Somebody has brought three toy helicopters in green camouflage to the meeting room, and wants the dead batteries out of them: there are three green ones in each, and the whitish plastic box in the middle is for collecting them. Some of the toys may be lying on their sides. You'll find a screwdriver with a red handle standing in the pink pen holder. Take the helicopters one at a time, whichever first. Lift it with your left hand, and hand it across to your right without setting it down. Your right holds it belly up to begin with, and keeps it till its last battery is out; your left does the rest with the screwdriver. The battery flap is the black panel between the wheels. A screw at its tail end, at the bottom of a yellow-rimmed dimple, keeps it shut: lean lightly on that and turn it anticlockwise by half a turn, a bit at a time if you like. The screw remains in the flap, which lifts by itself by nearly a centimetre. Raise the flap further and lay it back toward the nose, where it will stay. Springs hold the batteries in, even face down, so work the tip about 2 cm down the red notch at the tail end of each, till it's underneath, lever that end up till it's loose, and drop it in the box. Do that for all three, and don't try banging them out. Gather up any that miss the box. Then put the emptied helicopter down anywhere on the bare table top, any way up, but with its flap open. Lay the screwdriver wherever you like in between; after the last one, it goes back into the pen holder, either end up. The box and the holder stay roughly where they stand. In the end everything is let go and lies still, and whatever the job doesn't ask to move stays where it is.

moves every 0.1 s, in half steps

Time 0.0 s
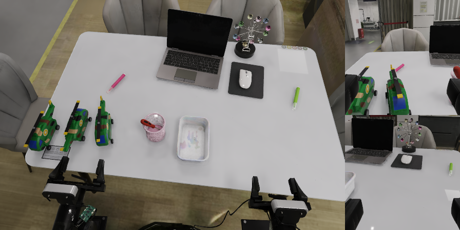C561 R573671291505515599600494495089 L430663305508499600599508492090

L501488510484500499500
L502478522466500497500
L503466534455498496494
L504460542453498494494
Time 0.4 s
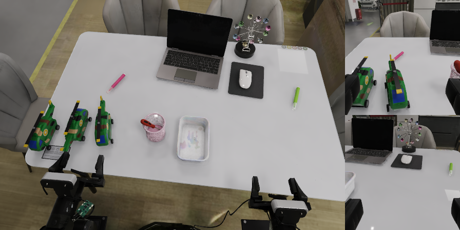C561 R573671291505515599600494495089 L431661308508518598599505491086

L503468550453496494494
L501472554451496494500
L500480560451494494500
L500486564451494494500
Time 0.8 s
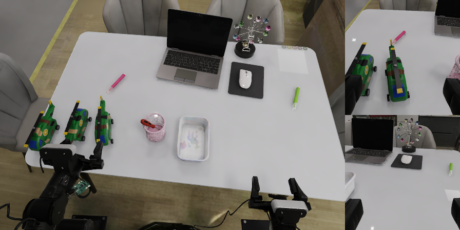C561 R573671291505515599600494495089 L431658317506545589600502493082

L500496568453494492494
L496502571453492492494
L495510573453492494495
L495516573453490492500
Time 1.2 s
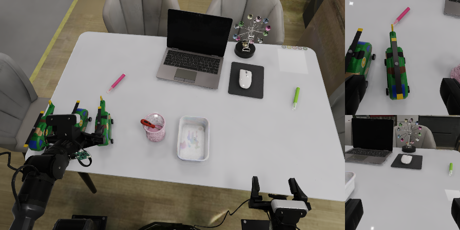C561 R573671291505515599600494495089 L430660330504569573600498497075

L492526571453490494500
L490530565453488496500
L494518539468492497500
L493520533470492497500
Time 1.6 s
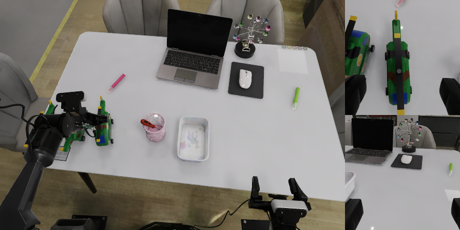C561 R573671291505515599600494495089 L429667341502583555600496502075

L493522529472492497500
L493522529472492497500
L492518519474492498500
L493510509480494498500
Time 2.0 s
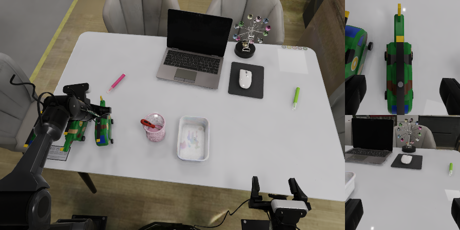C561 R573671291505515599600494495089 L427675349501592540600496507075

L494502501484494499500
L496496496486494499500
L497490492488496499500
L497486488490496499500
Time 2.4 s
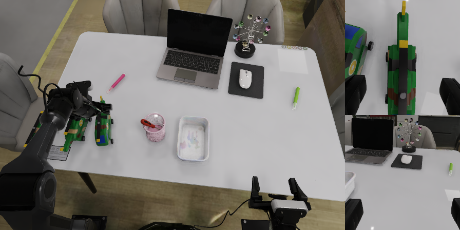C561 R573671291505515599600494495089 L427679353501594533600496509075

L497484486492496499500
L499484486492496499500
L499484488490496499500
L499478484492498499500
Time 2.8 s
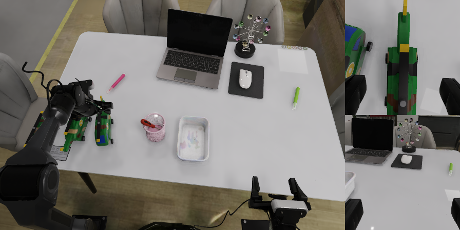C561 R573671291505515599600494495089 L426682354501596529599496510075

L500472478
L500468476
L502468476
L502468476
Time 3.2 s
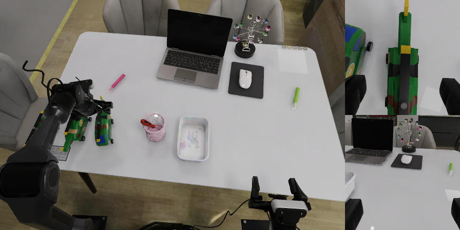C561 R573671291505515599600494495089 L426682355501596528599496511075

L502468476
L502470478
L501478486
L499488492
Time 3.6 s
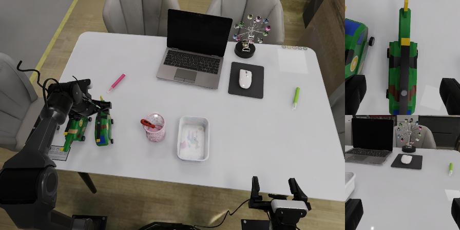C561 R573671291505515599600494495089 L426678352501596528599496511075

L500498496
hold
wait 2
L504532498490498501500
L507562493480498500500
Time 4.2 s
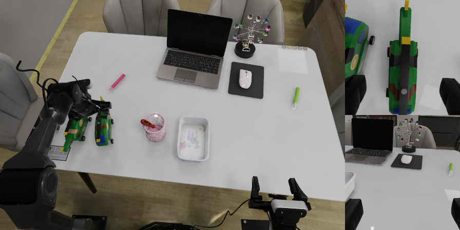C561 R573671291505515599600494495089 L426678352501596527599496511075

L507566493478500500500
L507572491476502500500
L507570489476502500500
L507554491480502502500
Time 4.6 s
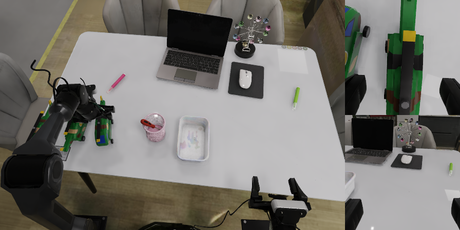C561 R573671291505515599600494495089 L426689351501599515599497513075

L507548491482502502500
L505542493484502501500
L503540494484502499500
L503528494488500501500
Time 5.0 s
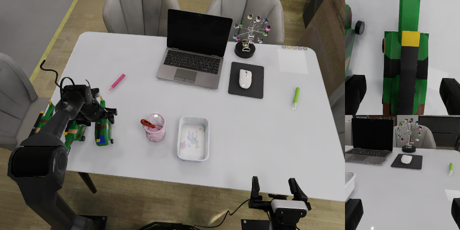C561 R573671291505515599600494495089 L427695351500600510599499513075

L503524492490502501500
L503522492490502501500
L503524494490502501500
L505524491490502501500
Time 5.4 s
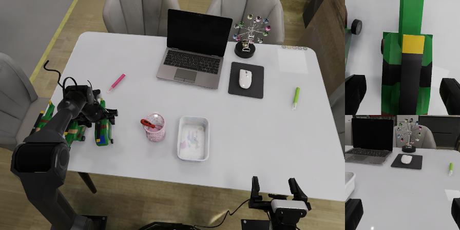C561 R573671291505515599600494495089 L427698351500600506599499513075

L505524491490502499500
L505522491490502499500
L505518493490502501500
L503512492492502501500
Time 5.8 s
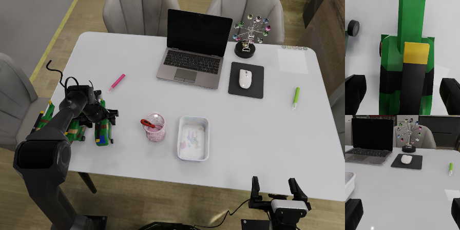C561 R573671291505515599600494495089 L427700352500600505599499513075

L503512488492502501500
L505512487492502501460
L505512487492502501460
L505512486492502499460
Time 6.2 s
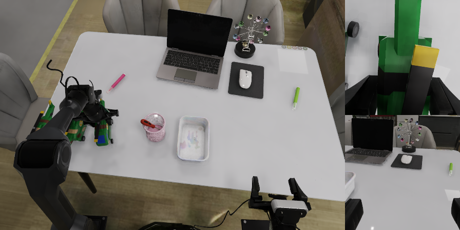C561 R573671291505515599600494495089 L427700352500600505599500513044

L503512486492500499460
L503512488492500499460
L503512488492502501460
L503510488494502501490
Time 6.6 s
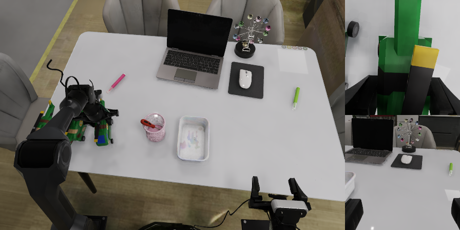C561 R573671291505515599600494495089 L427700352500600504599500513044

L503510488
L503510490
L501510490
L501508490
L501508490
L501508490
L501508490
L501508490
L501508490
L501508490
L501508490
L503508490
R490488503503496514500 L501478494506500499490
R478478506505490530500 L502448498516500501490
R478476506505492530500 L500446500516500501490
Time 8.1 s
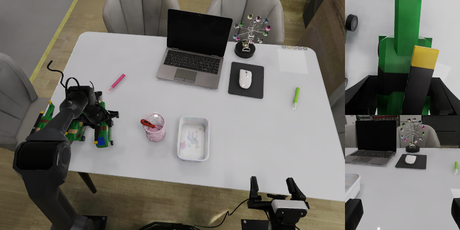C561 R571671291501515599600501498089 L427700349500600503599500512044

R477464508507490535493 L507426515526508500490
R473452511508488541493 L513404535538514498490
R467442511509486549492 L528398546542528498490
R467430511511486551495 L541402550540538496490
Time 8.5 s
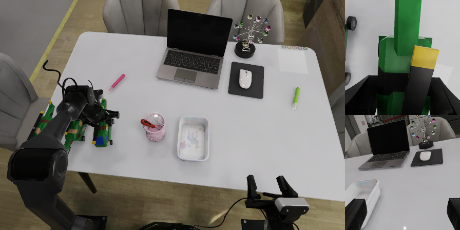C561 R566669292492515599597523505080 L430693349500600509600499501044

R467424511511486551494 L549410550540544496490
R467424511509486553500 L553408551540546496490
R467424511507486554494 L555404551542546496490
R469424509507488554500 L555400553544544496490
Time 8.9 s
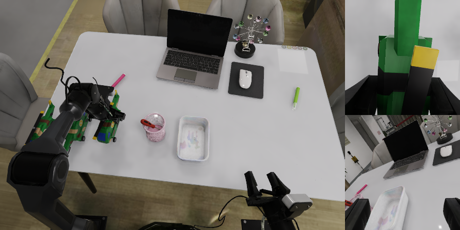C561 R561664293482511598588546511073 L437689351505599514597498477044

R469426509505488552494 L557398549546544494490
R469426509503486552500 L559398549546544494490
R467428511503486552495 L559396547548544496490
R467428511501486552500 L561394547548544496490
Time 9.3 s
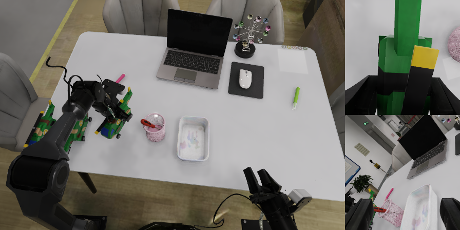C561 R554657294471506595568572516066 L447682352512597520586500449044

R469428509499486550494 L560392545550544493490
R469428509499488550495 L562390542550544493490
R467430509497486551494 L562388540552544493490
R467432509495486551500 L564386538552542493490
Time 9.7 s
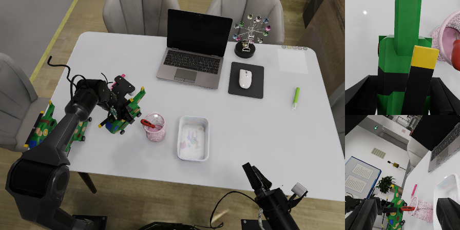C561 R549651295462502593544588516058 L455677353518595525569506428044

R467432507494486549494 L564384536553542491490
R467434507492486549500 L565384534553542491490
R465434507492486547494 L565382530553542489490
R465434507490486547500 L565380528555540489490
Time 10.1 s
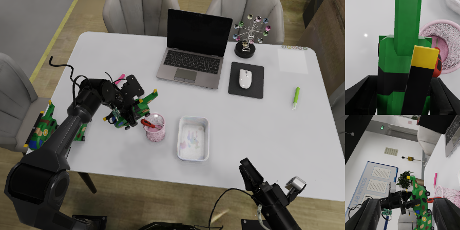C561 R544647296456499590521597511052 L463672352524593529549513414044

R464436505490484547500 L565378526555540489490
R462438505488484547500 L564378524555540489490
R462440505488484547500 L564376520555540489490
R460440504488484545500 L566376518557538487490
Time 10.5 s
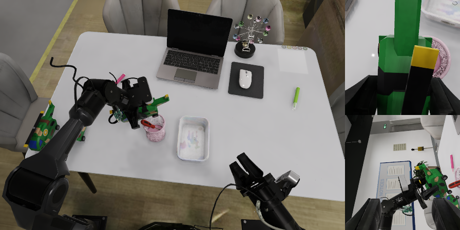C561 R538642296450496587491600499050 L472666350533589531521525406044

R460440502488482543500 L566374514557538485490
R458438502488482543500 L565372512557538485490
R456440500486482543500 L563372508557538485490
R456440500486482541500 L563372506557536483490
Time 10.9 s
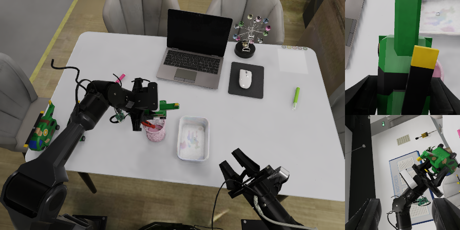C561 R532638297445494583467593485050 L480660346541585532495537407044

R456440498486482541500 L561370504559536483490
R456440498486484541500 L560370502558536481490
R451444515487488531500 L560368498558534481490
R447448533488494523500 L560368494558534479490
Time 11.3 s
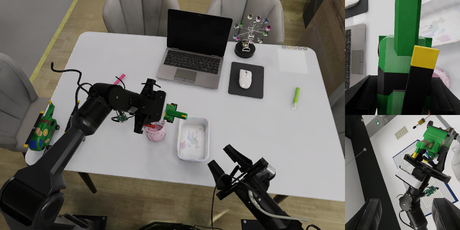C561 R525635298440494580451582469050 L488655341549581533472550418044

R444454551493500511500 L554370495556530479490
R445456559498502500500 L548374498552526477490
R449456559502502496500 L542382500548520475490
R467456537506502497500 L542382498548518475490
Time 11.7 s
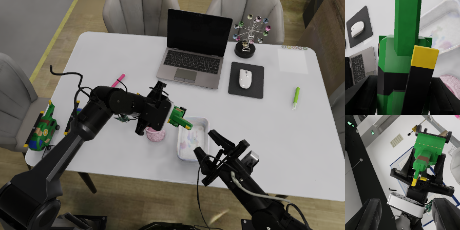C561 R517635308442502582451579463050 L494650337555577532455559433044

R481460516508500499500 L540382496548518475490
R492458503512498499500 L538384497544516474490
R496456500512498501500 L529394505538506472490
R494456499512496501500 L525398508534504473490
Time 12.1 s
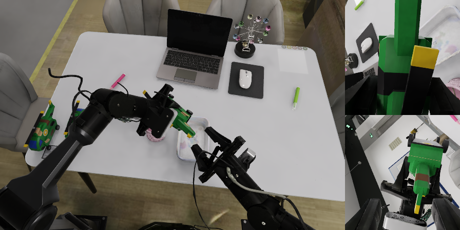C561 R516635309443503582451579463050 L497646333560574531447565446044

R494456499512496501500 L523400510534502473490
R496464498510498501500 L523400508534502473490
R500478498506498501500 L523400508532502473490
R502488498 L523400508531500471490
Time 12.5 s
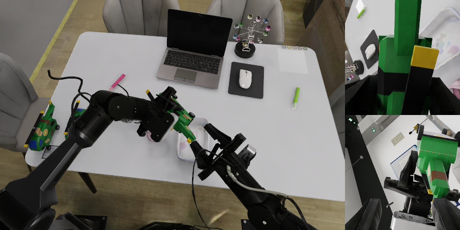C561 R515631309442499581451580466050 L499645331561573530443567453044

R502494498 L523400508531500471490
R502494498 L523400508529500471490
R504494500 L523404508525498472490
R504496500 L521406508524496472490
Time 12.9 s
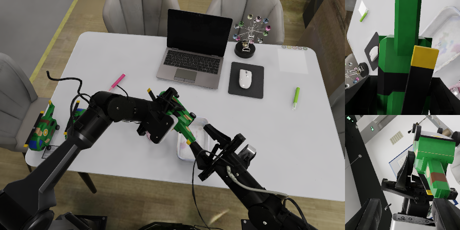C561 R515631309441500581453581465050 L499644331562572531441569458044

R502496502 L519408510521494470490
R502496502 L519408510521494470490
R502496502 L519410510522494472490
R502496502 L519410510520494472490
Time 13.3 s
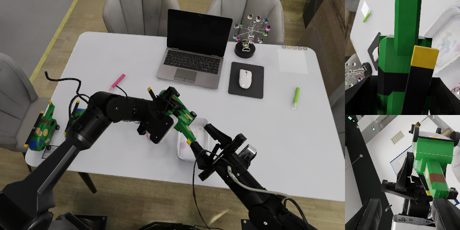C561 R515630309441499581452581466050 L500643331563570532442571460044

L517420510518494474490
L513438509512494479490
R498506500 L507462511509494487490
R498506500 L499484516506494495490
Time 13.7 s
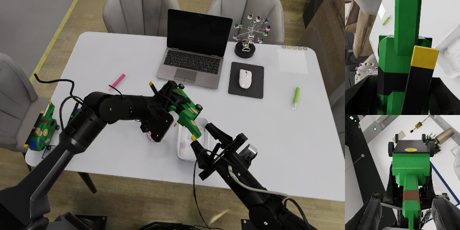C561 R515630309442498581451581467050 L503633330571561537451579464044

R498504500 L495496516504496500490
R498504500 L495502513
R498504500 L495504511
R498504500 L497504508
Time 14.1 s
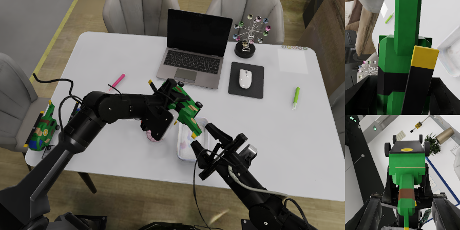C561 R515630309442498581451580467050 L502632331571560538452580464044

R498504500 L497504506
R498504500 L498506504
R498504500 L500504502
hold
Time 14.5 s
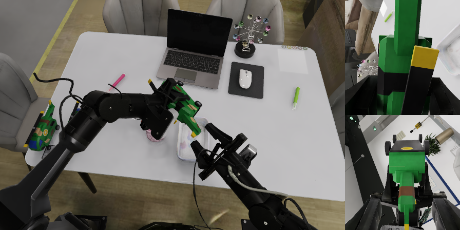C561 R515630309442498581451580467050 L502633332570560539452580464044

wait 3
R490502517496498496500
R481502532493498495500
R481500530493498495500
R480496526
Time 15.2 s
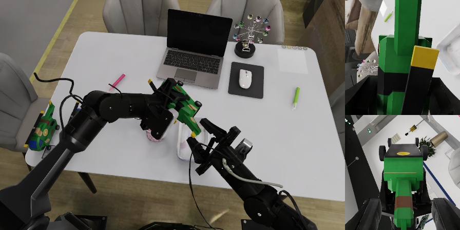C561 R512631313441503580454581463050 L502633332570560539451580464044

R484494524
R486492523
R492490517
R495488513
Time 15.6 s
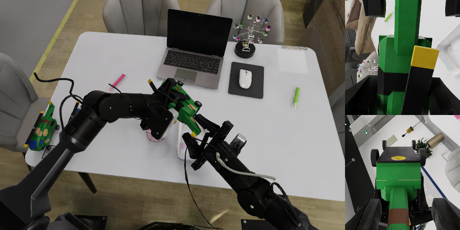C561 R509633316440506580456581461050 L502633332570560539451580464044

R495486513
R495484514503502506500
R495480516505502506500
R495478514505502506500
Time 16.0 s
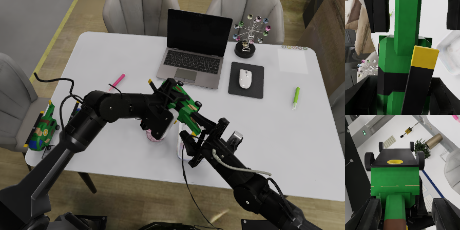C561 R508634319440507580457581461050 L502633332570560539451580464044

R499478510505502506500
R503478506505502508500
R502478504505502508500 L502500496
R504478502505502508460 L502500496
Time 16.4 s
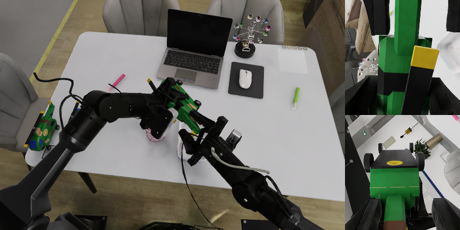C561 R507633320440507580457581461042 L502633333569560540451580465044

R504478502507502505460 L502500496
R502480500505500506465 L504500496
R500490496502498504480 L504496498
R500492496500498502481 L502498498
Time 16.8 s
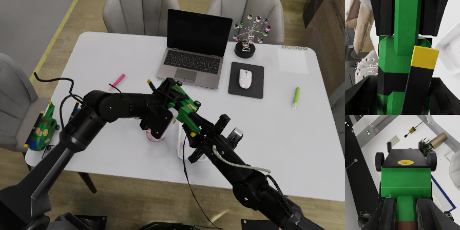C561 R508632321441504581454581463019 L502633333569561539452579463044

R498492496500500502481 L502498498
R498494496 L502498498
R498494496 L502498498
R500494496
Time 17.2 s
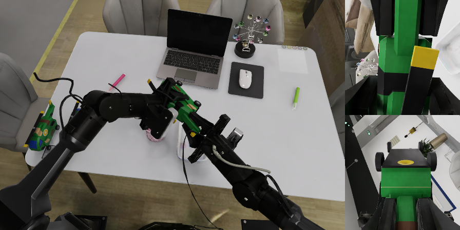C561 R508632321442504581454581463019 L502633333570560539452579463044

R498494496
R498496496
R498496496
R498496496
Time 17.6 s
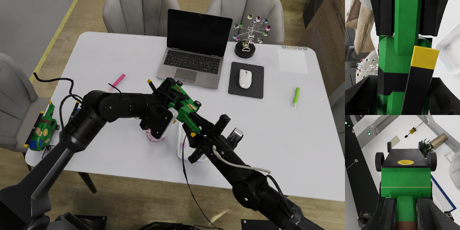C561 R508632321442504581454581463019 L502633332570560539452579463044

R498496498
R498496498
hold
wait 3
L502502500500500500527
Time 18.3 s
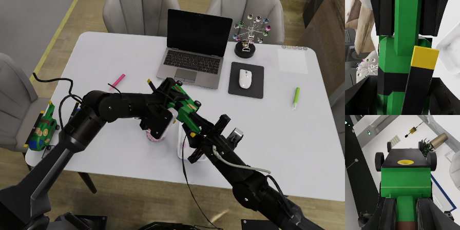C561 R508631320441504581454581463019 L502633332570560539452580464046

L502502500500500500527
L500500500500498500522
R507492505506502499490 L494504505494494499500
R509490505508502499490 L493504507494494497500
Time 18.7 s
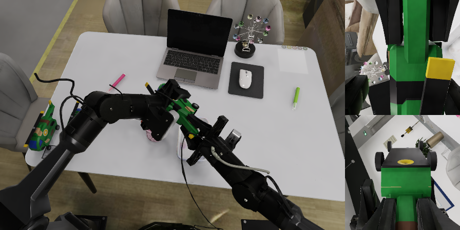C561 R507632319440506580455580460019 L503632331571559538450580467070

R509492505506502499490 L493504507494494499500
R509492505506504501490 L494504505496496498500
R509494505 L494504505
R509494505 L494506505
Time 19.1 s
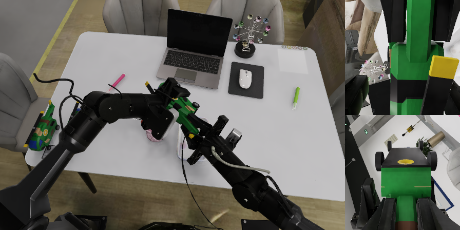C561 R507632320440505580455581461019 L503631332571558539453581465070

R506496503 L473492490
R504498502 L454474476
L449470467496502504500
L446470455
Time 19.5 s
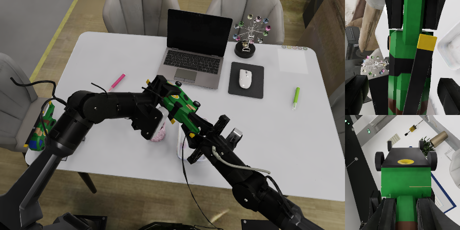C561 R507631320441503580454581463019 L497627330571558541454581464070

L447470447498502502500
L451474446
R495498516511498487490 L451502448488492497494
R491494533522498474490 L449534450476484496494
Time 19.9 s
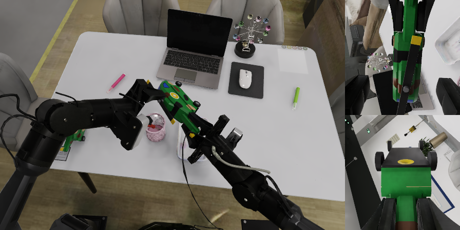C561 R507632321441504580458583465019 L487620321571556543457582463066

R486494545529498465490 L457566474464478497491
R484488550533498465490 L468584497456476498494
R487486551535498463490 L478594518452474498492
R487486551537496462490 L482598526450474499494
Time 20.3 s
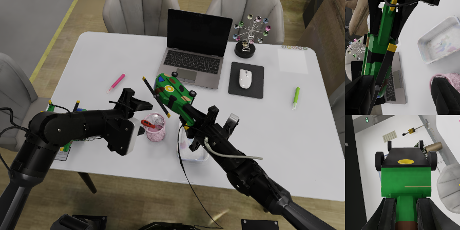C561 R505633329440504580478595478019 L480629320566562543467575442055

R489490551537494460490 L485600534450474499492
R488494549535494461490 L486604539450474501495
R490498549533494463490 L486602541450474501493
R492500549533492463490 L484600542450474499495
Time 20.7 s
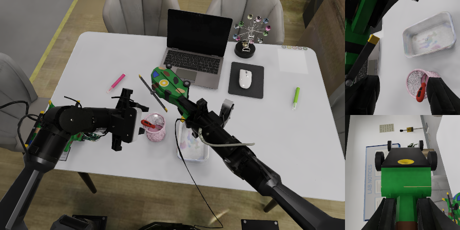C561 R503636336437506578499600492019 L478640325561569538478562424047

R496504549531492463490 L484600540450474499493
R498506548531492461490 L483600538450474499495
R502510548529490461490 L481600538450474499500
R506514548529490461490 L481600534450474499500
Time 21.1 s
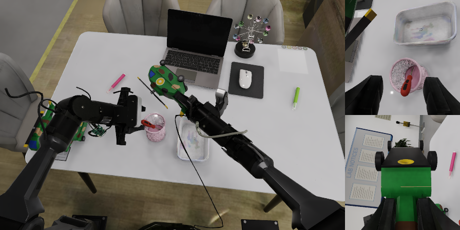C561 R502641345433510574523597508019 L474653333556576532493543410040

R510520545525490462490 L481600532452474498500
R514522547523490462490 L479596530452474498500
R515506535516496476490 L487570515464484499500
R519506530514498481490 L489560513468486499500
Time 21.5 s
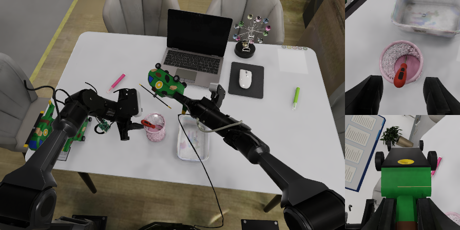C561 R502650351429518568545586524019 L470668340552582523511521403040

R521504530512498483490 L489554513472488497500
R523504532512500481490 L489554513470488497500
R523496528509502487490 L492544505476492498500
R524494526509504489490 L497528494482498500500
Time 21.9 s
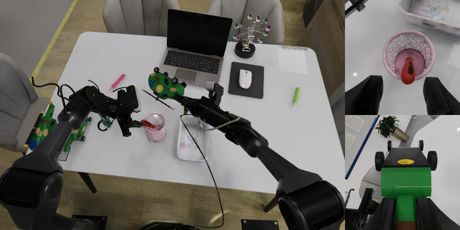C561 R503656354427524564553579532019 L468674345551584520521511403040

R526492526507506491490 L503516484488504499500
R526490526507508491490 L502510482490506499500
R526488526505510493490 L502510480490508499500
R526484526506510495490 L502508480490508499500
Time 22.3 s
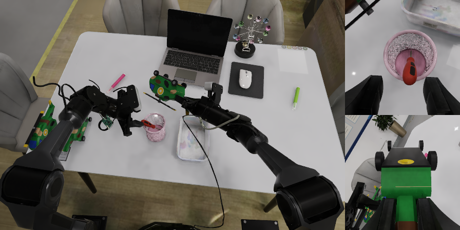C561 R504659355426527561557574536019 L468675346551584520522510403040

R526482526506510497490 L504508478490508501500
R526482526506510497490 L504506480492508501500
R526482526504512498490 L503506484494506501500
R524478524504512500490 L501504490496504500500
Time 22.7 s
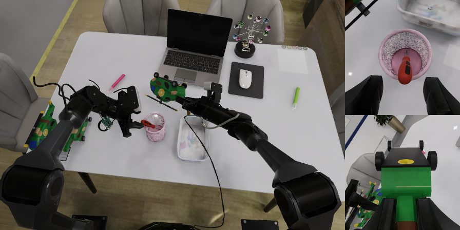C561 R504662356425530560559570539019 L469675344551584517520508402040

R524472522538502472490 L499504494
R522468520571490445490 L500502496
R522466520596482425490
R522464520603480418490
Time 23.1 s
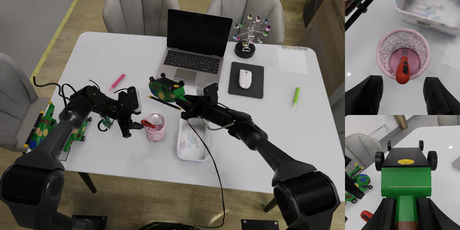C561 R504662357425531559566538564019 L469675344551584516519507402040

R522466520571492445490
R522466520538504474490
R524466520512514499490
R524466520503516506490
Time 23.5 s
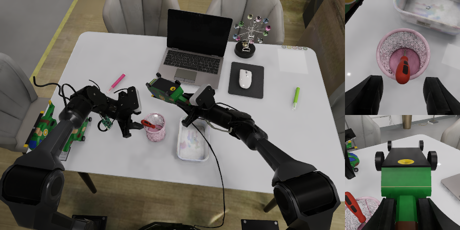C561 R504662356425531559561498579019 L469675344551584516519507402040

R522466520501518508490
R522466520499518508490
R522468518499516508490
R515472513501512506490
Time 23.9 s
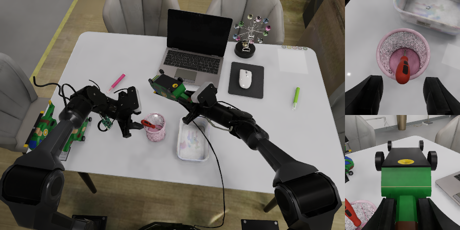C561 R506661358427530562565499576019 L469675344551584516519507402040

R509480507501508506490
R504490502
hold
hold
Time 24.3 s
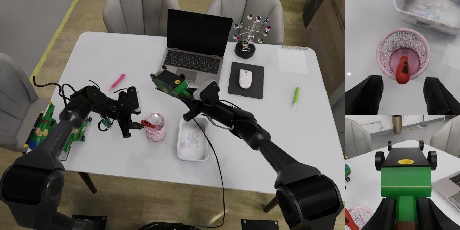C561 R507658359429528565568501574019 L469675344551584516519507402040

R498504498
R498504498
R498504498
R498504498
R498502498
hold
R498504498
hold
L516512505492498503500
L529522509488498505500
L533524511487498507500
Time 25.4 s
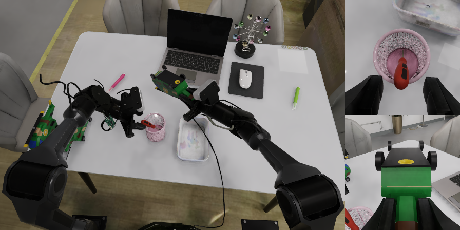C561 R507658359429528565568500574019 L471678344550586513520503402040

L527524510492500505500
L517522506496500504500
L513518507
L509512507
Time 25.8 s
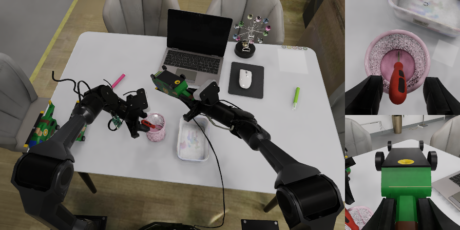C561 R507658359429528565568500574019 L474682344548587508520498402040

L505510508
L503512506
L502516504
L504518504
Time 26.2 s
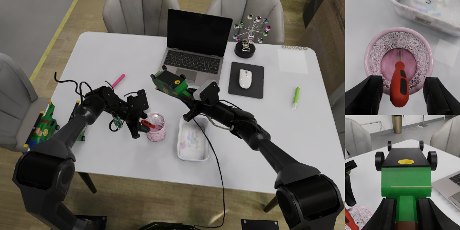C561 R507658359429528565568500574019 L473684344548587509521498402040

L504516504
L506510503
L506504503
L506500503502500500460
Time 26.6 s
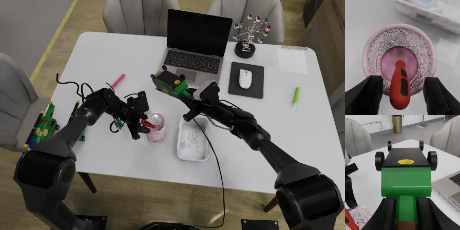C561 R507658359429528565568500574019 L473686344547588509521499402040

L506498503502500500460
L506498501502500500476
L504500502500502500482
L504500500500500500482
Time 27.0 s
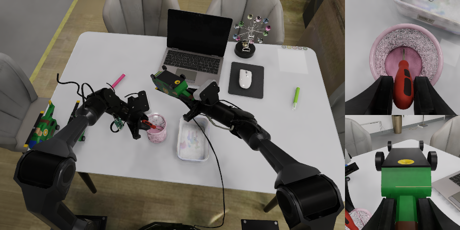C561 R507658359429528565568500574019 L474686345548587510521500402018

L502500500500500500482
hold
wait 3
L500496504
L500490504502498500490
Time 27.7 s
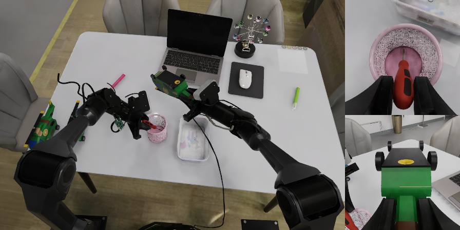C561 R507658359429528565568500574019 L474686345548587510521499402018

R483508512509488493490 L500478504
R464516525519478486490 L498466504
R451522533528470481490 L494442499508502497490
R447524533534466481490 L489422489513502493490
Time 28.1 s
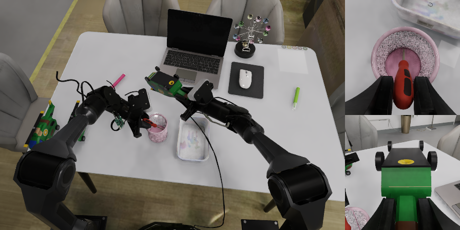C561 R503662363425528560561492579019 L475684345548587510522499402018

R450524529535468483490 L480408482519502488490
R454522522533470483490 L474404476525502486490
R465512515525476488490 L478424478521502486490
R467512513525476490490 L474430474525502484490
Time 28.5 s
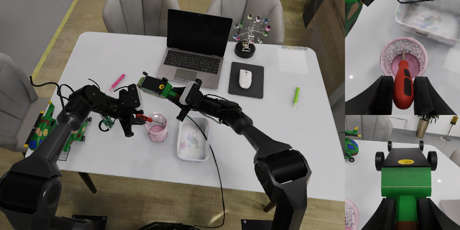C561 R495669367417527549542473586019 L471669342554582520521510403018

R465514515527476491490 L467430473528500481490
R471510513526480494490 L470438477527500483490
R469520511527478491490 L481446488530508497490
R465524511531474491490 L491456495533514511490
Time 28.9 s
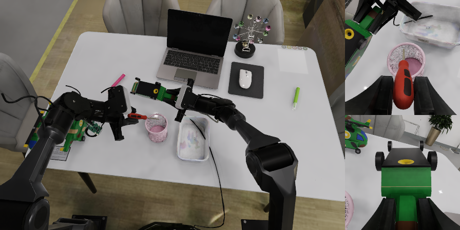C561 R491675368413526542530461587019 L467660339559575530521521405018

R463532507535468491490 L494460499536520519490
R462538503537466493490 L492460505538522525490
R474518502526478496490 L491458515541520526490
R486494501514490501490 L492456519543520528490
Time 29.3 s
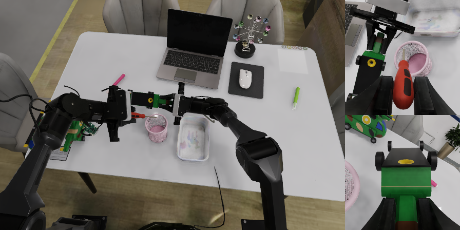C561 R485686369408526528510445583019 L467654337554576535503541409018

R494474505508498503490 L490456523543520528490
R499464506507502505490 L490456525543520528490
R499466506505502506490 L491456531543518528490
R501468506503504506490 L491456533545518530490
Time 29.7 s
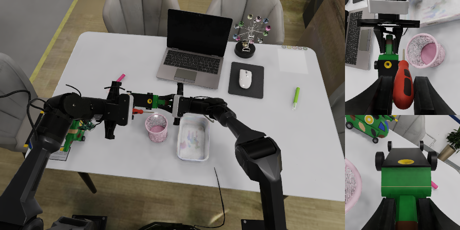C561 R485685369407525528509444582019 L466650338548577542483556419018

R501470506502504504490 L489458537545518530490
R500474504 L490458539545520532490
R500480504 L492458541543520532490
R500490504 L492458543543520534490
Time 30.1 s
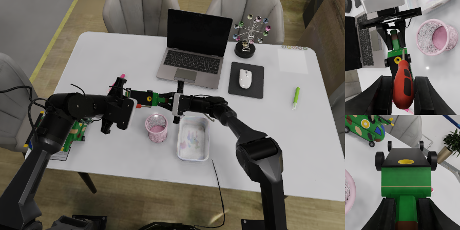C561 R484682369407523529511443581019 L465646341542576550462564434018

R502498504 L494462547541518532490
L495470551539518533490
L496486549528512525490
L496496543520506516490
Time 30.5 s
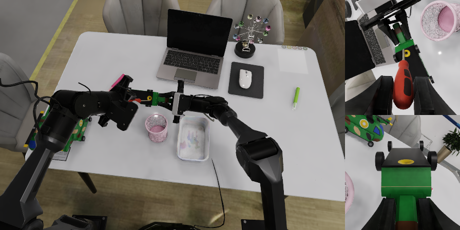C561 R485682369407524529511443582019 L466645344536576554445564447018

L496500539513500509490
L495498537511498507490
L497498534511498505490
L497498534513498505490
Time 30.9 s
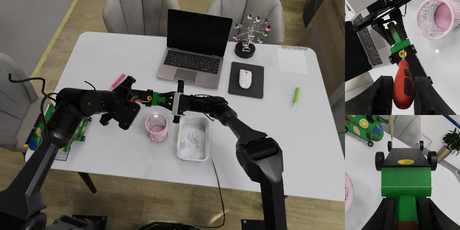C561 R485682369407524529511443582019 L466648346535578552442562447018

L497498532513498505490
L495494531513498505490
L495492529512498503490
L494488527512498503490
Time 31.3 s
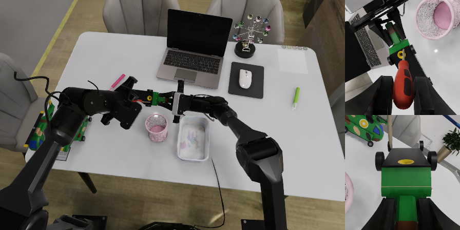C561 R485682369407524529511443582019 L466650347534579552441561446018

L494486525512498503490
L494484525514498503490
L494484525514498501490
L494484521512498501490
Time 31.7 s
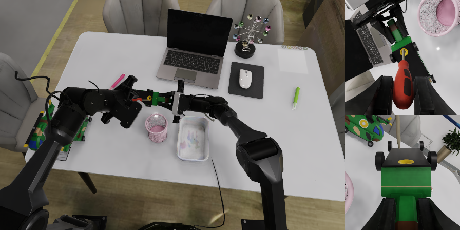C561 R485682369407524529511443582019 L466649348533577554441562448018

L495488514508498501490
L495492509
L497496506
hold
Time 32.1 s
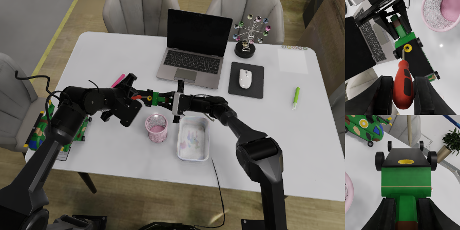C561 R485682369407524529511443582019 L466648350533576556440563450018

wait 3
L497502506
L493506513498498500490
L495512513496498500490
L499516510
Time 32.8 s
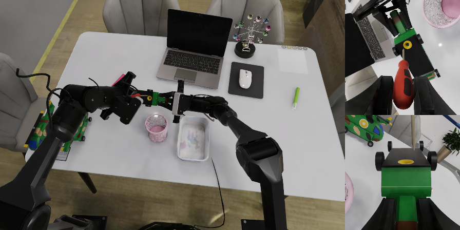C561 R485682369407524529511443582019 L464649352531576556441562448018

L502516504494500501490
L504514502
L506514499
L508512497496502500490
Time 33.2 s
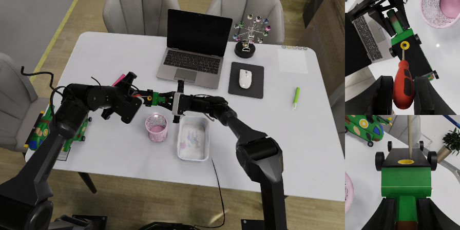C561 R485682369407524529511443582019 L464651353531577555441561447018

L508512497
L506514497494502501490
L506510495
L506508495
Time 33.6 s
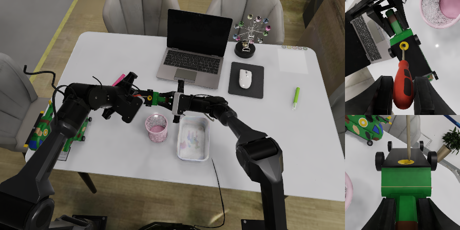C561 R485682370408524530512443581019 L465652353531578555441561447018

L505508493
R498498496 L505508493
R498498496 L505506491
L505506491
L505506493
L505506493
L503506494
L504506496
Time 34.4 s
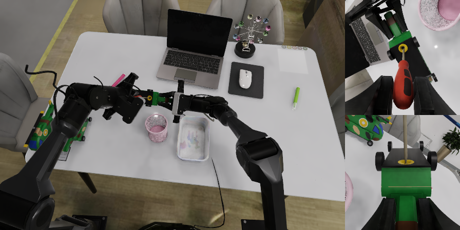C561 R485682370408524530511443581019 L465653353531579553440560446018

L500502498
hold
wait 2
L500502504
L501504510
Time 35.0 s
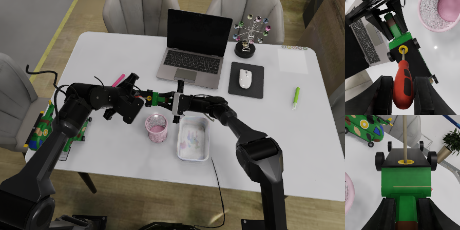C561 R484682369407524529511443582019 L466653353531579553441560446018

L503506512
L503506512
L499504508495488492490
L496504504490474483490
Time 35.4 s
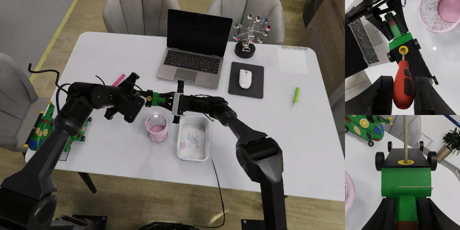C561 R485682369408524529511443582019 L466654354531579552443560443018

L496504504479448464490
L498504504469426449490
L498504504464414439490
L498502504462410437490
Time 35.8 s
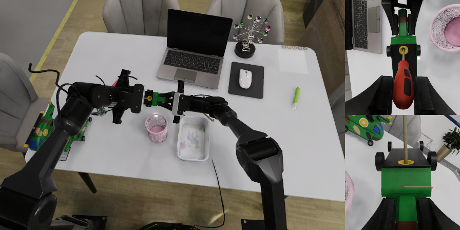C561 R485682369408524530512443582019 L466654353531580552487557419018

L498504500469424449490
L498506498478440460490
L496504498476436456490
L496504500471424448490
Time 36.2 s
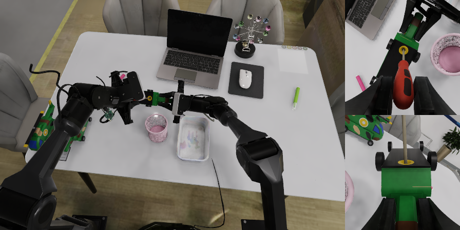C561 R485682369408524530512443582019 L466655353531580551534541415018

L496502500466414441490
L496500500464410439490
L498502498471426450490
L500502496478442462490
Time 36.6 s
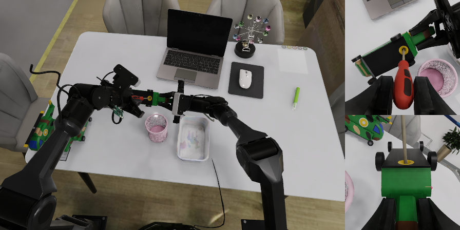C561 R485682369408524530512443582019 L467655353532580550574512434018

L500502498478438458490
L498502498471426450490
L498502500467414443490
L496502500464410441490
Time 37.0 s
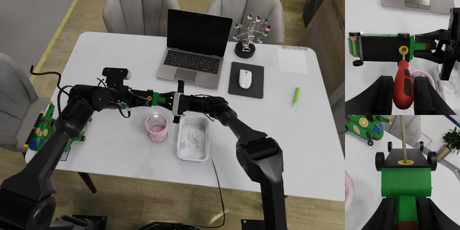C561 R485682369408524530512443582019 L467655352532580550594481470018

L500500500472426452490
L502500500479444464490
L500500500478440462490
L500500500472428454490
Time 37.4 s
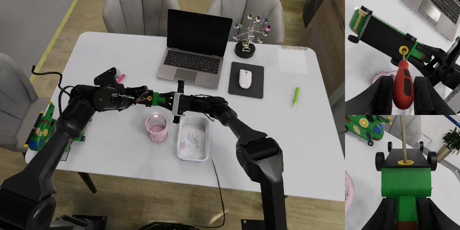C561 R485682369408524530511443582019 L468655352533580550588455514018

L498500500467416445490
L496500500465414443490
L498498502472430454490
L500496504479446466490
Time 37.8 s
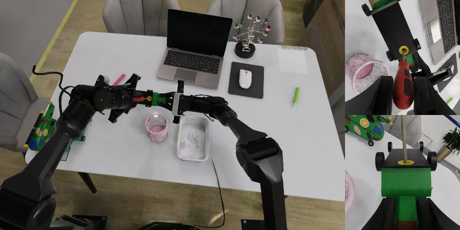C561 R485682369408524529511443582019 L468655352533579551553440560018

L500498504476440462490
L500498504470428455490
L500500504465416445490
L498502502465414443490
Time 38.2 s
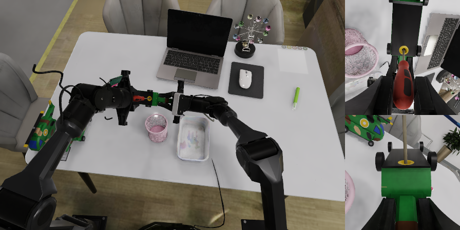C561 R485682369407524529511443582019 L468654353533579551501445584018

L498502502476442462490
L498504502488472483490
L491486487498494498490
L483468473
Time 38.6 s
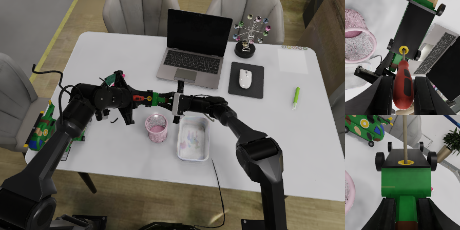C561 R485682369407524529511443582019 L468654353533579552478453586018

L476454462502500502490
L472446456
R502504504 L470442457504500502490
R502508502 L470438459508500501490
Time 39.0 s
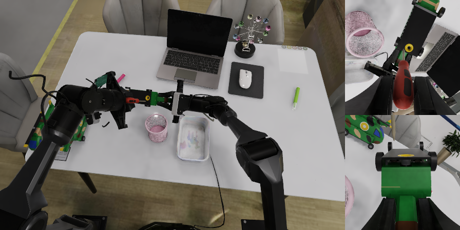C561 R484681369407523529511443581019 L464646345533579551478454586018

R502510502 L470436461508500501490
R502510502 L472436460508502501490
R502508502 L482456476518530522490
R502508502 L489476489530558543490
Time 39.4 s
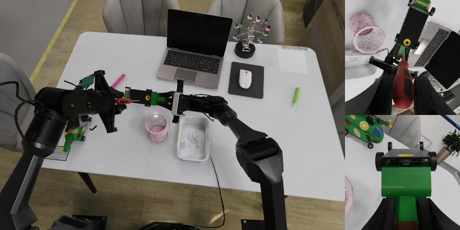C561 R484681369407523529511443581019 L461638339533578553480451585018

R502508500 L494490501538578561490
R502506500 L496494504540584565490
R502506500 L496494504542586566490
R502506500 L497494506542588568490
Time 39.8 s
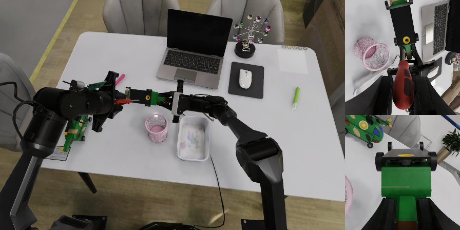C561 R484681369407523529511443581019 L461637339533578552542438566018

R501478488500504504490 L497494506542586566490
R502450476505508510490 L497494506540582563490
R500444476507508509490 L497492506532562547490
R500426474511510513490 L507496505524544538490
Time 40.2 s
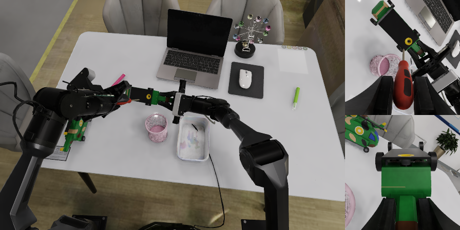C561 R485677367408521533516443581019 L461637339533579552578446532018

R497418468511514515490 L514502505519532534490
R497434472509512513490 L514502505517522529490
R503432472511516513490 L515504509517522533490
R509430469511520515490 L519508510519524534490
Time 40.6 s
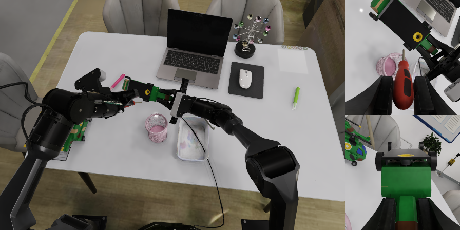C561 R486666363410513542527441576019 L464638337530580552588456516018

R517434468511526515490 L523510512522528540490
R520440472511528515490 L525510514524530542490
R522460478509528511490 L525512514524530544490
R523476484505528508490 L523514514524530544490
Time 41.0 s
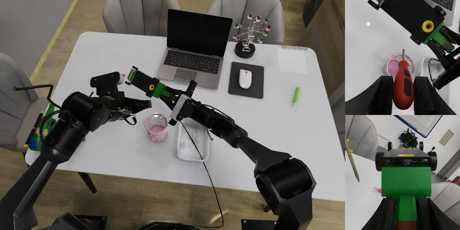C561 R490656360419505559545441567019 L469640336524581554596473498018

R523500490502528502490 L523514514524530544490
R522516496500528500490 L523514514524530544490
R518536498498526496490 L524512516524532546490
R514548501495524492490 L524510516524532546490
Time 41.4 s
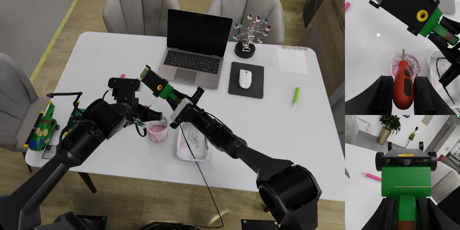C561 R497662360435511576559445559019 L475643335517580558597496478018

R510560501493520491490 L524508516526532546490
R506566503495516488490 L523508514526530546490
R498544502501508490490 L514504517521522534490
R492552503501504488490 L512502517521520532490
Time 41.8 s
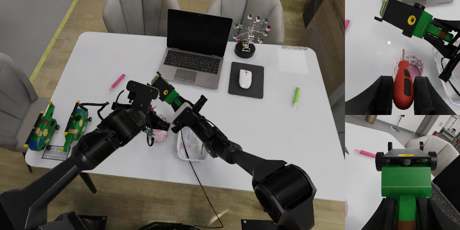C561 R501672360448521582565448555019 L479646335512578561592514464018

R488556503499500486490 L510500517521522532490
R486554501501498486490 L511500515521522532490
R484536499505496489490 L516504517521524536490
R480512500509492493490 L520506516524524538490
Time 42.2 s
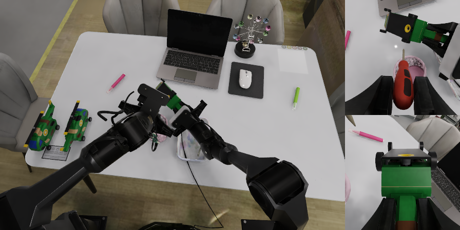C561 R503681360453530583566449555019 L483648334509576564585528455018

R478496500514488495490 L514504517521518530490
R476488498516488495490 L510504519516512523490
R476488498516488495490 L506502520513506515490
R476488500516488495490 L506502520511504513490
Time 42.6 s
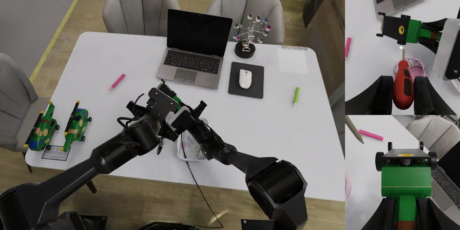C561 R503681360454530583566449555019 L486650334507576565580534451018

R478488500516488497490 L504502520513504513490
R482486500512490497490 L504500520513504511490
R488486501510494499490 L504498520513502511490
R494488501506496499490 L504500520511502511490
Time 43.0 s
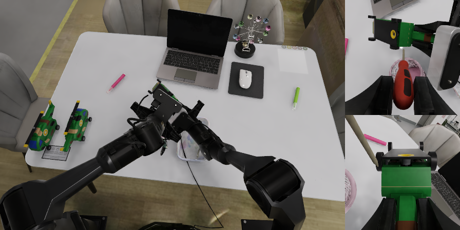C561 R500681360450526582562445555019 L488653335507576565579535450018

R498494502 L500496518511502511490
L496488518513502509490
L494482517515502507490
L492480517515502507490
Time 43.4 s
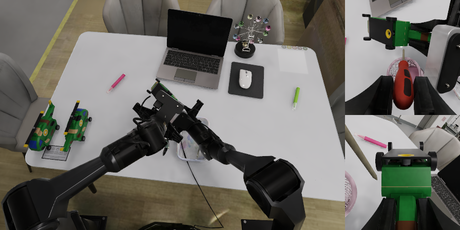C561 R500680360449525582561444555019 L489655335506576564579535450018

L492480517513504509490
L490482517513504509490
L491484515513502509490
L493486511509502505490
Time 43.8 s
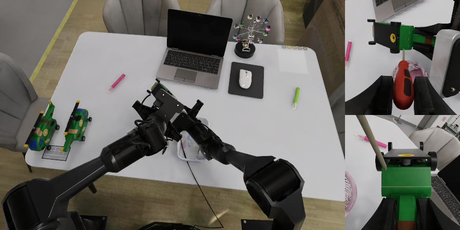C561 R500680360449525582561444555019 L488653337505574567578540451018

L495492507506500503490
L496496502
hold
hold
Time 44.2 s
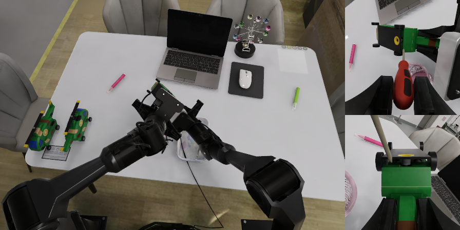C561 R500680360449525582561444555019 L488653338504572569577542451018

hold
hold
L504508502
L511516505
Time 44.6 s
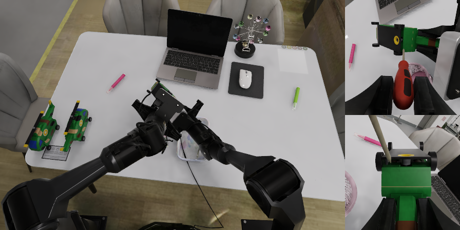C561 R500680360449525582561444556019 L488653338504572569577541452018

L507518511
L503518514
L497514514
L491510515
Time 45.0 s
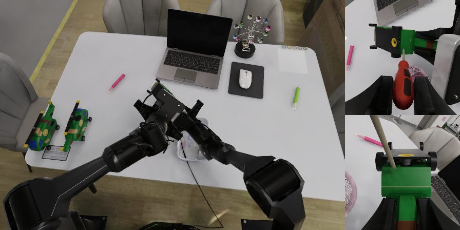C561 R500680360449525582561444556019 L489654339505572569577541452018

L489506515
L487506513
L487506513
L485504515
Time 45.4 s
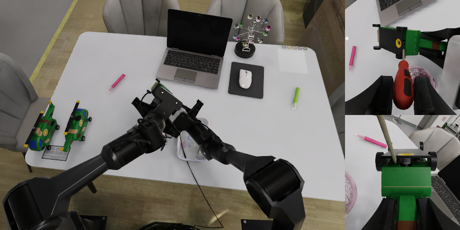C561 R500680360449525582561444556019 L487654340505572570577542452018

L479498516
L473494517
L468486519
L466478521
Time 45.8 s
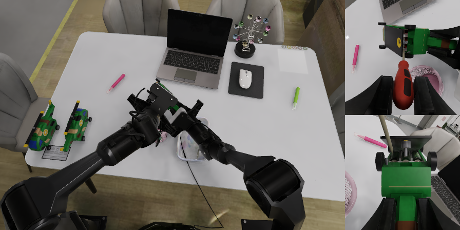C561 R500680360449525582562444555019 L484654343504572569577542451018

L464474523
L466470527
L469468529
L471468531
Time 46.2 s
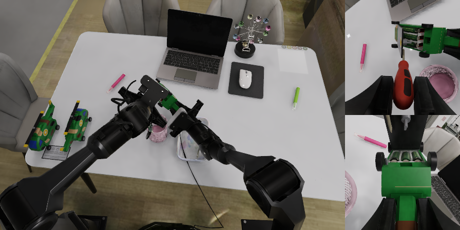C561 R500680360449525582562444555019 L476650347503573568576542451018

L473470537
L474472541
L474478547
L475486553
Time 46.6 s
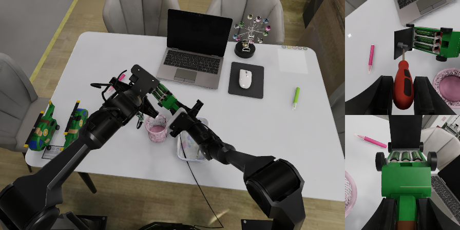C561 R500680360449525582562444555019 L471647352503573568577542452018

L479496556
L485502558502502496490
L491510557503502494490
L497516556503504494490
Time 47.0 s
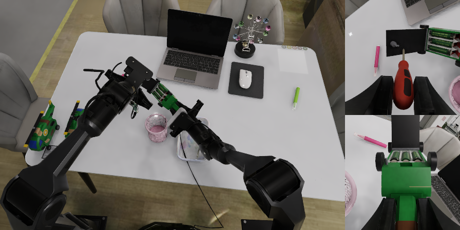C561 R500680360449525582562444556019 L466649361501574567576543452018

L503520554503504492490
L509522549503504492490
L516522543505502491490
L518520539505502491490
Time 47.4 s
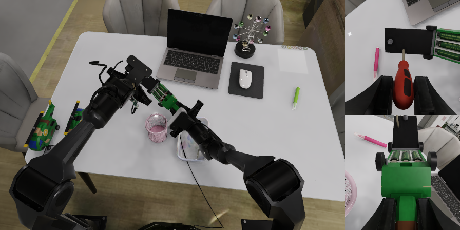C561 R500680360449525582561444556019 L465655368502574567576543451018

L521514530505502489490
L522510524505502491490
L520504518505502491490
L515498515505500491490
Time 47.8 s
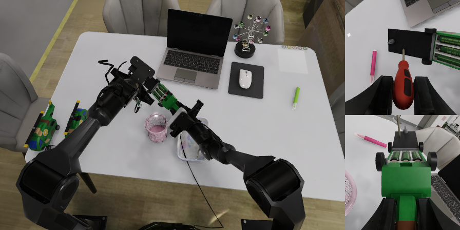C561 R500680360449525582561444556019 L467659371502574567576542451018

L519478484503502490490
L520460454499502488490
L522448432497504486490
L517456446499502486490
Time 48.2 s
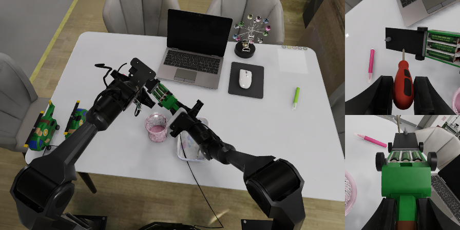C561 R500680360449525582561444556019 L468655365504575567576541450018

L523466442495504484490
L530476437493506485490
L534480433491508485490
L533480441493508485490
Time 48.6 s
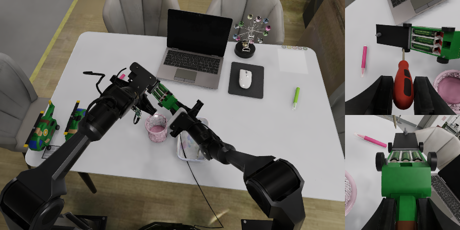C561 R500680360449525582561444556019 L471651355509576564576537446018

L525488462495504486490
L525496472495504488490
L528502475493504489490
L532504475493504489490
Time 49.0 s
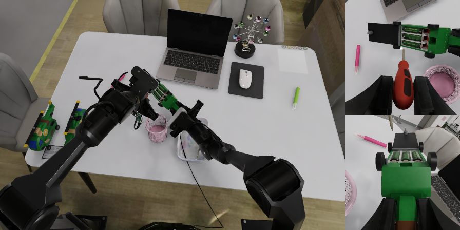C561 R500680360449525582561444556019 L474650351511578562576534444018

L530504477495504488490
L526502480495502490490
L524502482495502490490
L525500484497502488490
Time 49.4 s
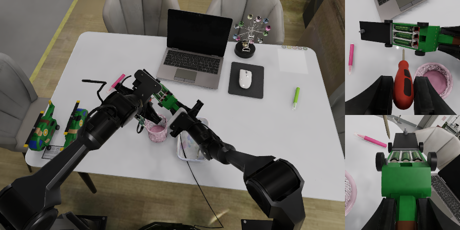C561 R500680360449525582561444556019 L476651348513579561575532443018

L525502484497502490490
L523500486497502490490
L519498492497502490490
L514496497497502492490
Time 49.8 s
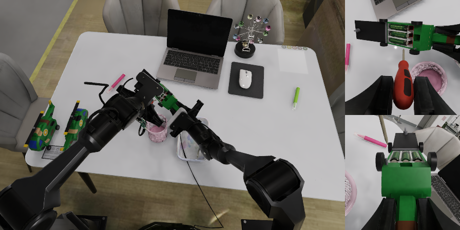C561 R500680360449525582561444556019 L477652346514579560575531442018

L514496497499502492490
L512496497499502492490
L512496497499502492490
L512496499499502492490
L508496501
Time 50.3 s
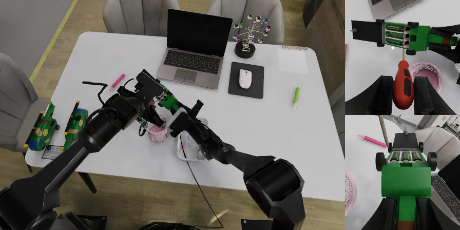C561 R500680360449525582561444556019 L479652345516579559576528441018

L504498502
hold
hold
hold
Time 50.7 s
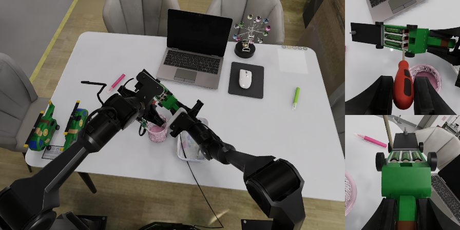C561 R500680360449525582561444556019 L479651346518579559576527441018

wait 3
L504506504
L509514505
L507518509
L505522514
L513526511
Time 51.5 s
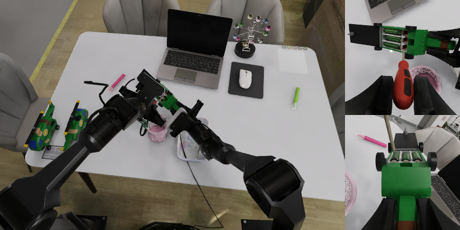C561 R500680360449525582561444556019 L480653347518578560576527441018

L519530506
L519530506
L517530508
L511528515
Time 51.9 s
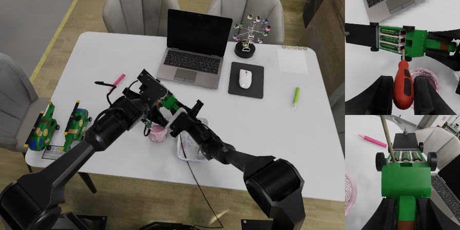C561 R500680360449525582561444556019 L481656348518578560577527442018

L508528517
L505526516
L501522516
L499518516
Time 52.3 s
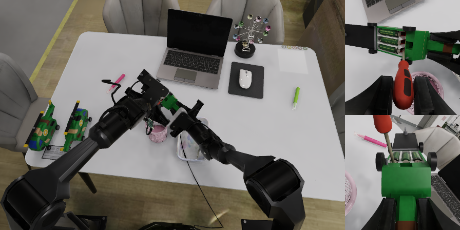C561 R500680360449525582562444556019 L482660350518578560576527441018

L495514514
L491508515
L487502515
L483496516
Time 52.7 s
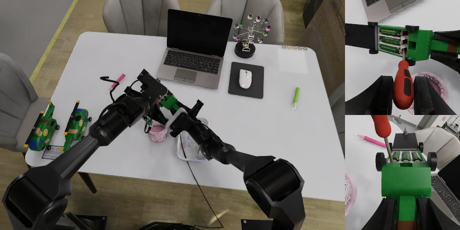C561 R500680360449525582562444555019 L481661352518579559576527441018

L478492518
L476488520
L472484523
L476486520502496504490
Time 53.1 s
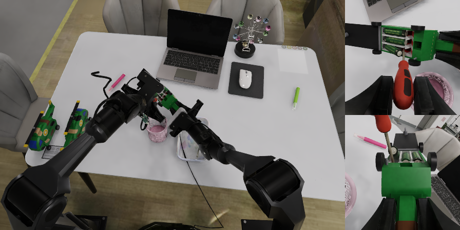C561 R499680360449525582562444555019 L479660353519579558575526440018

L485490513
R502504498 L487494511
L487494511
L487494511
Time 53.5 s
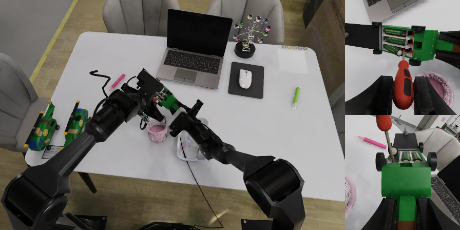C561 R499680360449525582562444555019 L479659354519579558575526440018

L487496511
L499490490
L511484471
L512486473
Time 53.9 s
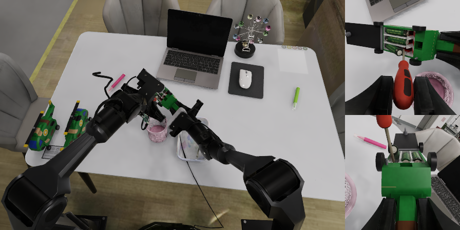C561 R499680360449525582562444555019 L478658353516579559576528442018

L511480465
L518478456
L522472454496504496490
R500496502 L522466460496504496490
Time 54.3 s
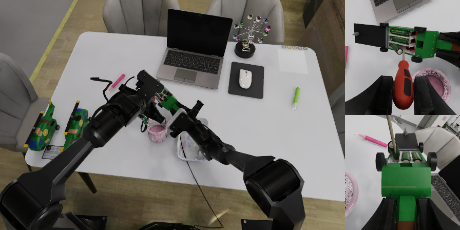C561 R500681360449526582561444556019 L478654350515578560577529443018

L526468474496504498490
L530472481496504498490
L527490487496504498490
L523510492496504498490
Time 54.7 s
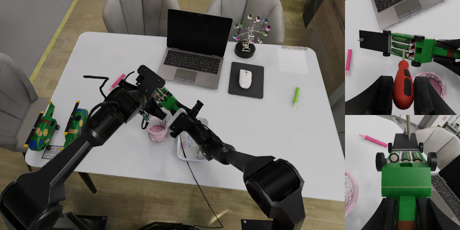C561 R500681360449526582561444556019 L480648350515578561577529444018

L519518492494504499490
L519516490496504498490
L519512488496504498490
L519510486496504498490
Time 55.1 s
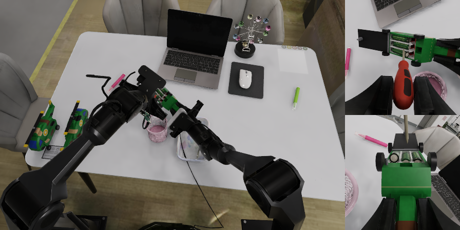C561 R500681360449526582561444556019 L480650350515578561577529444018

L519510486496504498490
L519510486496506498490
L517508488498504498490
L513508491
L509506493
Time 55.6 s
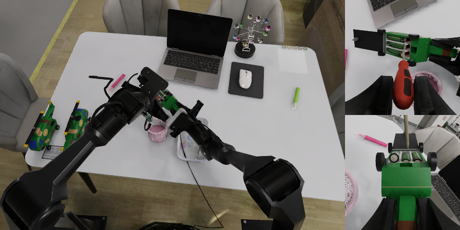C561 R500681360449526582561444556019 L482650349516578560577528442018

L504504496
hold
hold
hold
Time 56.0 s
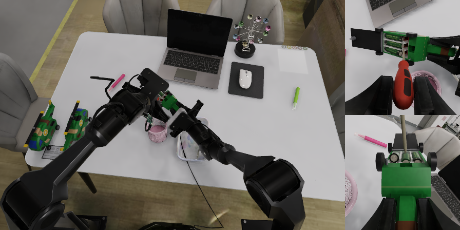C561 R500680360449525582561444556019 L482651349516579560576528442018

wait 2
L504500498
L506502497500502500490
L504508502
L503512510
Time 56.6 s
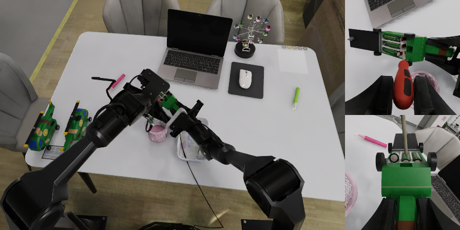C561 R500680360449525582561444556019 L483651348517579559576528442018

L509518507
L515524507
L515526507
L515526509
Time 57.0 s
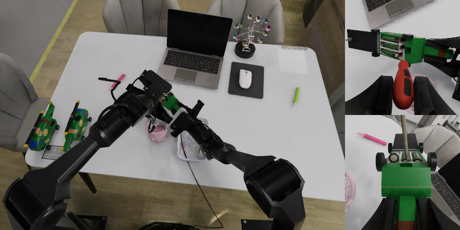C561 R500681360450527582561444556019 L484653349518578560577527442018

R494496499 L509528513
R494494497 L504530518
R492494497 L500530518
R494496499 L498524518
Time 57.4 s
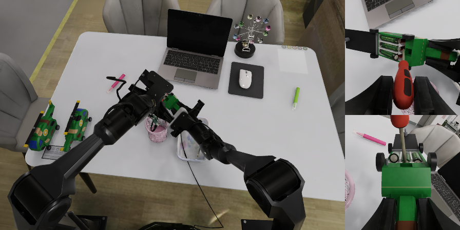C561 R500681360450526582562444555019 L485657352517578560577528442018

R496496498 L495516516
L495512514
L489506513
L485500515
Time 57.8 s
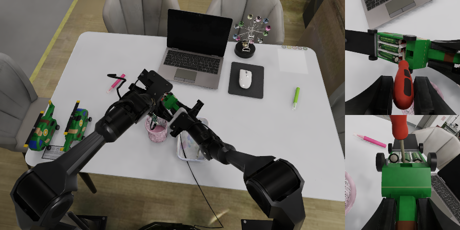C561 R500680360449525582562444555019 L485659354517579559576528441018

L480494518
L476490518
L474486519
L470486521
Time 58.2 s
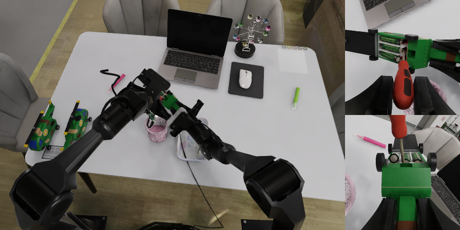C561 R500680360449525582562444555019 L484659355519579558575526440018

R502504500 L472486519
R502506500 L475490516
R502506498 L479490514
R502506500 L485492509
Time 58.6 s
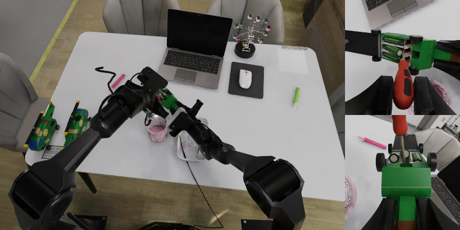C561 R499679360449525582562444555019 L482658356519579558576526440018

R504506500 L487492509
R504506500 L487492509
R502506500 L499486490
R502506500 L511482471
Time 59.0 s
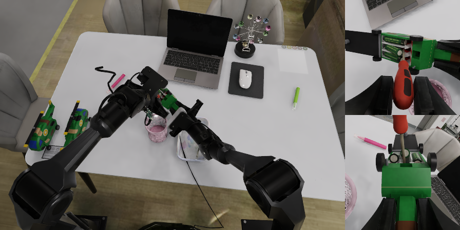C561 R499679360449525582562444555019 L482658356519579558576526440018

R502506500 L511484471
R502506500 L511478467
R502504500 L512476461
R502504500 L513468463
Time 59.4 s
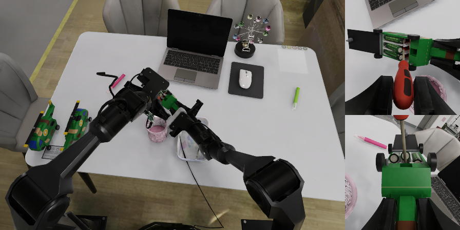C561 R499680360449525582561444555019 L482654352516579559576528442018

L513462467
L516462480
L519466490
L516484497
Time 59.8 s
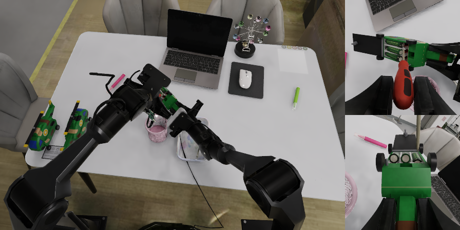C561 R499680360449525582561444556019 L484648350517578560577528442018

L512504501
L510514499
L510512497
L508506497
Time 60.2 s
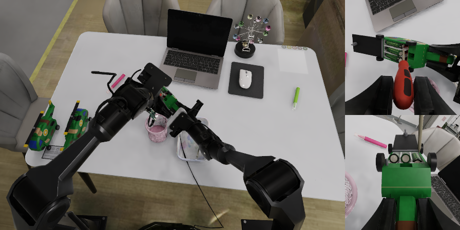C561 R499680360449525582561444556019 L484648351517579560577528442018

L508504497
L508504495
L510504495
L508504495
L508504495
L506504497
L504502498
hold
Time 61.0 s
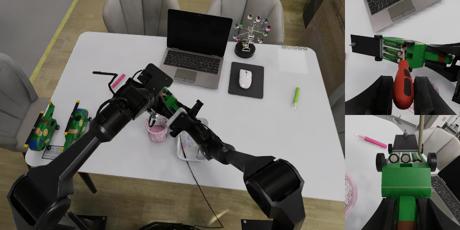C561 R499680360449525582561444556019 L485649351517579559576528441018

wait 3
L501508506
L501512510
L509518509
L514522505
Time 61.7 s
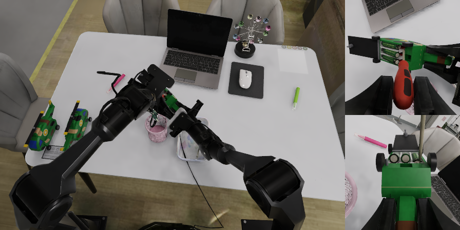C561 R499680360449525582561444556019 L486650351517579559575528441018

L515522507
L515522507
L509522511
R498498500 L505522514
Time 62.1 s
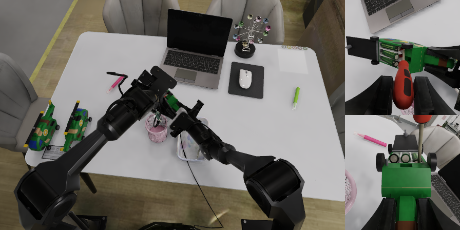C561 R500680360449526582562444556019 L487653353517578560576529441018

R496496500 L501520514
R496496500 L499516514
R496496500 L497512512
R498496500 L493508513
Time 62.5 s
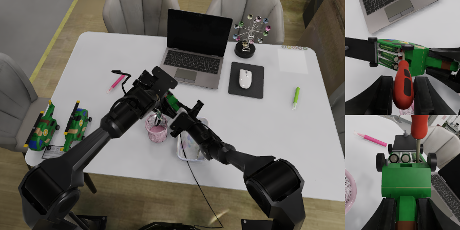C561 R500681360449526582562444556019 L488657355517579559575529441018

R498496500 L487500513
L481494514
L477490516
L474484519
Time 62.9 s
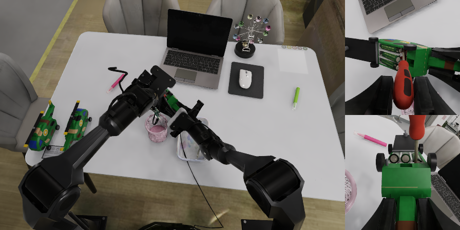C561 R500681360449526582562444556019 L487657356518579559575528440018

L472480519
L468480521
L469482517502494500490
L475486514502494500490
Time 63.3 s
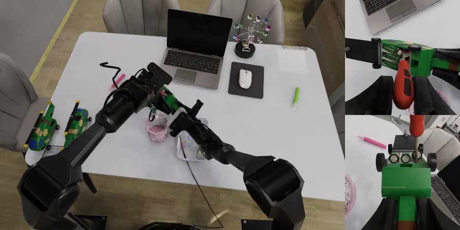C561 R499680360449525582562444555019 L485656358519579558575527439018

L481488510
L481486510
L481486510
L481486510
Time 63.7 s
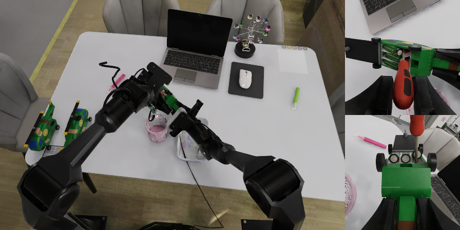C561 R499680360449525582562444555019 L485656358519579558575526439018

L495484490
L506480475
L509480471
L511476463
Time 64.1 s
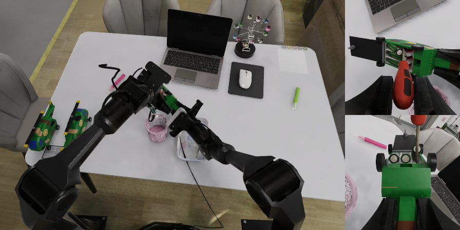C561 R499680360449525582562444555019 L484654357516579560577528442018

L514476457
L512472453
L506468453
L505478465
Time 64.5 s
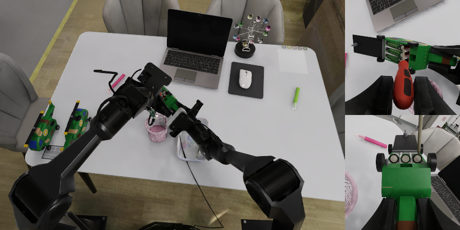C561 R499680360449525582561444556019 L484649352516579560577528442018

L508486477
L511494485
L511498487
L513498487
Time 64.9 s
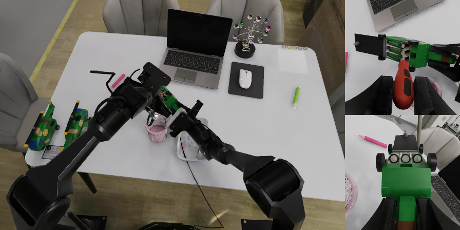C561 R499680360449525582561444556019 L484648351516579560577528442018

L513498487
L509498489
L505498493
hold
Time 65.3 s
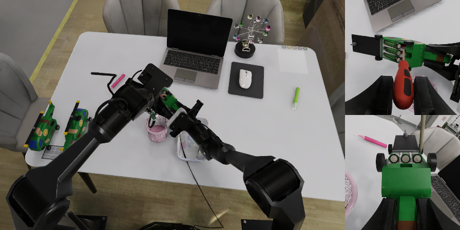C561 R499680360449525582561444556019 L485648350517579559576528442018

hold
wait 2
L492480483498500498490
L485458463
R525486490507500491490 L478462458495498490490
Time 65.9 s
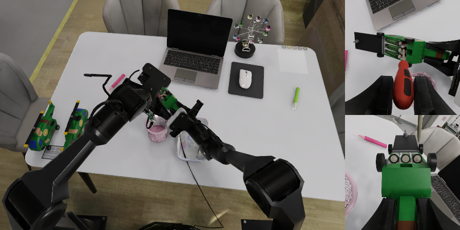C561 R500680360449526582561444555019 L483644347517579559577527442018

R550474479516500482490 L476478458490496483490
R560466476522498480490 L479496468488496481490
R564464472526498476490 L475532468479494486490
R565468464526496474490 L475554464475494488490
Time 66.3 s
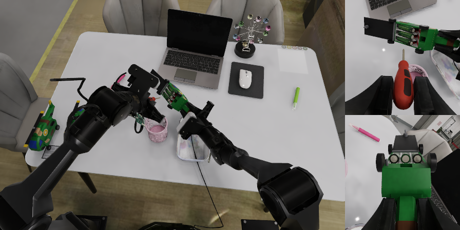C561 R510675356451523584554432549019 L479641340522580556581516444018

R557476465524496476490 L477560466475494488490
R556484459522496474490 L481570464473494490490
R556490453522496472490 L483576465471494491490
R552496455520496472490 L487572469473494492490
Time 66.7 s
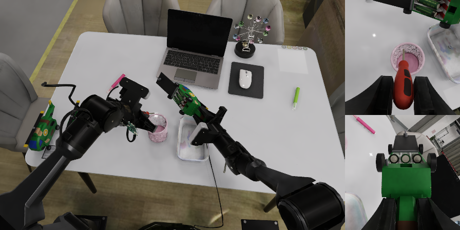C561 R521671348453519586541419541019 L473651334523586546584506447018

R550506451518496472490 L496550482481498494490
R549514445515496470490 L503530494489500495490
R547518445514498473490 L508518499496500496490
R545528442511496471490 L508516499
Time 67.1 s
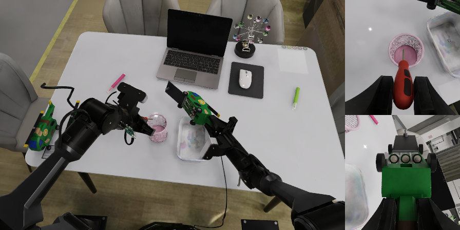C561 R529670339453518587526409533019 L472653332524587543585503448018

R542534438509496471490 L508518499494500497490
R542542434507496471490 L508518499494502499490
R526536455502496480490 L508516499
R522542454502496476490 L506514501
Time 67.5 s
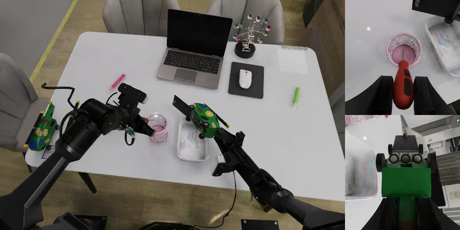C561 R536673329454519586511405528019 L473654332525587542585502447018

R523548450501494472490 L504510502
R518544460500496478490 L502506500
R508530481502496476490
R500512498508494473490
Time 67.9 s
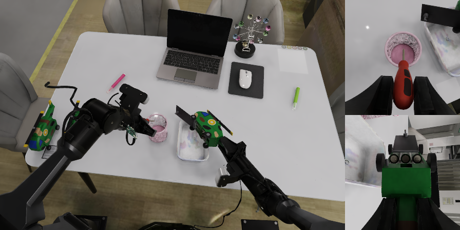C561 R538675322453521586499403524019 L473655332525588541585501447018

R500506504509494467490
R499508506509494465490
R499506510509494463490
R497506510511494463490
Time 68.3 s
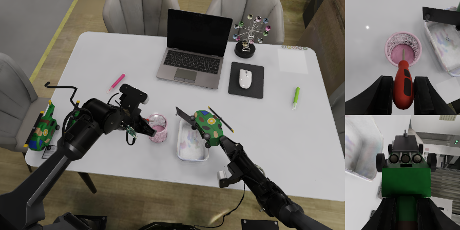C561 R538672322454521586477403511019 L473655332525588541585501447018

R495504511511494463490
R495502511511494463490
R493500511511494463490
R493498509509492463490
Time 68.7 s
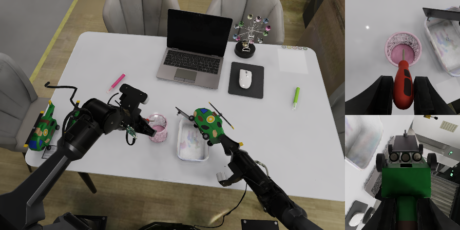C561 R538668322454520587458409499019 L473655332525588541585501447018

R491500509509494467490
R491504509505494469490
R493512511502496474490
R497516510500498476490
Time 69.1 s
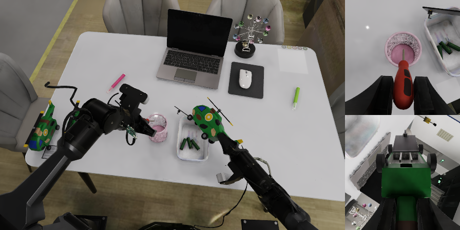C561 R537663322454519587445418488019 L473655332525588541585501447018

R495518511500498474490
R493516511500496474490
R495520513496498480490
R497526512493500489490
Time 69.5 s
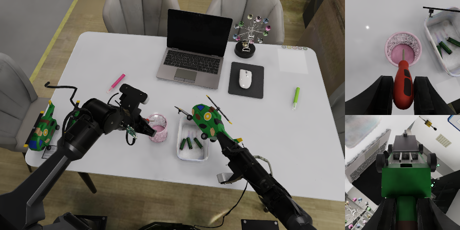C561 R536661322454519587437425482019 L473655332525588541585501447018

R499532512489500493490
R499532512488502497490
R499532512488502497490
R499532512488502499490
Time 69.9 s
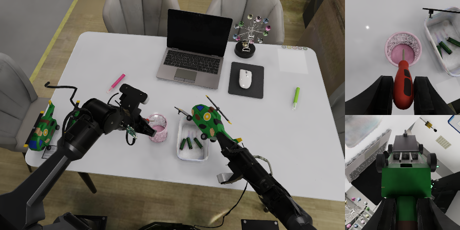C561 R536661322454520586435426482019 L473655332525588541585501447018

R499530512490502499490
R501524508492502499490
R500512504
hold
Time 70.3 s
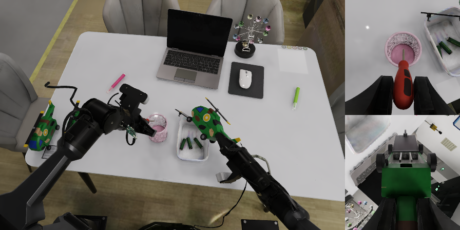C561 R536665323454523586435426486019 L473655332525588541585501447018

hold
hold
hold
R521496514497510510490 L505526510
R545492526494522523490 L512552519498498500490
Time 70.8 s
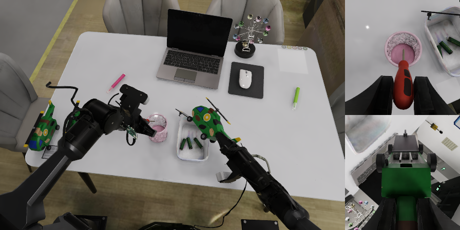C561 R537665324456524587435425488019 L473657332524588541585501447018

R563490534493530533490 L517572527
R572488538493534537490 L519580528496498500490
R576490535496534539490 L519578526
R577490533498534538490 L518576524498500500490
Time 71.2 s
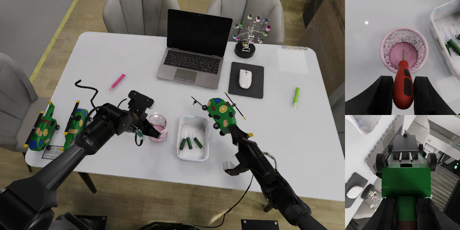C561 R549665330470522593449414503019 L476671336523590538585501447018

R579492527498534538490 L516562521
R581494525500532538490 L514550517
R582496521500534540490 L511540515500500500490
R584496518502534540490 L511538513
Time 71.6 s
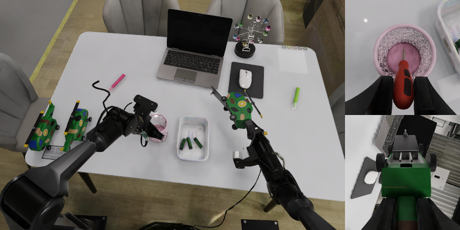C561 R562666334485520597468406515019 L477681339522590537585501447018

R586498514503534538490 L509522507
R587500510503534538490 L506508503
R587502506505534538490 L504496500502500498518
R589504502505534538490 L504494500502500498518
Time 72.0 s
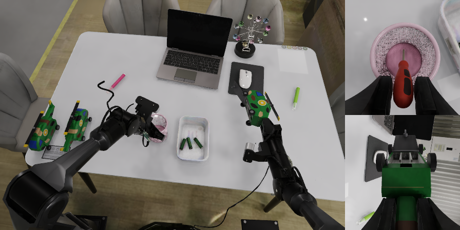C561 R574668336499520598487403520019 L478684340522591537585501448021

R590506498507534535490 L504494500502500500514
R590508494507534535490 L504494498
R560502494506524526490 L504494498
R557504491508524525490 L502494500
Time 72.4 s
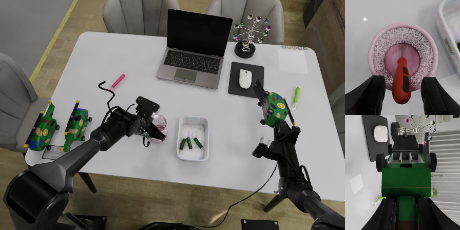C561 R589671336515521596510403520019 L478684340522591536585500448035

R565508486508526525490 L500494500
R553502487508520521490 L500494500
R557506483508522521490 L493476493
R562512480508526525490 L488458483
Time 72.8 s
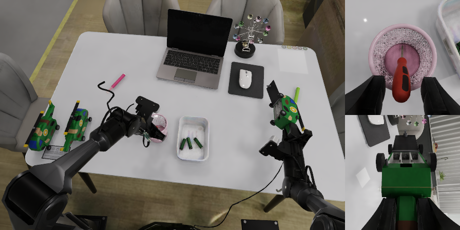C561 R597674334525522594522404517019 L478683340522590537585501448035

R551508483508522519490 L488464483
R556510477510524521490 L488460481
R562514472510526523490 L486456479
R550508475510522519490 L488462483
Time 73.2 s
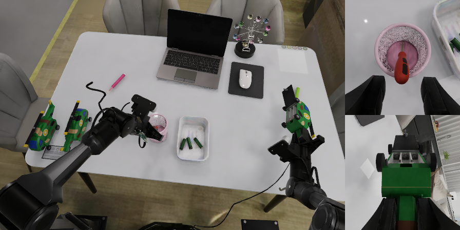C561 R609678331537524589537408510019 L476675336523590538585501448035

R552514471510524521490 L493478491
R557518467512526523490 L496494496
R547514470510522519490
R543518468508522517490
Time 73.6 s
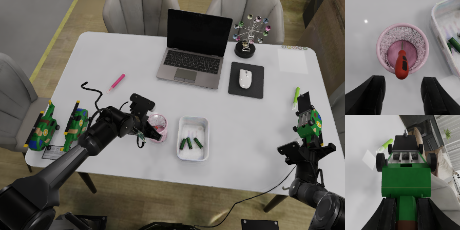C561 R618682327547527584548412501019 L476673336522590538585501448035

R539522468508520517490
R537524468508520517490
R524526474503514514490
R510524481501508510490
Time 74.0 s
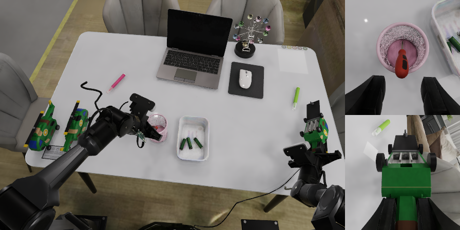C561 R624687324554530579554416496019 L476673335522590537585501448035

R501520486499502508490
R495516490
R493514491500500504490
R491512493498498504490
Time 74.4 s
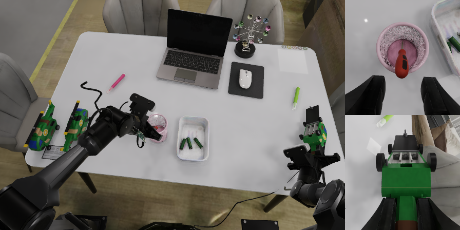C561 R625691323554534577557418496019 L476673335522590537585501448035

R491510493
R489510493498498504490
R491512493
R491506495
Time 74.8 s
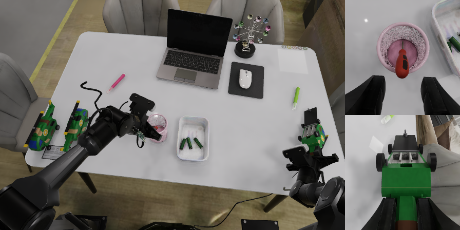C561 R625694322554536576558419498019 L476673335522590537585501448035

R491502495
R491500493
R489500493
R489500493
R489500493
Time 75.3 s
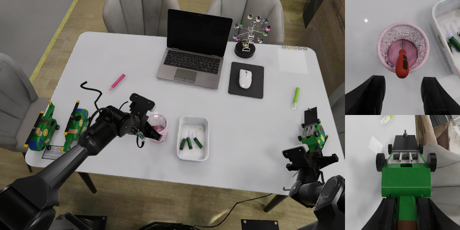C561 R625694323554536576558418497019 L476673335522590537585501448035

R491500493
R491500495
R494500497
R496500498
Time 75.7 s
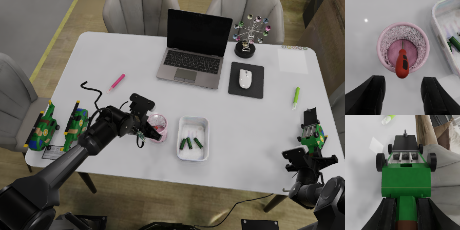C561 R624694322554536576558419497019 L476673335522590537585501448035

hold
hold
hold
hold
R500500500498500500536 L480488518504496500508
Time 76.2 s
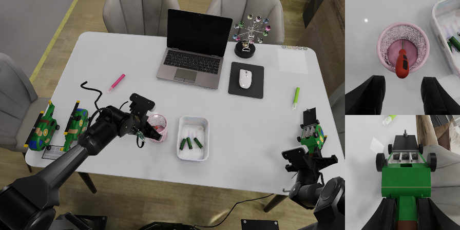C561 R624694322553536577559419497019 L476673335522590537585501448035

R500500500498500500536 L457476536506492499508
R500502500498500500528 L442466548508488501500
R500500502500500500508 L459474534506492501500
L456486528502490502509
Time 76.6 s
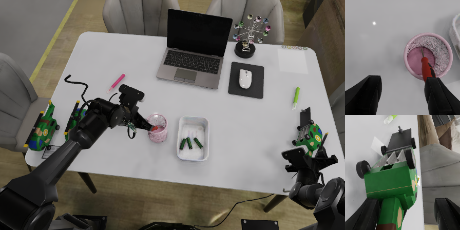C561 R624694321553537576559419498054 L467669342519589542588504453045

L444496529500488504509
L427500537499486506500
L444498527500490504500
L444500523498490504509
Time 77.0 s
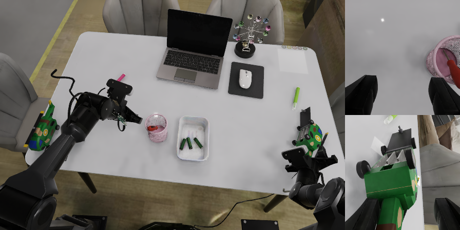C561 R624694321553537576559419498054 L457669348513590543591507459054

L438502522498488504509
L424504525496486504500
L442504519496490504500
R493492487 L441506515496490504508
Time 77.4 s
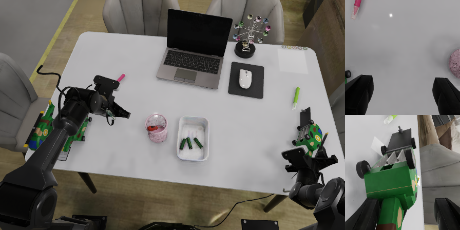C561 R624694321553537576559419498054 L445670352507591542593509465062

R483486473 L437508512494490503508
R474484460 L423508513494488505500
R477492466 L442506507496490502500
R477496466 L444506503496490500506
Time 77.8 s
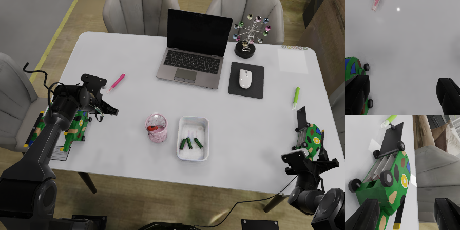C561 R621690318554534577558418496054 L433672354501592539595511471069

R475496464498500502500 L436508502494488501506
R472494458 L422510503492486503500
R477502466 L442508501494490501500
R481490474502500500500 L443508495494490501500
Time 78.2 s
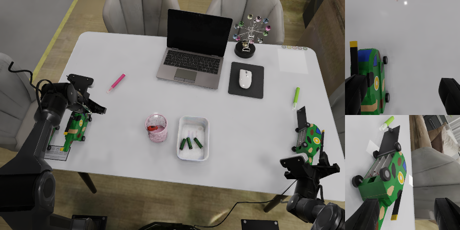C561 R618686313554532578557418495054 L421674355497593536597512477073

R486476479506500497500 L437510492492490501500
R486466481510500495500 L431512490492488501500
R489474485506500495500 L445508491494490499500
R491480487506500497495 L455508488494492499500
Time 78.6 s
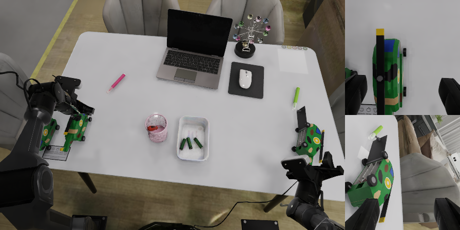C561 R616678311555523580552416488053 L410676354493594532598513483073

R493484489504500498495 L461506488494494499500
R495486490504500498500 L467506487494494497500
R495490492502500500500 L473504488496494496500
R495496492500500500500 L479504490496494496500
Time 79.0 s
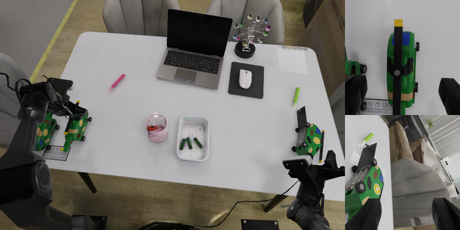C561 R616672311556517581549414484050 L403677352492595529598513485073

R495502492500500500500 L485502489498496496500
R497504494 L489502491498496496500
R497504494500500502500 L491500491
R498502496 L491502491498496496500
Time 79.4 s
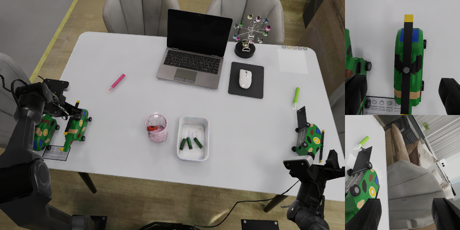C561 R616670310556514582548414482050 L400678352491596528598513486073

R498504496500500502500 L491500491
R500508496 L495500492
R500512496 L501498494
R500514496 L508498495
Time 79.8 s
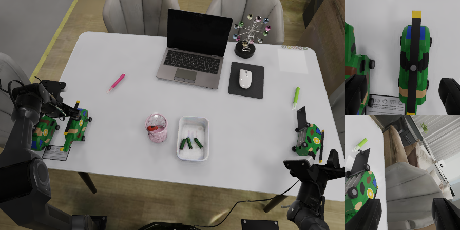C561 R615669310556513582548414481050 L398678351491596527598513487073

R500514496 L508496495
R502516496 L508496495
R500516498 L508496497
R500516498 L506496497
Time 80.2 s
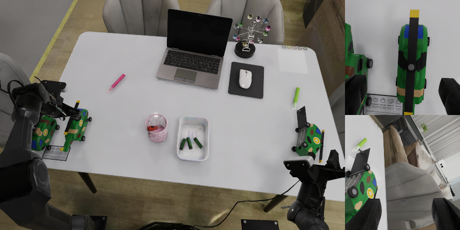C561 R615669310556513582548414481050 L399678351492596527599511488073

R500514498 L502496498
R500510500
R502506500
hold
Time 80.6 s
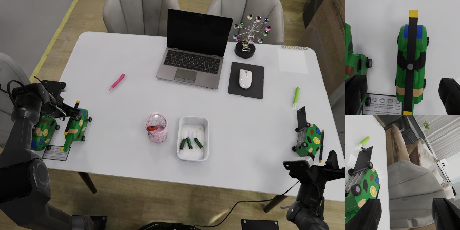C561 R615670310556514582549415482050 L399678351493596527599511488073

hold
hold
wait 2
L504530498488498497500
L508560495477498494500
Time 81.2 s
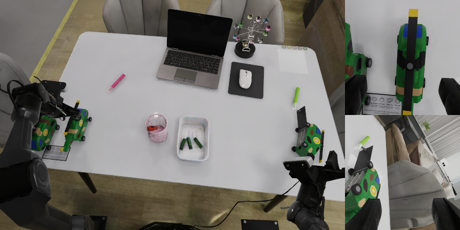C561 R615670310556514582549415482050 L399679350493597525599510488073

L508562495479498494500
L508564497480500496500
L506560499482500498500
L504548498484500497500
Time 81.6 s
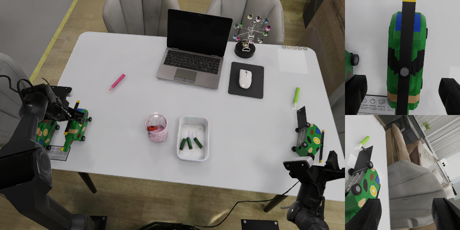C561 R615670310556514582549415482050 L400689350496599515599505488073

L502542498486500499500
L500538500488502499500
L500538498488502499500
L500528498490502501500
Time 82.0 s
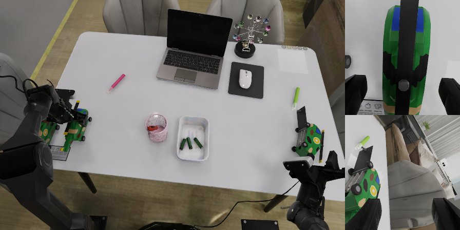C561 R615670310556514582549415482050 L400695350498599510599503488073

L500522498492502501500
L500520498492502501500
L502522498492502501500
L502524496490502501500
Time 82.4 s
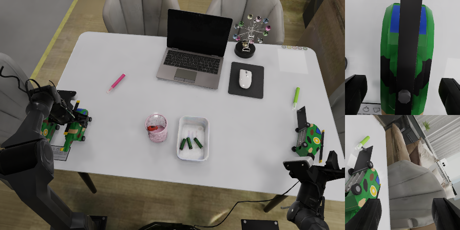C561 R615670310556514582549415482050 L400697350498600508599502488073

L502524496490502501500
L502522496492502501500
L501516494492500501500
L501510494
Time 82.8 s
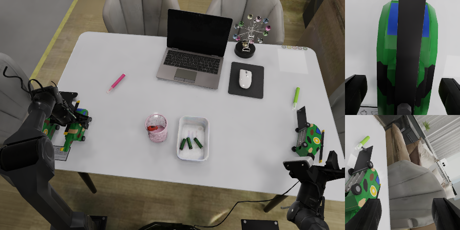C561 R615670310556514582549415482050 L400700350499600505599502488073

L502506496496502500460
L501504494496502500460
L501504494496502500460
L501504494496502500460
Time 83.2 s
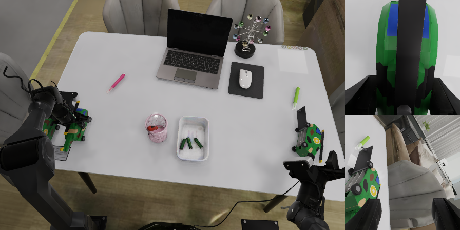C561 R615670310556514582549415482050 L400700350499600505599502488044

L502504496496502500460
L502504498498502500460
L502504498
L502504498
L502504498
L500504498
L502504498
L500504498
L500504498
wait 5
R500500500523506534500 L502472500508500503490
R500500500549510570500 L502442502516498505490
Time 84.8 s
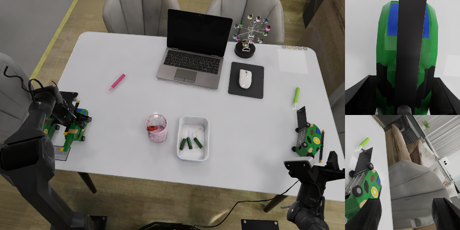C561 R615670310556514582551417480050 L400700350499600505599502488044

R500500500546510568500 L502442502516498505490
R500500500556512579500 L524430516524496496490
R500500500565512592500 L545424528531492487490
R500500500569514598500 L570432536530490477490
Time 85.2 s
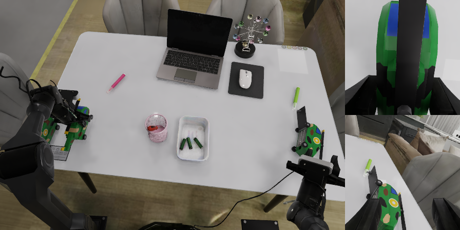C561 R615670310556514582580466451050 L405694350501599511599500488044

R500500500565512594500 L582438541529488471490
R500500500558512583500 L582446543527486469490
R498500500556510579500 L582442543527486469490
R498500500556510579500 L582436543527484467490
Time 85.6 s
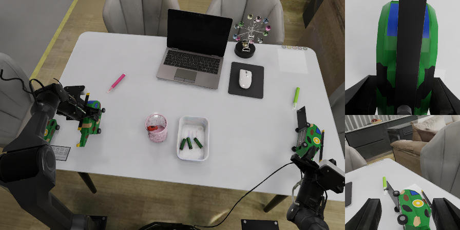C561 R616670310556513582578525443050 L418691354516597518599486492044

R498500500553510577500 L580430543527484467490
R498500500553510577500 L580424543527484465490
R498500500553510577500 L582420543527484465490
R500500500553510575500 L580418541527484465490
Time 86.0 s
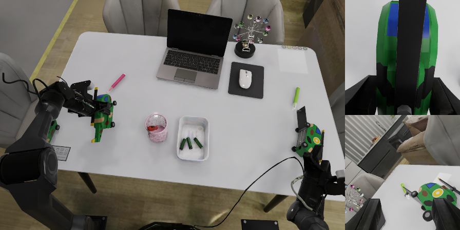C561 R616670310556513582552572453050 L431686357529592525596471496044

R478498522537498557500 L580412541527484463490
R456494544524486538500 L582408539527484461490
R445492557514478523500 L580408537525484462490
R441492560510478519500 L578404535524484460490
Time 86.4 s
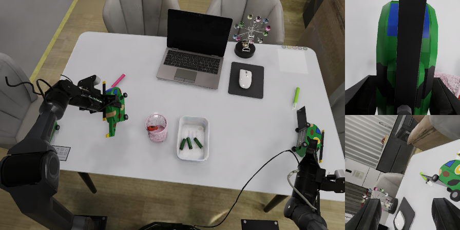C561 R609670316548512587535588468050 L443680361542585531590456498044

R435492560508476519500 L577404531522484458490
R433494558508476519500 L575402531520484458490
R429494555506476520500 L573404527518484458490
R424492551506476520500 L573406525516484456490
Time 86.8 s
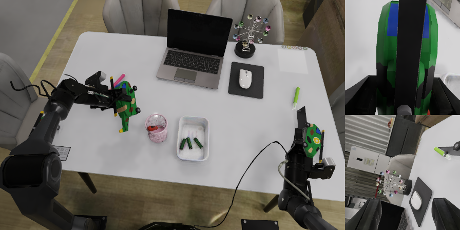C561 R599669324536513593528593476050 L453674362552578535583444501044

R424490547506476518500 L571404526516484454490
R449494531503484512500 L550414521515486464490
R444494529503484512500 L548420520511486465490
R434492530503482514500 L550422517509484463490
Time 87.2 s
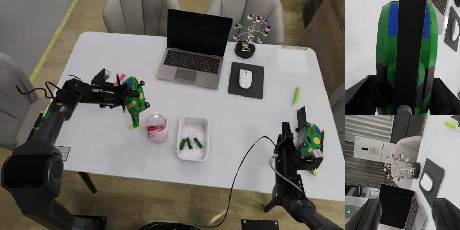C561 R588668331523513596520596483050 L462670364562569538573432505044

R419490536504478518500 L558422519506484457490
R440492526501484512500 L546426518507486465490
R438492522501482512500 L542434516503486466490
R430492523501480514500 L544442516498486462490
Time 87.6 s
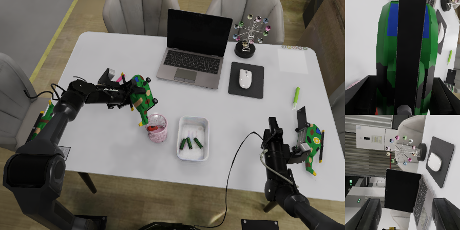C561 R577667335512513598512598486050 L469667365568562539564424510044

R416490524501478516500 L548446518496484458490
R435490518501482510500 L539444514499486464490
R433490514501484512500 L538448515497486466490
R425488511501480514500 L537454513495486464490
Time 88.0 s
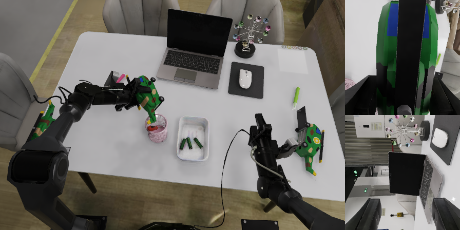C561 R565667338501513599504599487050 L474669366572557539555418518044

R411488512499478516500 L541460512491486463490
R432488508501482512500 L533456513495488466490
R430488504499482512500 L531462511493486469490
R422488501499480512500 L531470509489486467490
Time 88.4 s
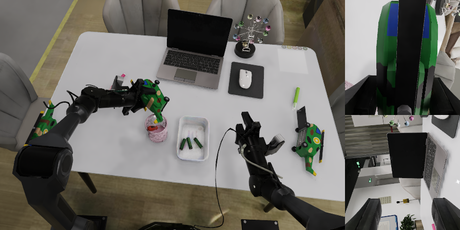C561 R554666339490513599495599486050 L478673366575554539546416528044

R408486500499478514500 L535478507485486465490
R432488500499484510500 L531468507489488469490
R431488496499484512500 L521452508498492476490
R423486491497482512500 L515438509506494479490
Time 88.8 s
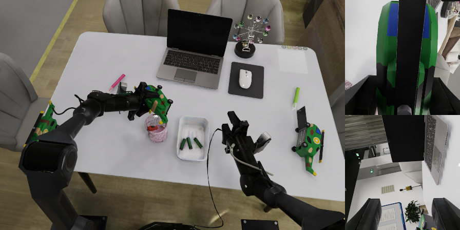C561 R542666339480513597488598484050 L481679366576553537539416538044

R409484488497478514500 L511432509508496481490
R431486490499482510500 L511432509508496481490
R432486486499482510500 L513432507508498481490
R424486481497480512500 L513432507508498481490
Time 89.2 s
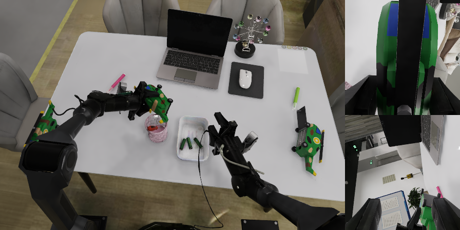C561 R530665337470514594481596480050 L481678366576552539537416539044

R409484476497476514500 L511436505508498483490
R430484482499482510500 L508448503507500487490
R432484478497484510500 L504466502505500491490
R427484473495482513500 L502486502
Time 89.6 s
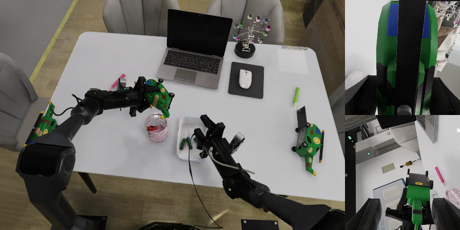C561 R518665334460514591475594475050 L483671367579545541532412536044

R414482466495478514500
R435484474497482510500
R435484490499486508500
R434486504499488506500
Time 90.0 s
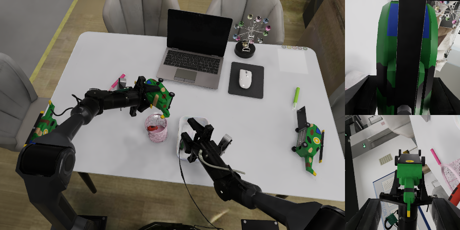C561 R507665332452514587471591469050 L483670367579545541531412536044

R436486508501490506500
R451486515502492504500
R466486519504496502500
R472482523506498501500
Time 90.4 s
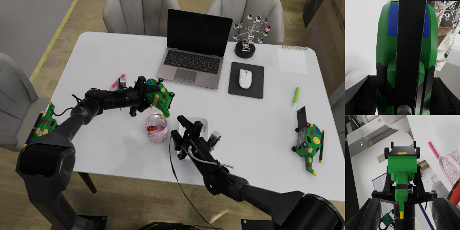C561 R501666334450514585469589467050 L483670367579545541531412536044

R478480520506498499500
R481476516508498499500
R485474513508498499500
R487476511508498499500
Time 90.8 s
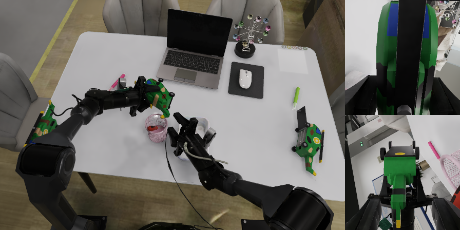C561 R497668338450514585469589467050 L483670367580545541531412536044

R489474513508498499500
R489472513508498499500
R491470509508498499500
R492470503508498499500
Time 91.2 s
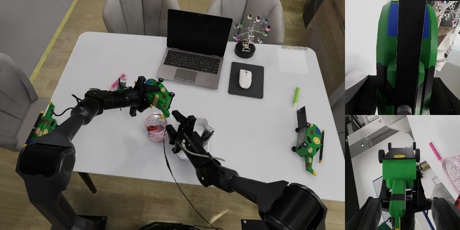C561 R496668340451514586468589467050 L483670367580545541531412536044

R496470498506498499500
R498470496506498499500
R496468496508496499500
R496468496508496499500
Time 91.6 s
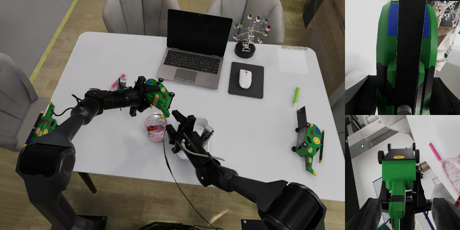C561 R496668341451514586468589467050 L483670367580545541531412536044

R498470496508496499500
R498474496506498497500
R498482498
R500492498
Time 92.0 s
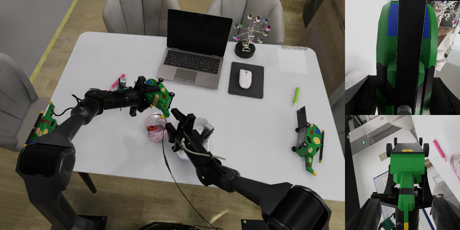C561 R496665340450512586469590469050 L483670367580545541531412536044

hold
hold
hold
hold
R490506519496496500500
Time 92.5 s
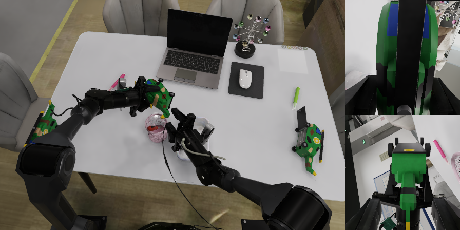C561 R496664341450512586469590469050 L483670367579545541531412536044

R481508534492492499500
R479510534492492499500
R479516532492494497500
R481518530494498497500
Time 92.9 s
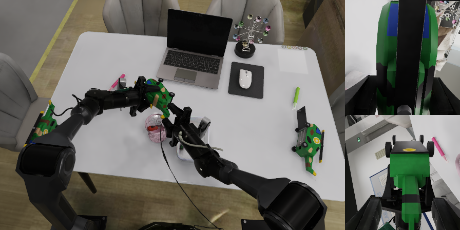C561 R493664345447514583471589466050 L483670367580545541531412536044

R483516530
R490512523
R492510521
R494510519
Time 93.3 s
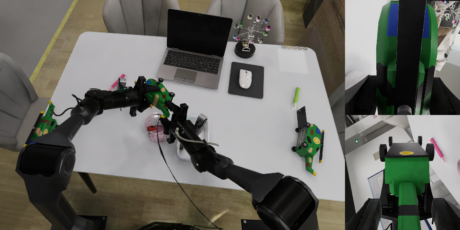C561 R490666348447516583471589464050 L483670367580545541531412536044

R492508519
R492508519
R492508521
R494506517
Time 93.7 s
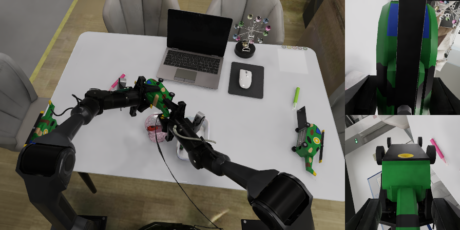C561 R489667351447516583472589464050 L483670367580545541531412536044

R497504512
R499504508
R499502506500498500460
R500502504500498502460
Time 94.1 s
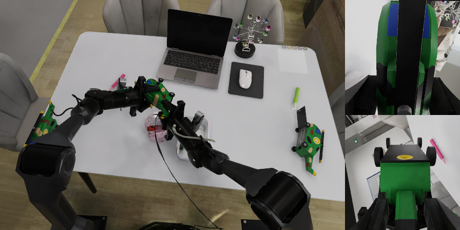C561 R488667352447517583472589464027 L483670367580545541531412536044

R500502504498500502465
R500502504498500500481
R500502502500500500481
R500502502500500500481
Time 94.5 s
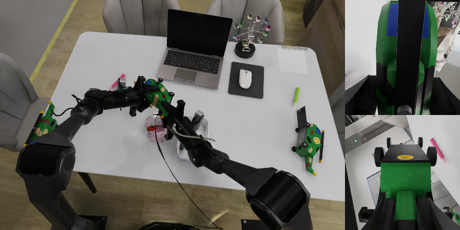C561 R488667352446516583472589464019 L482670367579545541531412536044

hold
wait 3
L500500498500500502527
L500500498500500502527
L500500500500500500522
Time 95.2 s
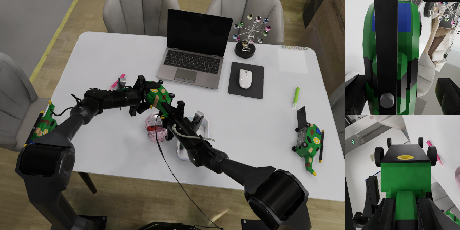C561 R488669352447519582473588462019 L482670367579545541531412536066

R500488498
R500484498 L500504498
R500484498
R500484498
R500486498
R500486498
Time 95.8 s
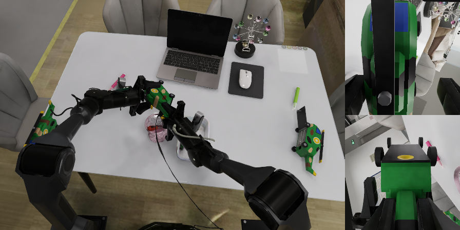C561 R488670352447519582473588462019 L482670367579545541531412536070

R500486500 L475492486
R498488500 L451480474
R498490500 L443478469
R498494500 L448480455496502504500
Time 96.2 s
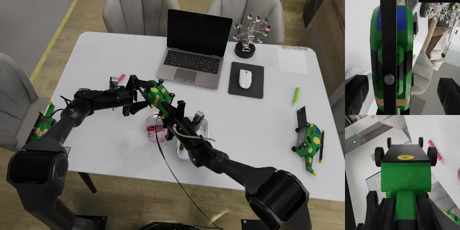C561 R489668352447518583472589463019 L476665364580543542530411534070

L454484438497504506500
L467496445495504507500
R498496500 L486508437495506509500
L499516428495508513500
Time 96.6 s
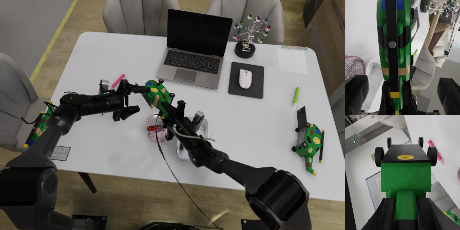C561 R489668352447518583472589463019 L471660356579545541534411532070

L506522415495510516500
R497470508512496497490 L512532413498514524493
R493442515524490494490 L514544414499518530493
R491440515524490494490 L508546439496514526500
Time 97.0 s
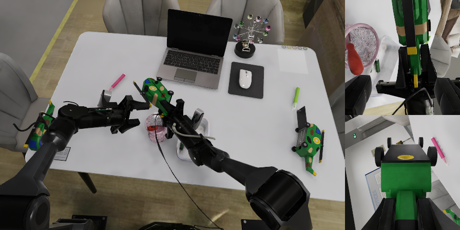C561 R487665353444514582476591467019 L474660339578553534548415523064

R494440519529486489490 L502552454499514530495
R494446523533484485490 L498556458503514536495
R496452524536484479490 L494560460506516540493
R494456525536484479490 L491560469508518541495
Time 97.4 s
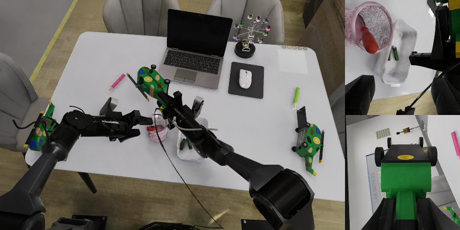C561 R486656356437506577488598483019 L475664330572564527564424512056

R496470522534484475490 L488558481510518543494
R498482522532484473490 L485558491512516543495
R500490522531484471490 L484554501516516543493
R504494522529484471490 L483548512520516542495
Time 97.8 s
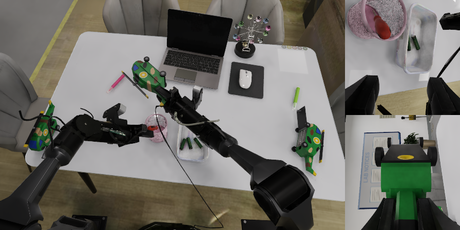C561 R485653358430503571503600499019 L475668324562575522577436498048

R506498522529484471490 L484542520522516542494
R508502521527486471490 L485536530524516542495
R512508521525486472490 L485530538528516540500
R516512523524488472490 L488526545530518539500
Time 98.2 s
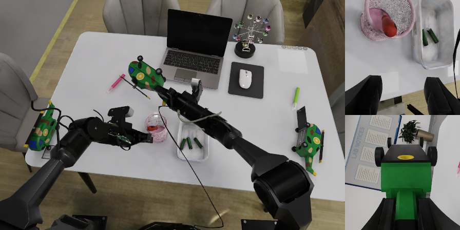C561 R485653360422505562520596519019 L474671322550584523587454480042

R522518524521490470490 L491524551532518539500
R526522526519490470490 L495522557534518539500
R531528529519492468490 L500520562534520537500
R535532531517494468490 L504518566535520535500
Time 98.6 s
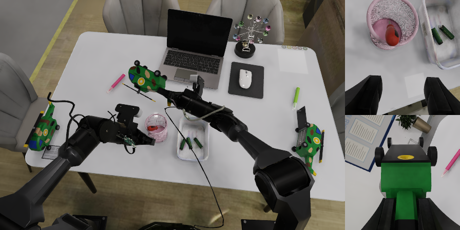C561 R488656361416512553536586537019 L473673325537589527589474462042

R539534533515496470490 L511514571537522533500
R539534533512500473490 L515512571535520531500
R537528533506504481490 L514510567530516525500
R535522535503508486490 L509510557526508516500
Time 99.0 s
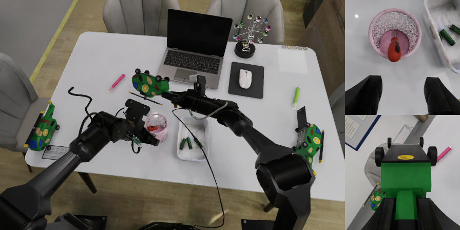C561 R492662361414523545546572552019 L475673330527590534586493449042

R533518535501510492490 L506510548521504508500
R531516535499512494490 L506508544516502505500
R530514537498514496490 L504508540514502505500
R530514537498516496490 L504508540514502505500
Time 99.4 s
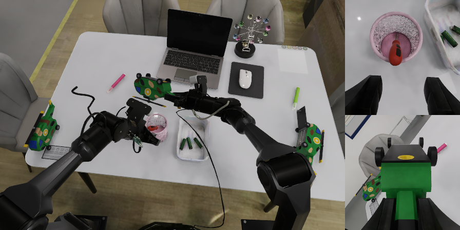C561 R494665361413527542549566557019 L475674331526590535585495448042

R530514539498518496490 L503508538514500505500
R530512539498518498490 L503506534514500503500
R526508540532508481490 L505498528512500499500
R524502540565498466490 L504496518510500497500
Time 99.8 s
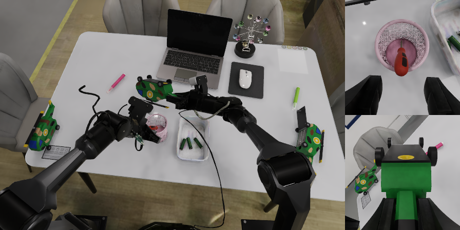C561 R495667362414531540551553568019 L475675335525589539585499447042

R520500538592490453490 L503496510
R520498538600488451490 L500498504
R520498538565500468490
R520498538529512487490
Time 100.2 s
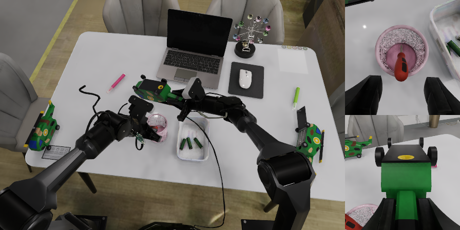C561 R495667362414532540542499591019 L476674336526588541585499447042

R520498538502520504490
R520498538495522509490
R520498538493524509490
R520498538491524509490
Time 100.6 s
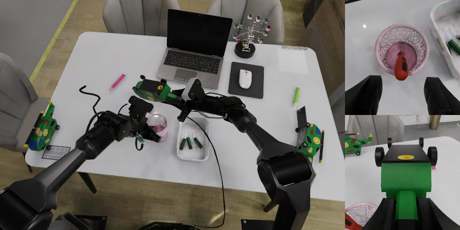C561 R495667362414532540541496591019 L476675336526588540585499447042

R519498536491522509490
R517498531493518509490
R510498519495512507490
R503496510496506504490
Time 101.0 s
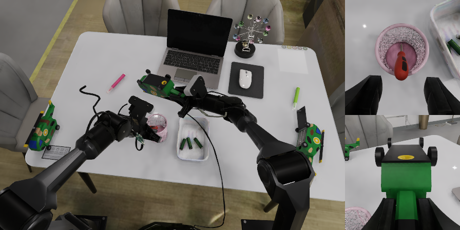C561 R498667366417530547549500587019 L476675336526588540585499447042

R500496502
R498498498
R498498496
R498498496
R498498496
R498498496
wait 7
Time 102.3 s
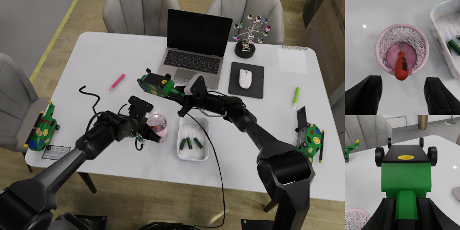C561 R498667366417530548550501586019 L476675336526588541585499447042

L510514517500500502494
L515524529500500502494
L519526532
L517526529
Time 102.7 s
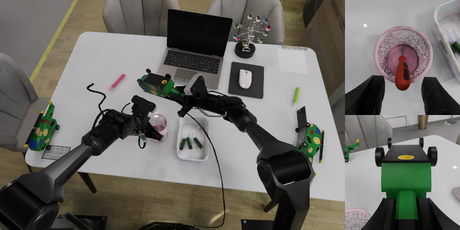C561 R498667366417530548550501586019 L477678338525588540585500447036

L514524523
L512522519
L509516513
L505514508
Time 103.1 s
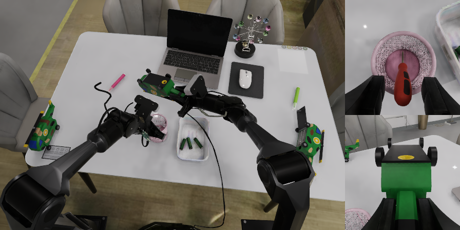C561 R498667366417530548550501586019 L479682341525588541585500447036

L502516504
L502520502
L502524500
L502524500
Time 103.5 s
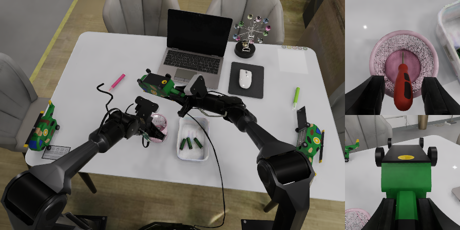C561 R498667366417530548550501586019 L479684341525588541585500448036

L502516500
L502510500
L502506500498500500464
L502506500498500500464
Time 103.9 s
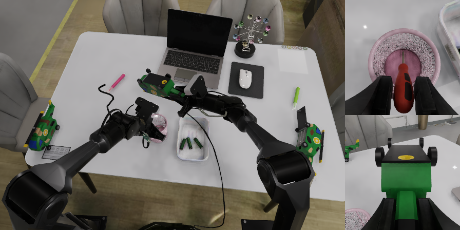C561 R498667366417530548550501586019 L479685341525588541585500448021

L502504500498500500479
L502504500498500500483
L500504500498500500483
L500504500498500500483
L502504500
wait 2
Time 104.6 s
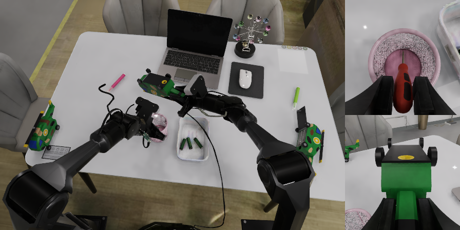C561 R498667366417530548550501586019 L479685342525588541585500447018

L500504498
L500504498
L500504498
L500502498
L498502498
L498502498
L498502498
L500502498
L500502498
L500502498
L500494500
L502488504502500500490
R492510503511492493490 L502476504
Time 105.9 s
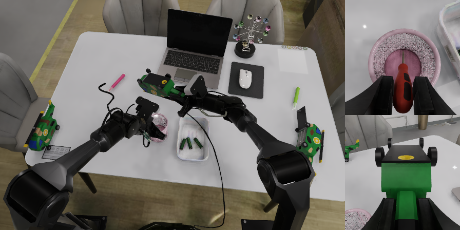C561 R498667366417530548550501586019 L479685342525588541585500448018

R485520507525482486490 L502464502
R477530510534476481490 L500438500
R475540510538472480490 L500414502
R479542508536474481490 L500392500506500497490
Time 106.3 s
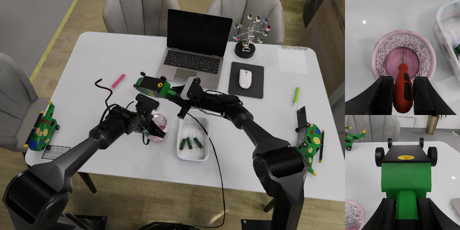C561 R495670367414530542538482591019 L479680341524590537585500447018

R481540508535476483490 L496382496508500497490
R484530505529480487490 L493396495508498497490
R484528505527480489490 L491398491508498497490
R484528503527480489490 L489396489508498497490
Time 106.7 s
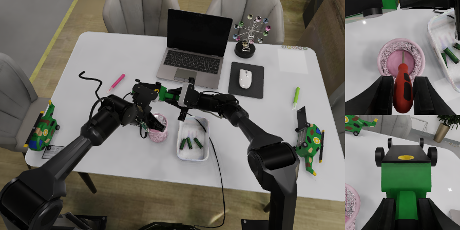C561 R492675368411530535524464590019 L479666340524590537585499448018

R486526503525482492490 L487400489508500497490
R488528503525482492490 L492396499518504494490
R488528503525482492490 L497392510528510493490
R486528503527482491490 L502386518535514491490
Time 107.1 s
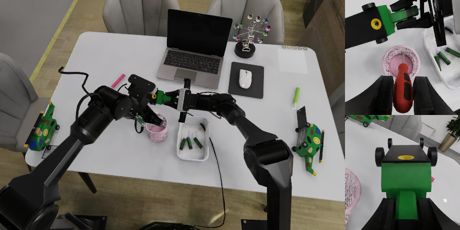C561 R490679368409530530512451586019 L478654340526587541583501445018

R490520503518488496490 L501410514530510493490
R494512503510494499490 L499414512532516497490
R498506502 L499410512536524501490
L497408514541532506490
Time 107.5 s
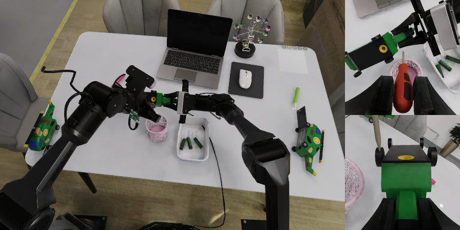C561 R490681368409530527507445583019 L478644342530582548577509437018

L497410512543536508490
R498502504 L495422513541536512490
L495428513541536514490
L495434513541536514490
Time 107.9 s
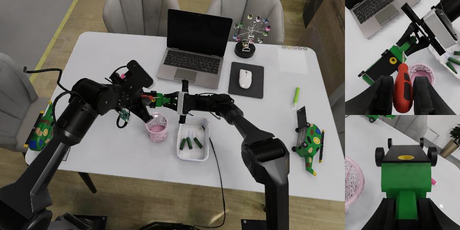C561 R490681368409530527507445583019 L477639343533578553560526424018

L495438513542536516490
L495442513540536516490
L495448513540536518490
L495454513538536519490
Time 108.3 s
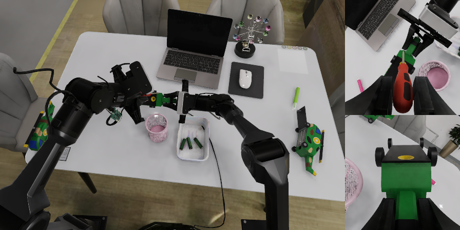C561 R489681368409530528507445583019 L475636345535575556537543418018

L495458513538534519490
L493466511536534521490
L493470511534534521490
L493472511534534521490
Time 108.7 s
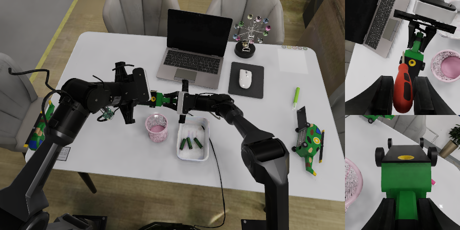C561 R489681368409530528507445583019 L474636346536574557511557419018

L495474509534534521490
L493478509532534523490
L493478509532534523490
L493480509532534523490
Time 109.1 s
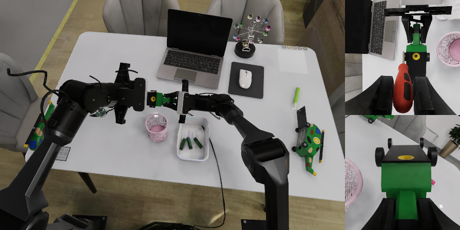C561 R489681368409530528507445583019 L472638347536574557484565426018

L493482509532534521490
L493486507530534521490
L491486507530532521490
L490492505528532522490
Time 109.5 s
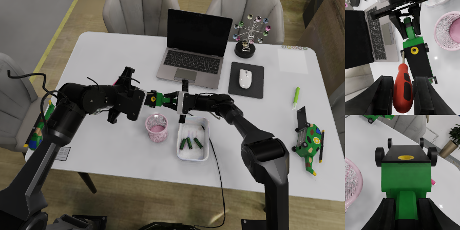C561 R489681368409530528507445583019 L470641347536574556461567436018

L490498505526532522490
L497500508519522512490
L503498510513512505490
L507494511508504497490
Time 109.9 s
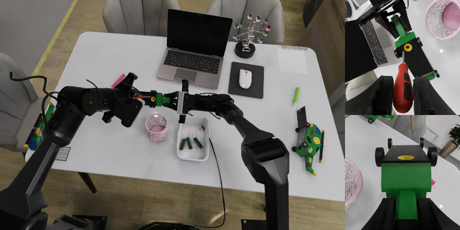C561 R489681368409530528507445583019 L468645347536575555444564448018

L507496511506500495490
L507498511504500496490
L507498511504500496490
L505498512504500496490
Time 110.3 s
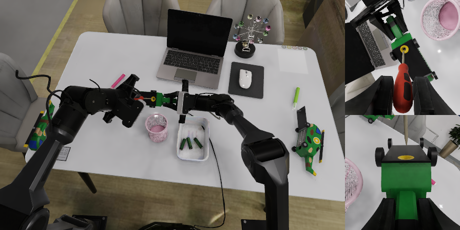C561 R489681368409530528507445583019 L468649348535577553441562448018

L505496512506498495490
L507490509505498493490
L507484507507498493490
L505480508507498493490
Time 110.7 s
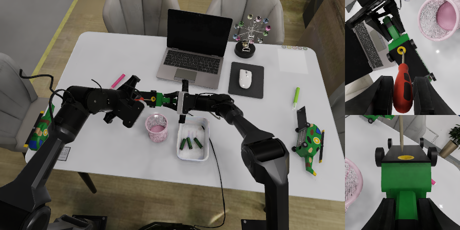C561 R489681368409530528507445583019 L468650348535578552441561448018

L505480508507498493490
L507480507507498493490
L507480507507496493490
L505480506505498493490
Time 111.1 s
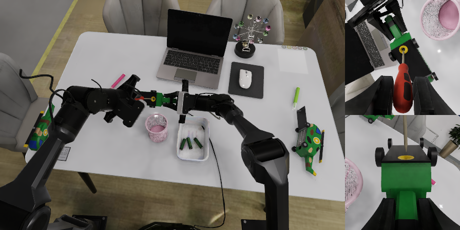C561 R489681368409530528507445583019 L468650349535577553441562448018

L504484504505498493490
L502486502
L500488500
L500492498
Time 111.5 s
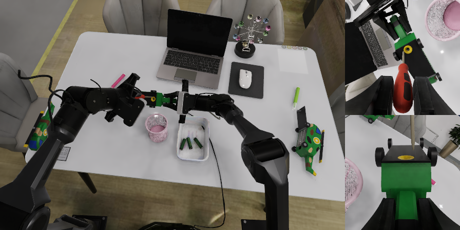C561 R489681368409530528507445583019 L469648349537575554443565449018

L500496498
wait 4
L498504500
L498506498498500500490
L498510500496500502490
L500514500
L502518502494500503490
L504520502494500503490
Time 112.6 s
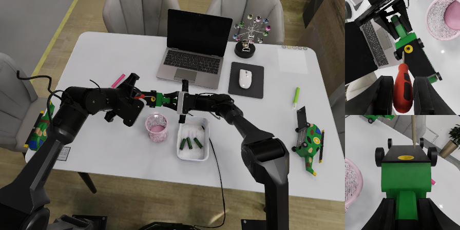C561 R489681368409530528507445583019 L469648349537575555444565449018

L504524502492500503490
L504524504492502503490
L502524504492502505490
L502524504494502505490
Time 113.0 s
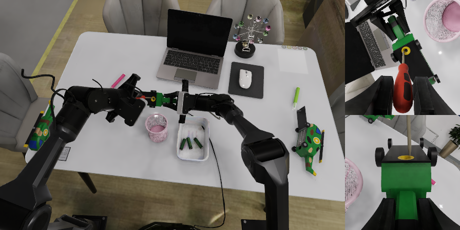C561 R489681368409530528507445583019 L469650350536576553444563447018

L502518502494502503490
L502514500
L502512500
L502510500
L502510500
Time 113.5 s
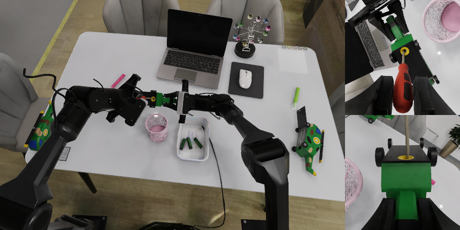C561 R489681368409530528507445583019 L469651350536577553443563447018

L502510498
L502508498
L500504498
hold
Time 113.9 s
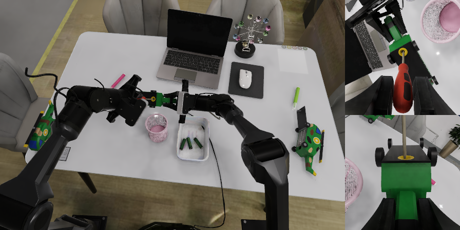C561 R489681368409530528507445583019 L469652350536578552443562447018

hold
hold
L502504504
L505506510
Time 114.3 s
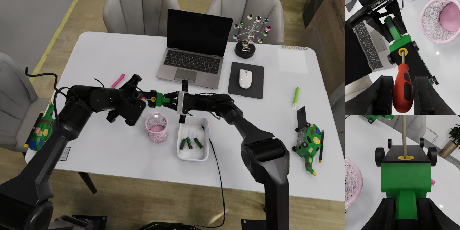C561 R489681368409530527507445583019 L469652350536578551442562447018

L505508510
L505508508
L505504506482466476490
R500496500 L505502506465430451490
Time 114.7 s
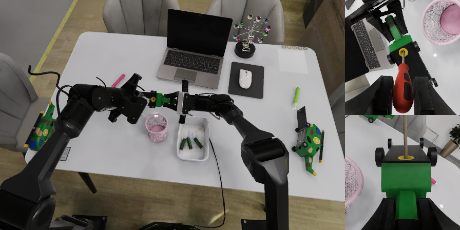C561 R489682368409530527507446584019 L470653351536579551451562438018

R500496498 L502500504452402432490
R500496498 L502500502447392427490
R500496498 L502500502447390425490
R500496498 L502502502447390425490
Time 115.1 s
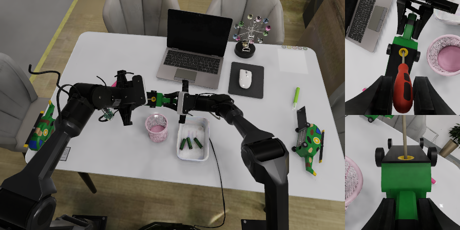C561 R490682368409530528508446584019 L470653352535579550521545413018

R500496498 L502502502447390425490
R500496498 L502502502447392425490
L502502502447390425490
L502502502447390425490
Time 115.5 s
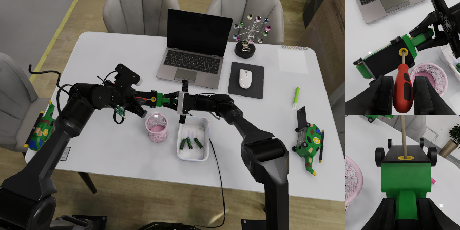C561 R490682368409530528507445583019 L470653352536579549575508434018

L502500500447390425490
L502500502447392425490
L502502502449392424490
L502500502449392424490
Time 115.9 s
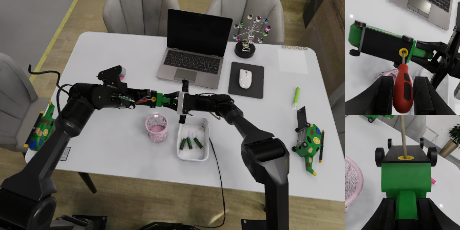C561 R490682368409530528507445583019 L470653352536579549592461496018

L502502502447392425490
L502502502449392424490
L502500502449392424490
L502502502449392426490
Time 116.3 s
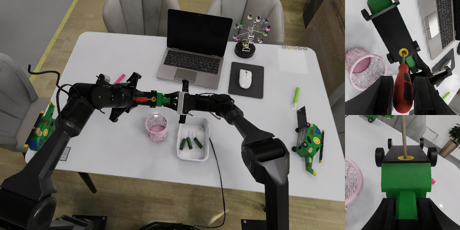C561 R490682368409530528508445583019 L470653352537579549543439566018

L502502502449390426490
L502502502449390424490
L502502500465428451490
L502502500484464475490
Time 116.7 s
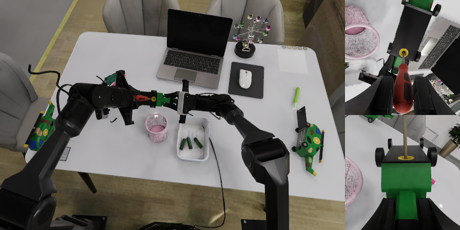C561 R490681368409530528508445583019 L470653352537579549481454587018

L493484487497490492490
L481468474504498498490
L474454462
L470448457506500499490
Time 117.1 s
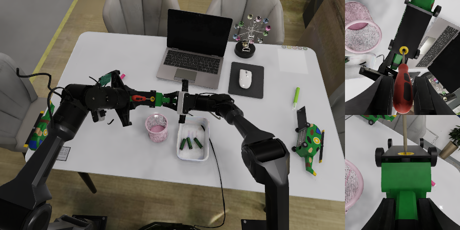C561 R489680368408529527507445583019 L468648348538578550478455586018

R502506504 L468448455
R503508506 L468446457506500499490
R502508504 L468446459506500499490
R502506504 L468444461508500499490
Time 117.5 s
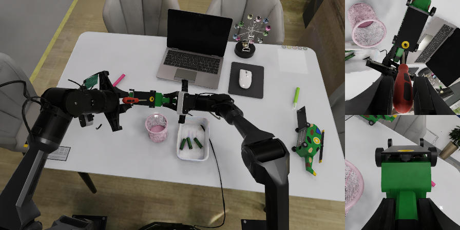C561 R489680367408529527507445583019 L464641342539576552477454586018

R502506504 L478462474520526520490
R502506504 L487480487532554541490
R502506504 L494494499541574556490
R500506502 L496498502546580562490
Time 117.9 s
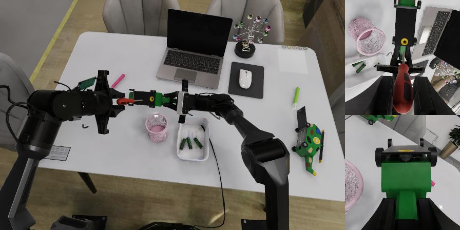C561 R489680368408529527507445583019 L461636338539575552512439579018

R500504502 L498498504546582564490
R500504502 L496498504546582564490
R494480497503506508490 L496498504546582564490
R485456489507512515490 L496498504548582564490
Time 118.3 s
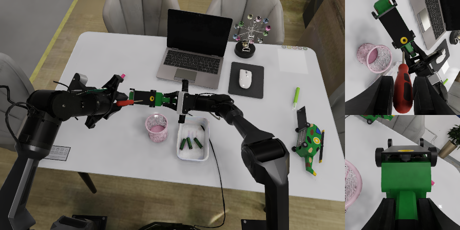C561 R489680368409528529510445583019 L461636338539576552564437545018

R485440487510518519490 L507502505537564555490
R482428484514518521490 L516506505528546548490
R489430485514520521490 L523508506522532542490
R495438486514522519490 L521510510522528540490
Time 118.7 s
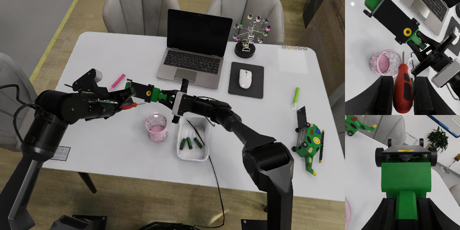C561 R487672367411517542526443578019 L465637336535578551586451515018

R501448488512524517490 L521510514522526540490
R505454489509524513490 L522510516524526540490
R509462487509524511490 L522508516524526540490
R511468487509524509490 L522506518526526540490
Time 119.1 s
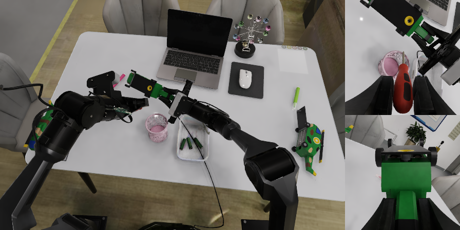C561 R488668367419511558542443570019 L469640335529580552595468497018

R513476485507524507490 L522506518526526542490
R515482485507522505490 L522506518526526542490
R516490482506522501490 L520504518526526542490
R516494480506520499490 L520504520526528542490
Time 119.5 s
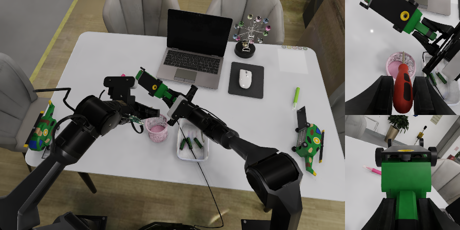C561 R492669366430513570554445564019 L474642335522581555597485483018

R516502480504520498490 L520502520526528542490
R516506478504518496490 L522502520528528542490
R518512478503516494490 L522500518528528544490
R518516478503514490490 L520500518528528544490
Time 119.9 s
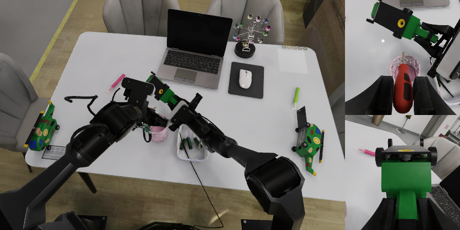C561 R498676364444522580563448558019 L479644335515579559593509464018

R516520476503512488490 L518502518528528544490
R512520477503510488490 L516500519526526542490
R505506484507504491490 L508498517523518534490
R495488490514498495490 L510504519521518532490
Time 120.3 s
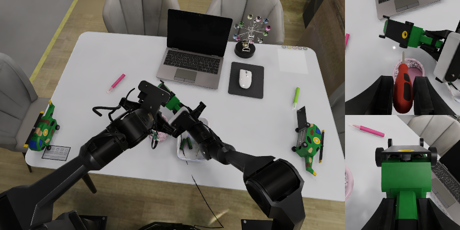C561 R503684360455532583566450555019 L483645335511576564585526454018

R486472495518492496490 L512506519521518534490
R482466498520488496490 L508504517519516528490
R482466498520488496490 L506506520516510521490
R482466498520488496490 L504506520513506515490
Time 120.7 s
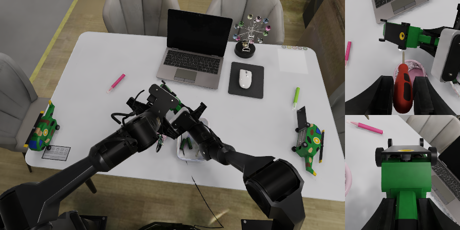C561 R503685360456533584567450555019 L486648335509575565579534449018

R482466498520488496490 L502506520513504513490
R482466498520488498490 L502506520513502513490
R484474497516490499490 L500504520511500511490
R490484497510494499490 L500502518511500511490
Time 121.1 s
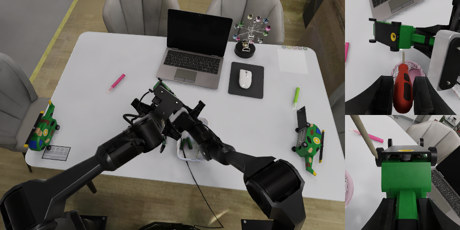C561 R501681360452527584564445554019 L489651336508576565578536448018

R496494498 L500500518511502509490
L498494518513502509490
L494488519515502509490
L492486517513500509490
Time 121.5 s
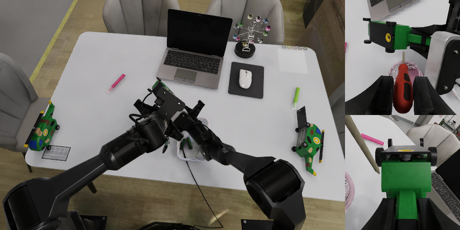C561 R501680360452526584563444554019 L490652336508576564577536448018

L490486517513500509490
L487486515513500509490
L487484515513500509490
L489486513513500507490
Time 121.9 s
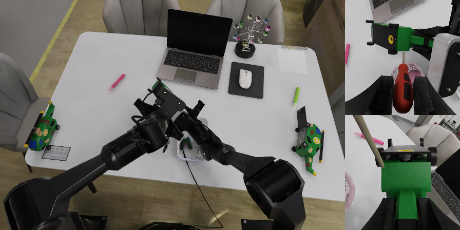C561 R501680360452526584563444554019 L489652337506574566577539449018

L491490511509502505490
L495494507504502504490
L496496502
L496498502
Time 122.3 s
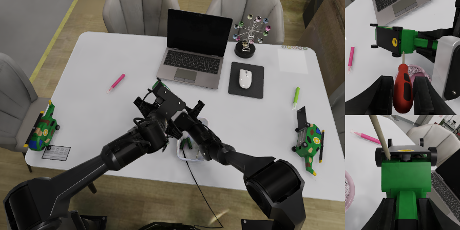C561 R501680360452526584563444554019 L489651338506573568576541449018

L496498500
L496498500
hold
hold
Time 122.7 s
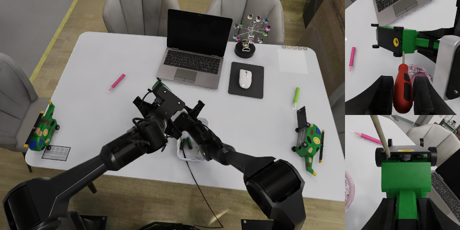C561 R501680360452526584563444554019 L489651338506573568575542449018

hold
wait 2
L505508506
L509516509500498500490
L507518513
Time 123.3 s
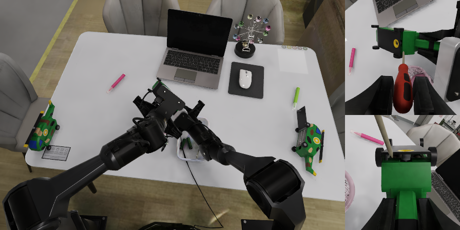C561 R501680360452526584563444554019 L489651339506572569575542449018

L505520514
L501516514
L497510512
L493506511
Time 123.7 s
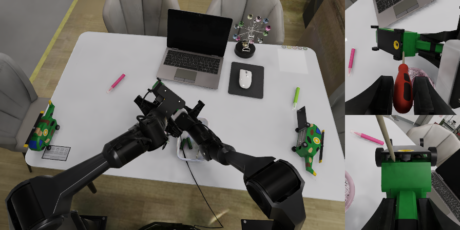C561 R501680360452526584563444554019 L489652341506572569576542450018

L493506511
L491504511
L489504513
L481498514
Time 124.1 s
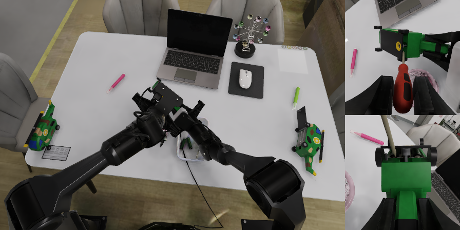C561 R501680360452526584563444554019 L487652343505572569575542450018

L477494514
L473486517
L472480519
L470474521
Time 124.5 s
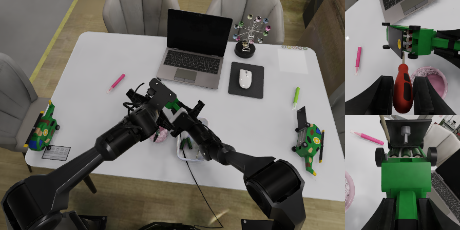C561 R501680360452526584563444554019 L482652346504573568575543449018

L472468525
L474466526
L476466528
L477470534501500494490
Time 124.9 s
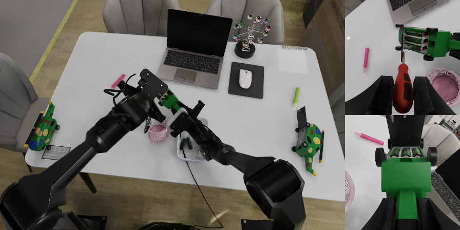C561 R501680360452526584563444554019 L476647350504573568575543450018

L477474538
L478482544
L478488548
L483496552
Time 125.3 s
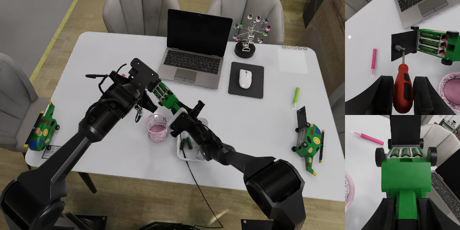C561 R501680360452526584563444554019 L470645357503573568576543450018

L489502555501504494490
L497510555503504494490
L503516554503504494490
L509520551503502492490
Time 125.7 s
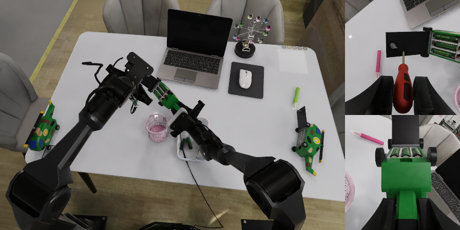C561 R501680360452526584563444554019 L466649365502574567575543450018

L514522547503502492490
L522522540503502490490
L525520534505502489490
L526514526505502489490
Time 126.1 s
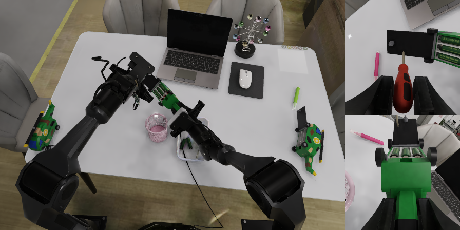C561 R501680360452526584563444554019 L466655370502574567574543449018

L530510519505502489490
L525504514505502489490
L523500510503502492490
L522480480501504490490
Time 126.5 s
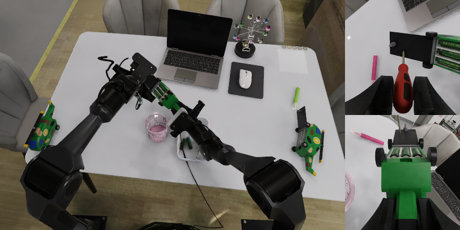C561 R501680360452526584563444554019 L468657373503574567575543449018

L521464450499504486490
L521450428499506484490
L521456442499504486490
L529464439495506486490
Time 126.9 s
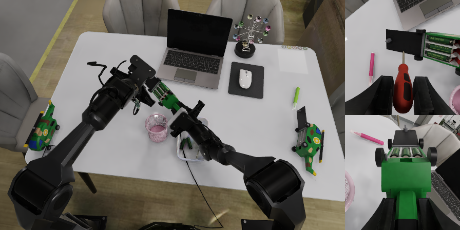C561 R501680360452526584563444554019 L469652365506574567575541448018

L534476435493508485490
L536480428491510485490
L534482437491508485490
L528486457493506487490
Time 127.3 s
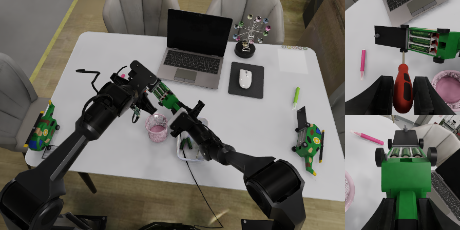C561 R501680360452526584563444554019 L472649355511576564574536444018

L531496467493506489490
L533502471495506488490
L536506473495506488490
L534504475495504488490
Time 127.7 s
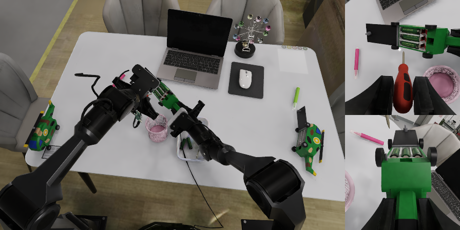C561 R501680360452526584563444554019 L474649351513578562573534441018

L532500479495502488490
L532500479495502488490
L530500479495502488490
L528502479495502488490
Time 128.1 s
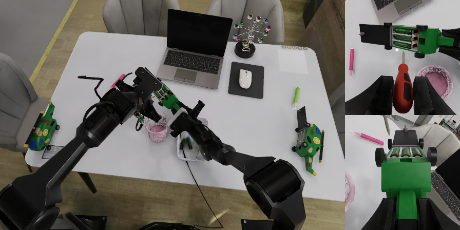C561 R501680360452526584563444554019 L477650349515578561573532440018

L526500481495502488490
L523500486497502490490
L519498488497500490490
L517498490497500490490
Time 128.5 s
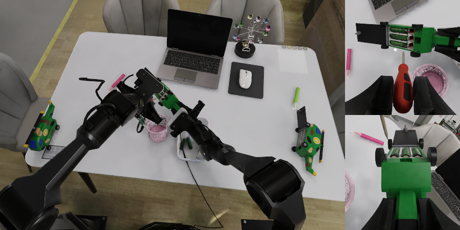C561 R501680360452526584563444554019 L478650348516578560573532439018

L517498492497500490490
L518498494497502490490
L516498495497502492490
L514498495499502492490
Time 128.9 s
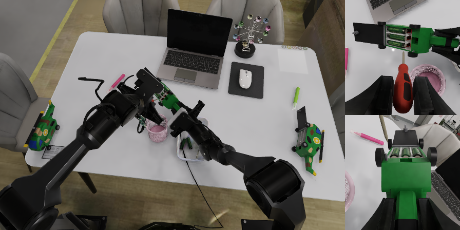C561 R501680360452526584563444554019 L479650347517579559574529439018

L510496497
L508496499
L506498501
hold
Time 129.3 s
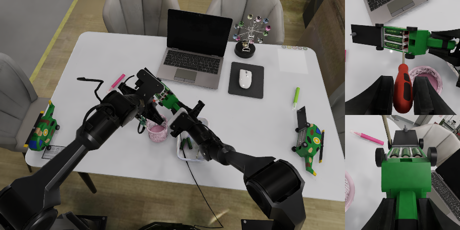C561 R501680360452526584563444554019 L480650347519578559574528439018

hold
hold
hold
L506504495502496504490
L513506489505494506490
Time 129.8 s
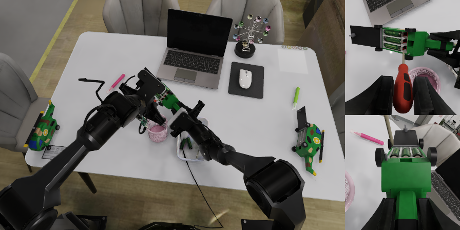C561 R501680360452526584563444554019 L481650346519578560574528439018

L510512497505494506490
L499516510503494506490
L495518516502496504490
L496522518
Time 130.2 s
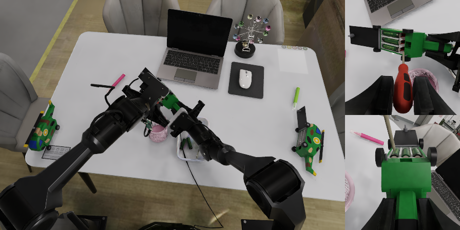C561 R501680360452526584563444554019 L482651346518577561575530441018

L503526516
L509528511
L509528513
L509530513
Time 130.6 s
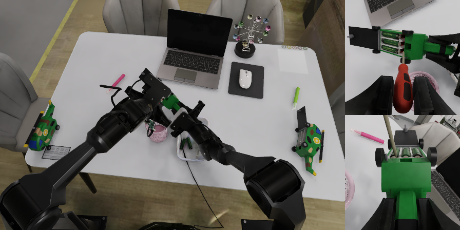C561 R501681360452527583563444554019 L484654347517576562576530442018

R498496500 L506532518
R496496500 L502532520
R496496500 L500528518
R498496500 L496524518
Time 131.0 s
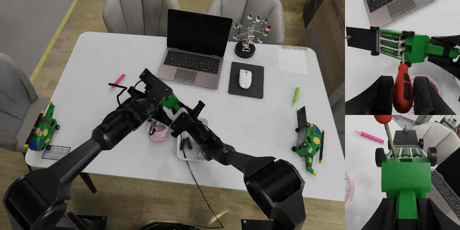C561 R501681360452527584563444554019 L484657350517576562576531442018

R498496500 L494520517
L492516517
L488508517
L482502518
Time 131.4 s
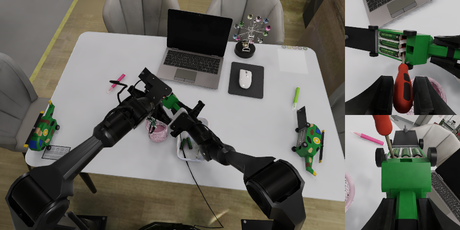C561 R501680360452526584563444554019 L484659352517577562575531442018

L476496518
L474490520
L472488521
L468486523
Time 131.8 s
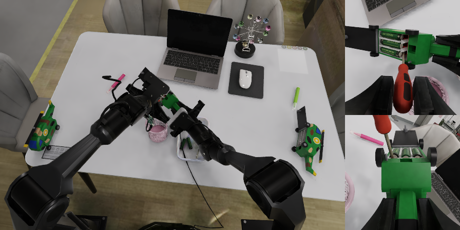C561 R501680360452526584563444554019 L482659353518578560575529440018

L470488521
R502504498 L475488516502496504490
R500504498 L481490512
R502504498 L481492512
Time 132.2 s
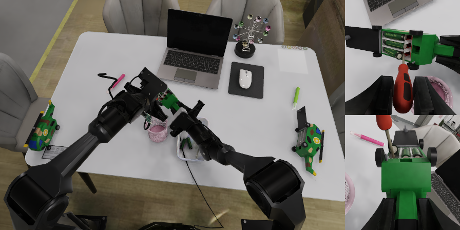C561 R500680360451525584563444554019 L481658354518578560575529440018

R502504498 L483492512
R502504500 L483492512
L495488492
L507484471
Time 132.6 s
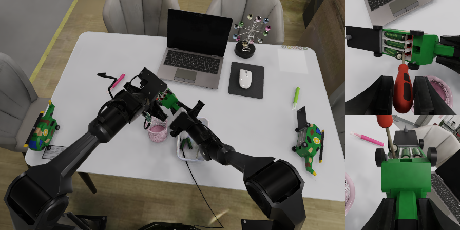C561 R500680360451525584563444554019 L481658354517578561575530441018

L508488473
L507482467
L512480461
L514474461
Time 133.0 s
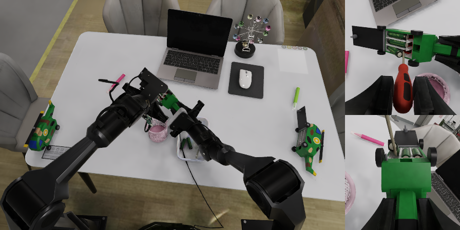C561 R500680360451526584563444554019 L481655351515577563576532443018

L513468465
L516468478
L521470488
L518486494
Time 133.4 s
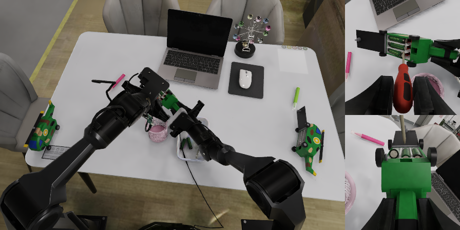C561 R500680360451526583563444554019 L482648349515576563576531444018

L514506499
L512518499496504502490
L512516497496504502490
L512512495
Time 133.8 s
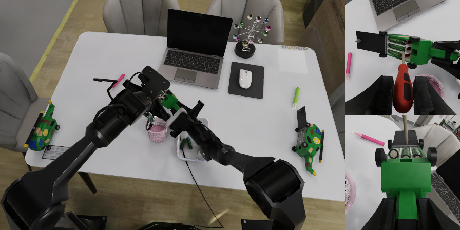C561 R500680360451526583563444554019 L482648350515576563576532443018

L511508493
L511508493
L511508493
L511508493
L510506495
L508506495
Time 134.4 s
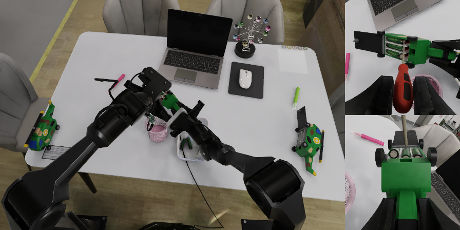C561 R501680360451526584563444554019 L483649349515577562575531442018

L504504498
hold
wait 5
L502508504
L505514508
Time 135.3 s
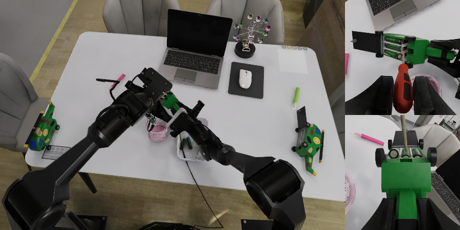C561 R501680360451526584563444554019 L484650349516577562575531442018

L511522507
L516522505
L516522505
L515520507
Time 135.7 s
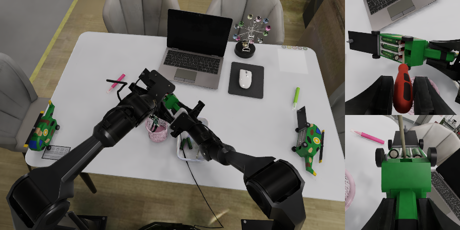C561 R501681360452527583563444554019 L486654350516577562575531442018

R496496498 L509520511
R496494498 L505520514
R496494500 L501518516
R498494500 L499516516
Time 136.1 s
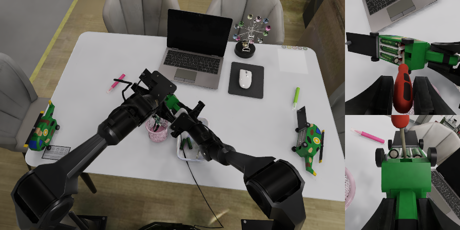C561 R501681360452527583563444554019 L487656352515577562575532442018

R498494500 L497510514
R498494500 L493506513
R498496502 L487498513
R498496500 L483494516
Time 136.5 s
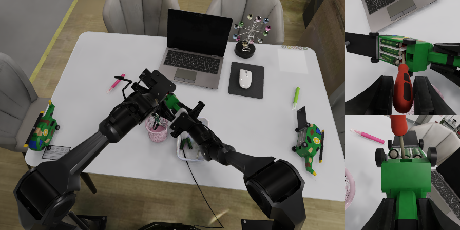C561 R501681360452527583563444554019 L486658354516577562575531441018

R498496500 L477490516
R498496500 L474484519
L470482521
R498496500 L468480523
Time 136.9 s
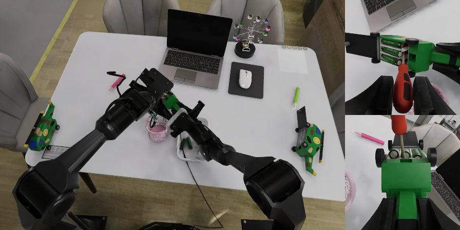C561 R501680360451526584563444554019 L485658356517578560574530440018

L474482519
R504502502 L479484512
R504504502 L481486512
L481486512
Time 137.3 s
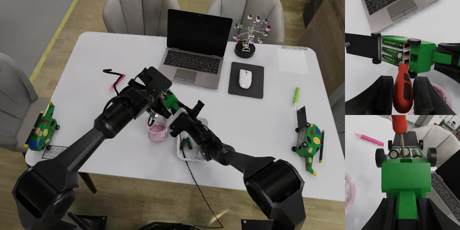C561 R500680360451525584563444554019 L484657356518578560574530440018

L481486512
L481486512
R502504498 L493484491
R502506498 L507480469
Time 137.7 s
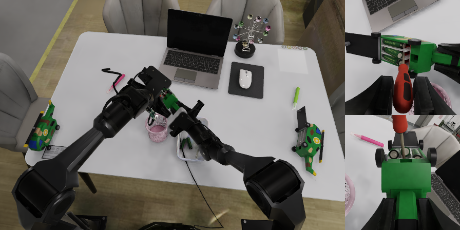C561 R500680360451525584563444554019 L484657356518578560575529440018

R502506498 L507482471
R502506498 L507478465
R502506498 L512478459
R502504500 L514472459
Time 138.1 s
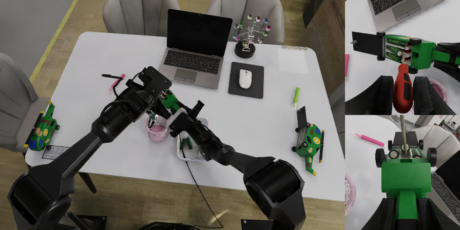C561 R500680360451525584563444554019 L483653353515577562576532443018

L515466464
L520464478
L523466488
L520484494
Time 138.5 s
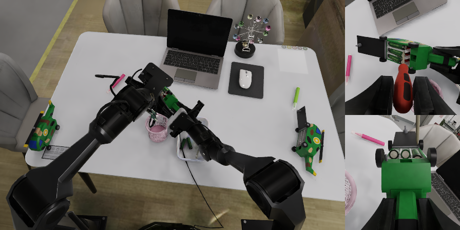C561 R500680360451526583563444554019 L485646351515576563576531443018

L516506499
L516514497
L514512495
L511506493
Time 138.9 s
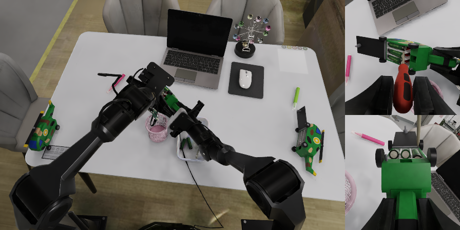C561 R500680360451526583563444554019 L485647352515577562576532443018

L511504493
L511504493
L513504493
L513504493
L511504493
L508502495
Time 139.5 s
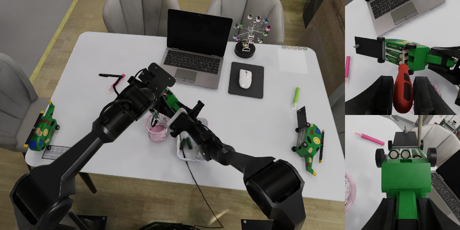C561 R500680360451526583563444554019 L486647351515577562575532442018

L504502498
hold
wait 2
L503508506
L505514510
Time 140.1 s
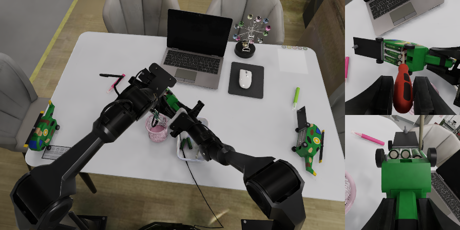C561 R500680360451526583563444554019 L487648351516577562575531442018

L513520509
L516524505
L516524505
L513522505
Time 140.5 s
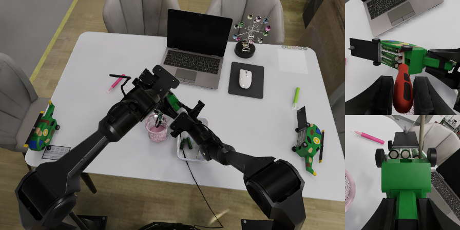C561 R501681360452527583563444554019 L489651353516577562575531442018

R498498498 L509522509
R496496498 L505522514
R496496498 L503520514
R498496500 L501518514
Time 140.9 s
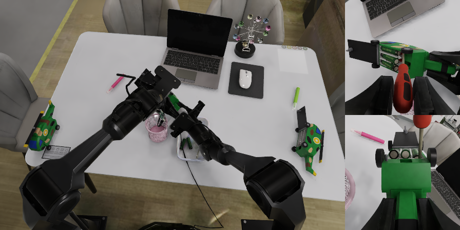C561 R501681360452527583563444554019 L490654355515577562575532442018

R498496500 L497514512
R498496500 L493510513
L487502513
L483498514
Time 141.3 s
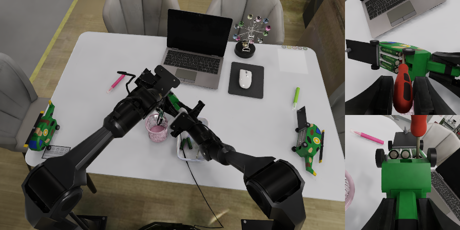C561 R501681360452526584563444554019 L489656357516577562575532442018

L477492516
L473488517
L470486519
L468482521
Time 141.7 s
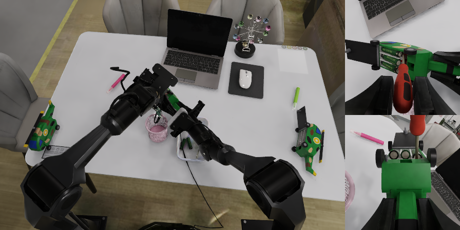C561 R501680360452526584563444554019 L488656358518578560574530440018

L472484519
L477486512
R502504500 L479488510
R502504500 L481488510
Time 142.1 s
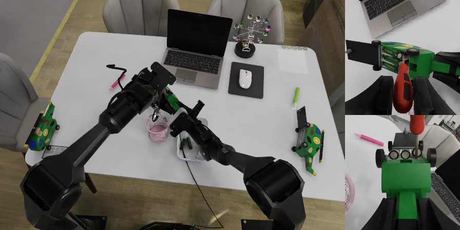C561 R501680360451525584563444554019 L487655358518578560574530440018

R502504500 L481488510
L481488512
L491484493
R502504498 L502480478
R502504500 L507482471
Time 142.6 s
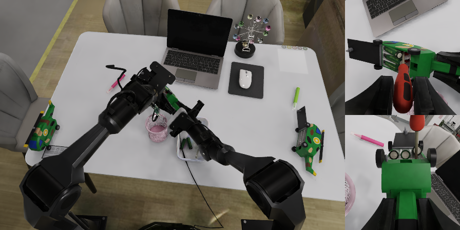C561 R500680360451525584563444554019 L486654358516578561575530441018

R502504500 L509476463
R502504500 L512474457
R502504500 L510470453
L506468453
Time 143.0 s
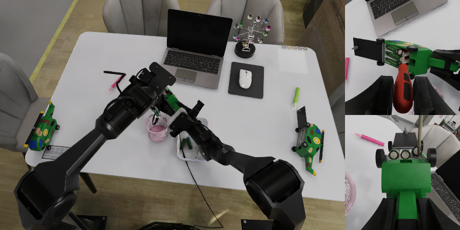C561 R500680360451526583563444554019 L486649353515577562575532442018

L505476465
L508486477
L509494485
L511496487
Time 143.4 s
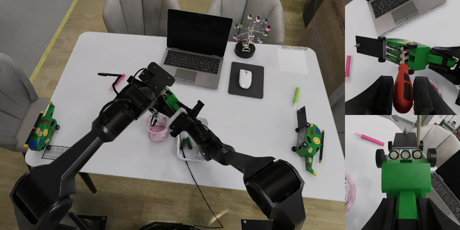C561 R500680360451526584563444554019 L485647352515577562576532443018

L511498487
L511498487
L509498489
L503498494
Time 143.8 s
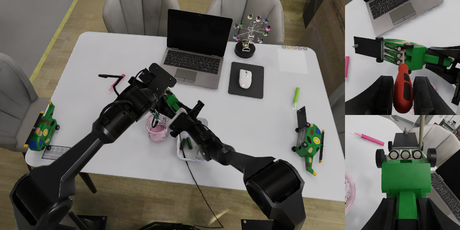C561 R500680360451526584563444554019 L487647350516577562575531442018

hold
hold
hold
L494480480
L486458461498500496490
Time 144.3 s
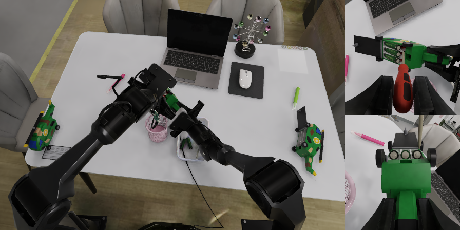C561 R500680360451526584563444554019 L487646349516577561575531442018

R525486490507498491490 L478464458493498489490
R550472481516498482490 L473478464488494483490
R564460478522498478490 L476498474486494481490
R566454474528496475490 L471532473478494484490
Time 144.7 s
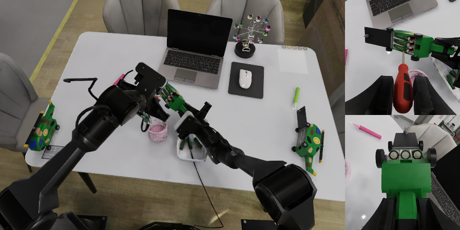C561 R507679358453526584558438552019 L483639343520577560579523443018

R567454468530496473490 L471552469474494484490
R559464468526496474490 L477556472475494486490
R559474460524496472490 L481564472473494488490
R560480454523496470490 L485572469471494489490
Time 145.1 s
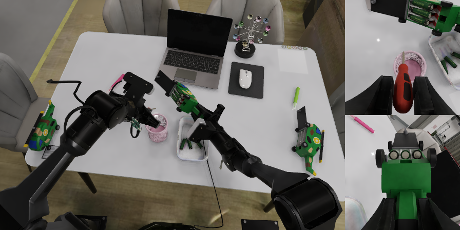C561 R520672351454521586545422543019 L475647337522584549583510446018

R554486457522496472490 L487570471473494490490
R552496451520494472490 L496550482481496492490
R551504445519494470490 L505528493489500493490
R549508445517496470490 L508516499493500495490
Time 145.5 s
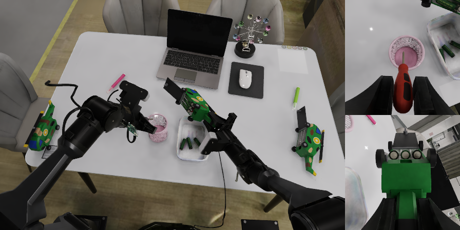C561 R529670342454519587530412536019 L473653334523587543585504448018

R545518442513496471490 L510512501496502496490
R542526438511496471490 L510514501496500496490
R542534434509494471490 L510514501496500496490
R528530455504496480490 L508514501
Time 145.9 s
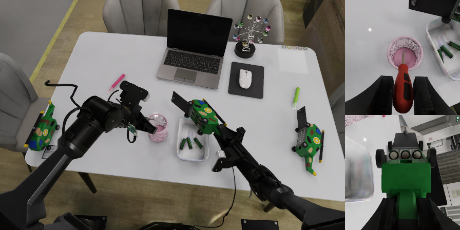C561 R536672331453520586514406529019 L474653334524587543585502448018

R522536454504496476490 L504512502
R523542448503494472490 L502510502
R520540458500496476490 L502508502
R512526479504496476490
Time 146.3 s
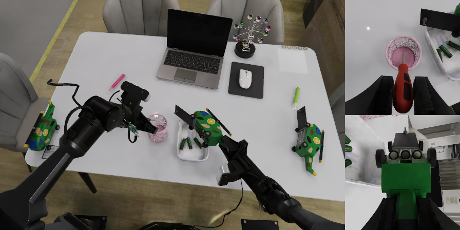C561 R539675323452522585500403525019 L474655334524587542585501448018

R504508498509496471490
R505502506511496467490
R503502508511496463490
R501502510511494463490
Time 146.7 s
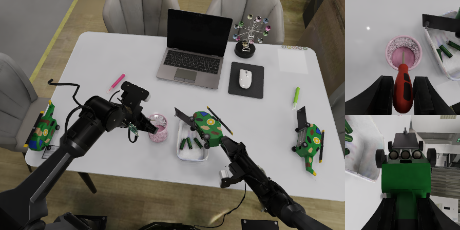C561 R539672322453522585485403516019 L474655334524588542585501448018

R499498512513494463490
R497498512513494463490
R497496512513494463490
R495496511513494463490
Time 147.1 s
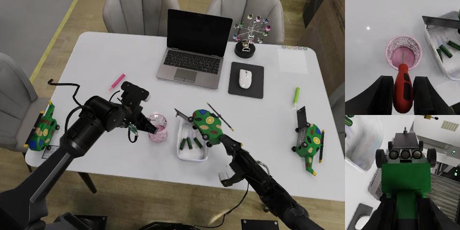C561 R539668322453522586462408503019 L474655334524588542585501448018

R495496511513494463490
R495498511511496467490
R495502511507496469490
R497510510504498474490
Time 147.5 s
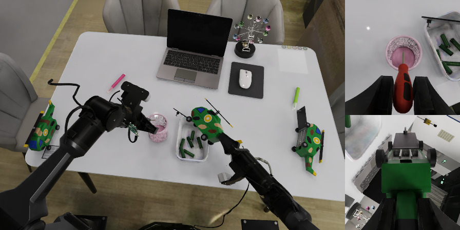C561 R537664322453520586447416490019 L474655334524588542585501448018

R499512510502500474490
R497512510504498474490
R497510512504498474490
R501514514498502482490
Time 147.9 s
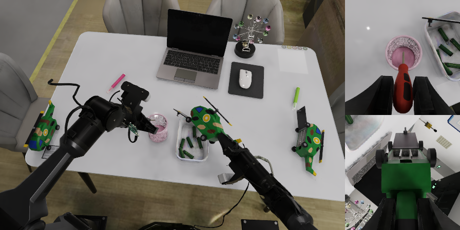C561 R537662322453520586437424483019 L474655334524588542585501448018

R501520514493502489490
R501526512491504495490
R503526512490504497490
R503526512490504497490
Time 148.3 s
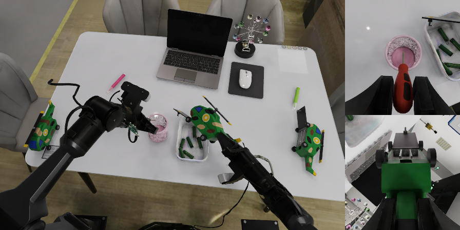C561 R536661322453520586435427482019 L474655334524588542585501448018

R503528514490504499490
R503524512490504499490
R501518508494502499490
R500510504
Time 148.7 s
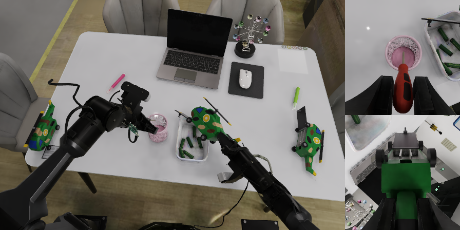C561 R537664323454524586434426486019 L474655334524588542585501448018

R500506502
hold
hold
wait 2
R509500505495508514490 L505526508498500500490
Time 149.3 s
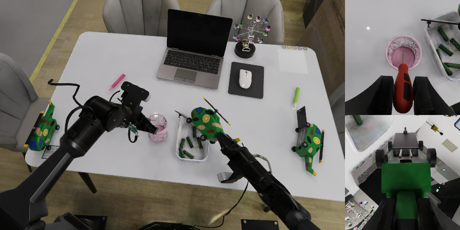C561 R537665323455525586434426486019 L474655334524588542585501448018

R519504512488516527490 L509554513496502500490
R528508518485522538490 L514574521
R534512517484526544490 L516580523496500502490
R540514516484530544490 L514578525
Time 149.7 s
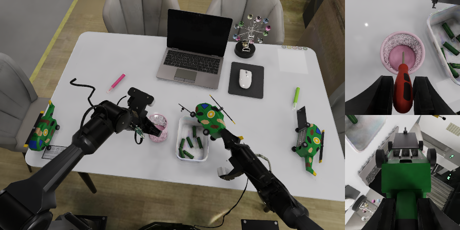C561 R540665326460522589448415498019 L476667336524589539585501447018

R543518514484530544490 L514576525498500502490
R547520512484530544490 L512564523
R547520510486530543490 L510550519
R549520510488532543490 L507540515500500502490
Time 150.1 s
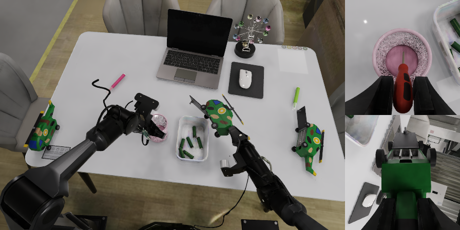C561 R546667329470522593466407511019 L478678339523590538585501447018

R551520507488532543490 L507536513
R555520505490534543490 L503522508
R556522503492534541490 L500508504
R558524501494534541490 L498498502502502500518
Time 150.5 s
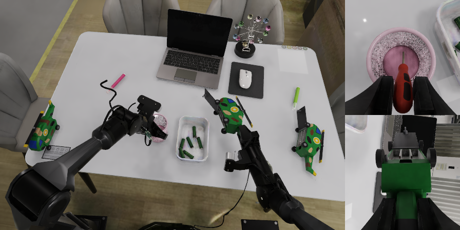C561 R556671331485523596494403522019 L479683341522590537585500448020

R558524499494534541490 L498494500502502500518
R560522496496534539490 L496494500502502500514
R560522492496536539490 L496494500
R561524488497536536490 L496496500
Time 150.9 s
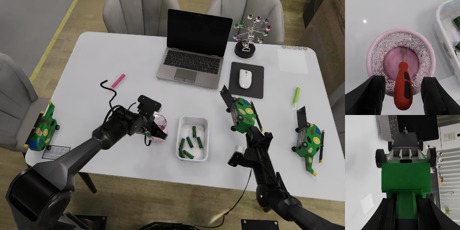C561 R566674332502525597519405524019 L480683341522590537585501447035

R563526486497536536490 L496496500
R565526482499538534490 L491476491
R564526480501538534490 L488454481
R564528476503538532490 L483442473
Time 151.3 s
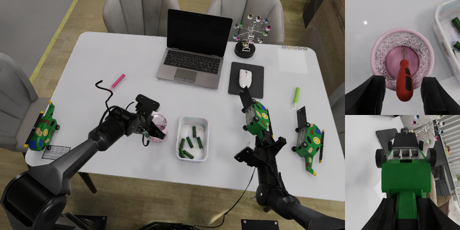C561 R575678330517527595539410519019 L479681340523590538585501447035

R566528472503540532490 L481438472
R563528468503540528490 L488456481
R559528466502536526490 L495476490
R542522472504524518490 L500492498
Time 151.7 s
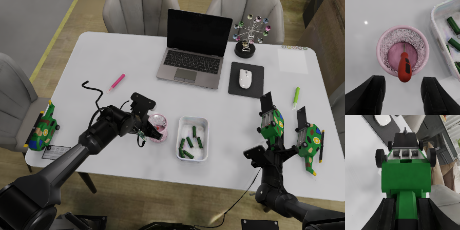C561 R587683326537530588557418504019 L476673336523590538585501447035

R524526480497514510490
R511532485492506505490 L500496500
R505532486490502503490
R501530488492500503490
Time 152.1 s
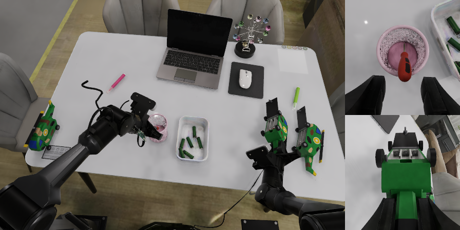C561 R590687324542534584559420503019 L476673336523590538585501447035

R499526490492498501490
R497524490492498501490
R497522490492498501490
R495522490494496501490
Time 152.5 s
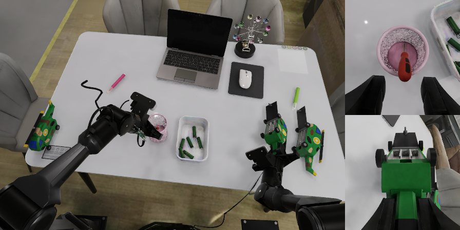C561 R591690324543538582560420506019 L476673336523590538585501447035

R493522493492494501490
R493518493494494501490
R491510493496494500490
R491508495498494500490
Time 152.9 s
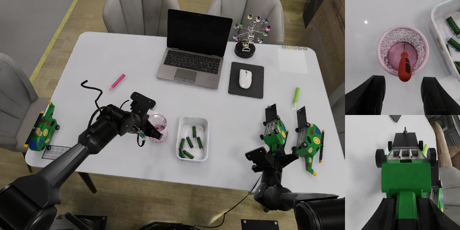C561 R591692323543539581559420507019 L476673336523590538585501447035

R491506495
R491504495
R491502495
R491502495
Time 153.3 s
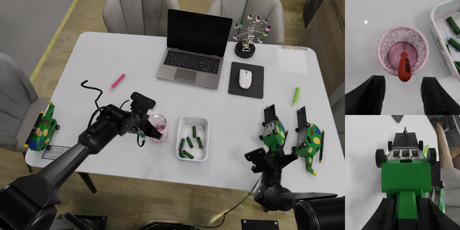C561 R590693323542540582559420509019 L476673336523590538585501447035

R496500496
hold
hold
hold
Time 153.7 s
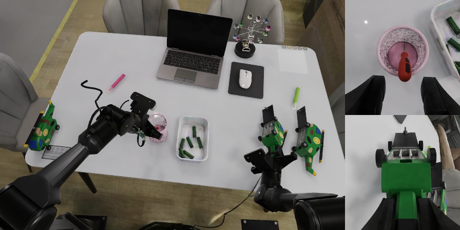C561 R590693323541540582559420510019 L476673336523590538585501447035

hold
hold
hold
hold
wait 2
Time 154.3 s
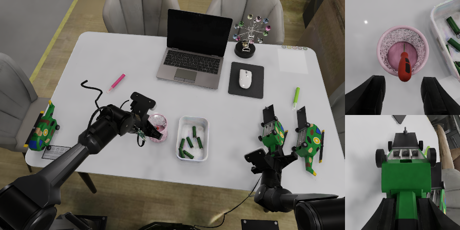C561 R590693323541540582559420509019 L476673336523590538585501447035

R500500500500500500536 L480490520502496502506
R500500500500500500536 L459478538506492503506
R500502500498500500528 L442470552508490503500
R500508498496500502508 L457478536506494503500
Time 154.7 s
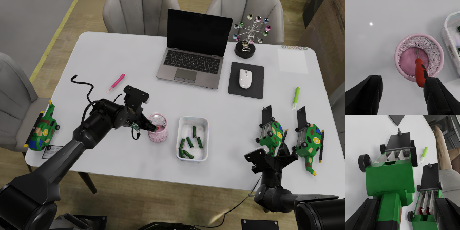C561 R590692323541538583559420508054 L470669342520589541587503451041

R500508498 L451488533505494506506
R498508498 L443494533503492506506
R498506498 L429496541503490508500
R498504500 L447496531503492506500
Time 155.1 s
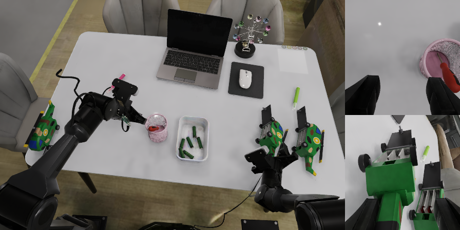C561 R590693323541540582560420509054 L462668348516589544589506454046

L444498527501494506507
L436498526501492508507
L423500531501490510500
L442500523501492506500
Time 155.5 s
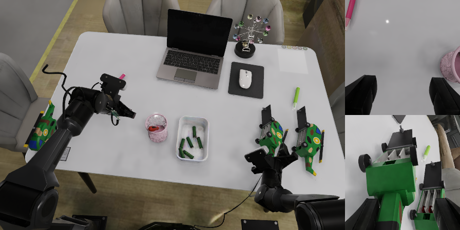C561 R590693322541540582560420509054 L450668353510589544591510460053

R491492485 L440500520499494508506
R481486470 L431500518499494508506
R476484454 L419502519499492508500
R486492459 L439502514499494506500
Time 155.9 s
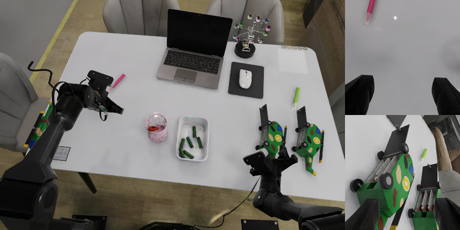C561 R587689319540538583560420507054 L438669356504590544592513464058

R488494459 L439502512499494506506
R486494459 L432502508497492506506
R482492453496500498500 L421502509497490506500
R489500463 L438502506499492506500
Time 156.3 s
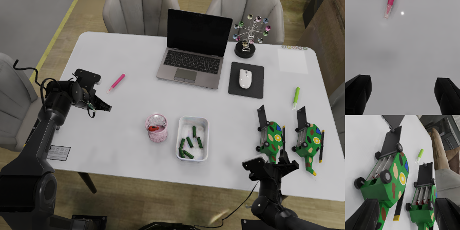C561 R584685314540537584561421506054 L427670358499591542594515469064

R493492472500500500500 L438502502497494506507
R496476482508500503500 L432504500497494506507
R495466484513498505500 L418504500497492506500
R497478488508498501500 L438502498496492504500
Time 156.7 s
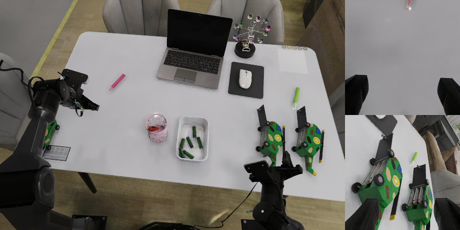C561 R583679311540532586565424498054 L415671359495591540595518473070

R499478490510498501495 L439502494496492504500
R499472490512498503495 L435504490494492505500
R499462492516496505500 L421506489494492505500
R497476494510496503500 L439504490496494504500
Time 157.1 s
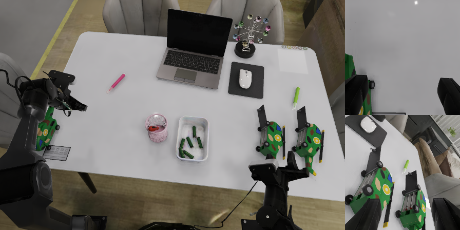C561 R584673310539525588568427490050 L405672358491592538595519476070

R494496497 L440504485496494504500
R494510499495496494500 L436504482494494505500
R494514501493494493500 L424504479494492505500
R494514501493494493500 L440502481494494503500
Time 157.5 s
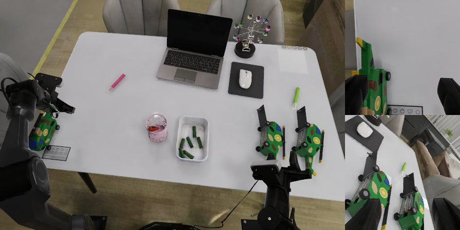C561 R584671310539522589569429487050 L392674355487593534596521480070

R492514501493494493500 L442502477494494503500
R492512503493494495500 L437504474494492503500
R492510503494496497500 L433506470494492503500
R494508503 L445504475496492500500
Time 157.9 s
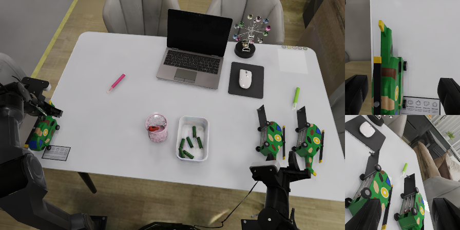C561 R584671310538522590568428489050 L382676352485594531596521483070

R496506502 L456502476496494500500
R498502500 L462500477496496500500
R498502500 L468500477
L472500478496496500500
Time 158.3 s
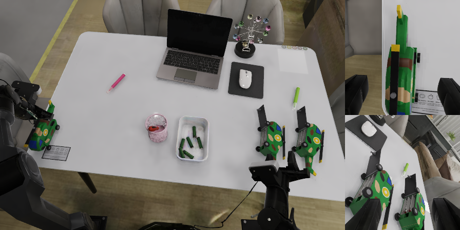C561 R583672310537523590568427490050 L374677349483594529597522486070

L478500482
L485498485
L487498485
L489496487498498500500
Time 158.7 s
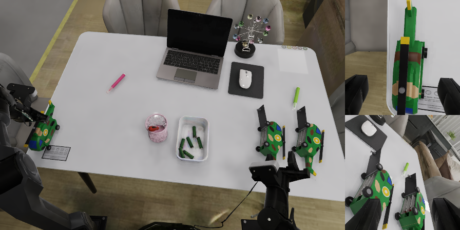C561 R583672310538523590568427490050 L370678347483595527597522487070

L489496487
L489496487
L493496489
L497494492
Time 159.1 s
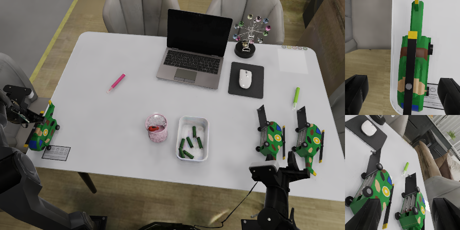C561 R583672310538523590568427490050 L368678345482595527597522488070

L504494496
L506494497
L506494497
L506494497
L504494498
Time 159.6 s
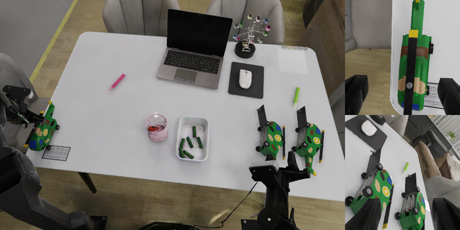C561 R583672310538523590568427490050 L368678345482595527597521488070

L504494498
L502494498
L502494500
L502496500
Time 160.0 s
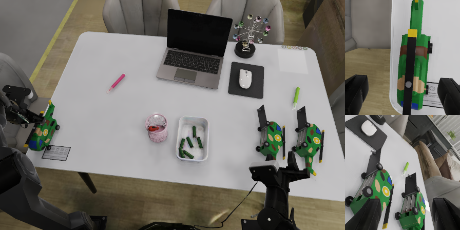C561 R583672310538523590568427490050 L368678345483595526597521488070

hold
hold
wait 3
L502530500489498495500
L504560500481498490500
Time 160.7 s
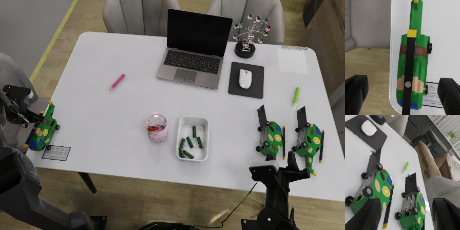C561 R583672310538523590568427490050 L368678345483595526597521488070

L504562500481500488500
L500568498481500490500
L498564498483500492500
L498548498487500493500
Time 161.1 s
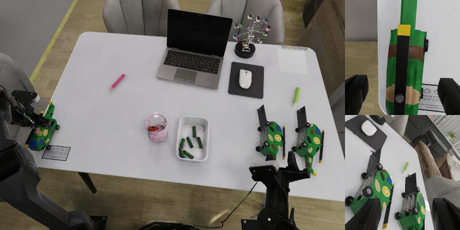C561 R583672310538523590568427490050 L369688345489598517598513487070

L498544498487500495500
L498538498489500495500
L498538498489500495500
L498528496492502497500
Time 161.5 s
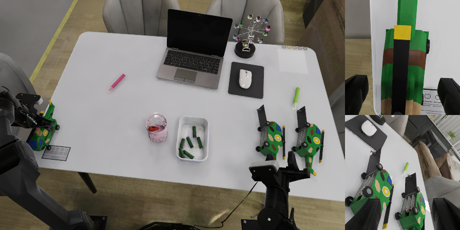C561 R583672310538523590568427490050 L369694346492599513599509487070

L500524496492502499500
L498520496492502499500
L498522496492502499500
L497524494492500497500
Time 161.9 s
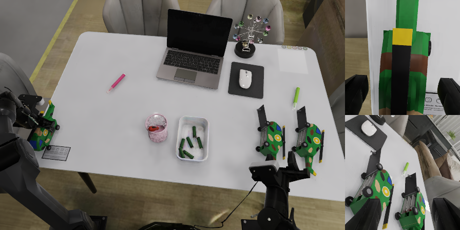C561 R583672310538523590568427490050 L369697346493599511599508486070

L499524494492500497500
L499522494492500497500
L499516492494500499500
L501510492494502499500
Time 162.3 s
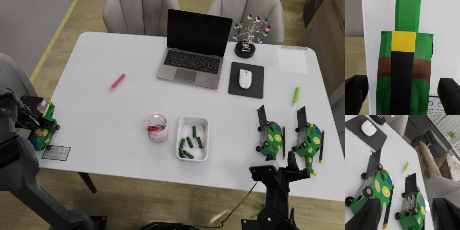C561 R583672310538523590568427490050 L368700346494599509599507486070

L501506492494502499460
L501506492494500499460
L501506490494500499460
L501506490496500500460
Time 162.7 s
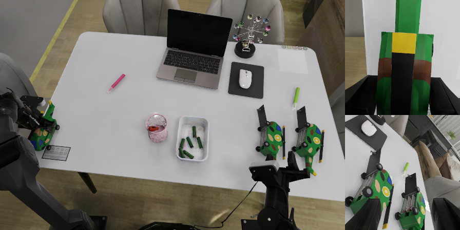C561 R583672310538523590568427490050 L368700346494599509599507486046

L501506492496502500460
L499506494496502500460
L501506492
L501504494
L499504494
L501504494
L501504494
L502504496
L500504496
L500504496
L502504496
L502504496
L500504496
L500504496
L500504496
L500502496
L502502496
L502502498
L502502498
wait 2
R500500500518510539500 L500472498506500503490
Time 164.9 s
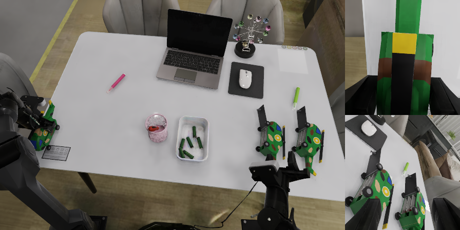C561 R583672310538523590568427490050 L368700347494599509599507486046

R500500500535518577500 L500442500513500509490
R502498500533518573500 L500440504513500509490
R502498500538520587500 L515424529521508510490
R502500500543524598500 L525408552529516511490
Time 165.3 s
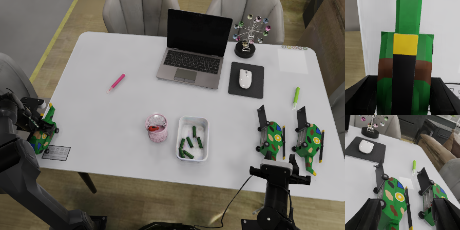C561 R583672310538523590590470470050 L370697343493600507598508482045

R500500500548526612500 L548408566533528511490
R500500500548526610500 L563416575533534509490
R500500500538520587500 L561430569531530505490
R486492505528508564500 L563434571531530505490
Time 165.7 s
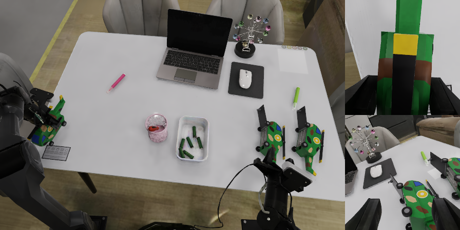C561 R583672310538522590584533457050 L380690348493599514593511465045

R473486511518496545500 L567430570533532505490
R469486511513492531500 L561430569533528505490
R461484512513488527500 L565428568534530503490
R457478512515486529500 L571426568534530503490
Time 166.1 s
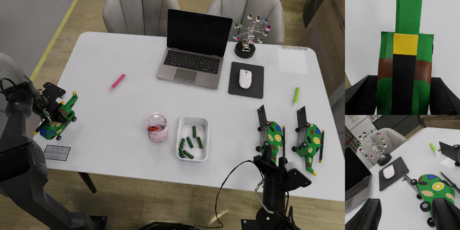C561 R579671312531523592577551461050 L390687353497598519585513449045

R461478512513486527500 L564428566534528503490
R459476510513486529500 L570426564536528503490
R457474510513484531500 L576422563536530501490
R461476508511484527500 L570424560536526501490
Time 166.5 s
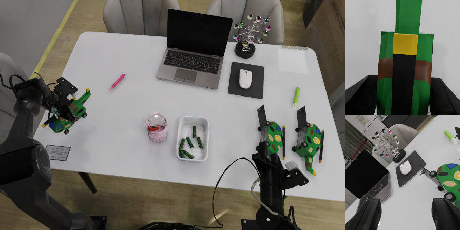C561 R573668314522521595568567469050 L400683356500597524574516435045

R456474506511484527500 L576422559536528501490
R454472504511484529500 L582418557538530500490
R458472504511484527500 L575420555538528498490
R460472502509484529500 L581418553538528497490
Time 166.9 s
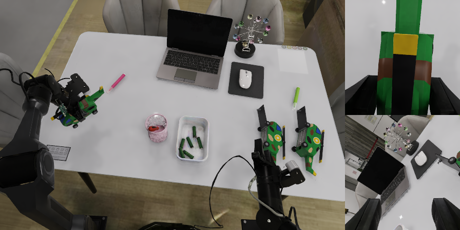C561 R567665314512519597556579477050 L412679359505596528561520423045

R456470502509482529500 L585418550540530496490
R458472502509484527500 L579420547538526497490
R456470498509482527500 L582416545540526494490
R453468496507482530500 L588414542540528494490
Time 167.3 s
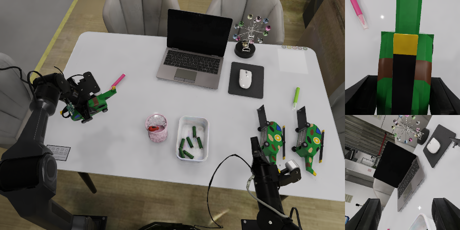C561 R561661315503517599542589483050 L423675360510594532546524415045

R457468496507482528500 L582416541540526494490
R457468494507482528500 L588414538539526492490
R455466492507482530500 L591412534541528490490
R459468492504482526500 L585414532539524490490
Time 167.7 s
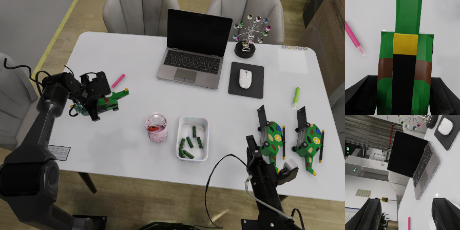C561 R555658314494514599529595488050 L433672360516592535531529410045

R459466492505482528500 L589410530539526490490
R457464488505480528500 L593408528541528488490
R461466488504482526500 L587410526541524488490
R459464486502480526500 L590406522541526486490
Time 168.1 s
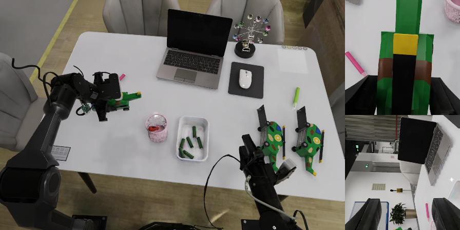C561 R549653313483511598510599491050 L446667359523589538512536408045

R458462484503480528500 L594404517541526486490
R460466484502480526500 L588408518539524484490
R462464481500480526500 L592404514541524482490
R460462478501478528500 L593402509541526482490
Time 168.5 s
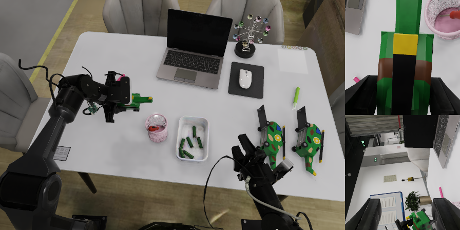C561 R543648311474508596493599490050 L457663356531587539495543410045

R462464477500480526500 L587404510539522482490
R464464475500480526500 L591402506540524480490
R464462475498478526500 L593398502540524478490
R468464475498480524500 L589398502540522478490
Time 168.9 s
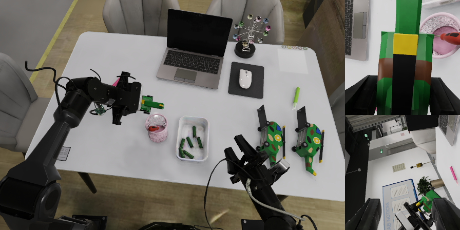C561 R538643308464504593477597487050 L468658352539583539480549415045

R467464473498478524500 L590398496538522476490
R467462469496478526500 L591396490540524476490
R469464471496478524500 L586398492538522474490
R471462469496478524500 L585396488538522474490
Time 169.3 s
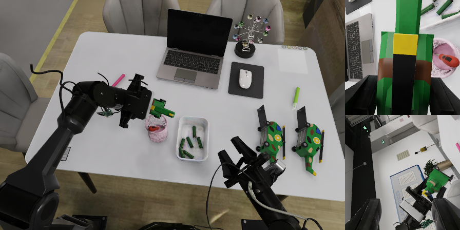C561 R534639305455500589465592482050 L477654347545580539467555424045

R471462467494478527500 L587394484538524472490
R475464468496480522500 L583396484536520473490
R475464466494480525500 L582394478535522471490
R476462462492478525500 L584392472535522469490
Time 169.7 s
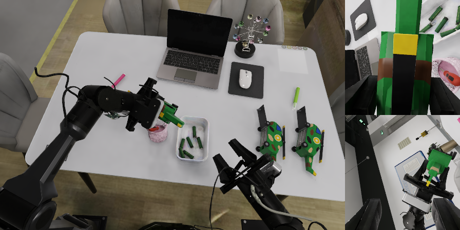C561 R529633300446496584453584474050 L487649339554576536454563437045

R479464464492478523500 L578392477535520469490
R472472482492482517500 L580390471533520467490
R468480499491488511500 L575390469533520467490
R469480507493490507500 L571392469531518467490
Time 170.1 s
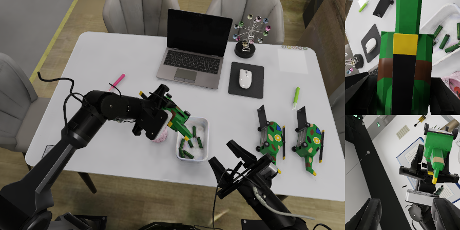C561 R525628298440493580445576466050 L496644331562572532446569452045

R476490506494494501500 L557400485527510467490
R475498514494496497500 L542410502521500468490
R476500522495500492500 L534416515517494468490
R476500526495502492500 L530420517515492468490
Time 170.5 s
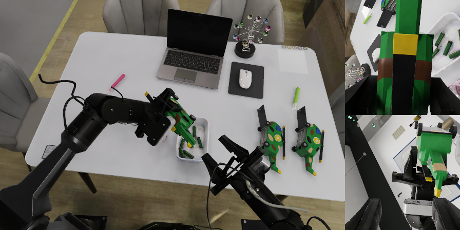C561 R521627300439496579446575462050 L498642328564570531443571458045

R482500524497502492500 L530420517513492469490
R486498519497502492500 L530420517513492469490
R490496517499502494500 L530420517513490467490
R491496515499500494500 L526428518513492471490
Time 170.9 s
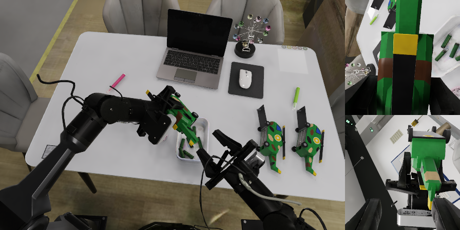C561 R519628304440500580448575461050 L500638329568565533448575459045

R491498515 L519442514510492477490
R491496513499500494500 L511462511507494485490
R493496509 L505482508503496492490
R496496504 L501494506
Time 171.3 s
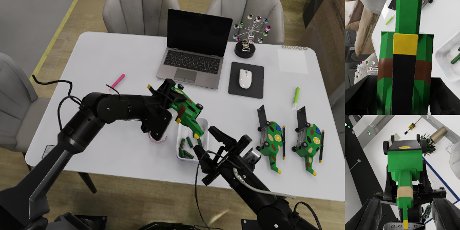C561 R517629306440503580449576459050 L502632330572559537455580460045

R500494500
R500492498
R500492498 L498502502
R500494498 L498502502
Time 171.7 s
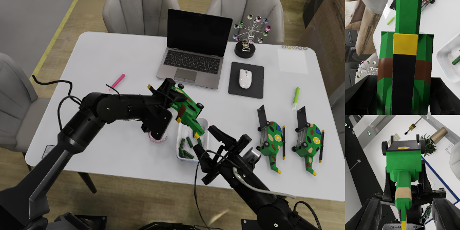C561 R517629306440503580450577460050 L503632331572558537456580460045

R502496498
R500498498
R502496498
R502496498
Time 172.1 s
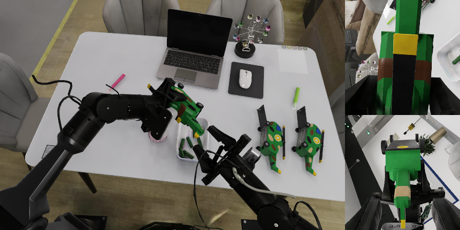C561 R516629306440503580451577459050 L503632331572558537456580460045

R502496498
R502496500
R502496500
R502496498
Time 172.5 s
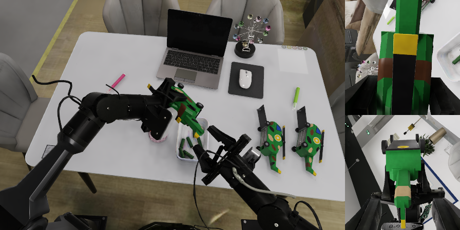C561 R516629306440503580451577460050 L503632331572558537456580460045

hold
hold
hold
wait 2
R490502521498500496500
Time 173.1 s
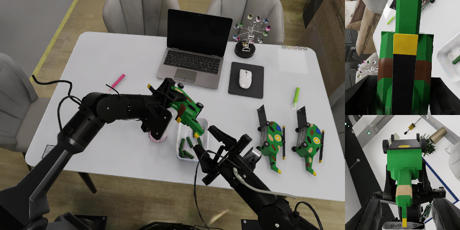C561 R517628306440503580451577460050 L503632331572558537456580460045

R481502538495500492500
R481506538495500490500
R477512536495498490500
R479512532495498494500
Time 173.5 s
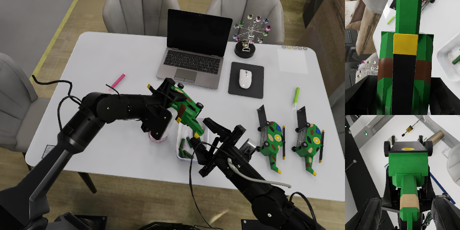C561 R514628312440506579454578459050 L503632331572558537456580460045

R481510530
R486508523
R490506519
R492502519
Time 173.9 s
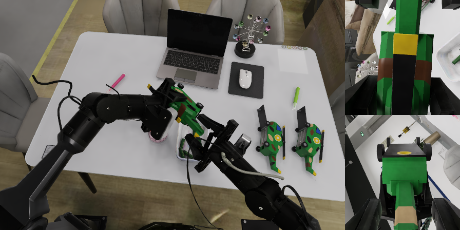C561 R511629314439509579456579457050 L503632331572558537456580460045

R492500521
R492500521
R492498521
R494496519
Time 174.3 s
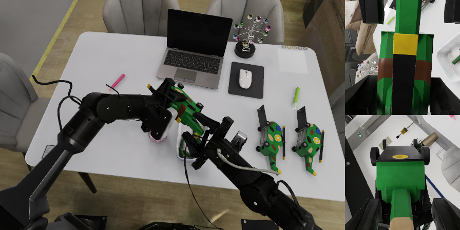C561 R509631317439510578457579456050 L503632331572558537456580460045

R497492514502504504500
R501492510503504506500
R503492508504504504460
R503492508502504504460
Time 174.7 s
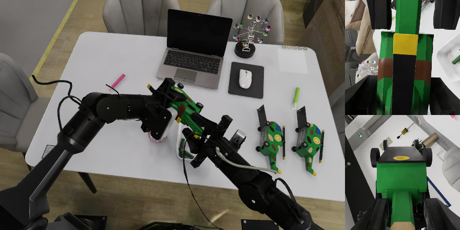C561 R509630318439510579456579456035 L502632331572558537456580460045

R503492506502502504465
R500498504500502504481
R500498504500502504481
R500498502500502502481
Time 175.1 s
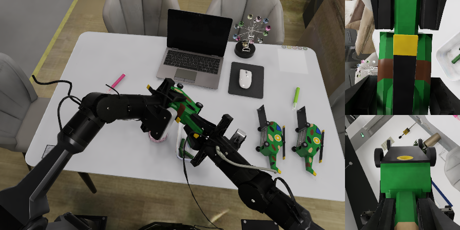C561 R509630318440509579456579457019 L502632331572558537456580460045

hold
hold
hold
hold
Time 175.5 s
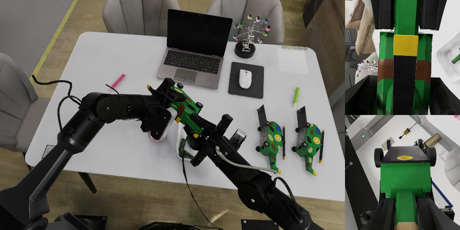C561 R509630318440509579456579458019 L502632331572558537456580460045

L502498500500500500526
L502498498500500500526
L502500498500500500521
R504490498 L500510498
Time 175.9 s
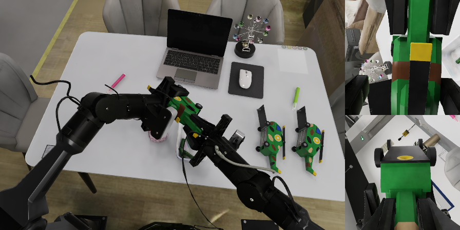C561 R509631319440510580454577456019 L503630331573557539457582461069

R504490498506498499490 L498512498
R502490498 L498512498
R502490498 L498512498
R502492498 L500512498
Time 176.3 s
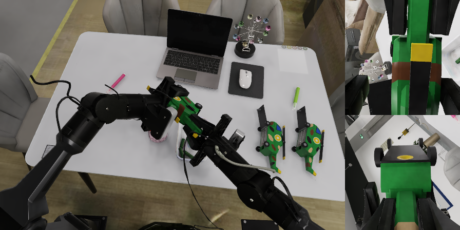C561 R508631319440510579455578456019 L503631331573557539457582461069

R502492498 L498510500
R502492498 L477494488
R502494498 L454476476
R502494500 L445468473
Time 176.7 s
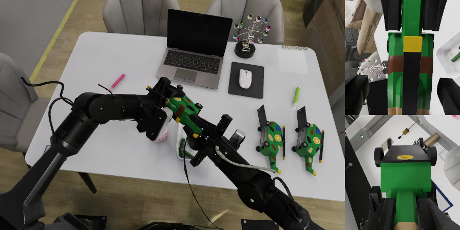C561 R509631318439509579455578457019 L498629329572558538456581460069

R502496500 L444462461498498500500
L445462451498496498500
L449466450496494496500
R500494520511502489490 L453490452487484493500
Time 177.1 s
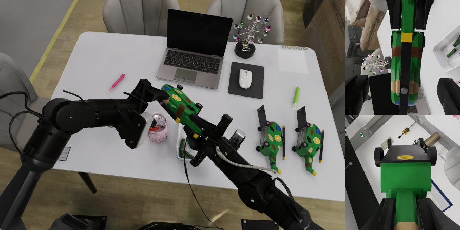C561 R509630318439509579456579457019 L489621321572556541459582459069

R497492536522504478490 L458512456479474490500
R495490551531504469490 L465534473469468491493
R491488557535502465490 L471542493465464491493
R489488557537500462490 L479550510465464491493
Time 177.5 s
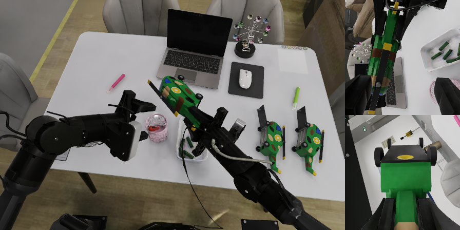C561 R508631325441508581470590469019 L483624315568559544472576441062

R487488555537498462490 L484554518465462491500
R487490555535498463490 L486554521465462491495
R489492555535496463490 L486554525465462491500
R489494553535496463490 L488556527467462491495
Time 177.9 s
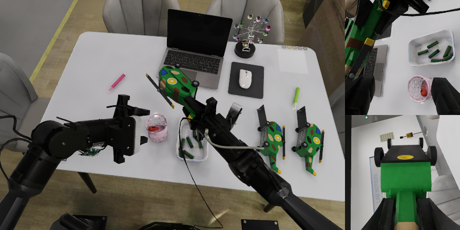C561 R507632334441507580492599485019 L480632316562564545490563423056

R489496551535494463490 L489558529467462493500
R490500549533492463490 L489560533467460493495
R492502549533492463490 L489560535467460495500
R492508547531490463490 L491564537467460495494
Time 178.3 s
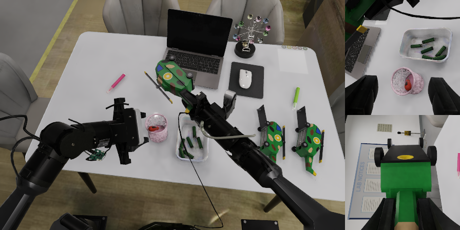C561 R505636343438508578515599501019 L478639318556569546512548413049

R494510547529490463490 L492566539468460497500
R498516546527488463490 L494568539470460497495
R500520546527488461490 L492568539472460497500
R504526544525488462490 L492566539472458497495
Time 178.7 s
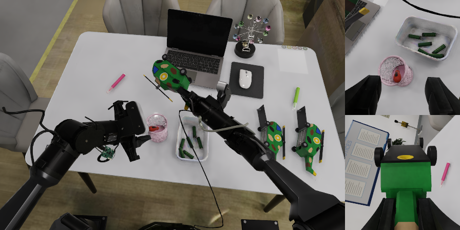C561 R504642350433514573538591517019 L477648322549575545534531411043

R508530543523488464490 L492566539474458498500
R514536543521488464490 L492566539474458498500
R518538545519488462490 L491568537476458498500
R524544544517488462490 L491568537476458498500
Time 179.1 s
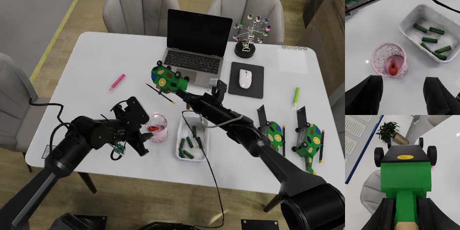C561 R504653356428523566554577533019 L477657327541580543556515419040

R528542542515490464490 L491564537478460500500
R525522532510498477490 L493548529486472503500
R520498524535496467490 L493546529488474503500
R518478518554492457490 L492546527490474503500
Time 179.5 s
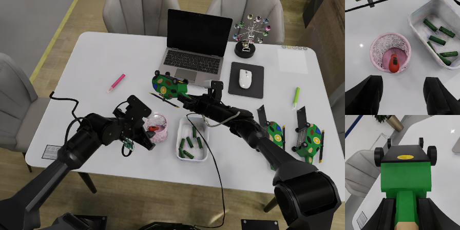C561 R506661358426531560563564544019 L477663330536584542570506429040

R518468518562492456490 L492546527490476503500
R518466518555496463490 L492542525492480505500
R520468520545500470490 L492536523495484507500
R520468520534504479490 L492532521497488506500
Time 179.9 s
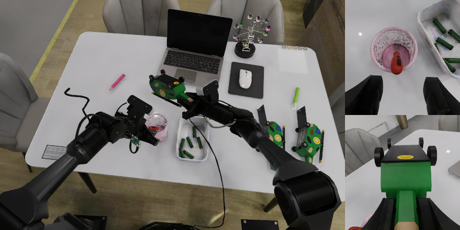C561 R505661358425531559566529569019 L477669332531586541580500439040

R520468520529506483490 L492528519497490506500
R520468520527508485490 L492524519499492506500
R520468520527508485490 L492524517499492508500
R520468522527508487490 L492522519499494508500
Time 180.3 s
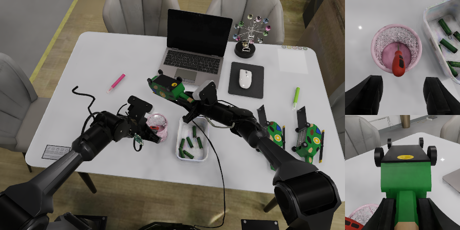C561 R505661358425532558563507577019 L477673334529587539584496446040

R520468522520512494490 L493518515501496508500
R520468520510514501490 L493510513503500508500
R520468520503516508490 L493504513505502508500
R520470522499518510490 L491502513505504508500
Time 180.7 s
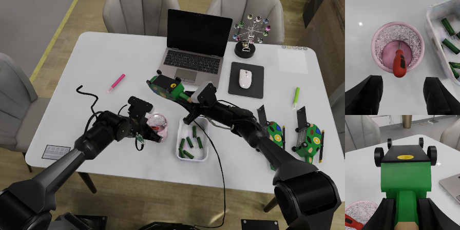C561 R505661358425532558561498579019 L477674334528588539586495449040

R520470520499518510490 L493502511505506510500
R520470520499518510490 L491502511507506509500
R518472518499518510490 L493502509505504508500
R513474515501514508490 L495500507505504506500
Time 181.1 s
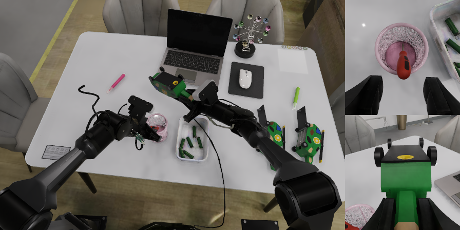C561 R507660360428530562565500576019 L476675335526588540585499448040

R509480507501508506490
R502488502
R500496498
hold
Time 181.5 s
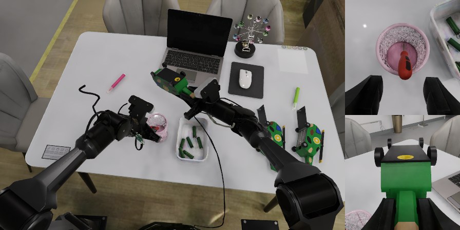C561 R508658361429529564567501574019 L476675336525588540585500447040

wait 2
L513512515
L520524526
L523526528498498498500
L518528520
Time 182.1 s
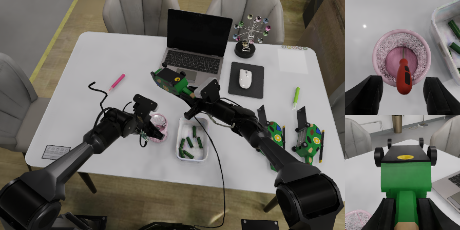C561 R508657361429529564567501574019 L478678339525588540584500446040

L513524513
L509522509
L507514505
L502514500
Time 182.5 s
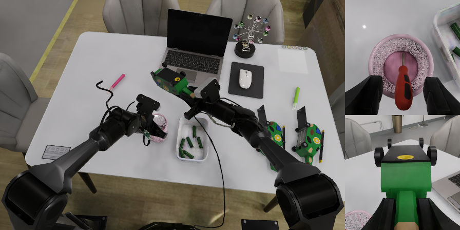C561 R508657361429529564567501574019 L480682342525588540584500446040

L500516496
L499520494
L497522492
L497524492
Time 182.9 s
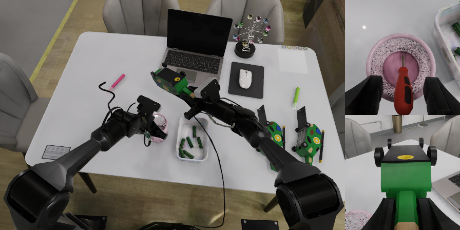C561 R508657361429529564567501574019 L480684342525588540584500447040

L497516492
L497510492
L497506492
L497504492498498500460
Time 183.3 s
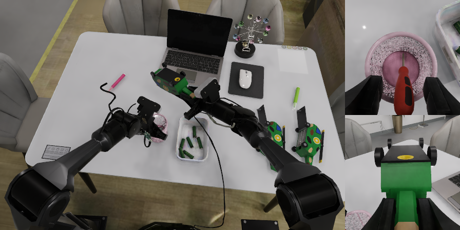C561 R508657360429529564567501574019 L480685342525588541585500447040

L497506492498498500460
L497504494498498500476
L497502494500500500483
L497502494500500500483
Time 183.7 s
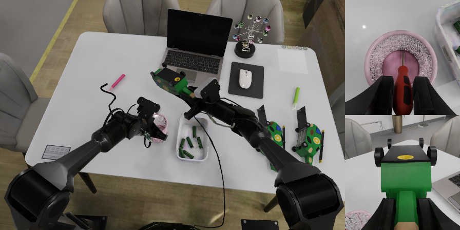C561 R508657360429529564567501574019 L480685342526588541585500447018

L498502496498500500483
L500502496
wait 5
R485510509509488491490 L500494502500500500490
R470518519519478484490 L502488504502500498490
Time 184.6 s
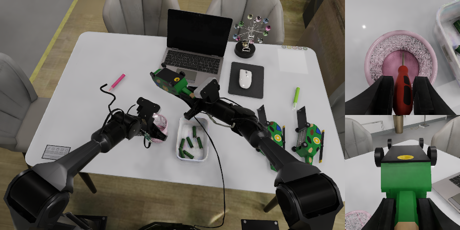C561 R507658361428528563565499576019 L480685341525588540585500447018

R458528528528470479490 L502474504
R457538530532468477490 L503462506
R458542526532466477490 L503438506
R460542524532466479490 L503414508506500497490
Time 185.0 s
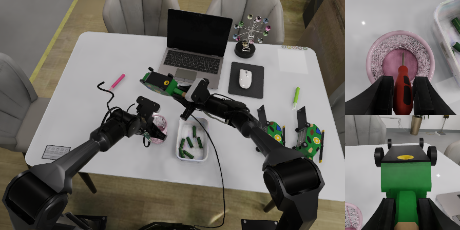C561 R500664365420528552548479585019 L480682340524589538585499447018

R464540519531468483490 L501398506506500495490
R467538517531472485490 L498392502506498497490
R475528514525478490490 L496408500506498497490
R479526512523480490490 L492410497506498497490
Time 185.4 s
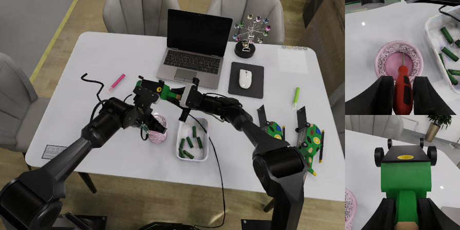C561 R495671366414528542531463588019 L480668339525589537585499447018

R479528512523478492490 L489406495506500497490
R481526510523480492490 L489410495506500497490
R483528508524480494490 L495406509518504494490
R483530508522480494490 L500404518526508494490
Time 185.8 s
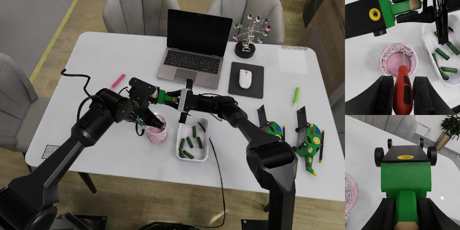C561 R491677367410529533516452586019 L479655338526588539584499446018

R483530508524480496490 L505396528533512491490
R489516507516488499490 L502422524527508491490
R495504507510496501490 L500426522530516497490
R499492508 L500422524534522501490
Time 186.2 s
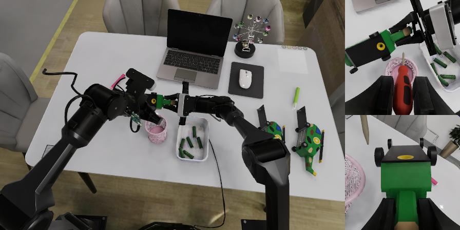C561 R490682366408529527507445583019 L479645340530583546579505439018

R501486508 L500418526539530506490
R501486508 L498418524541534508490
R501486508 L496430522541536510490
R501486508 L494438523539536512490
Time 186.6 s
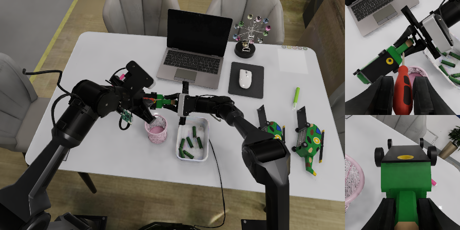C561 R490682367408528528508445583019 L478638341534578552564521426018

R501488506 L496446522539534514490
R500492504 L496448524540534516490
R500496502 L496454524538534517490
L496458524538534517490
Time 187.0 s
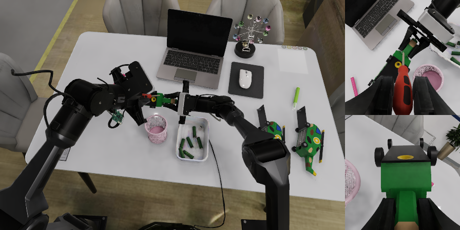C561 R490681367408527528509445583019 L477635343536576554543538418018

L496462524538534519490
L494466525538532519490
L494474523534532521490
L492480523532532521490
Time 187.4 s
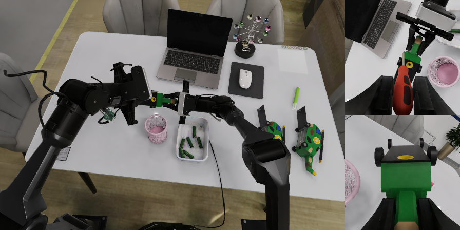C561 R490681367408527529509445583019 L475634344537574556519553418018

L492482523532532521490
L492484523532532521490
L492486523532532521490
L492488521532532521490
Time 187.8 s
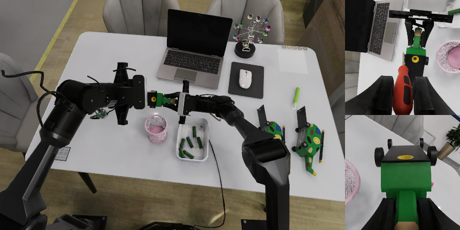C561 R490681367408527529509445583019 L472636345537574557493563423018

L492492521530532521490
L492494521530532521490
L492494519530532521490
L492496519530532521490
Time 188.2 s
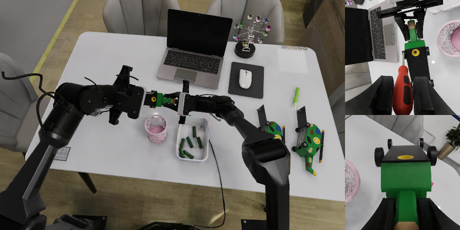C561 R490681367408527529509445583019 L470639346538574556466567434018

L490502519526530522490
L490508517524530520490
L496510518517520512490
L500508520510510503490
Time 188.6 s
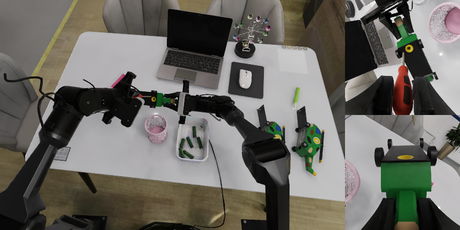C561 R490681367408527529509445583019 L468644346537575555447565447018

L504504522506502497490
L506504524504500496490
L506506524504498496490
L504508524504498496490
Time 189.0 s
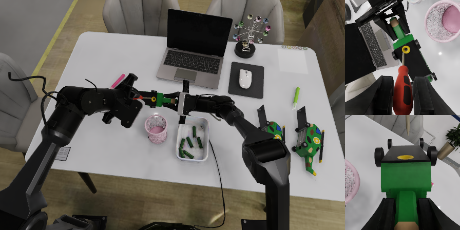C561 R490681367408527529509444583019 L468646346537576553444564447018

L504508522503498494490
L504506522503498494490
L506500522503496494490
L506494520503496494490
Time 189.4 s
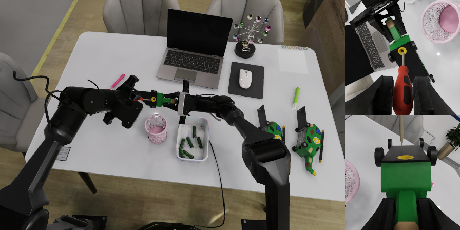C561 R490681367408527529509444583019 L468649347537577551443562447018

L504490520505494493490
L504486518505494493490
L504486518505494491490
L506486518505496491490
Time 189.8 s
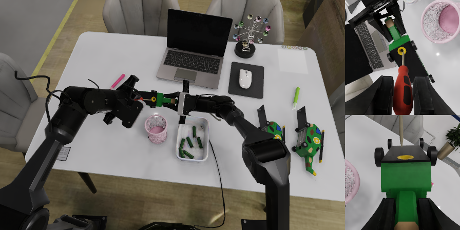C561 R490681367408527529509444583019 L468649347537577552443563447018

L505486516505496493490
L503488512506498495490
L501492508
L500496504
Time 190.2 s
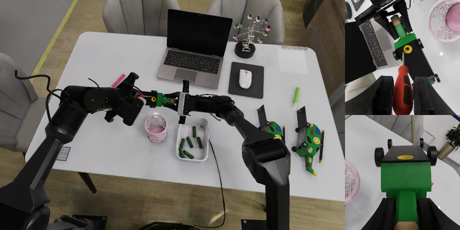C561 R490681367408527529509444583019 L469648349538575554445565447018

hold
hold
hold
hold
L502502496
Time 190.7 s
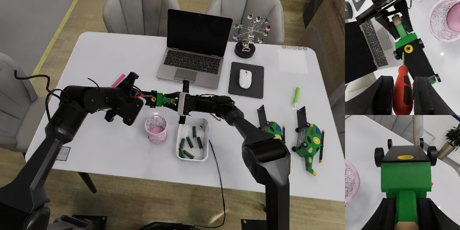C561 R490681367408527529509444583019 L469647349538575554445565448018

L505504493498502500490
L505510493
L506514495496502500490
L506518497494502503490
L506522497494502503490
L506520497494502503490
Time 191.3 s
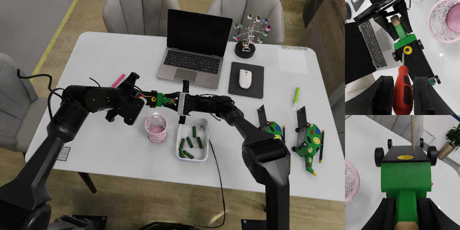C561 R490681367408527529509444583019 L469649350538576553445565447018

L504518498494500503490
L504518498494500503490
L504518498494500503490
L502514496
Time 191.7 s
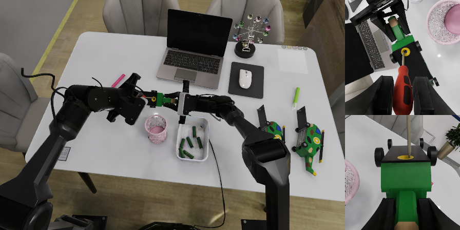C561 R490681368408527529510444583019 L470651350538577552445564446018

L501512494
L501510494
L501508494
L501508494
L499508494
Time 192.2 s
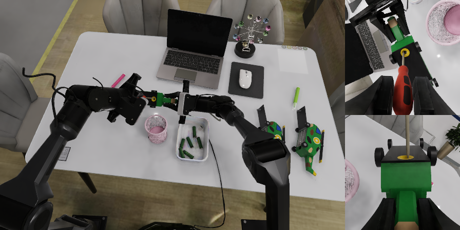C561 R490681368408527529510444583019 L470651350538577552445563446018

L500508496
L500508496
L500506496
L500504496
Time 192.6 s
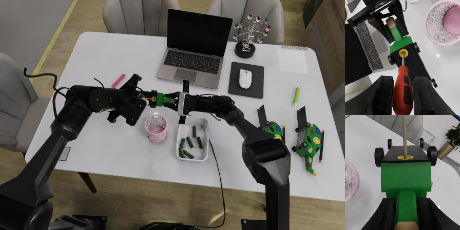C561 R490681368408527529510444583019 L470651350537577551445563445018

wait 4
L503502506
L505506510
L505506512498502500490
L505506512
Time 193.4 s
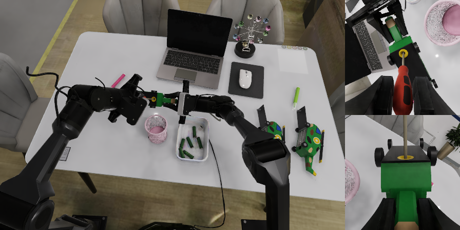C561 R490681367408527529509444582019 L470652351537578551444562445018

L505504508480466476490
L503502506463430451490
L502500504450404432490
L502500502445396427490
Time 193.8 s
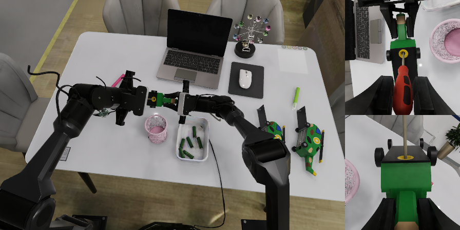C561 R490681368408527529509444582019 L470653351537578550485558420018

L502502502445392425490
L502502502443392425490
L502502502443392425490
L502502502443392425490
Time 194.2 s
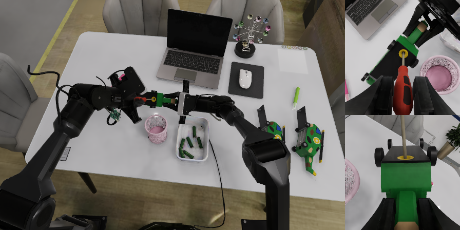C561 R490681368408527529509444582019 L470652351537579550556524421018

L502502502443392425490
L502502502443392425490
L502502500443392425490
L504502500443394425490
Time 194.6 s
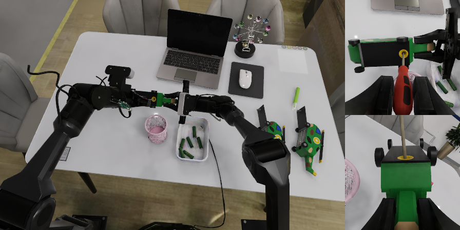C561 R490681368408527529509444582019 L470652351537579549592474472018

L504502500443394425490
L504502500445394425490
L504502500443394425490
L504502500443394425490
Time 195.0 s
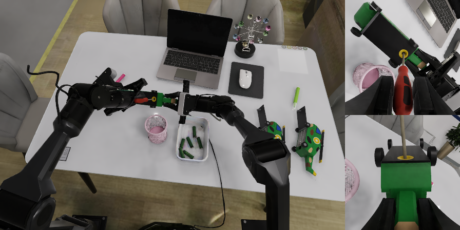C561 R490681368408527529509444582019 L470652352537579549570441540018

L504502500445394425490
L506502499445394425490
L506502499445394425490
L506502499445394425490
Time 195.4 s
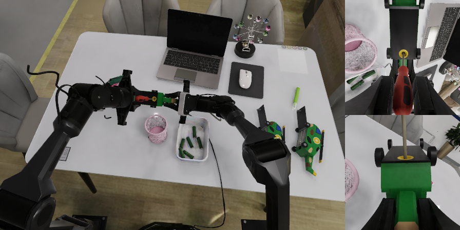C561 R490681368408527529510444583019 L470652352538578549514442581018

L504502500463430449490
L504502500481466474490
L495484488493492493490
L486466475
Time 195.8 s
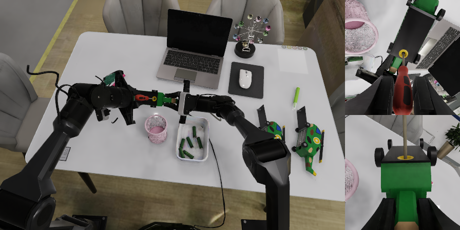C561 R490681368408527529510444583019 L470652351538578549476457587018

L479450466
L474440458
R502502504 L472436458
R502502504 L470434463
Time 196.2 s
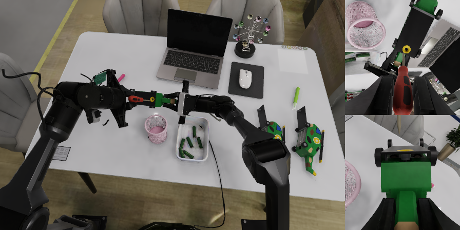C561 R489680367408527528509445583019 L467645346538579548477458588018

R502502504 L480452476518530518490
R502502504 L489472487534558537490
R499484506504506504490 L496486496545582554490
R493464507509512509490 L498490500548590560490
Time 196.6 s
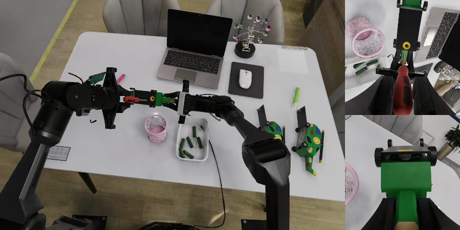C561 R490680367408526529510444583019 L464640343538579548505446584018

R489452507511516513490 L498492502548592560490
R486452505513518515490 L498492502548592560490
R488458503511518513490 L498492502550592562490
R494462501511520511490 L498490504550592562490
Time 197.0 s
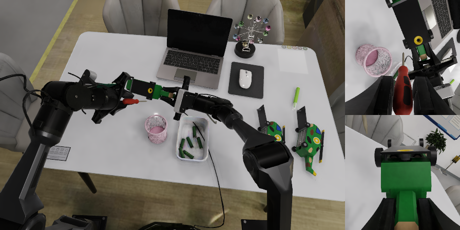C561 R488671370411516542525441576019 L464640342538579547566441546018

R498468500509520509490 L508494503541572554490
R500470500509520509490 L516496501532554547490
R502476498507520507490 L522498502526538540490
R504480496507522507490 L523498506526532540490
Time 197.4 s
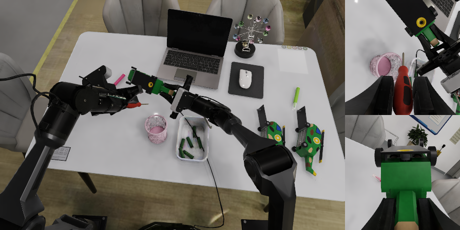C561 R489667371417511555539441570019 L467641340534582547588456514018

R507488493504522504490 L523496508526530540490
R509492491504520502490 L523498512526530540490
R511500489502518500490 L523496512526530540490
R511504485502518500490 L521496514528530540490
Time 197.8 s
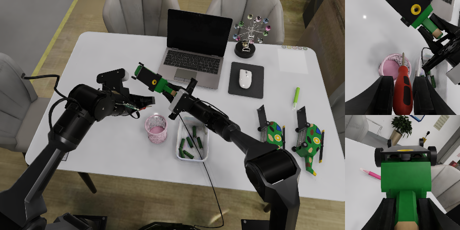C561 R493667371428512568551443564019 L472643339526583549596473494018

R510510481502516496490 L521496514528530540490
R510512479501516494490 L522494516528530540490
R510518477499514492490 L521496514528530542490
R510520477499512492490 L519496514528530542490
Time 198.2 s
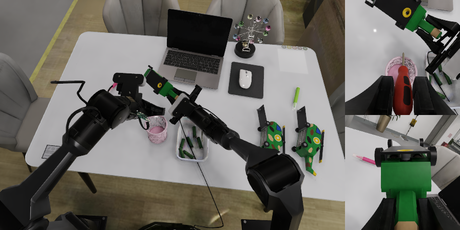C561 R497672369439519577559447560019 L477644338519582554597494476018

R510524475499510490490 L519494514530530541490
R510528473499508490490 L519496514528530542490
R509532471499506488490 L519498514528530544490
R507532471499504486490 L517498514528528542490
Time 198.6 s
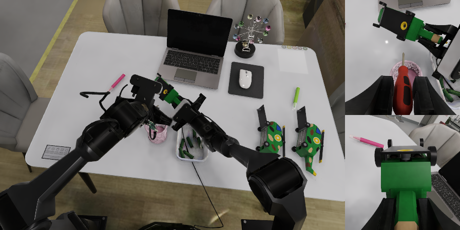C561 R502679364449529581564450558019 L482645338513579560591515461018

R498518478505498487490 L507496515523520532490
R489500487509492491490 L510498517521520532490
R483486494516490495490 L514500517523522534490
R480482496516488495490 L510498517521518528490
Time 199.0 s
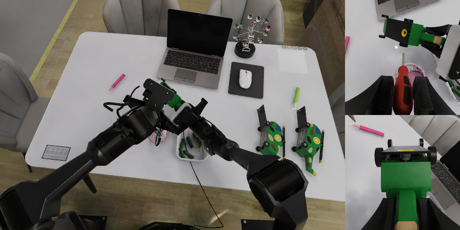C561 R504682363453534581565451558019 L485647338510577563584528453018

R478484496518486494490 L506500520516510521490
R480484498518486494490 L504500520511506513490
R480484498516486495490 L504500520511504511490
R480486498514488495490 L504500520511502509490
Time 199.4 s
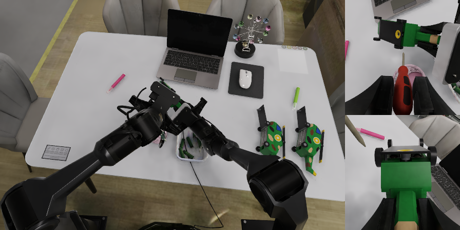C561 R503681362451531581563449558019 L488650338509576564580533450018

R484492497512490495490 L504498518511502509490
R490496499508494497490 L502498518511502509490
R494500501 L502498518511502509490
R498504500 L498492518511502509490
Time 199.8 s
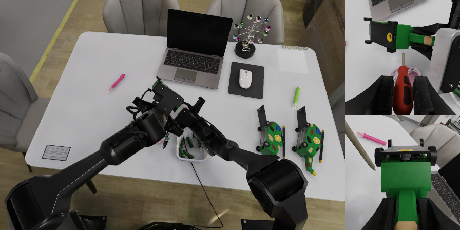C561 R501679362448528581560445558019 L489652338508577564580533450018

R500506500 L494488517511502509490
L492484517511502509490
L490482517513502507490
L490482517513502507490
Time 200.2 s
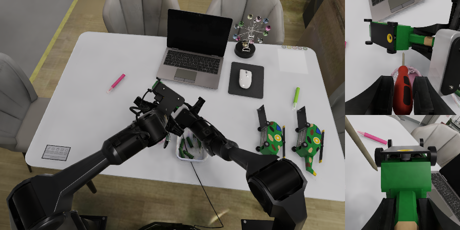C561 R501680362448529581560445558019 L490653339508577564579534450018

L491482515511502507490
L493488509507500505490
L496492504
L498494502
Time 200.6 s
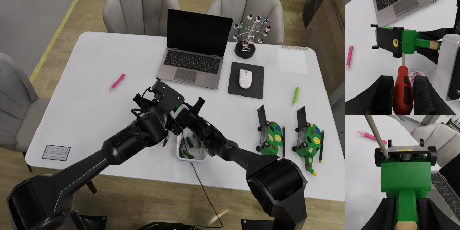C561 R501680362448529581560445558019 L489651341506574567578538451018

hold
hold
hold
hold
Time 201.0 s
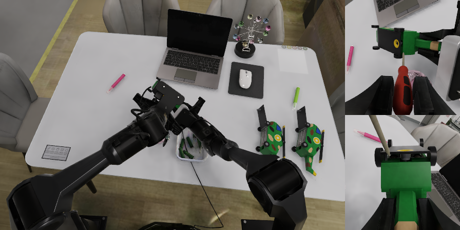C561 R501680362448529581560445558019 L489650341506574567578538451018

hold
hold
hold
L507510505
L513518509
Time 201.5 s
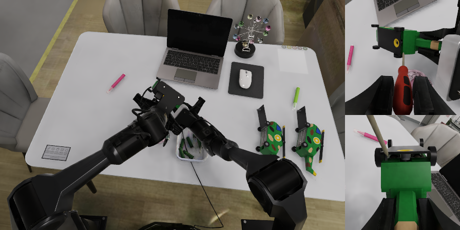C561 R501680362448529581560445558019 L489651341505574567578539451018

L509518513
L505512516
L499504514
L493500513
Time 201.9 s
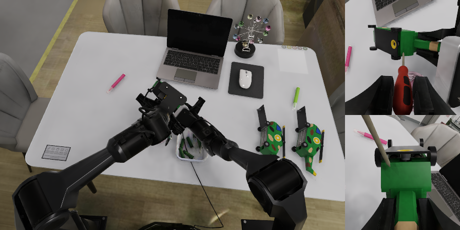C561 R501680362448529581560445558019 L490653342505574567577539450018

L491498513
L489498511
L487498513
L487496513
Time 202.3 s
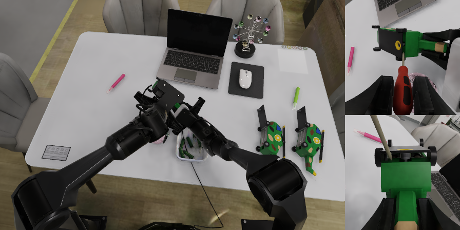C561 R501680362448529581560445558019 L488653344505574567577540451018

L481492516
L473488517
L468480519
L466474519501500494490
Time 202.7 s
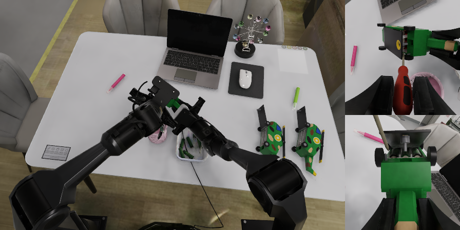C561 R501680362448529581560445558019 L484653347504575566577540450018

L464468521503500494490
L466466525503500494490
L468464527503500492490
L471466529503500492490
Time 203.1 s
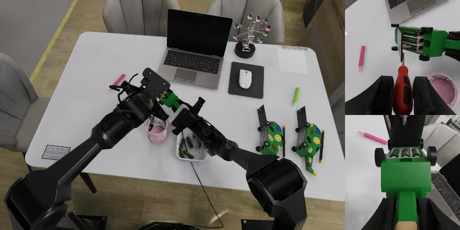C561 R501680362448529581560445558019 L479650351503575566577540450018

L471468533503500492490
L471470539503502494490
L472478545503502494490
L470488549503502494490
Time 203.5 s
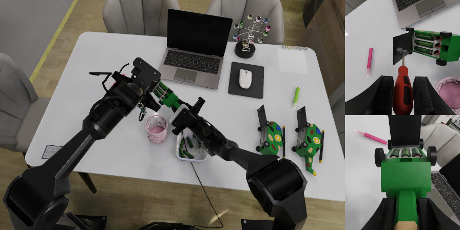C561 R501680362448529581560445558019 L472646357504575566577540451018

L477498550503502494490
L481502554503502492490
L489508553503502492490
L495514553503502492490
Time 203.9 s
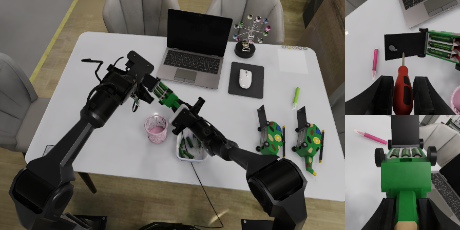C561 R501680362448529581560445558019 L467649365503576565577540450018

L502518548505502489490
L508520545505502489490
L514520539507500489490
L517518533507500489490
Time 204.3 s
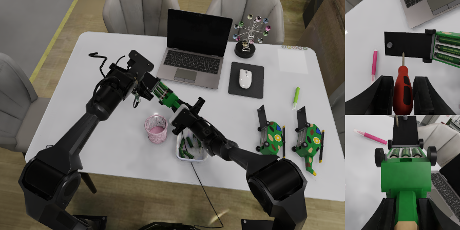C561 R501680362448529581560445558019 L466655371502576565577540450018

L520510526507500487490
L520506520507502489490
L517500514507500489490
L515494511507500489490
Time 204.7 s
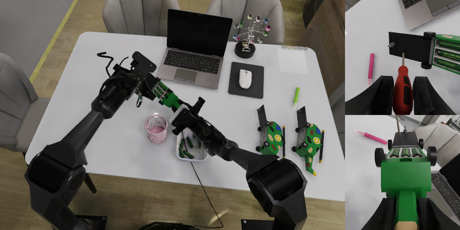C561 R501680362448529581560445558019 L468659374503576565577540450018

L519466468503502486490
L521440426499504484490
L529436405496506480490
L534442407494508478490
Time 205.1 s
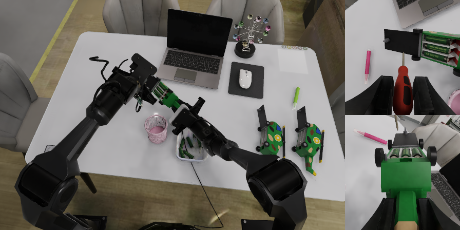C561 R501680362448529581560445558019 L470653365507577564577537448018

L535462420492508481490
L530476435492508483490
L524484458495504486490
L525492468497504486490
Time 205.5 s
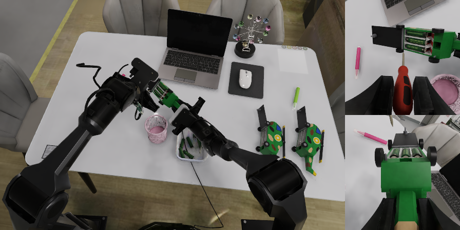C561 R501680362448529581560445558019 L474649356511579560576532444018

L527498471497504486490
L529498471497504486490
L530498475497502486490
L528496477499502486490
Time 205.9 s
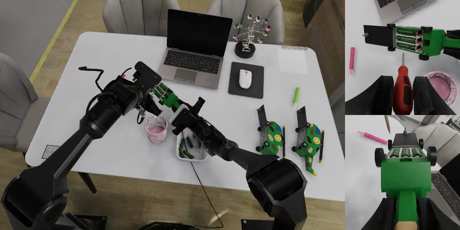C561 R501680362448529581560445558019 L476650353514580559576530442018

L524498480497500486490
L524498480497502486490
L524496480497502486490
L520496482499502488490
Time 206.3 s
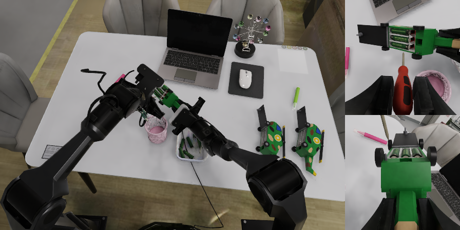C561 R501680362448529581560445558019 L478651351515580558575529441018

L517496486499500488490
L513494489499500488490
L511494493499498488490
L511494493499500488490
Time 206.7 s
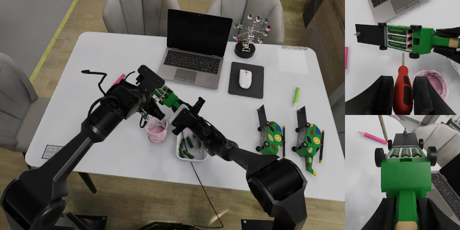C561 R501680362448529581560445558019 L479651350516580557575528441018

L511494493499500488490
L510494495501500492490
L508494499501500494490
L504496502
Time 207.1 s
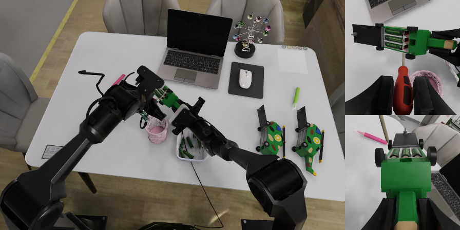C561 R501680362448529581560445558019 L480650349518580557577525441018

L504498502
hold
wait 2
L502506504
L507512505
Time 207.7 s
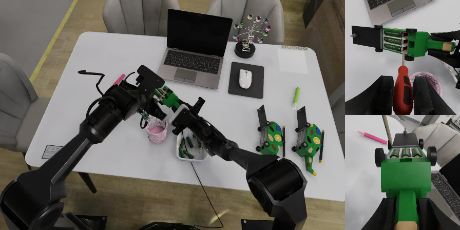C561 R501680362448529581560445558019 L480650349519580557577524441018

L505516510
L503522514
L511528511
L517530506
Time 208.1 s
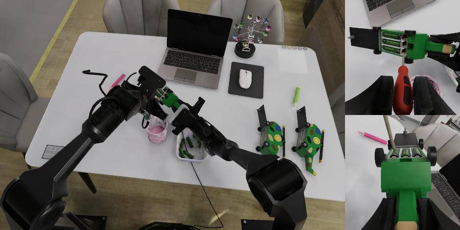C561 R501680362448529581560445558019 L481652350520579558577524441018

L517530506
L515530509
L509528515
L508530517
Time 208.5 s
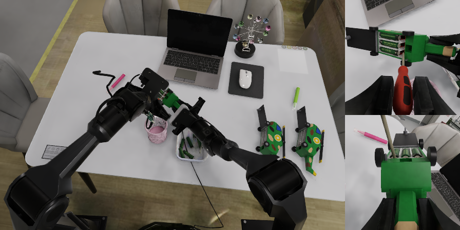C561 R501680362449529581560445558019 L483655352520579558577524441018

L504526518
L499524516
L495520516
L494516517
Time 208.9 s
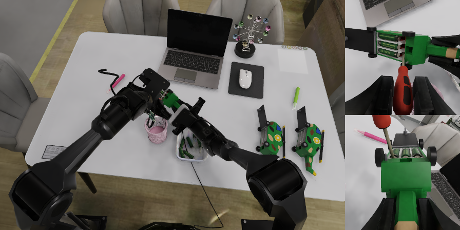C561 R501681362449529581560445558019 L484658354520579558577524441018

L490508517
L485502515
L479496516
L476490520
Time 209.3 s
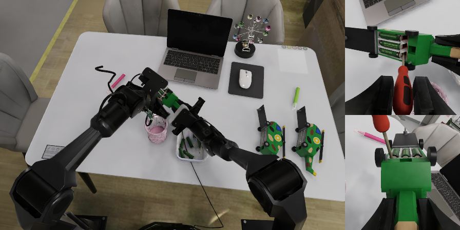C561 R501680362448529581560445558019 L483659355520580556577523440018

L472488523
L468486523
L472490521502496504490
L483494514
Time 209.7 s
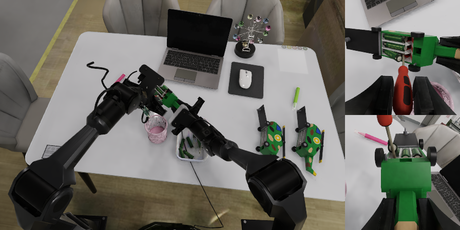C561 R501680362448528581560445558019 L481658357521580556577522439018

L483494512
L483494512
L483494514
L483494512
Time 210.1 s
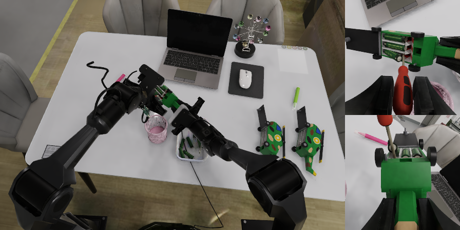C561 R501680362448528581560445558019 L481658357521580556577522439018

L497488492
L510484473
L510484473
L509478467
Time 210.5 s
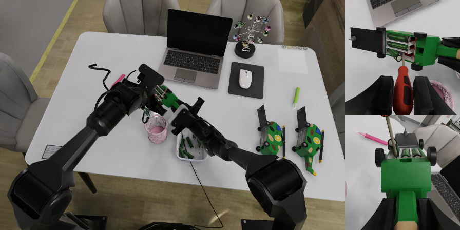C561 R501680362448529580560445558019 L480656356518579558578525442018

L512478459
L516472458
L519466464
L522468476
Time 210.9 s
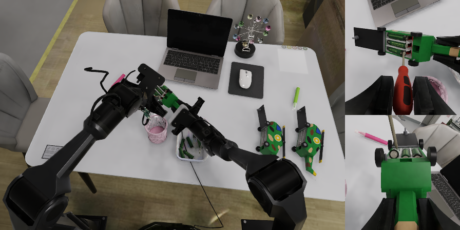C561 R501680362448529580560445558019 L480651353518579558578525443018

L525470486
L522486494
L518506498
L516518495496504502490
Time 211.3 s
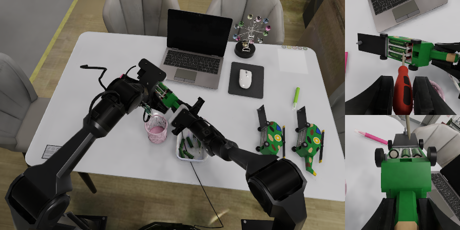C561 R501680362448529580560445558019 L482647353518579559578525443018

L513516493496504500490
L513510491
L513510491
L515510491
L513510491
L513510491
L511508493
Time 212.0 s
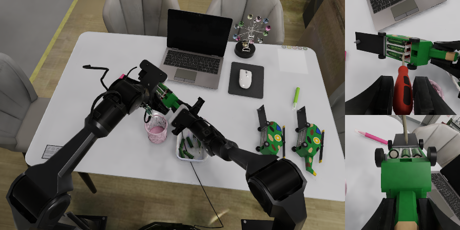C561 R501680362448529580560445558019 L482649353518579558578525442018

L510504495
L506502497
hold
hold
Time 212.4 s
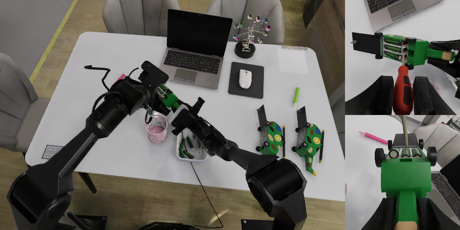C561 R501680362448529580560445558019 L483649352519580558577524441018

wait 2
L502504498
L504510496
L504514502
L501514508
L507514507
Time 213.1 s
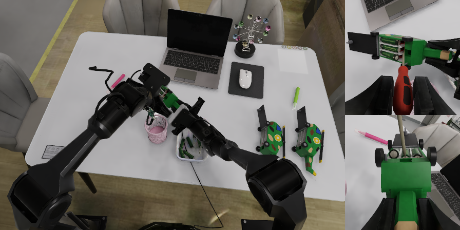C561 R501680362448529580560445558019 L484651352519580557577524440018

L514518505
L515522507
L515524507
R496496500 L509522509
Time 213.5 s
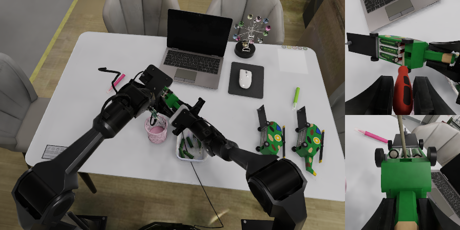C561 R501681362449530580560445558019 L486654354519579558577525441018

R496496500 L505522512
R496496502 L503520514
R498496502 L499518514
R498496502 L495514513
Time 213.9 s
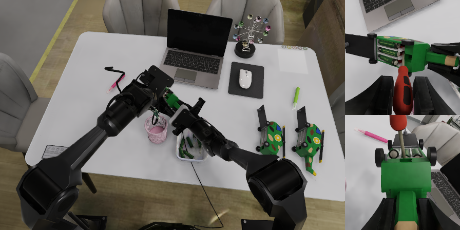C561 R502681362449530580560445558019 L486657356519579558577525441018

R498496502 L493508513
R498496502 L487502513
R498496502 L481498516
R498496502 L477494516
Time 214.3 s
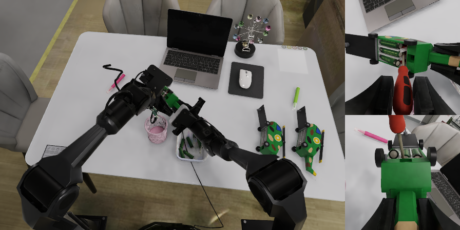C561 R501681362449529581560445558019 L485658357519580557577524440018

L473490517
L472488519
L468486519
L469488517
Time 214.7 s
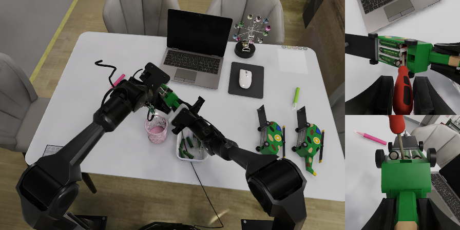C561 R501680363448529581560445558019 L485657358522580556576522439018

R502504498 L473490515
R502506498 L475490514502496504490
R504506498 L479490512
R504504498 L481490510
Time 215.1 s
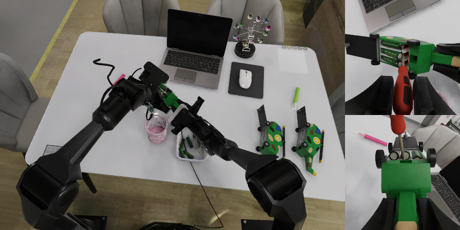C561 R500680362448528581560445558019 L483657359521580556576523439018

R504506498 L481490510
R504506498 L497484486
R504504498 L509480467
R504504498 L511482469
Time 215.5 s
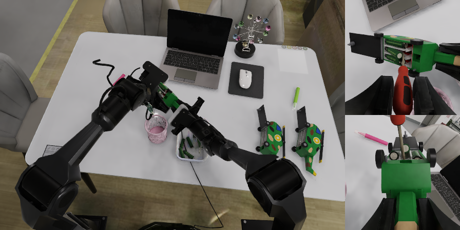C561 R501680362448529580560445558019 L483656359519580557577524441018

L511478467
L512476461
L513468463
L513462467
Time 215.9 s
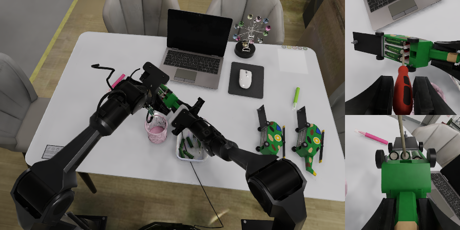C561 R501680362448529580560445558019 L483652354518580558577525441018

L516462480
L521466490
L518482498
L516502503
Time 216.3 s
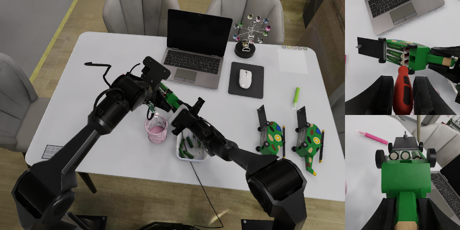C561 R501680362448529580560445558019 L484646354519579559577525442018

L512512501
L512510497
L510504495
L510502495
L510502495
L510502495
L510502495
L508502495
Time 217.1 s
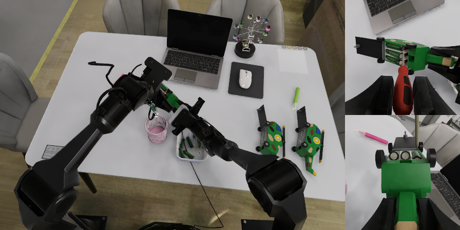C561 R501681362448529580560445558019 L485648354518580558577525441018

L508502497
L504502498
L502500500
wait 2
L503510506
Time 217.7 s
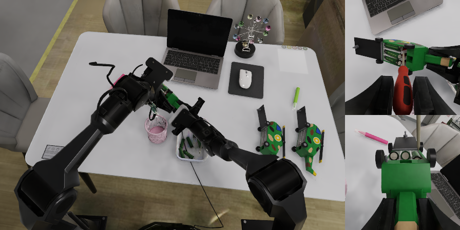C561 R501681362448529580560445558019 L486648354519579558577525441018

L505518512
L513524509
L518526504
L518524504
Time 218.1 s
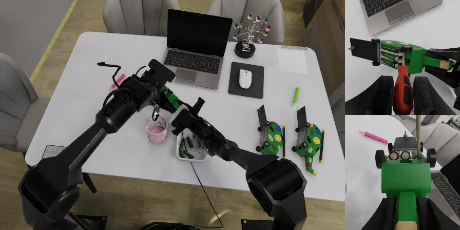C561 R501681362448529580560445558019 L487651355519580558577524441018

L514522505
R496498500 L511522509
R496496500 L507524511
R496496500 L503522512
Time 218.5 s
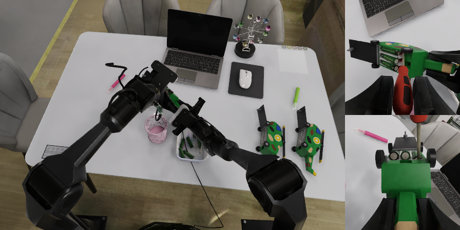C561 R502681362449530580560446559019 L489654358519579558577525442018

R496496500 L501520512
R498496500 L499516512
L495512513
L487504513
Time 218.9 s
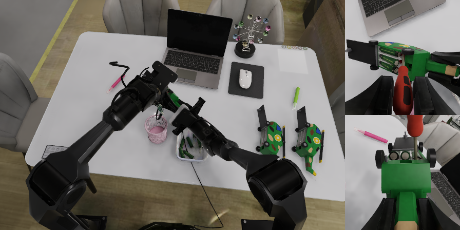C561 R502681362449530581560445558019 L489656360518579558577525441018

L483498514
L479494514
L475490516
L472488519
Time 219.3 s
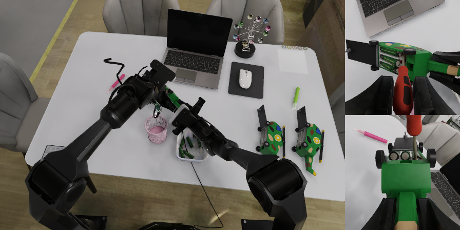C561 R501681362449530581560445558019 L488656360520580557576523440018

L468486521
L470490519
R500504500 L475492514
R502506498 L481494510
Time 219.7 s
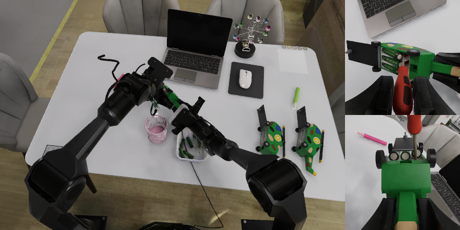C561 R501680362448528581560445558019 L487656362521580557576523439018

R502506498 L481494510
R502506498 L481494510
R502506498 L481494510
R502506500 L493488491
R502506500 L502482476
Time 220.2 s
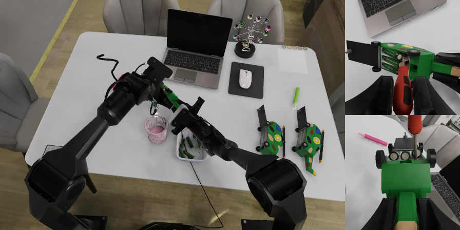C561 R501680362448528581560445558019 L486655362520580556576523440018

R502504500 L507482471
R502504500 L509474463
R502504500 L510470457
R502504500 L510466453
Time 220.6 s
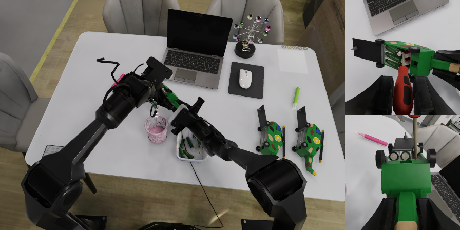C561 R501680362448528581560445558019 L485652358518580558577525442018

R502504500 L506462453
R502504500 L505470465
R502504500 L508480477
L510488483
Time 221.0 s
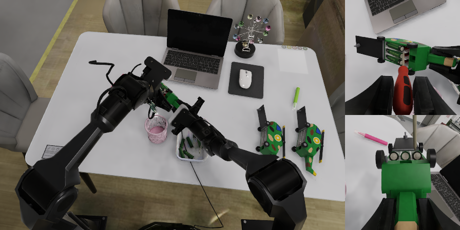C561 R501680362448529581560445558019 L484648355518580558577525442018

L513492485
L513492487
L513492485
L511494489
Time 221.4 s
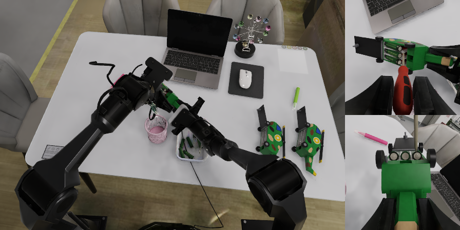C561 R501680362448529581560445558019 L485648354518580557577525441018

L505496493
L502498498
hold
hold
L494476482502500496490
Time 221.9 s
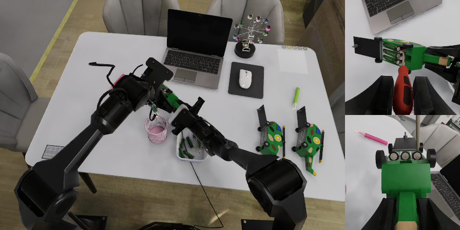C561 R501680362448529581560445558019 L486647353519580558577525441018

L489452465503500494490
L489456469503500494490
R527496487507500489490 L485478467497498490490
R554492473514498479490 L481498466491496487490
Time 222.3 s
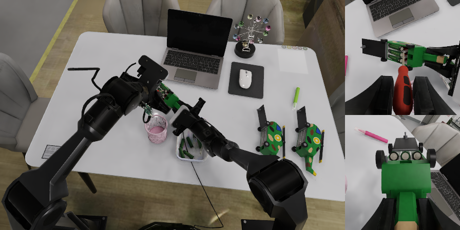C561 R503681361449530581558443558019 L484639348522577560578523442018

R562486470518498476490 L481510466487494487490
R561478464522496476490 L476538462481492488490
R560476458524494474490 L472560458475492490490
R554482459524492474490 L476568460473492492490
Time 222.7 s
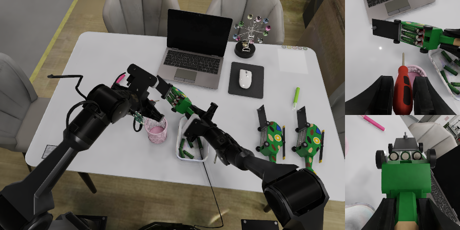C561 R515679354452529583548430553019 L478642341524581554582513444018

R554488455522492474490 L480572460473492492490
R554492449522492472490 L480576460473492492490
R550494449520494474490 L482574461475492492490
R547498443520494472490 L492552479481494494490
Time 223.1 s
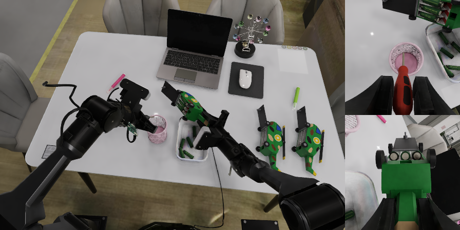C561 R524677346453527584535418546019 L474651334524586545584505446018

R547502439520492472490 L501532492489498495490
R545504440518492472490 L506522499494498497490
R542508434518492472490 L506520501494500497490
R538512430516494472490 L506522501494500499490
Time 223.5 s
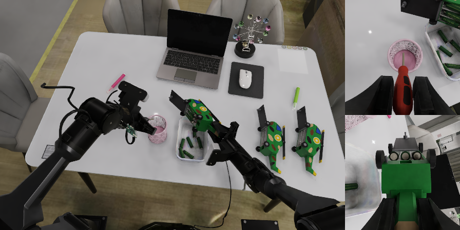C561 R532675335453525585519409537019 L474652333525586544585503447018

R538516428516494474490 L506522501494500499490
R532518433515492470490 L506520501
R526516435517492466490 L504516502
R514516461510494475490 L502510502
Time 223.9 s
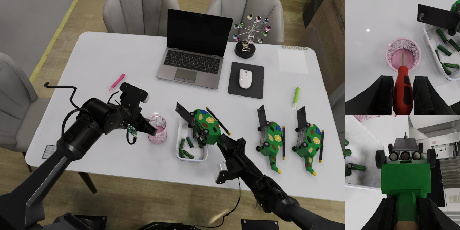C561 R538674323453523585502404527019 L474654333525587543585501447018

R506512483510494475490 L500506502
R500506500510494473490
R498504504511494469490
R499504506511494465490
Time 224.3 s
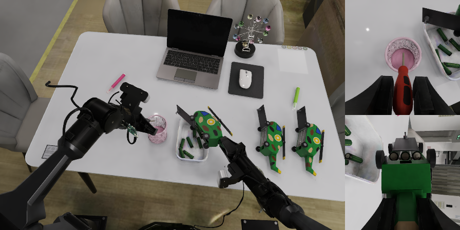C561 R538672322453521586486402517019 L474655333525587542585501447018

R497504508511492465490
R495502511511492463490
R493500509511492463490
R493500509513492465490
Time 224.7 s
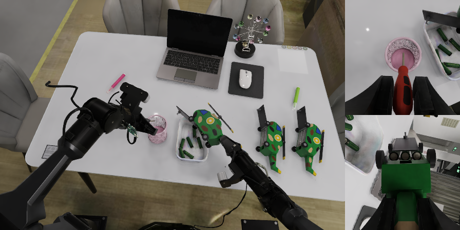C561 R538669322454522586466406505019 L474655333525587542585501447018

R491500509513492465490
R491500509513492465490
R491500509511494465490
R491502509509494467490
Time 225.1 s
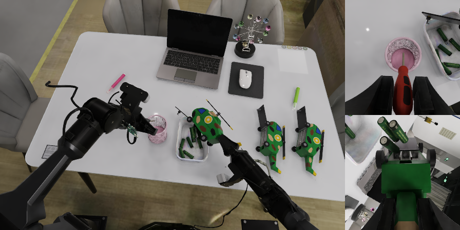C561 R537665321453520586449414492019 L474655333525587542585501447018

R493510509504496474490
R495514511502496476490
R495514511504496474490
R495514511502496476490
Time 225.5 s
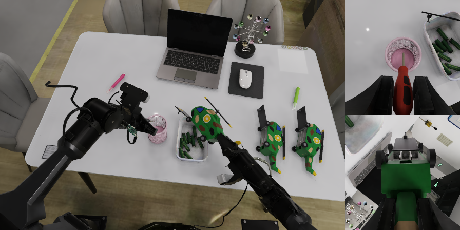C561 R536663322453519586439423484019 L474655333525587542585501447018

R495518511498498482490
R495524511493500491490
R497528510491500495490
R499526510490502497490
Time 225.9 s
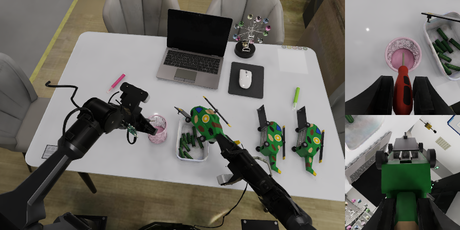C561 R536662321453520586435426481019 L474655333525587542585501447018

R499526512490502497490
R499528510490502497490
R499526510490502499490
R501520508492502499490
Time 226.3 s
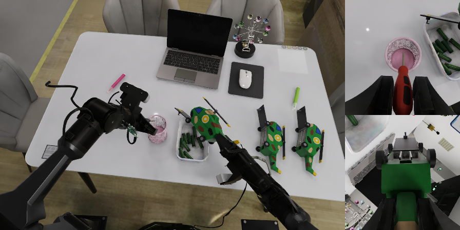C561 R536664322453522586435426483019 L474655333525587542585501447018

R500512504
R500504502
hold
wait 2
R501502508493506515490 L505528506498500502490
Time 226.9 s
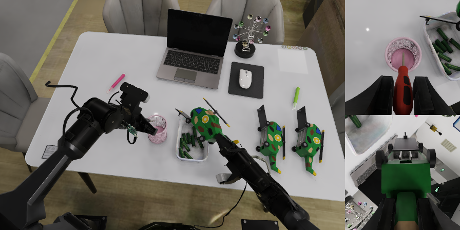C561 R536665323454524586435426486019 L474655333525587542585501447018

R503506516489512529490 L511556513496500502490
R506506522484516540490 L516574521494500503490
R508504525484520546490 L518578522
R510502525484520548490 L518576524496500502490
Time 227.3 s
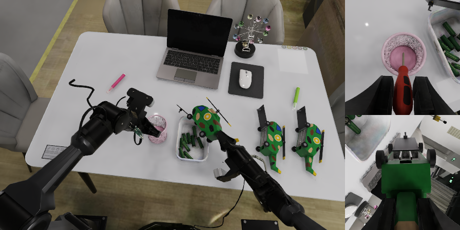C561 R537668326458525587449414500019 L476667336523589539585501447018

R512502525484522548490 L518574524
R512502525486522547490 L518562520498500502490
R514502525488524547490 L515550515
R516504525488524547490 L513542511498500500490
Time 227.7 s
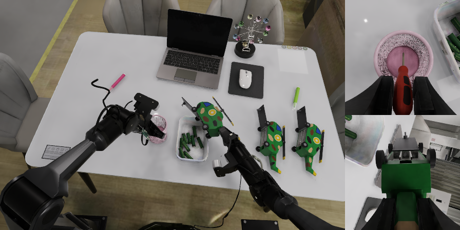C561 R539671330464525590468406514019 L478678339522590537585501447018

R518504522490524547490 L511538511
R520506522490526547490 L507522507
R520506522492526545490 L504506502
R524506520492528545490 L502496498502502500518
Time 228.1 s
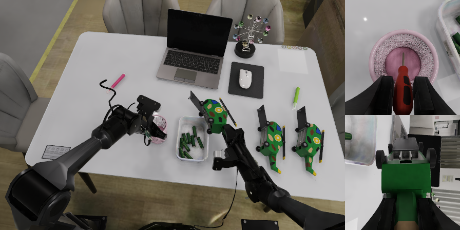C561 R543675334475526593498404526019 L479684341521591536585501448020

R524508520494528545490 L502492498502502500518
R526510518496530545490 L502492498502502500514
R528510518496530543490 L502492496
R529510513498530542490 L502494496
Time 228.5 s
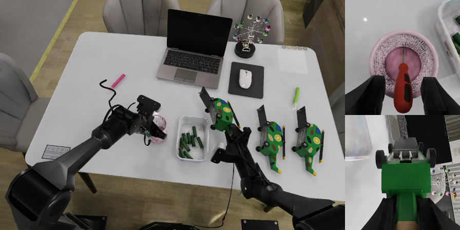C561 R548679337486528595521407531019 L479684341522591536585501447035

R531512513500530540490 L502494498
R533516509500532538490 L495474488
R533516507501532536490 L490456481
R520504504502520526490 L490464483
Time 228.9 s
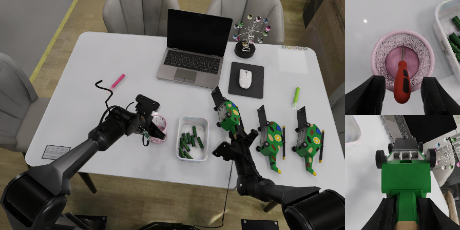C561 R554685339500531595545415528019 L478681339522590537585501447035

R510504501503510516490 L490464483
R500506500501504508490 L491464485
R496510500 L491462485
R496504500502498502490 L493470489
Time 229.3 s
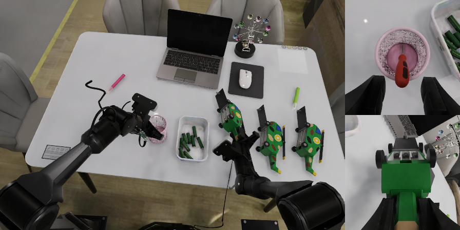C561 R556690339506534594551419527019 L477674336522590537585501447035

R494502501502498502490 L495482494
R492500499502496502490 L498492498
R494500499502496502490 L500496500
R492500499502496500490
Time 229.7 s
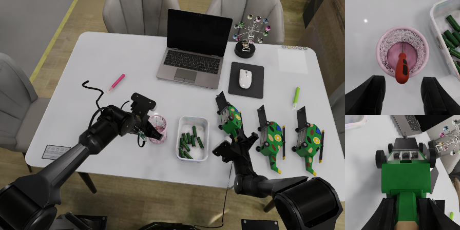C561 R557693338507537593551419528019 L476673336522590537585501447035

R492500499500496500490 L500496502
R492500499 L500496502
R492498499
R492496499502494500490
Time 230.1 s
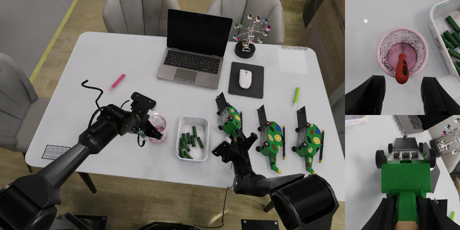C561 R557694339507537593551419529019 L476673336522590537585501447035

R492494497500494502490
R492494497500494502490
R491494495500494502490
R491494495500494502490
R491494495
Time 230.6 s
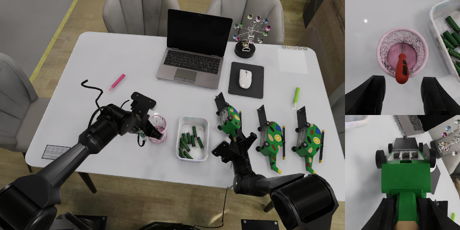C561 R556694339506537593551419529019 L477672336522590537585501447035

R493494495
R498496496
R502496498
R502496498
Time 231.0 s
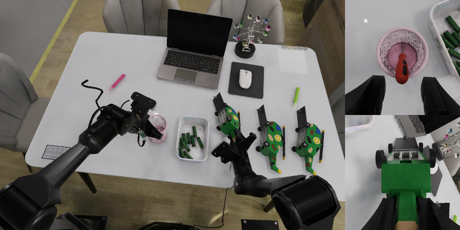C561 R555694338504538592551419531019 L477673336522590537585501447035

hold
hold
hold
hold
R502498502502500500536 L497476494
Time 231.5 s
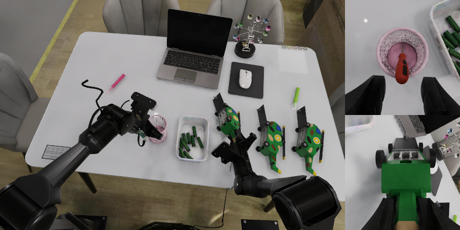C561 R555694338504538593551419531023 L477672336522590537585501447035

R502498502502500500536 L493452489
R502500502500500500528 L491434485500500500505
R500506498498500498508 L490426483500500500505
R500508498 L491448487
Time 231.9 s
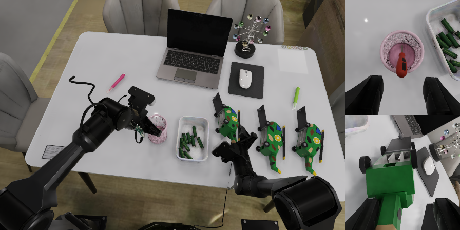C561 R556693339504536593551419529054 L476663335522591536585501447040

R498508498 L493472491
R497498472 L495490494
R495488446 L498494496
R495478428498500500500 L498494498
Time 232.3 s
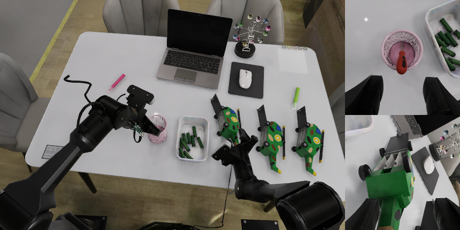C561 R555690334504535593551419529054 L475662334522591536585501447040

R497474426 L498494498
R499462442504500504500 L498494498
R500458460507500507500 L498496498
R500464474507500507500
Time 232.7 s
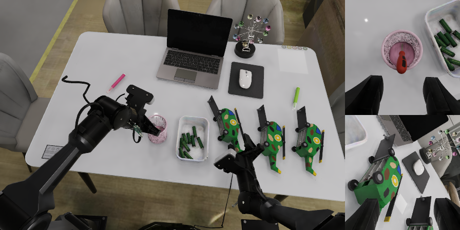C561 R555681326503529596555420522054 L475661334522591536585501447040

R500472482505500506495
R499480488504498504495
R499486492502498502500
R497492492502496500500
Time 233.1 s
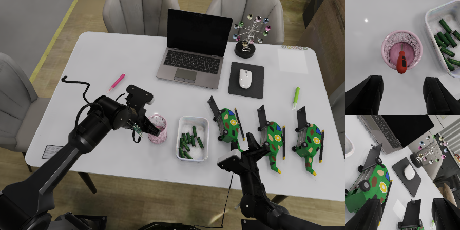C561 R555674325503523597559421517050 L475661334522591536585501447040

R495496494500496500500
R495500494500496500500
R494500497
R494500497498496500500
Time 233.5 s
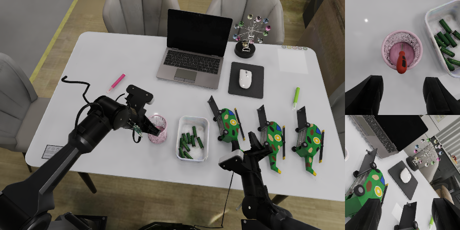C561 R556671324502520598561422514050 L475661334522591536585501447040

R494500497500496498500
R494506497
R494510499496496496500
R494512499496498496500
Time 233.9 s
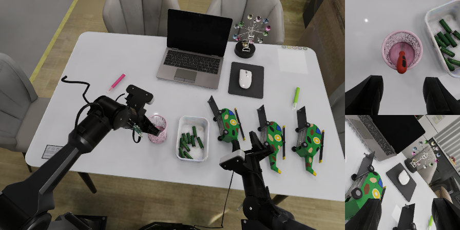C561 R556669324502518598562422513050 L475661334522591536585501447040

R492514499496496496500
R492516499493496495500
R494516501493496495500
R494516501495496494500
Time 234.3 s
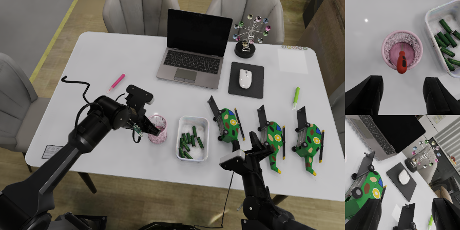C561 R555669324502518598561422513050 L475661334522591536585501447040

R494512501
R496510500
R498506500
R498504500
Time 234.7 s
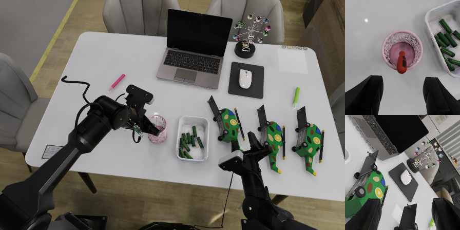C561 R555671324501519598560421515050 L475661334522591536585501447040

R500504500
hold
hold
hold
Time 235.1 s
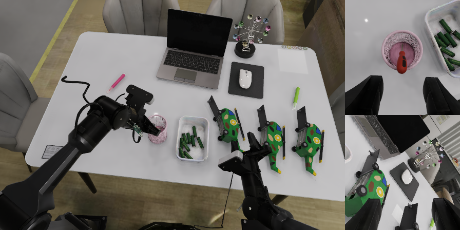C561 R555671324501520598559421516050 L475661334522591536585501447040

hold
hold
hold
hold
hold
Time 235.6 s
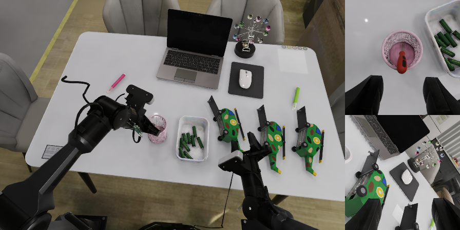C561 R555671324501520598560421515050 L475661334522591536585501447040

hold
hold
hold
hold
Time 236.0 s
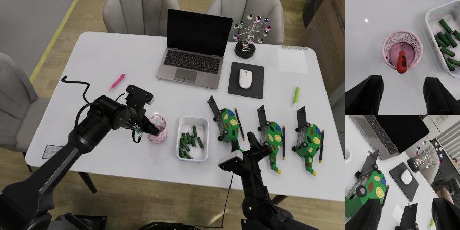C561 R555671324501520598560421515050 L475661334522591536585501447040

hold
hold
hold
hold
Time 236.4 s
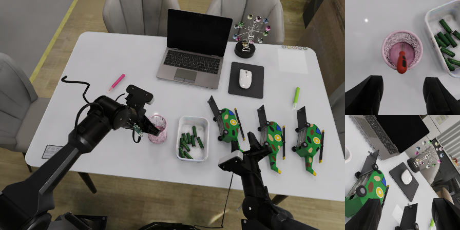C561 R555671324501520598560421515050 L475661334522591536585501447040

done
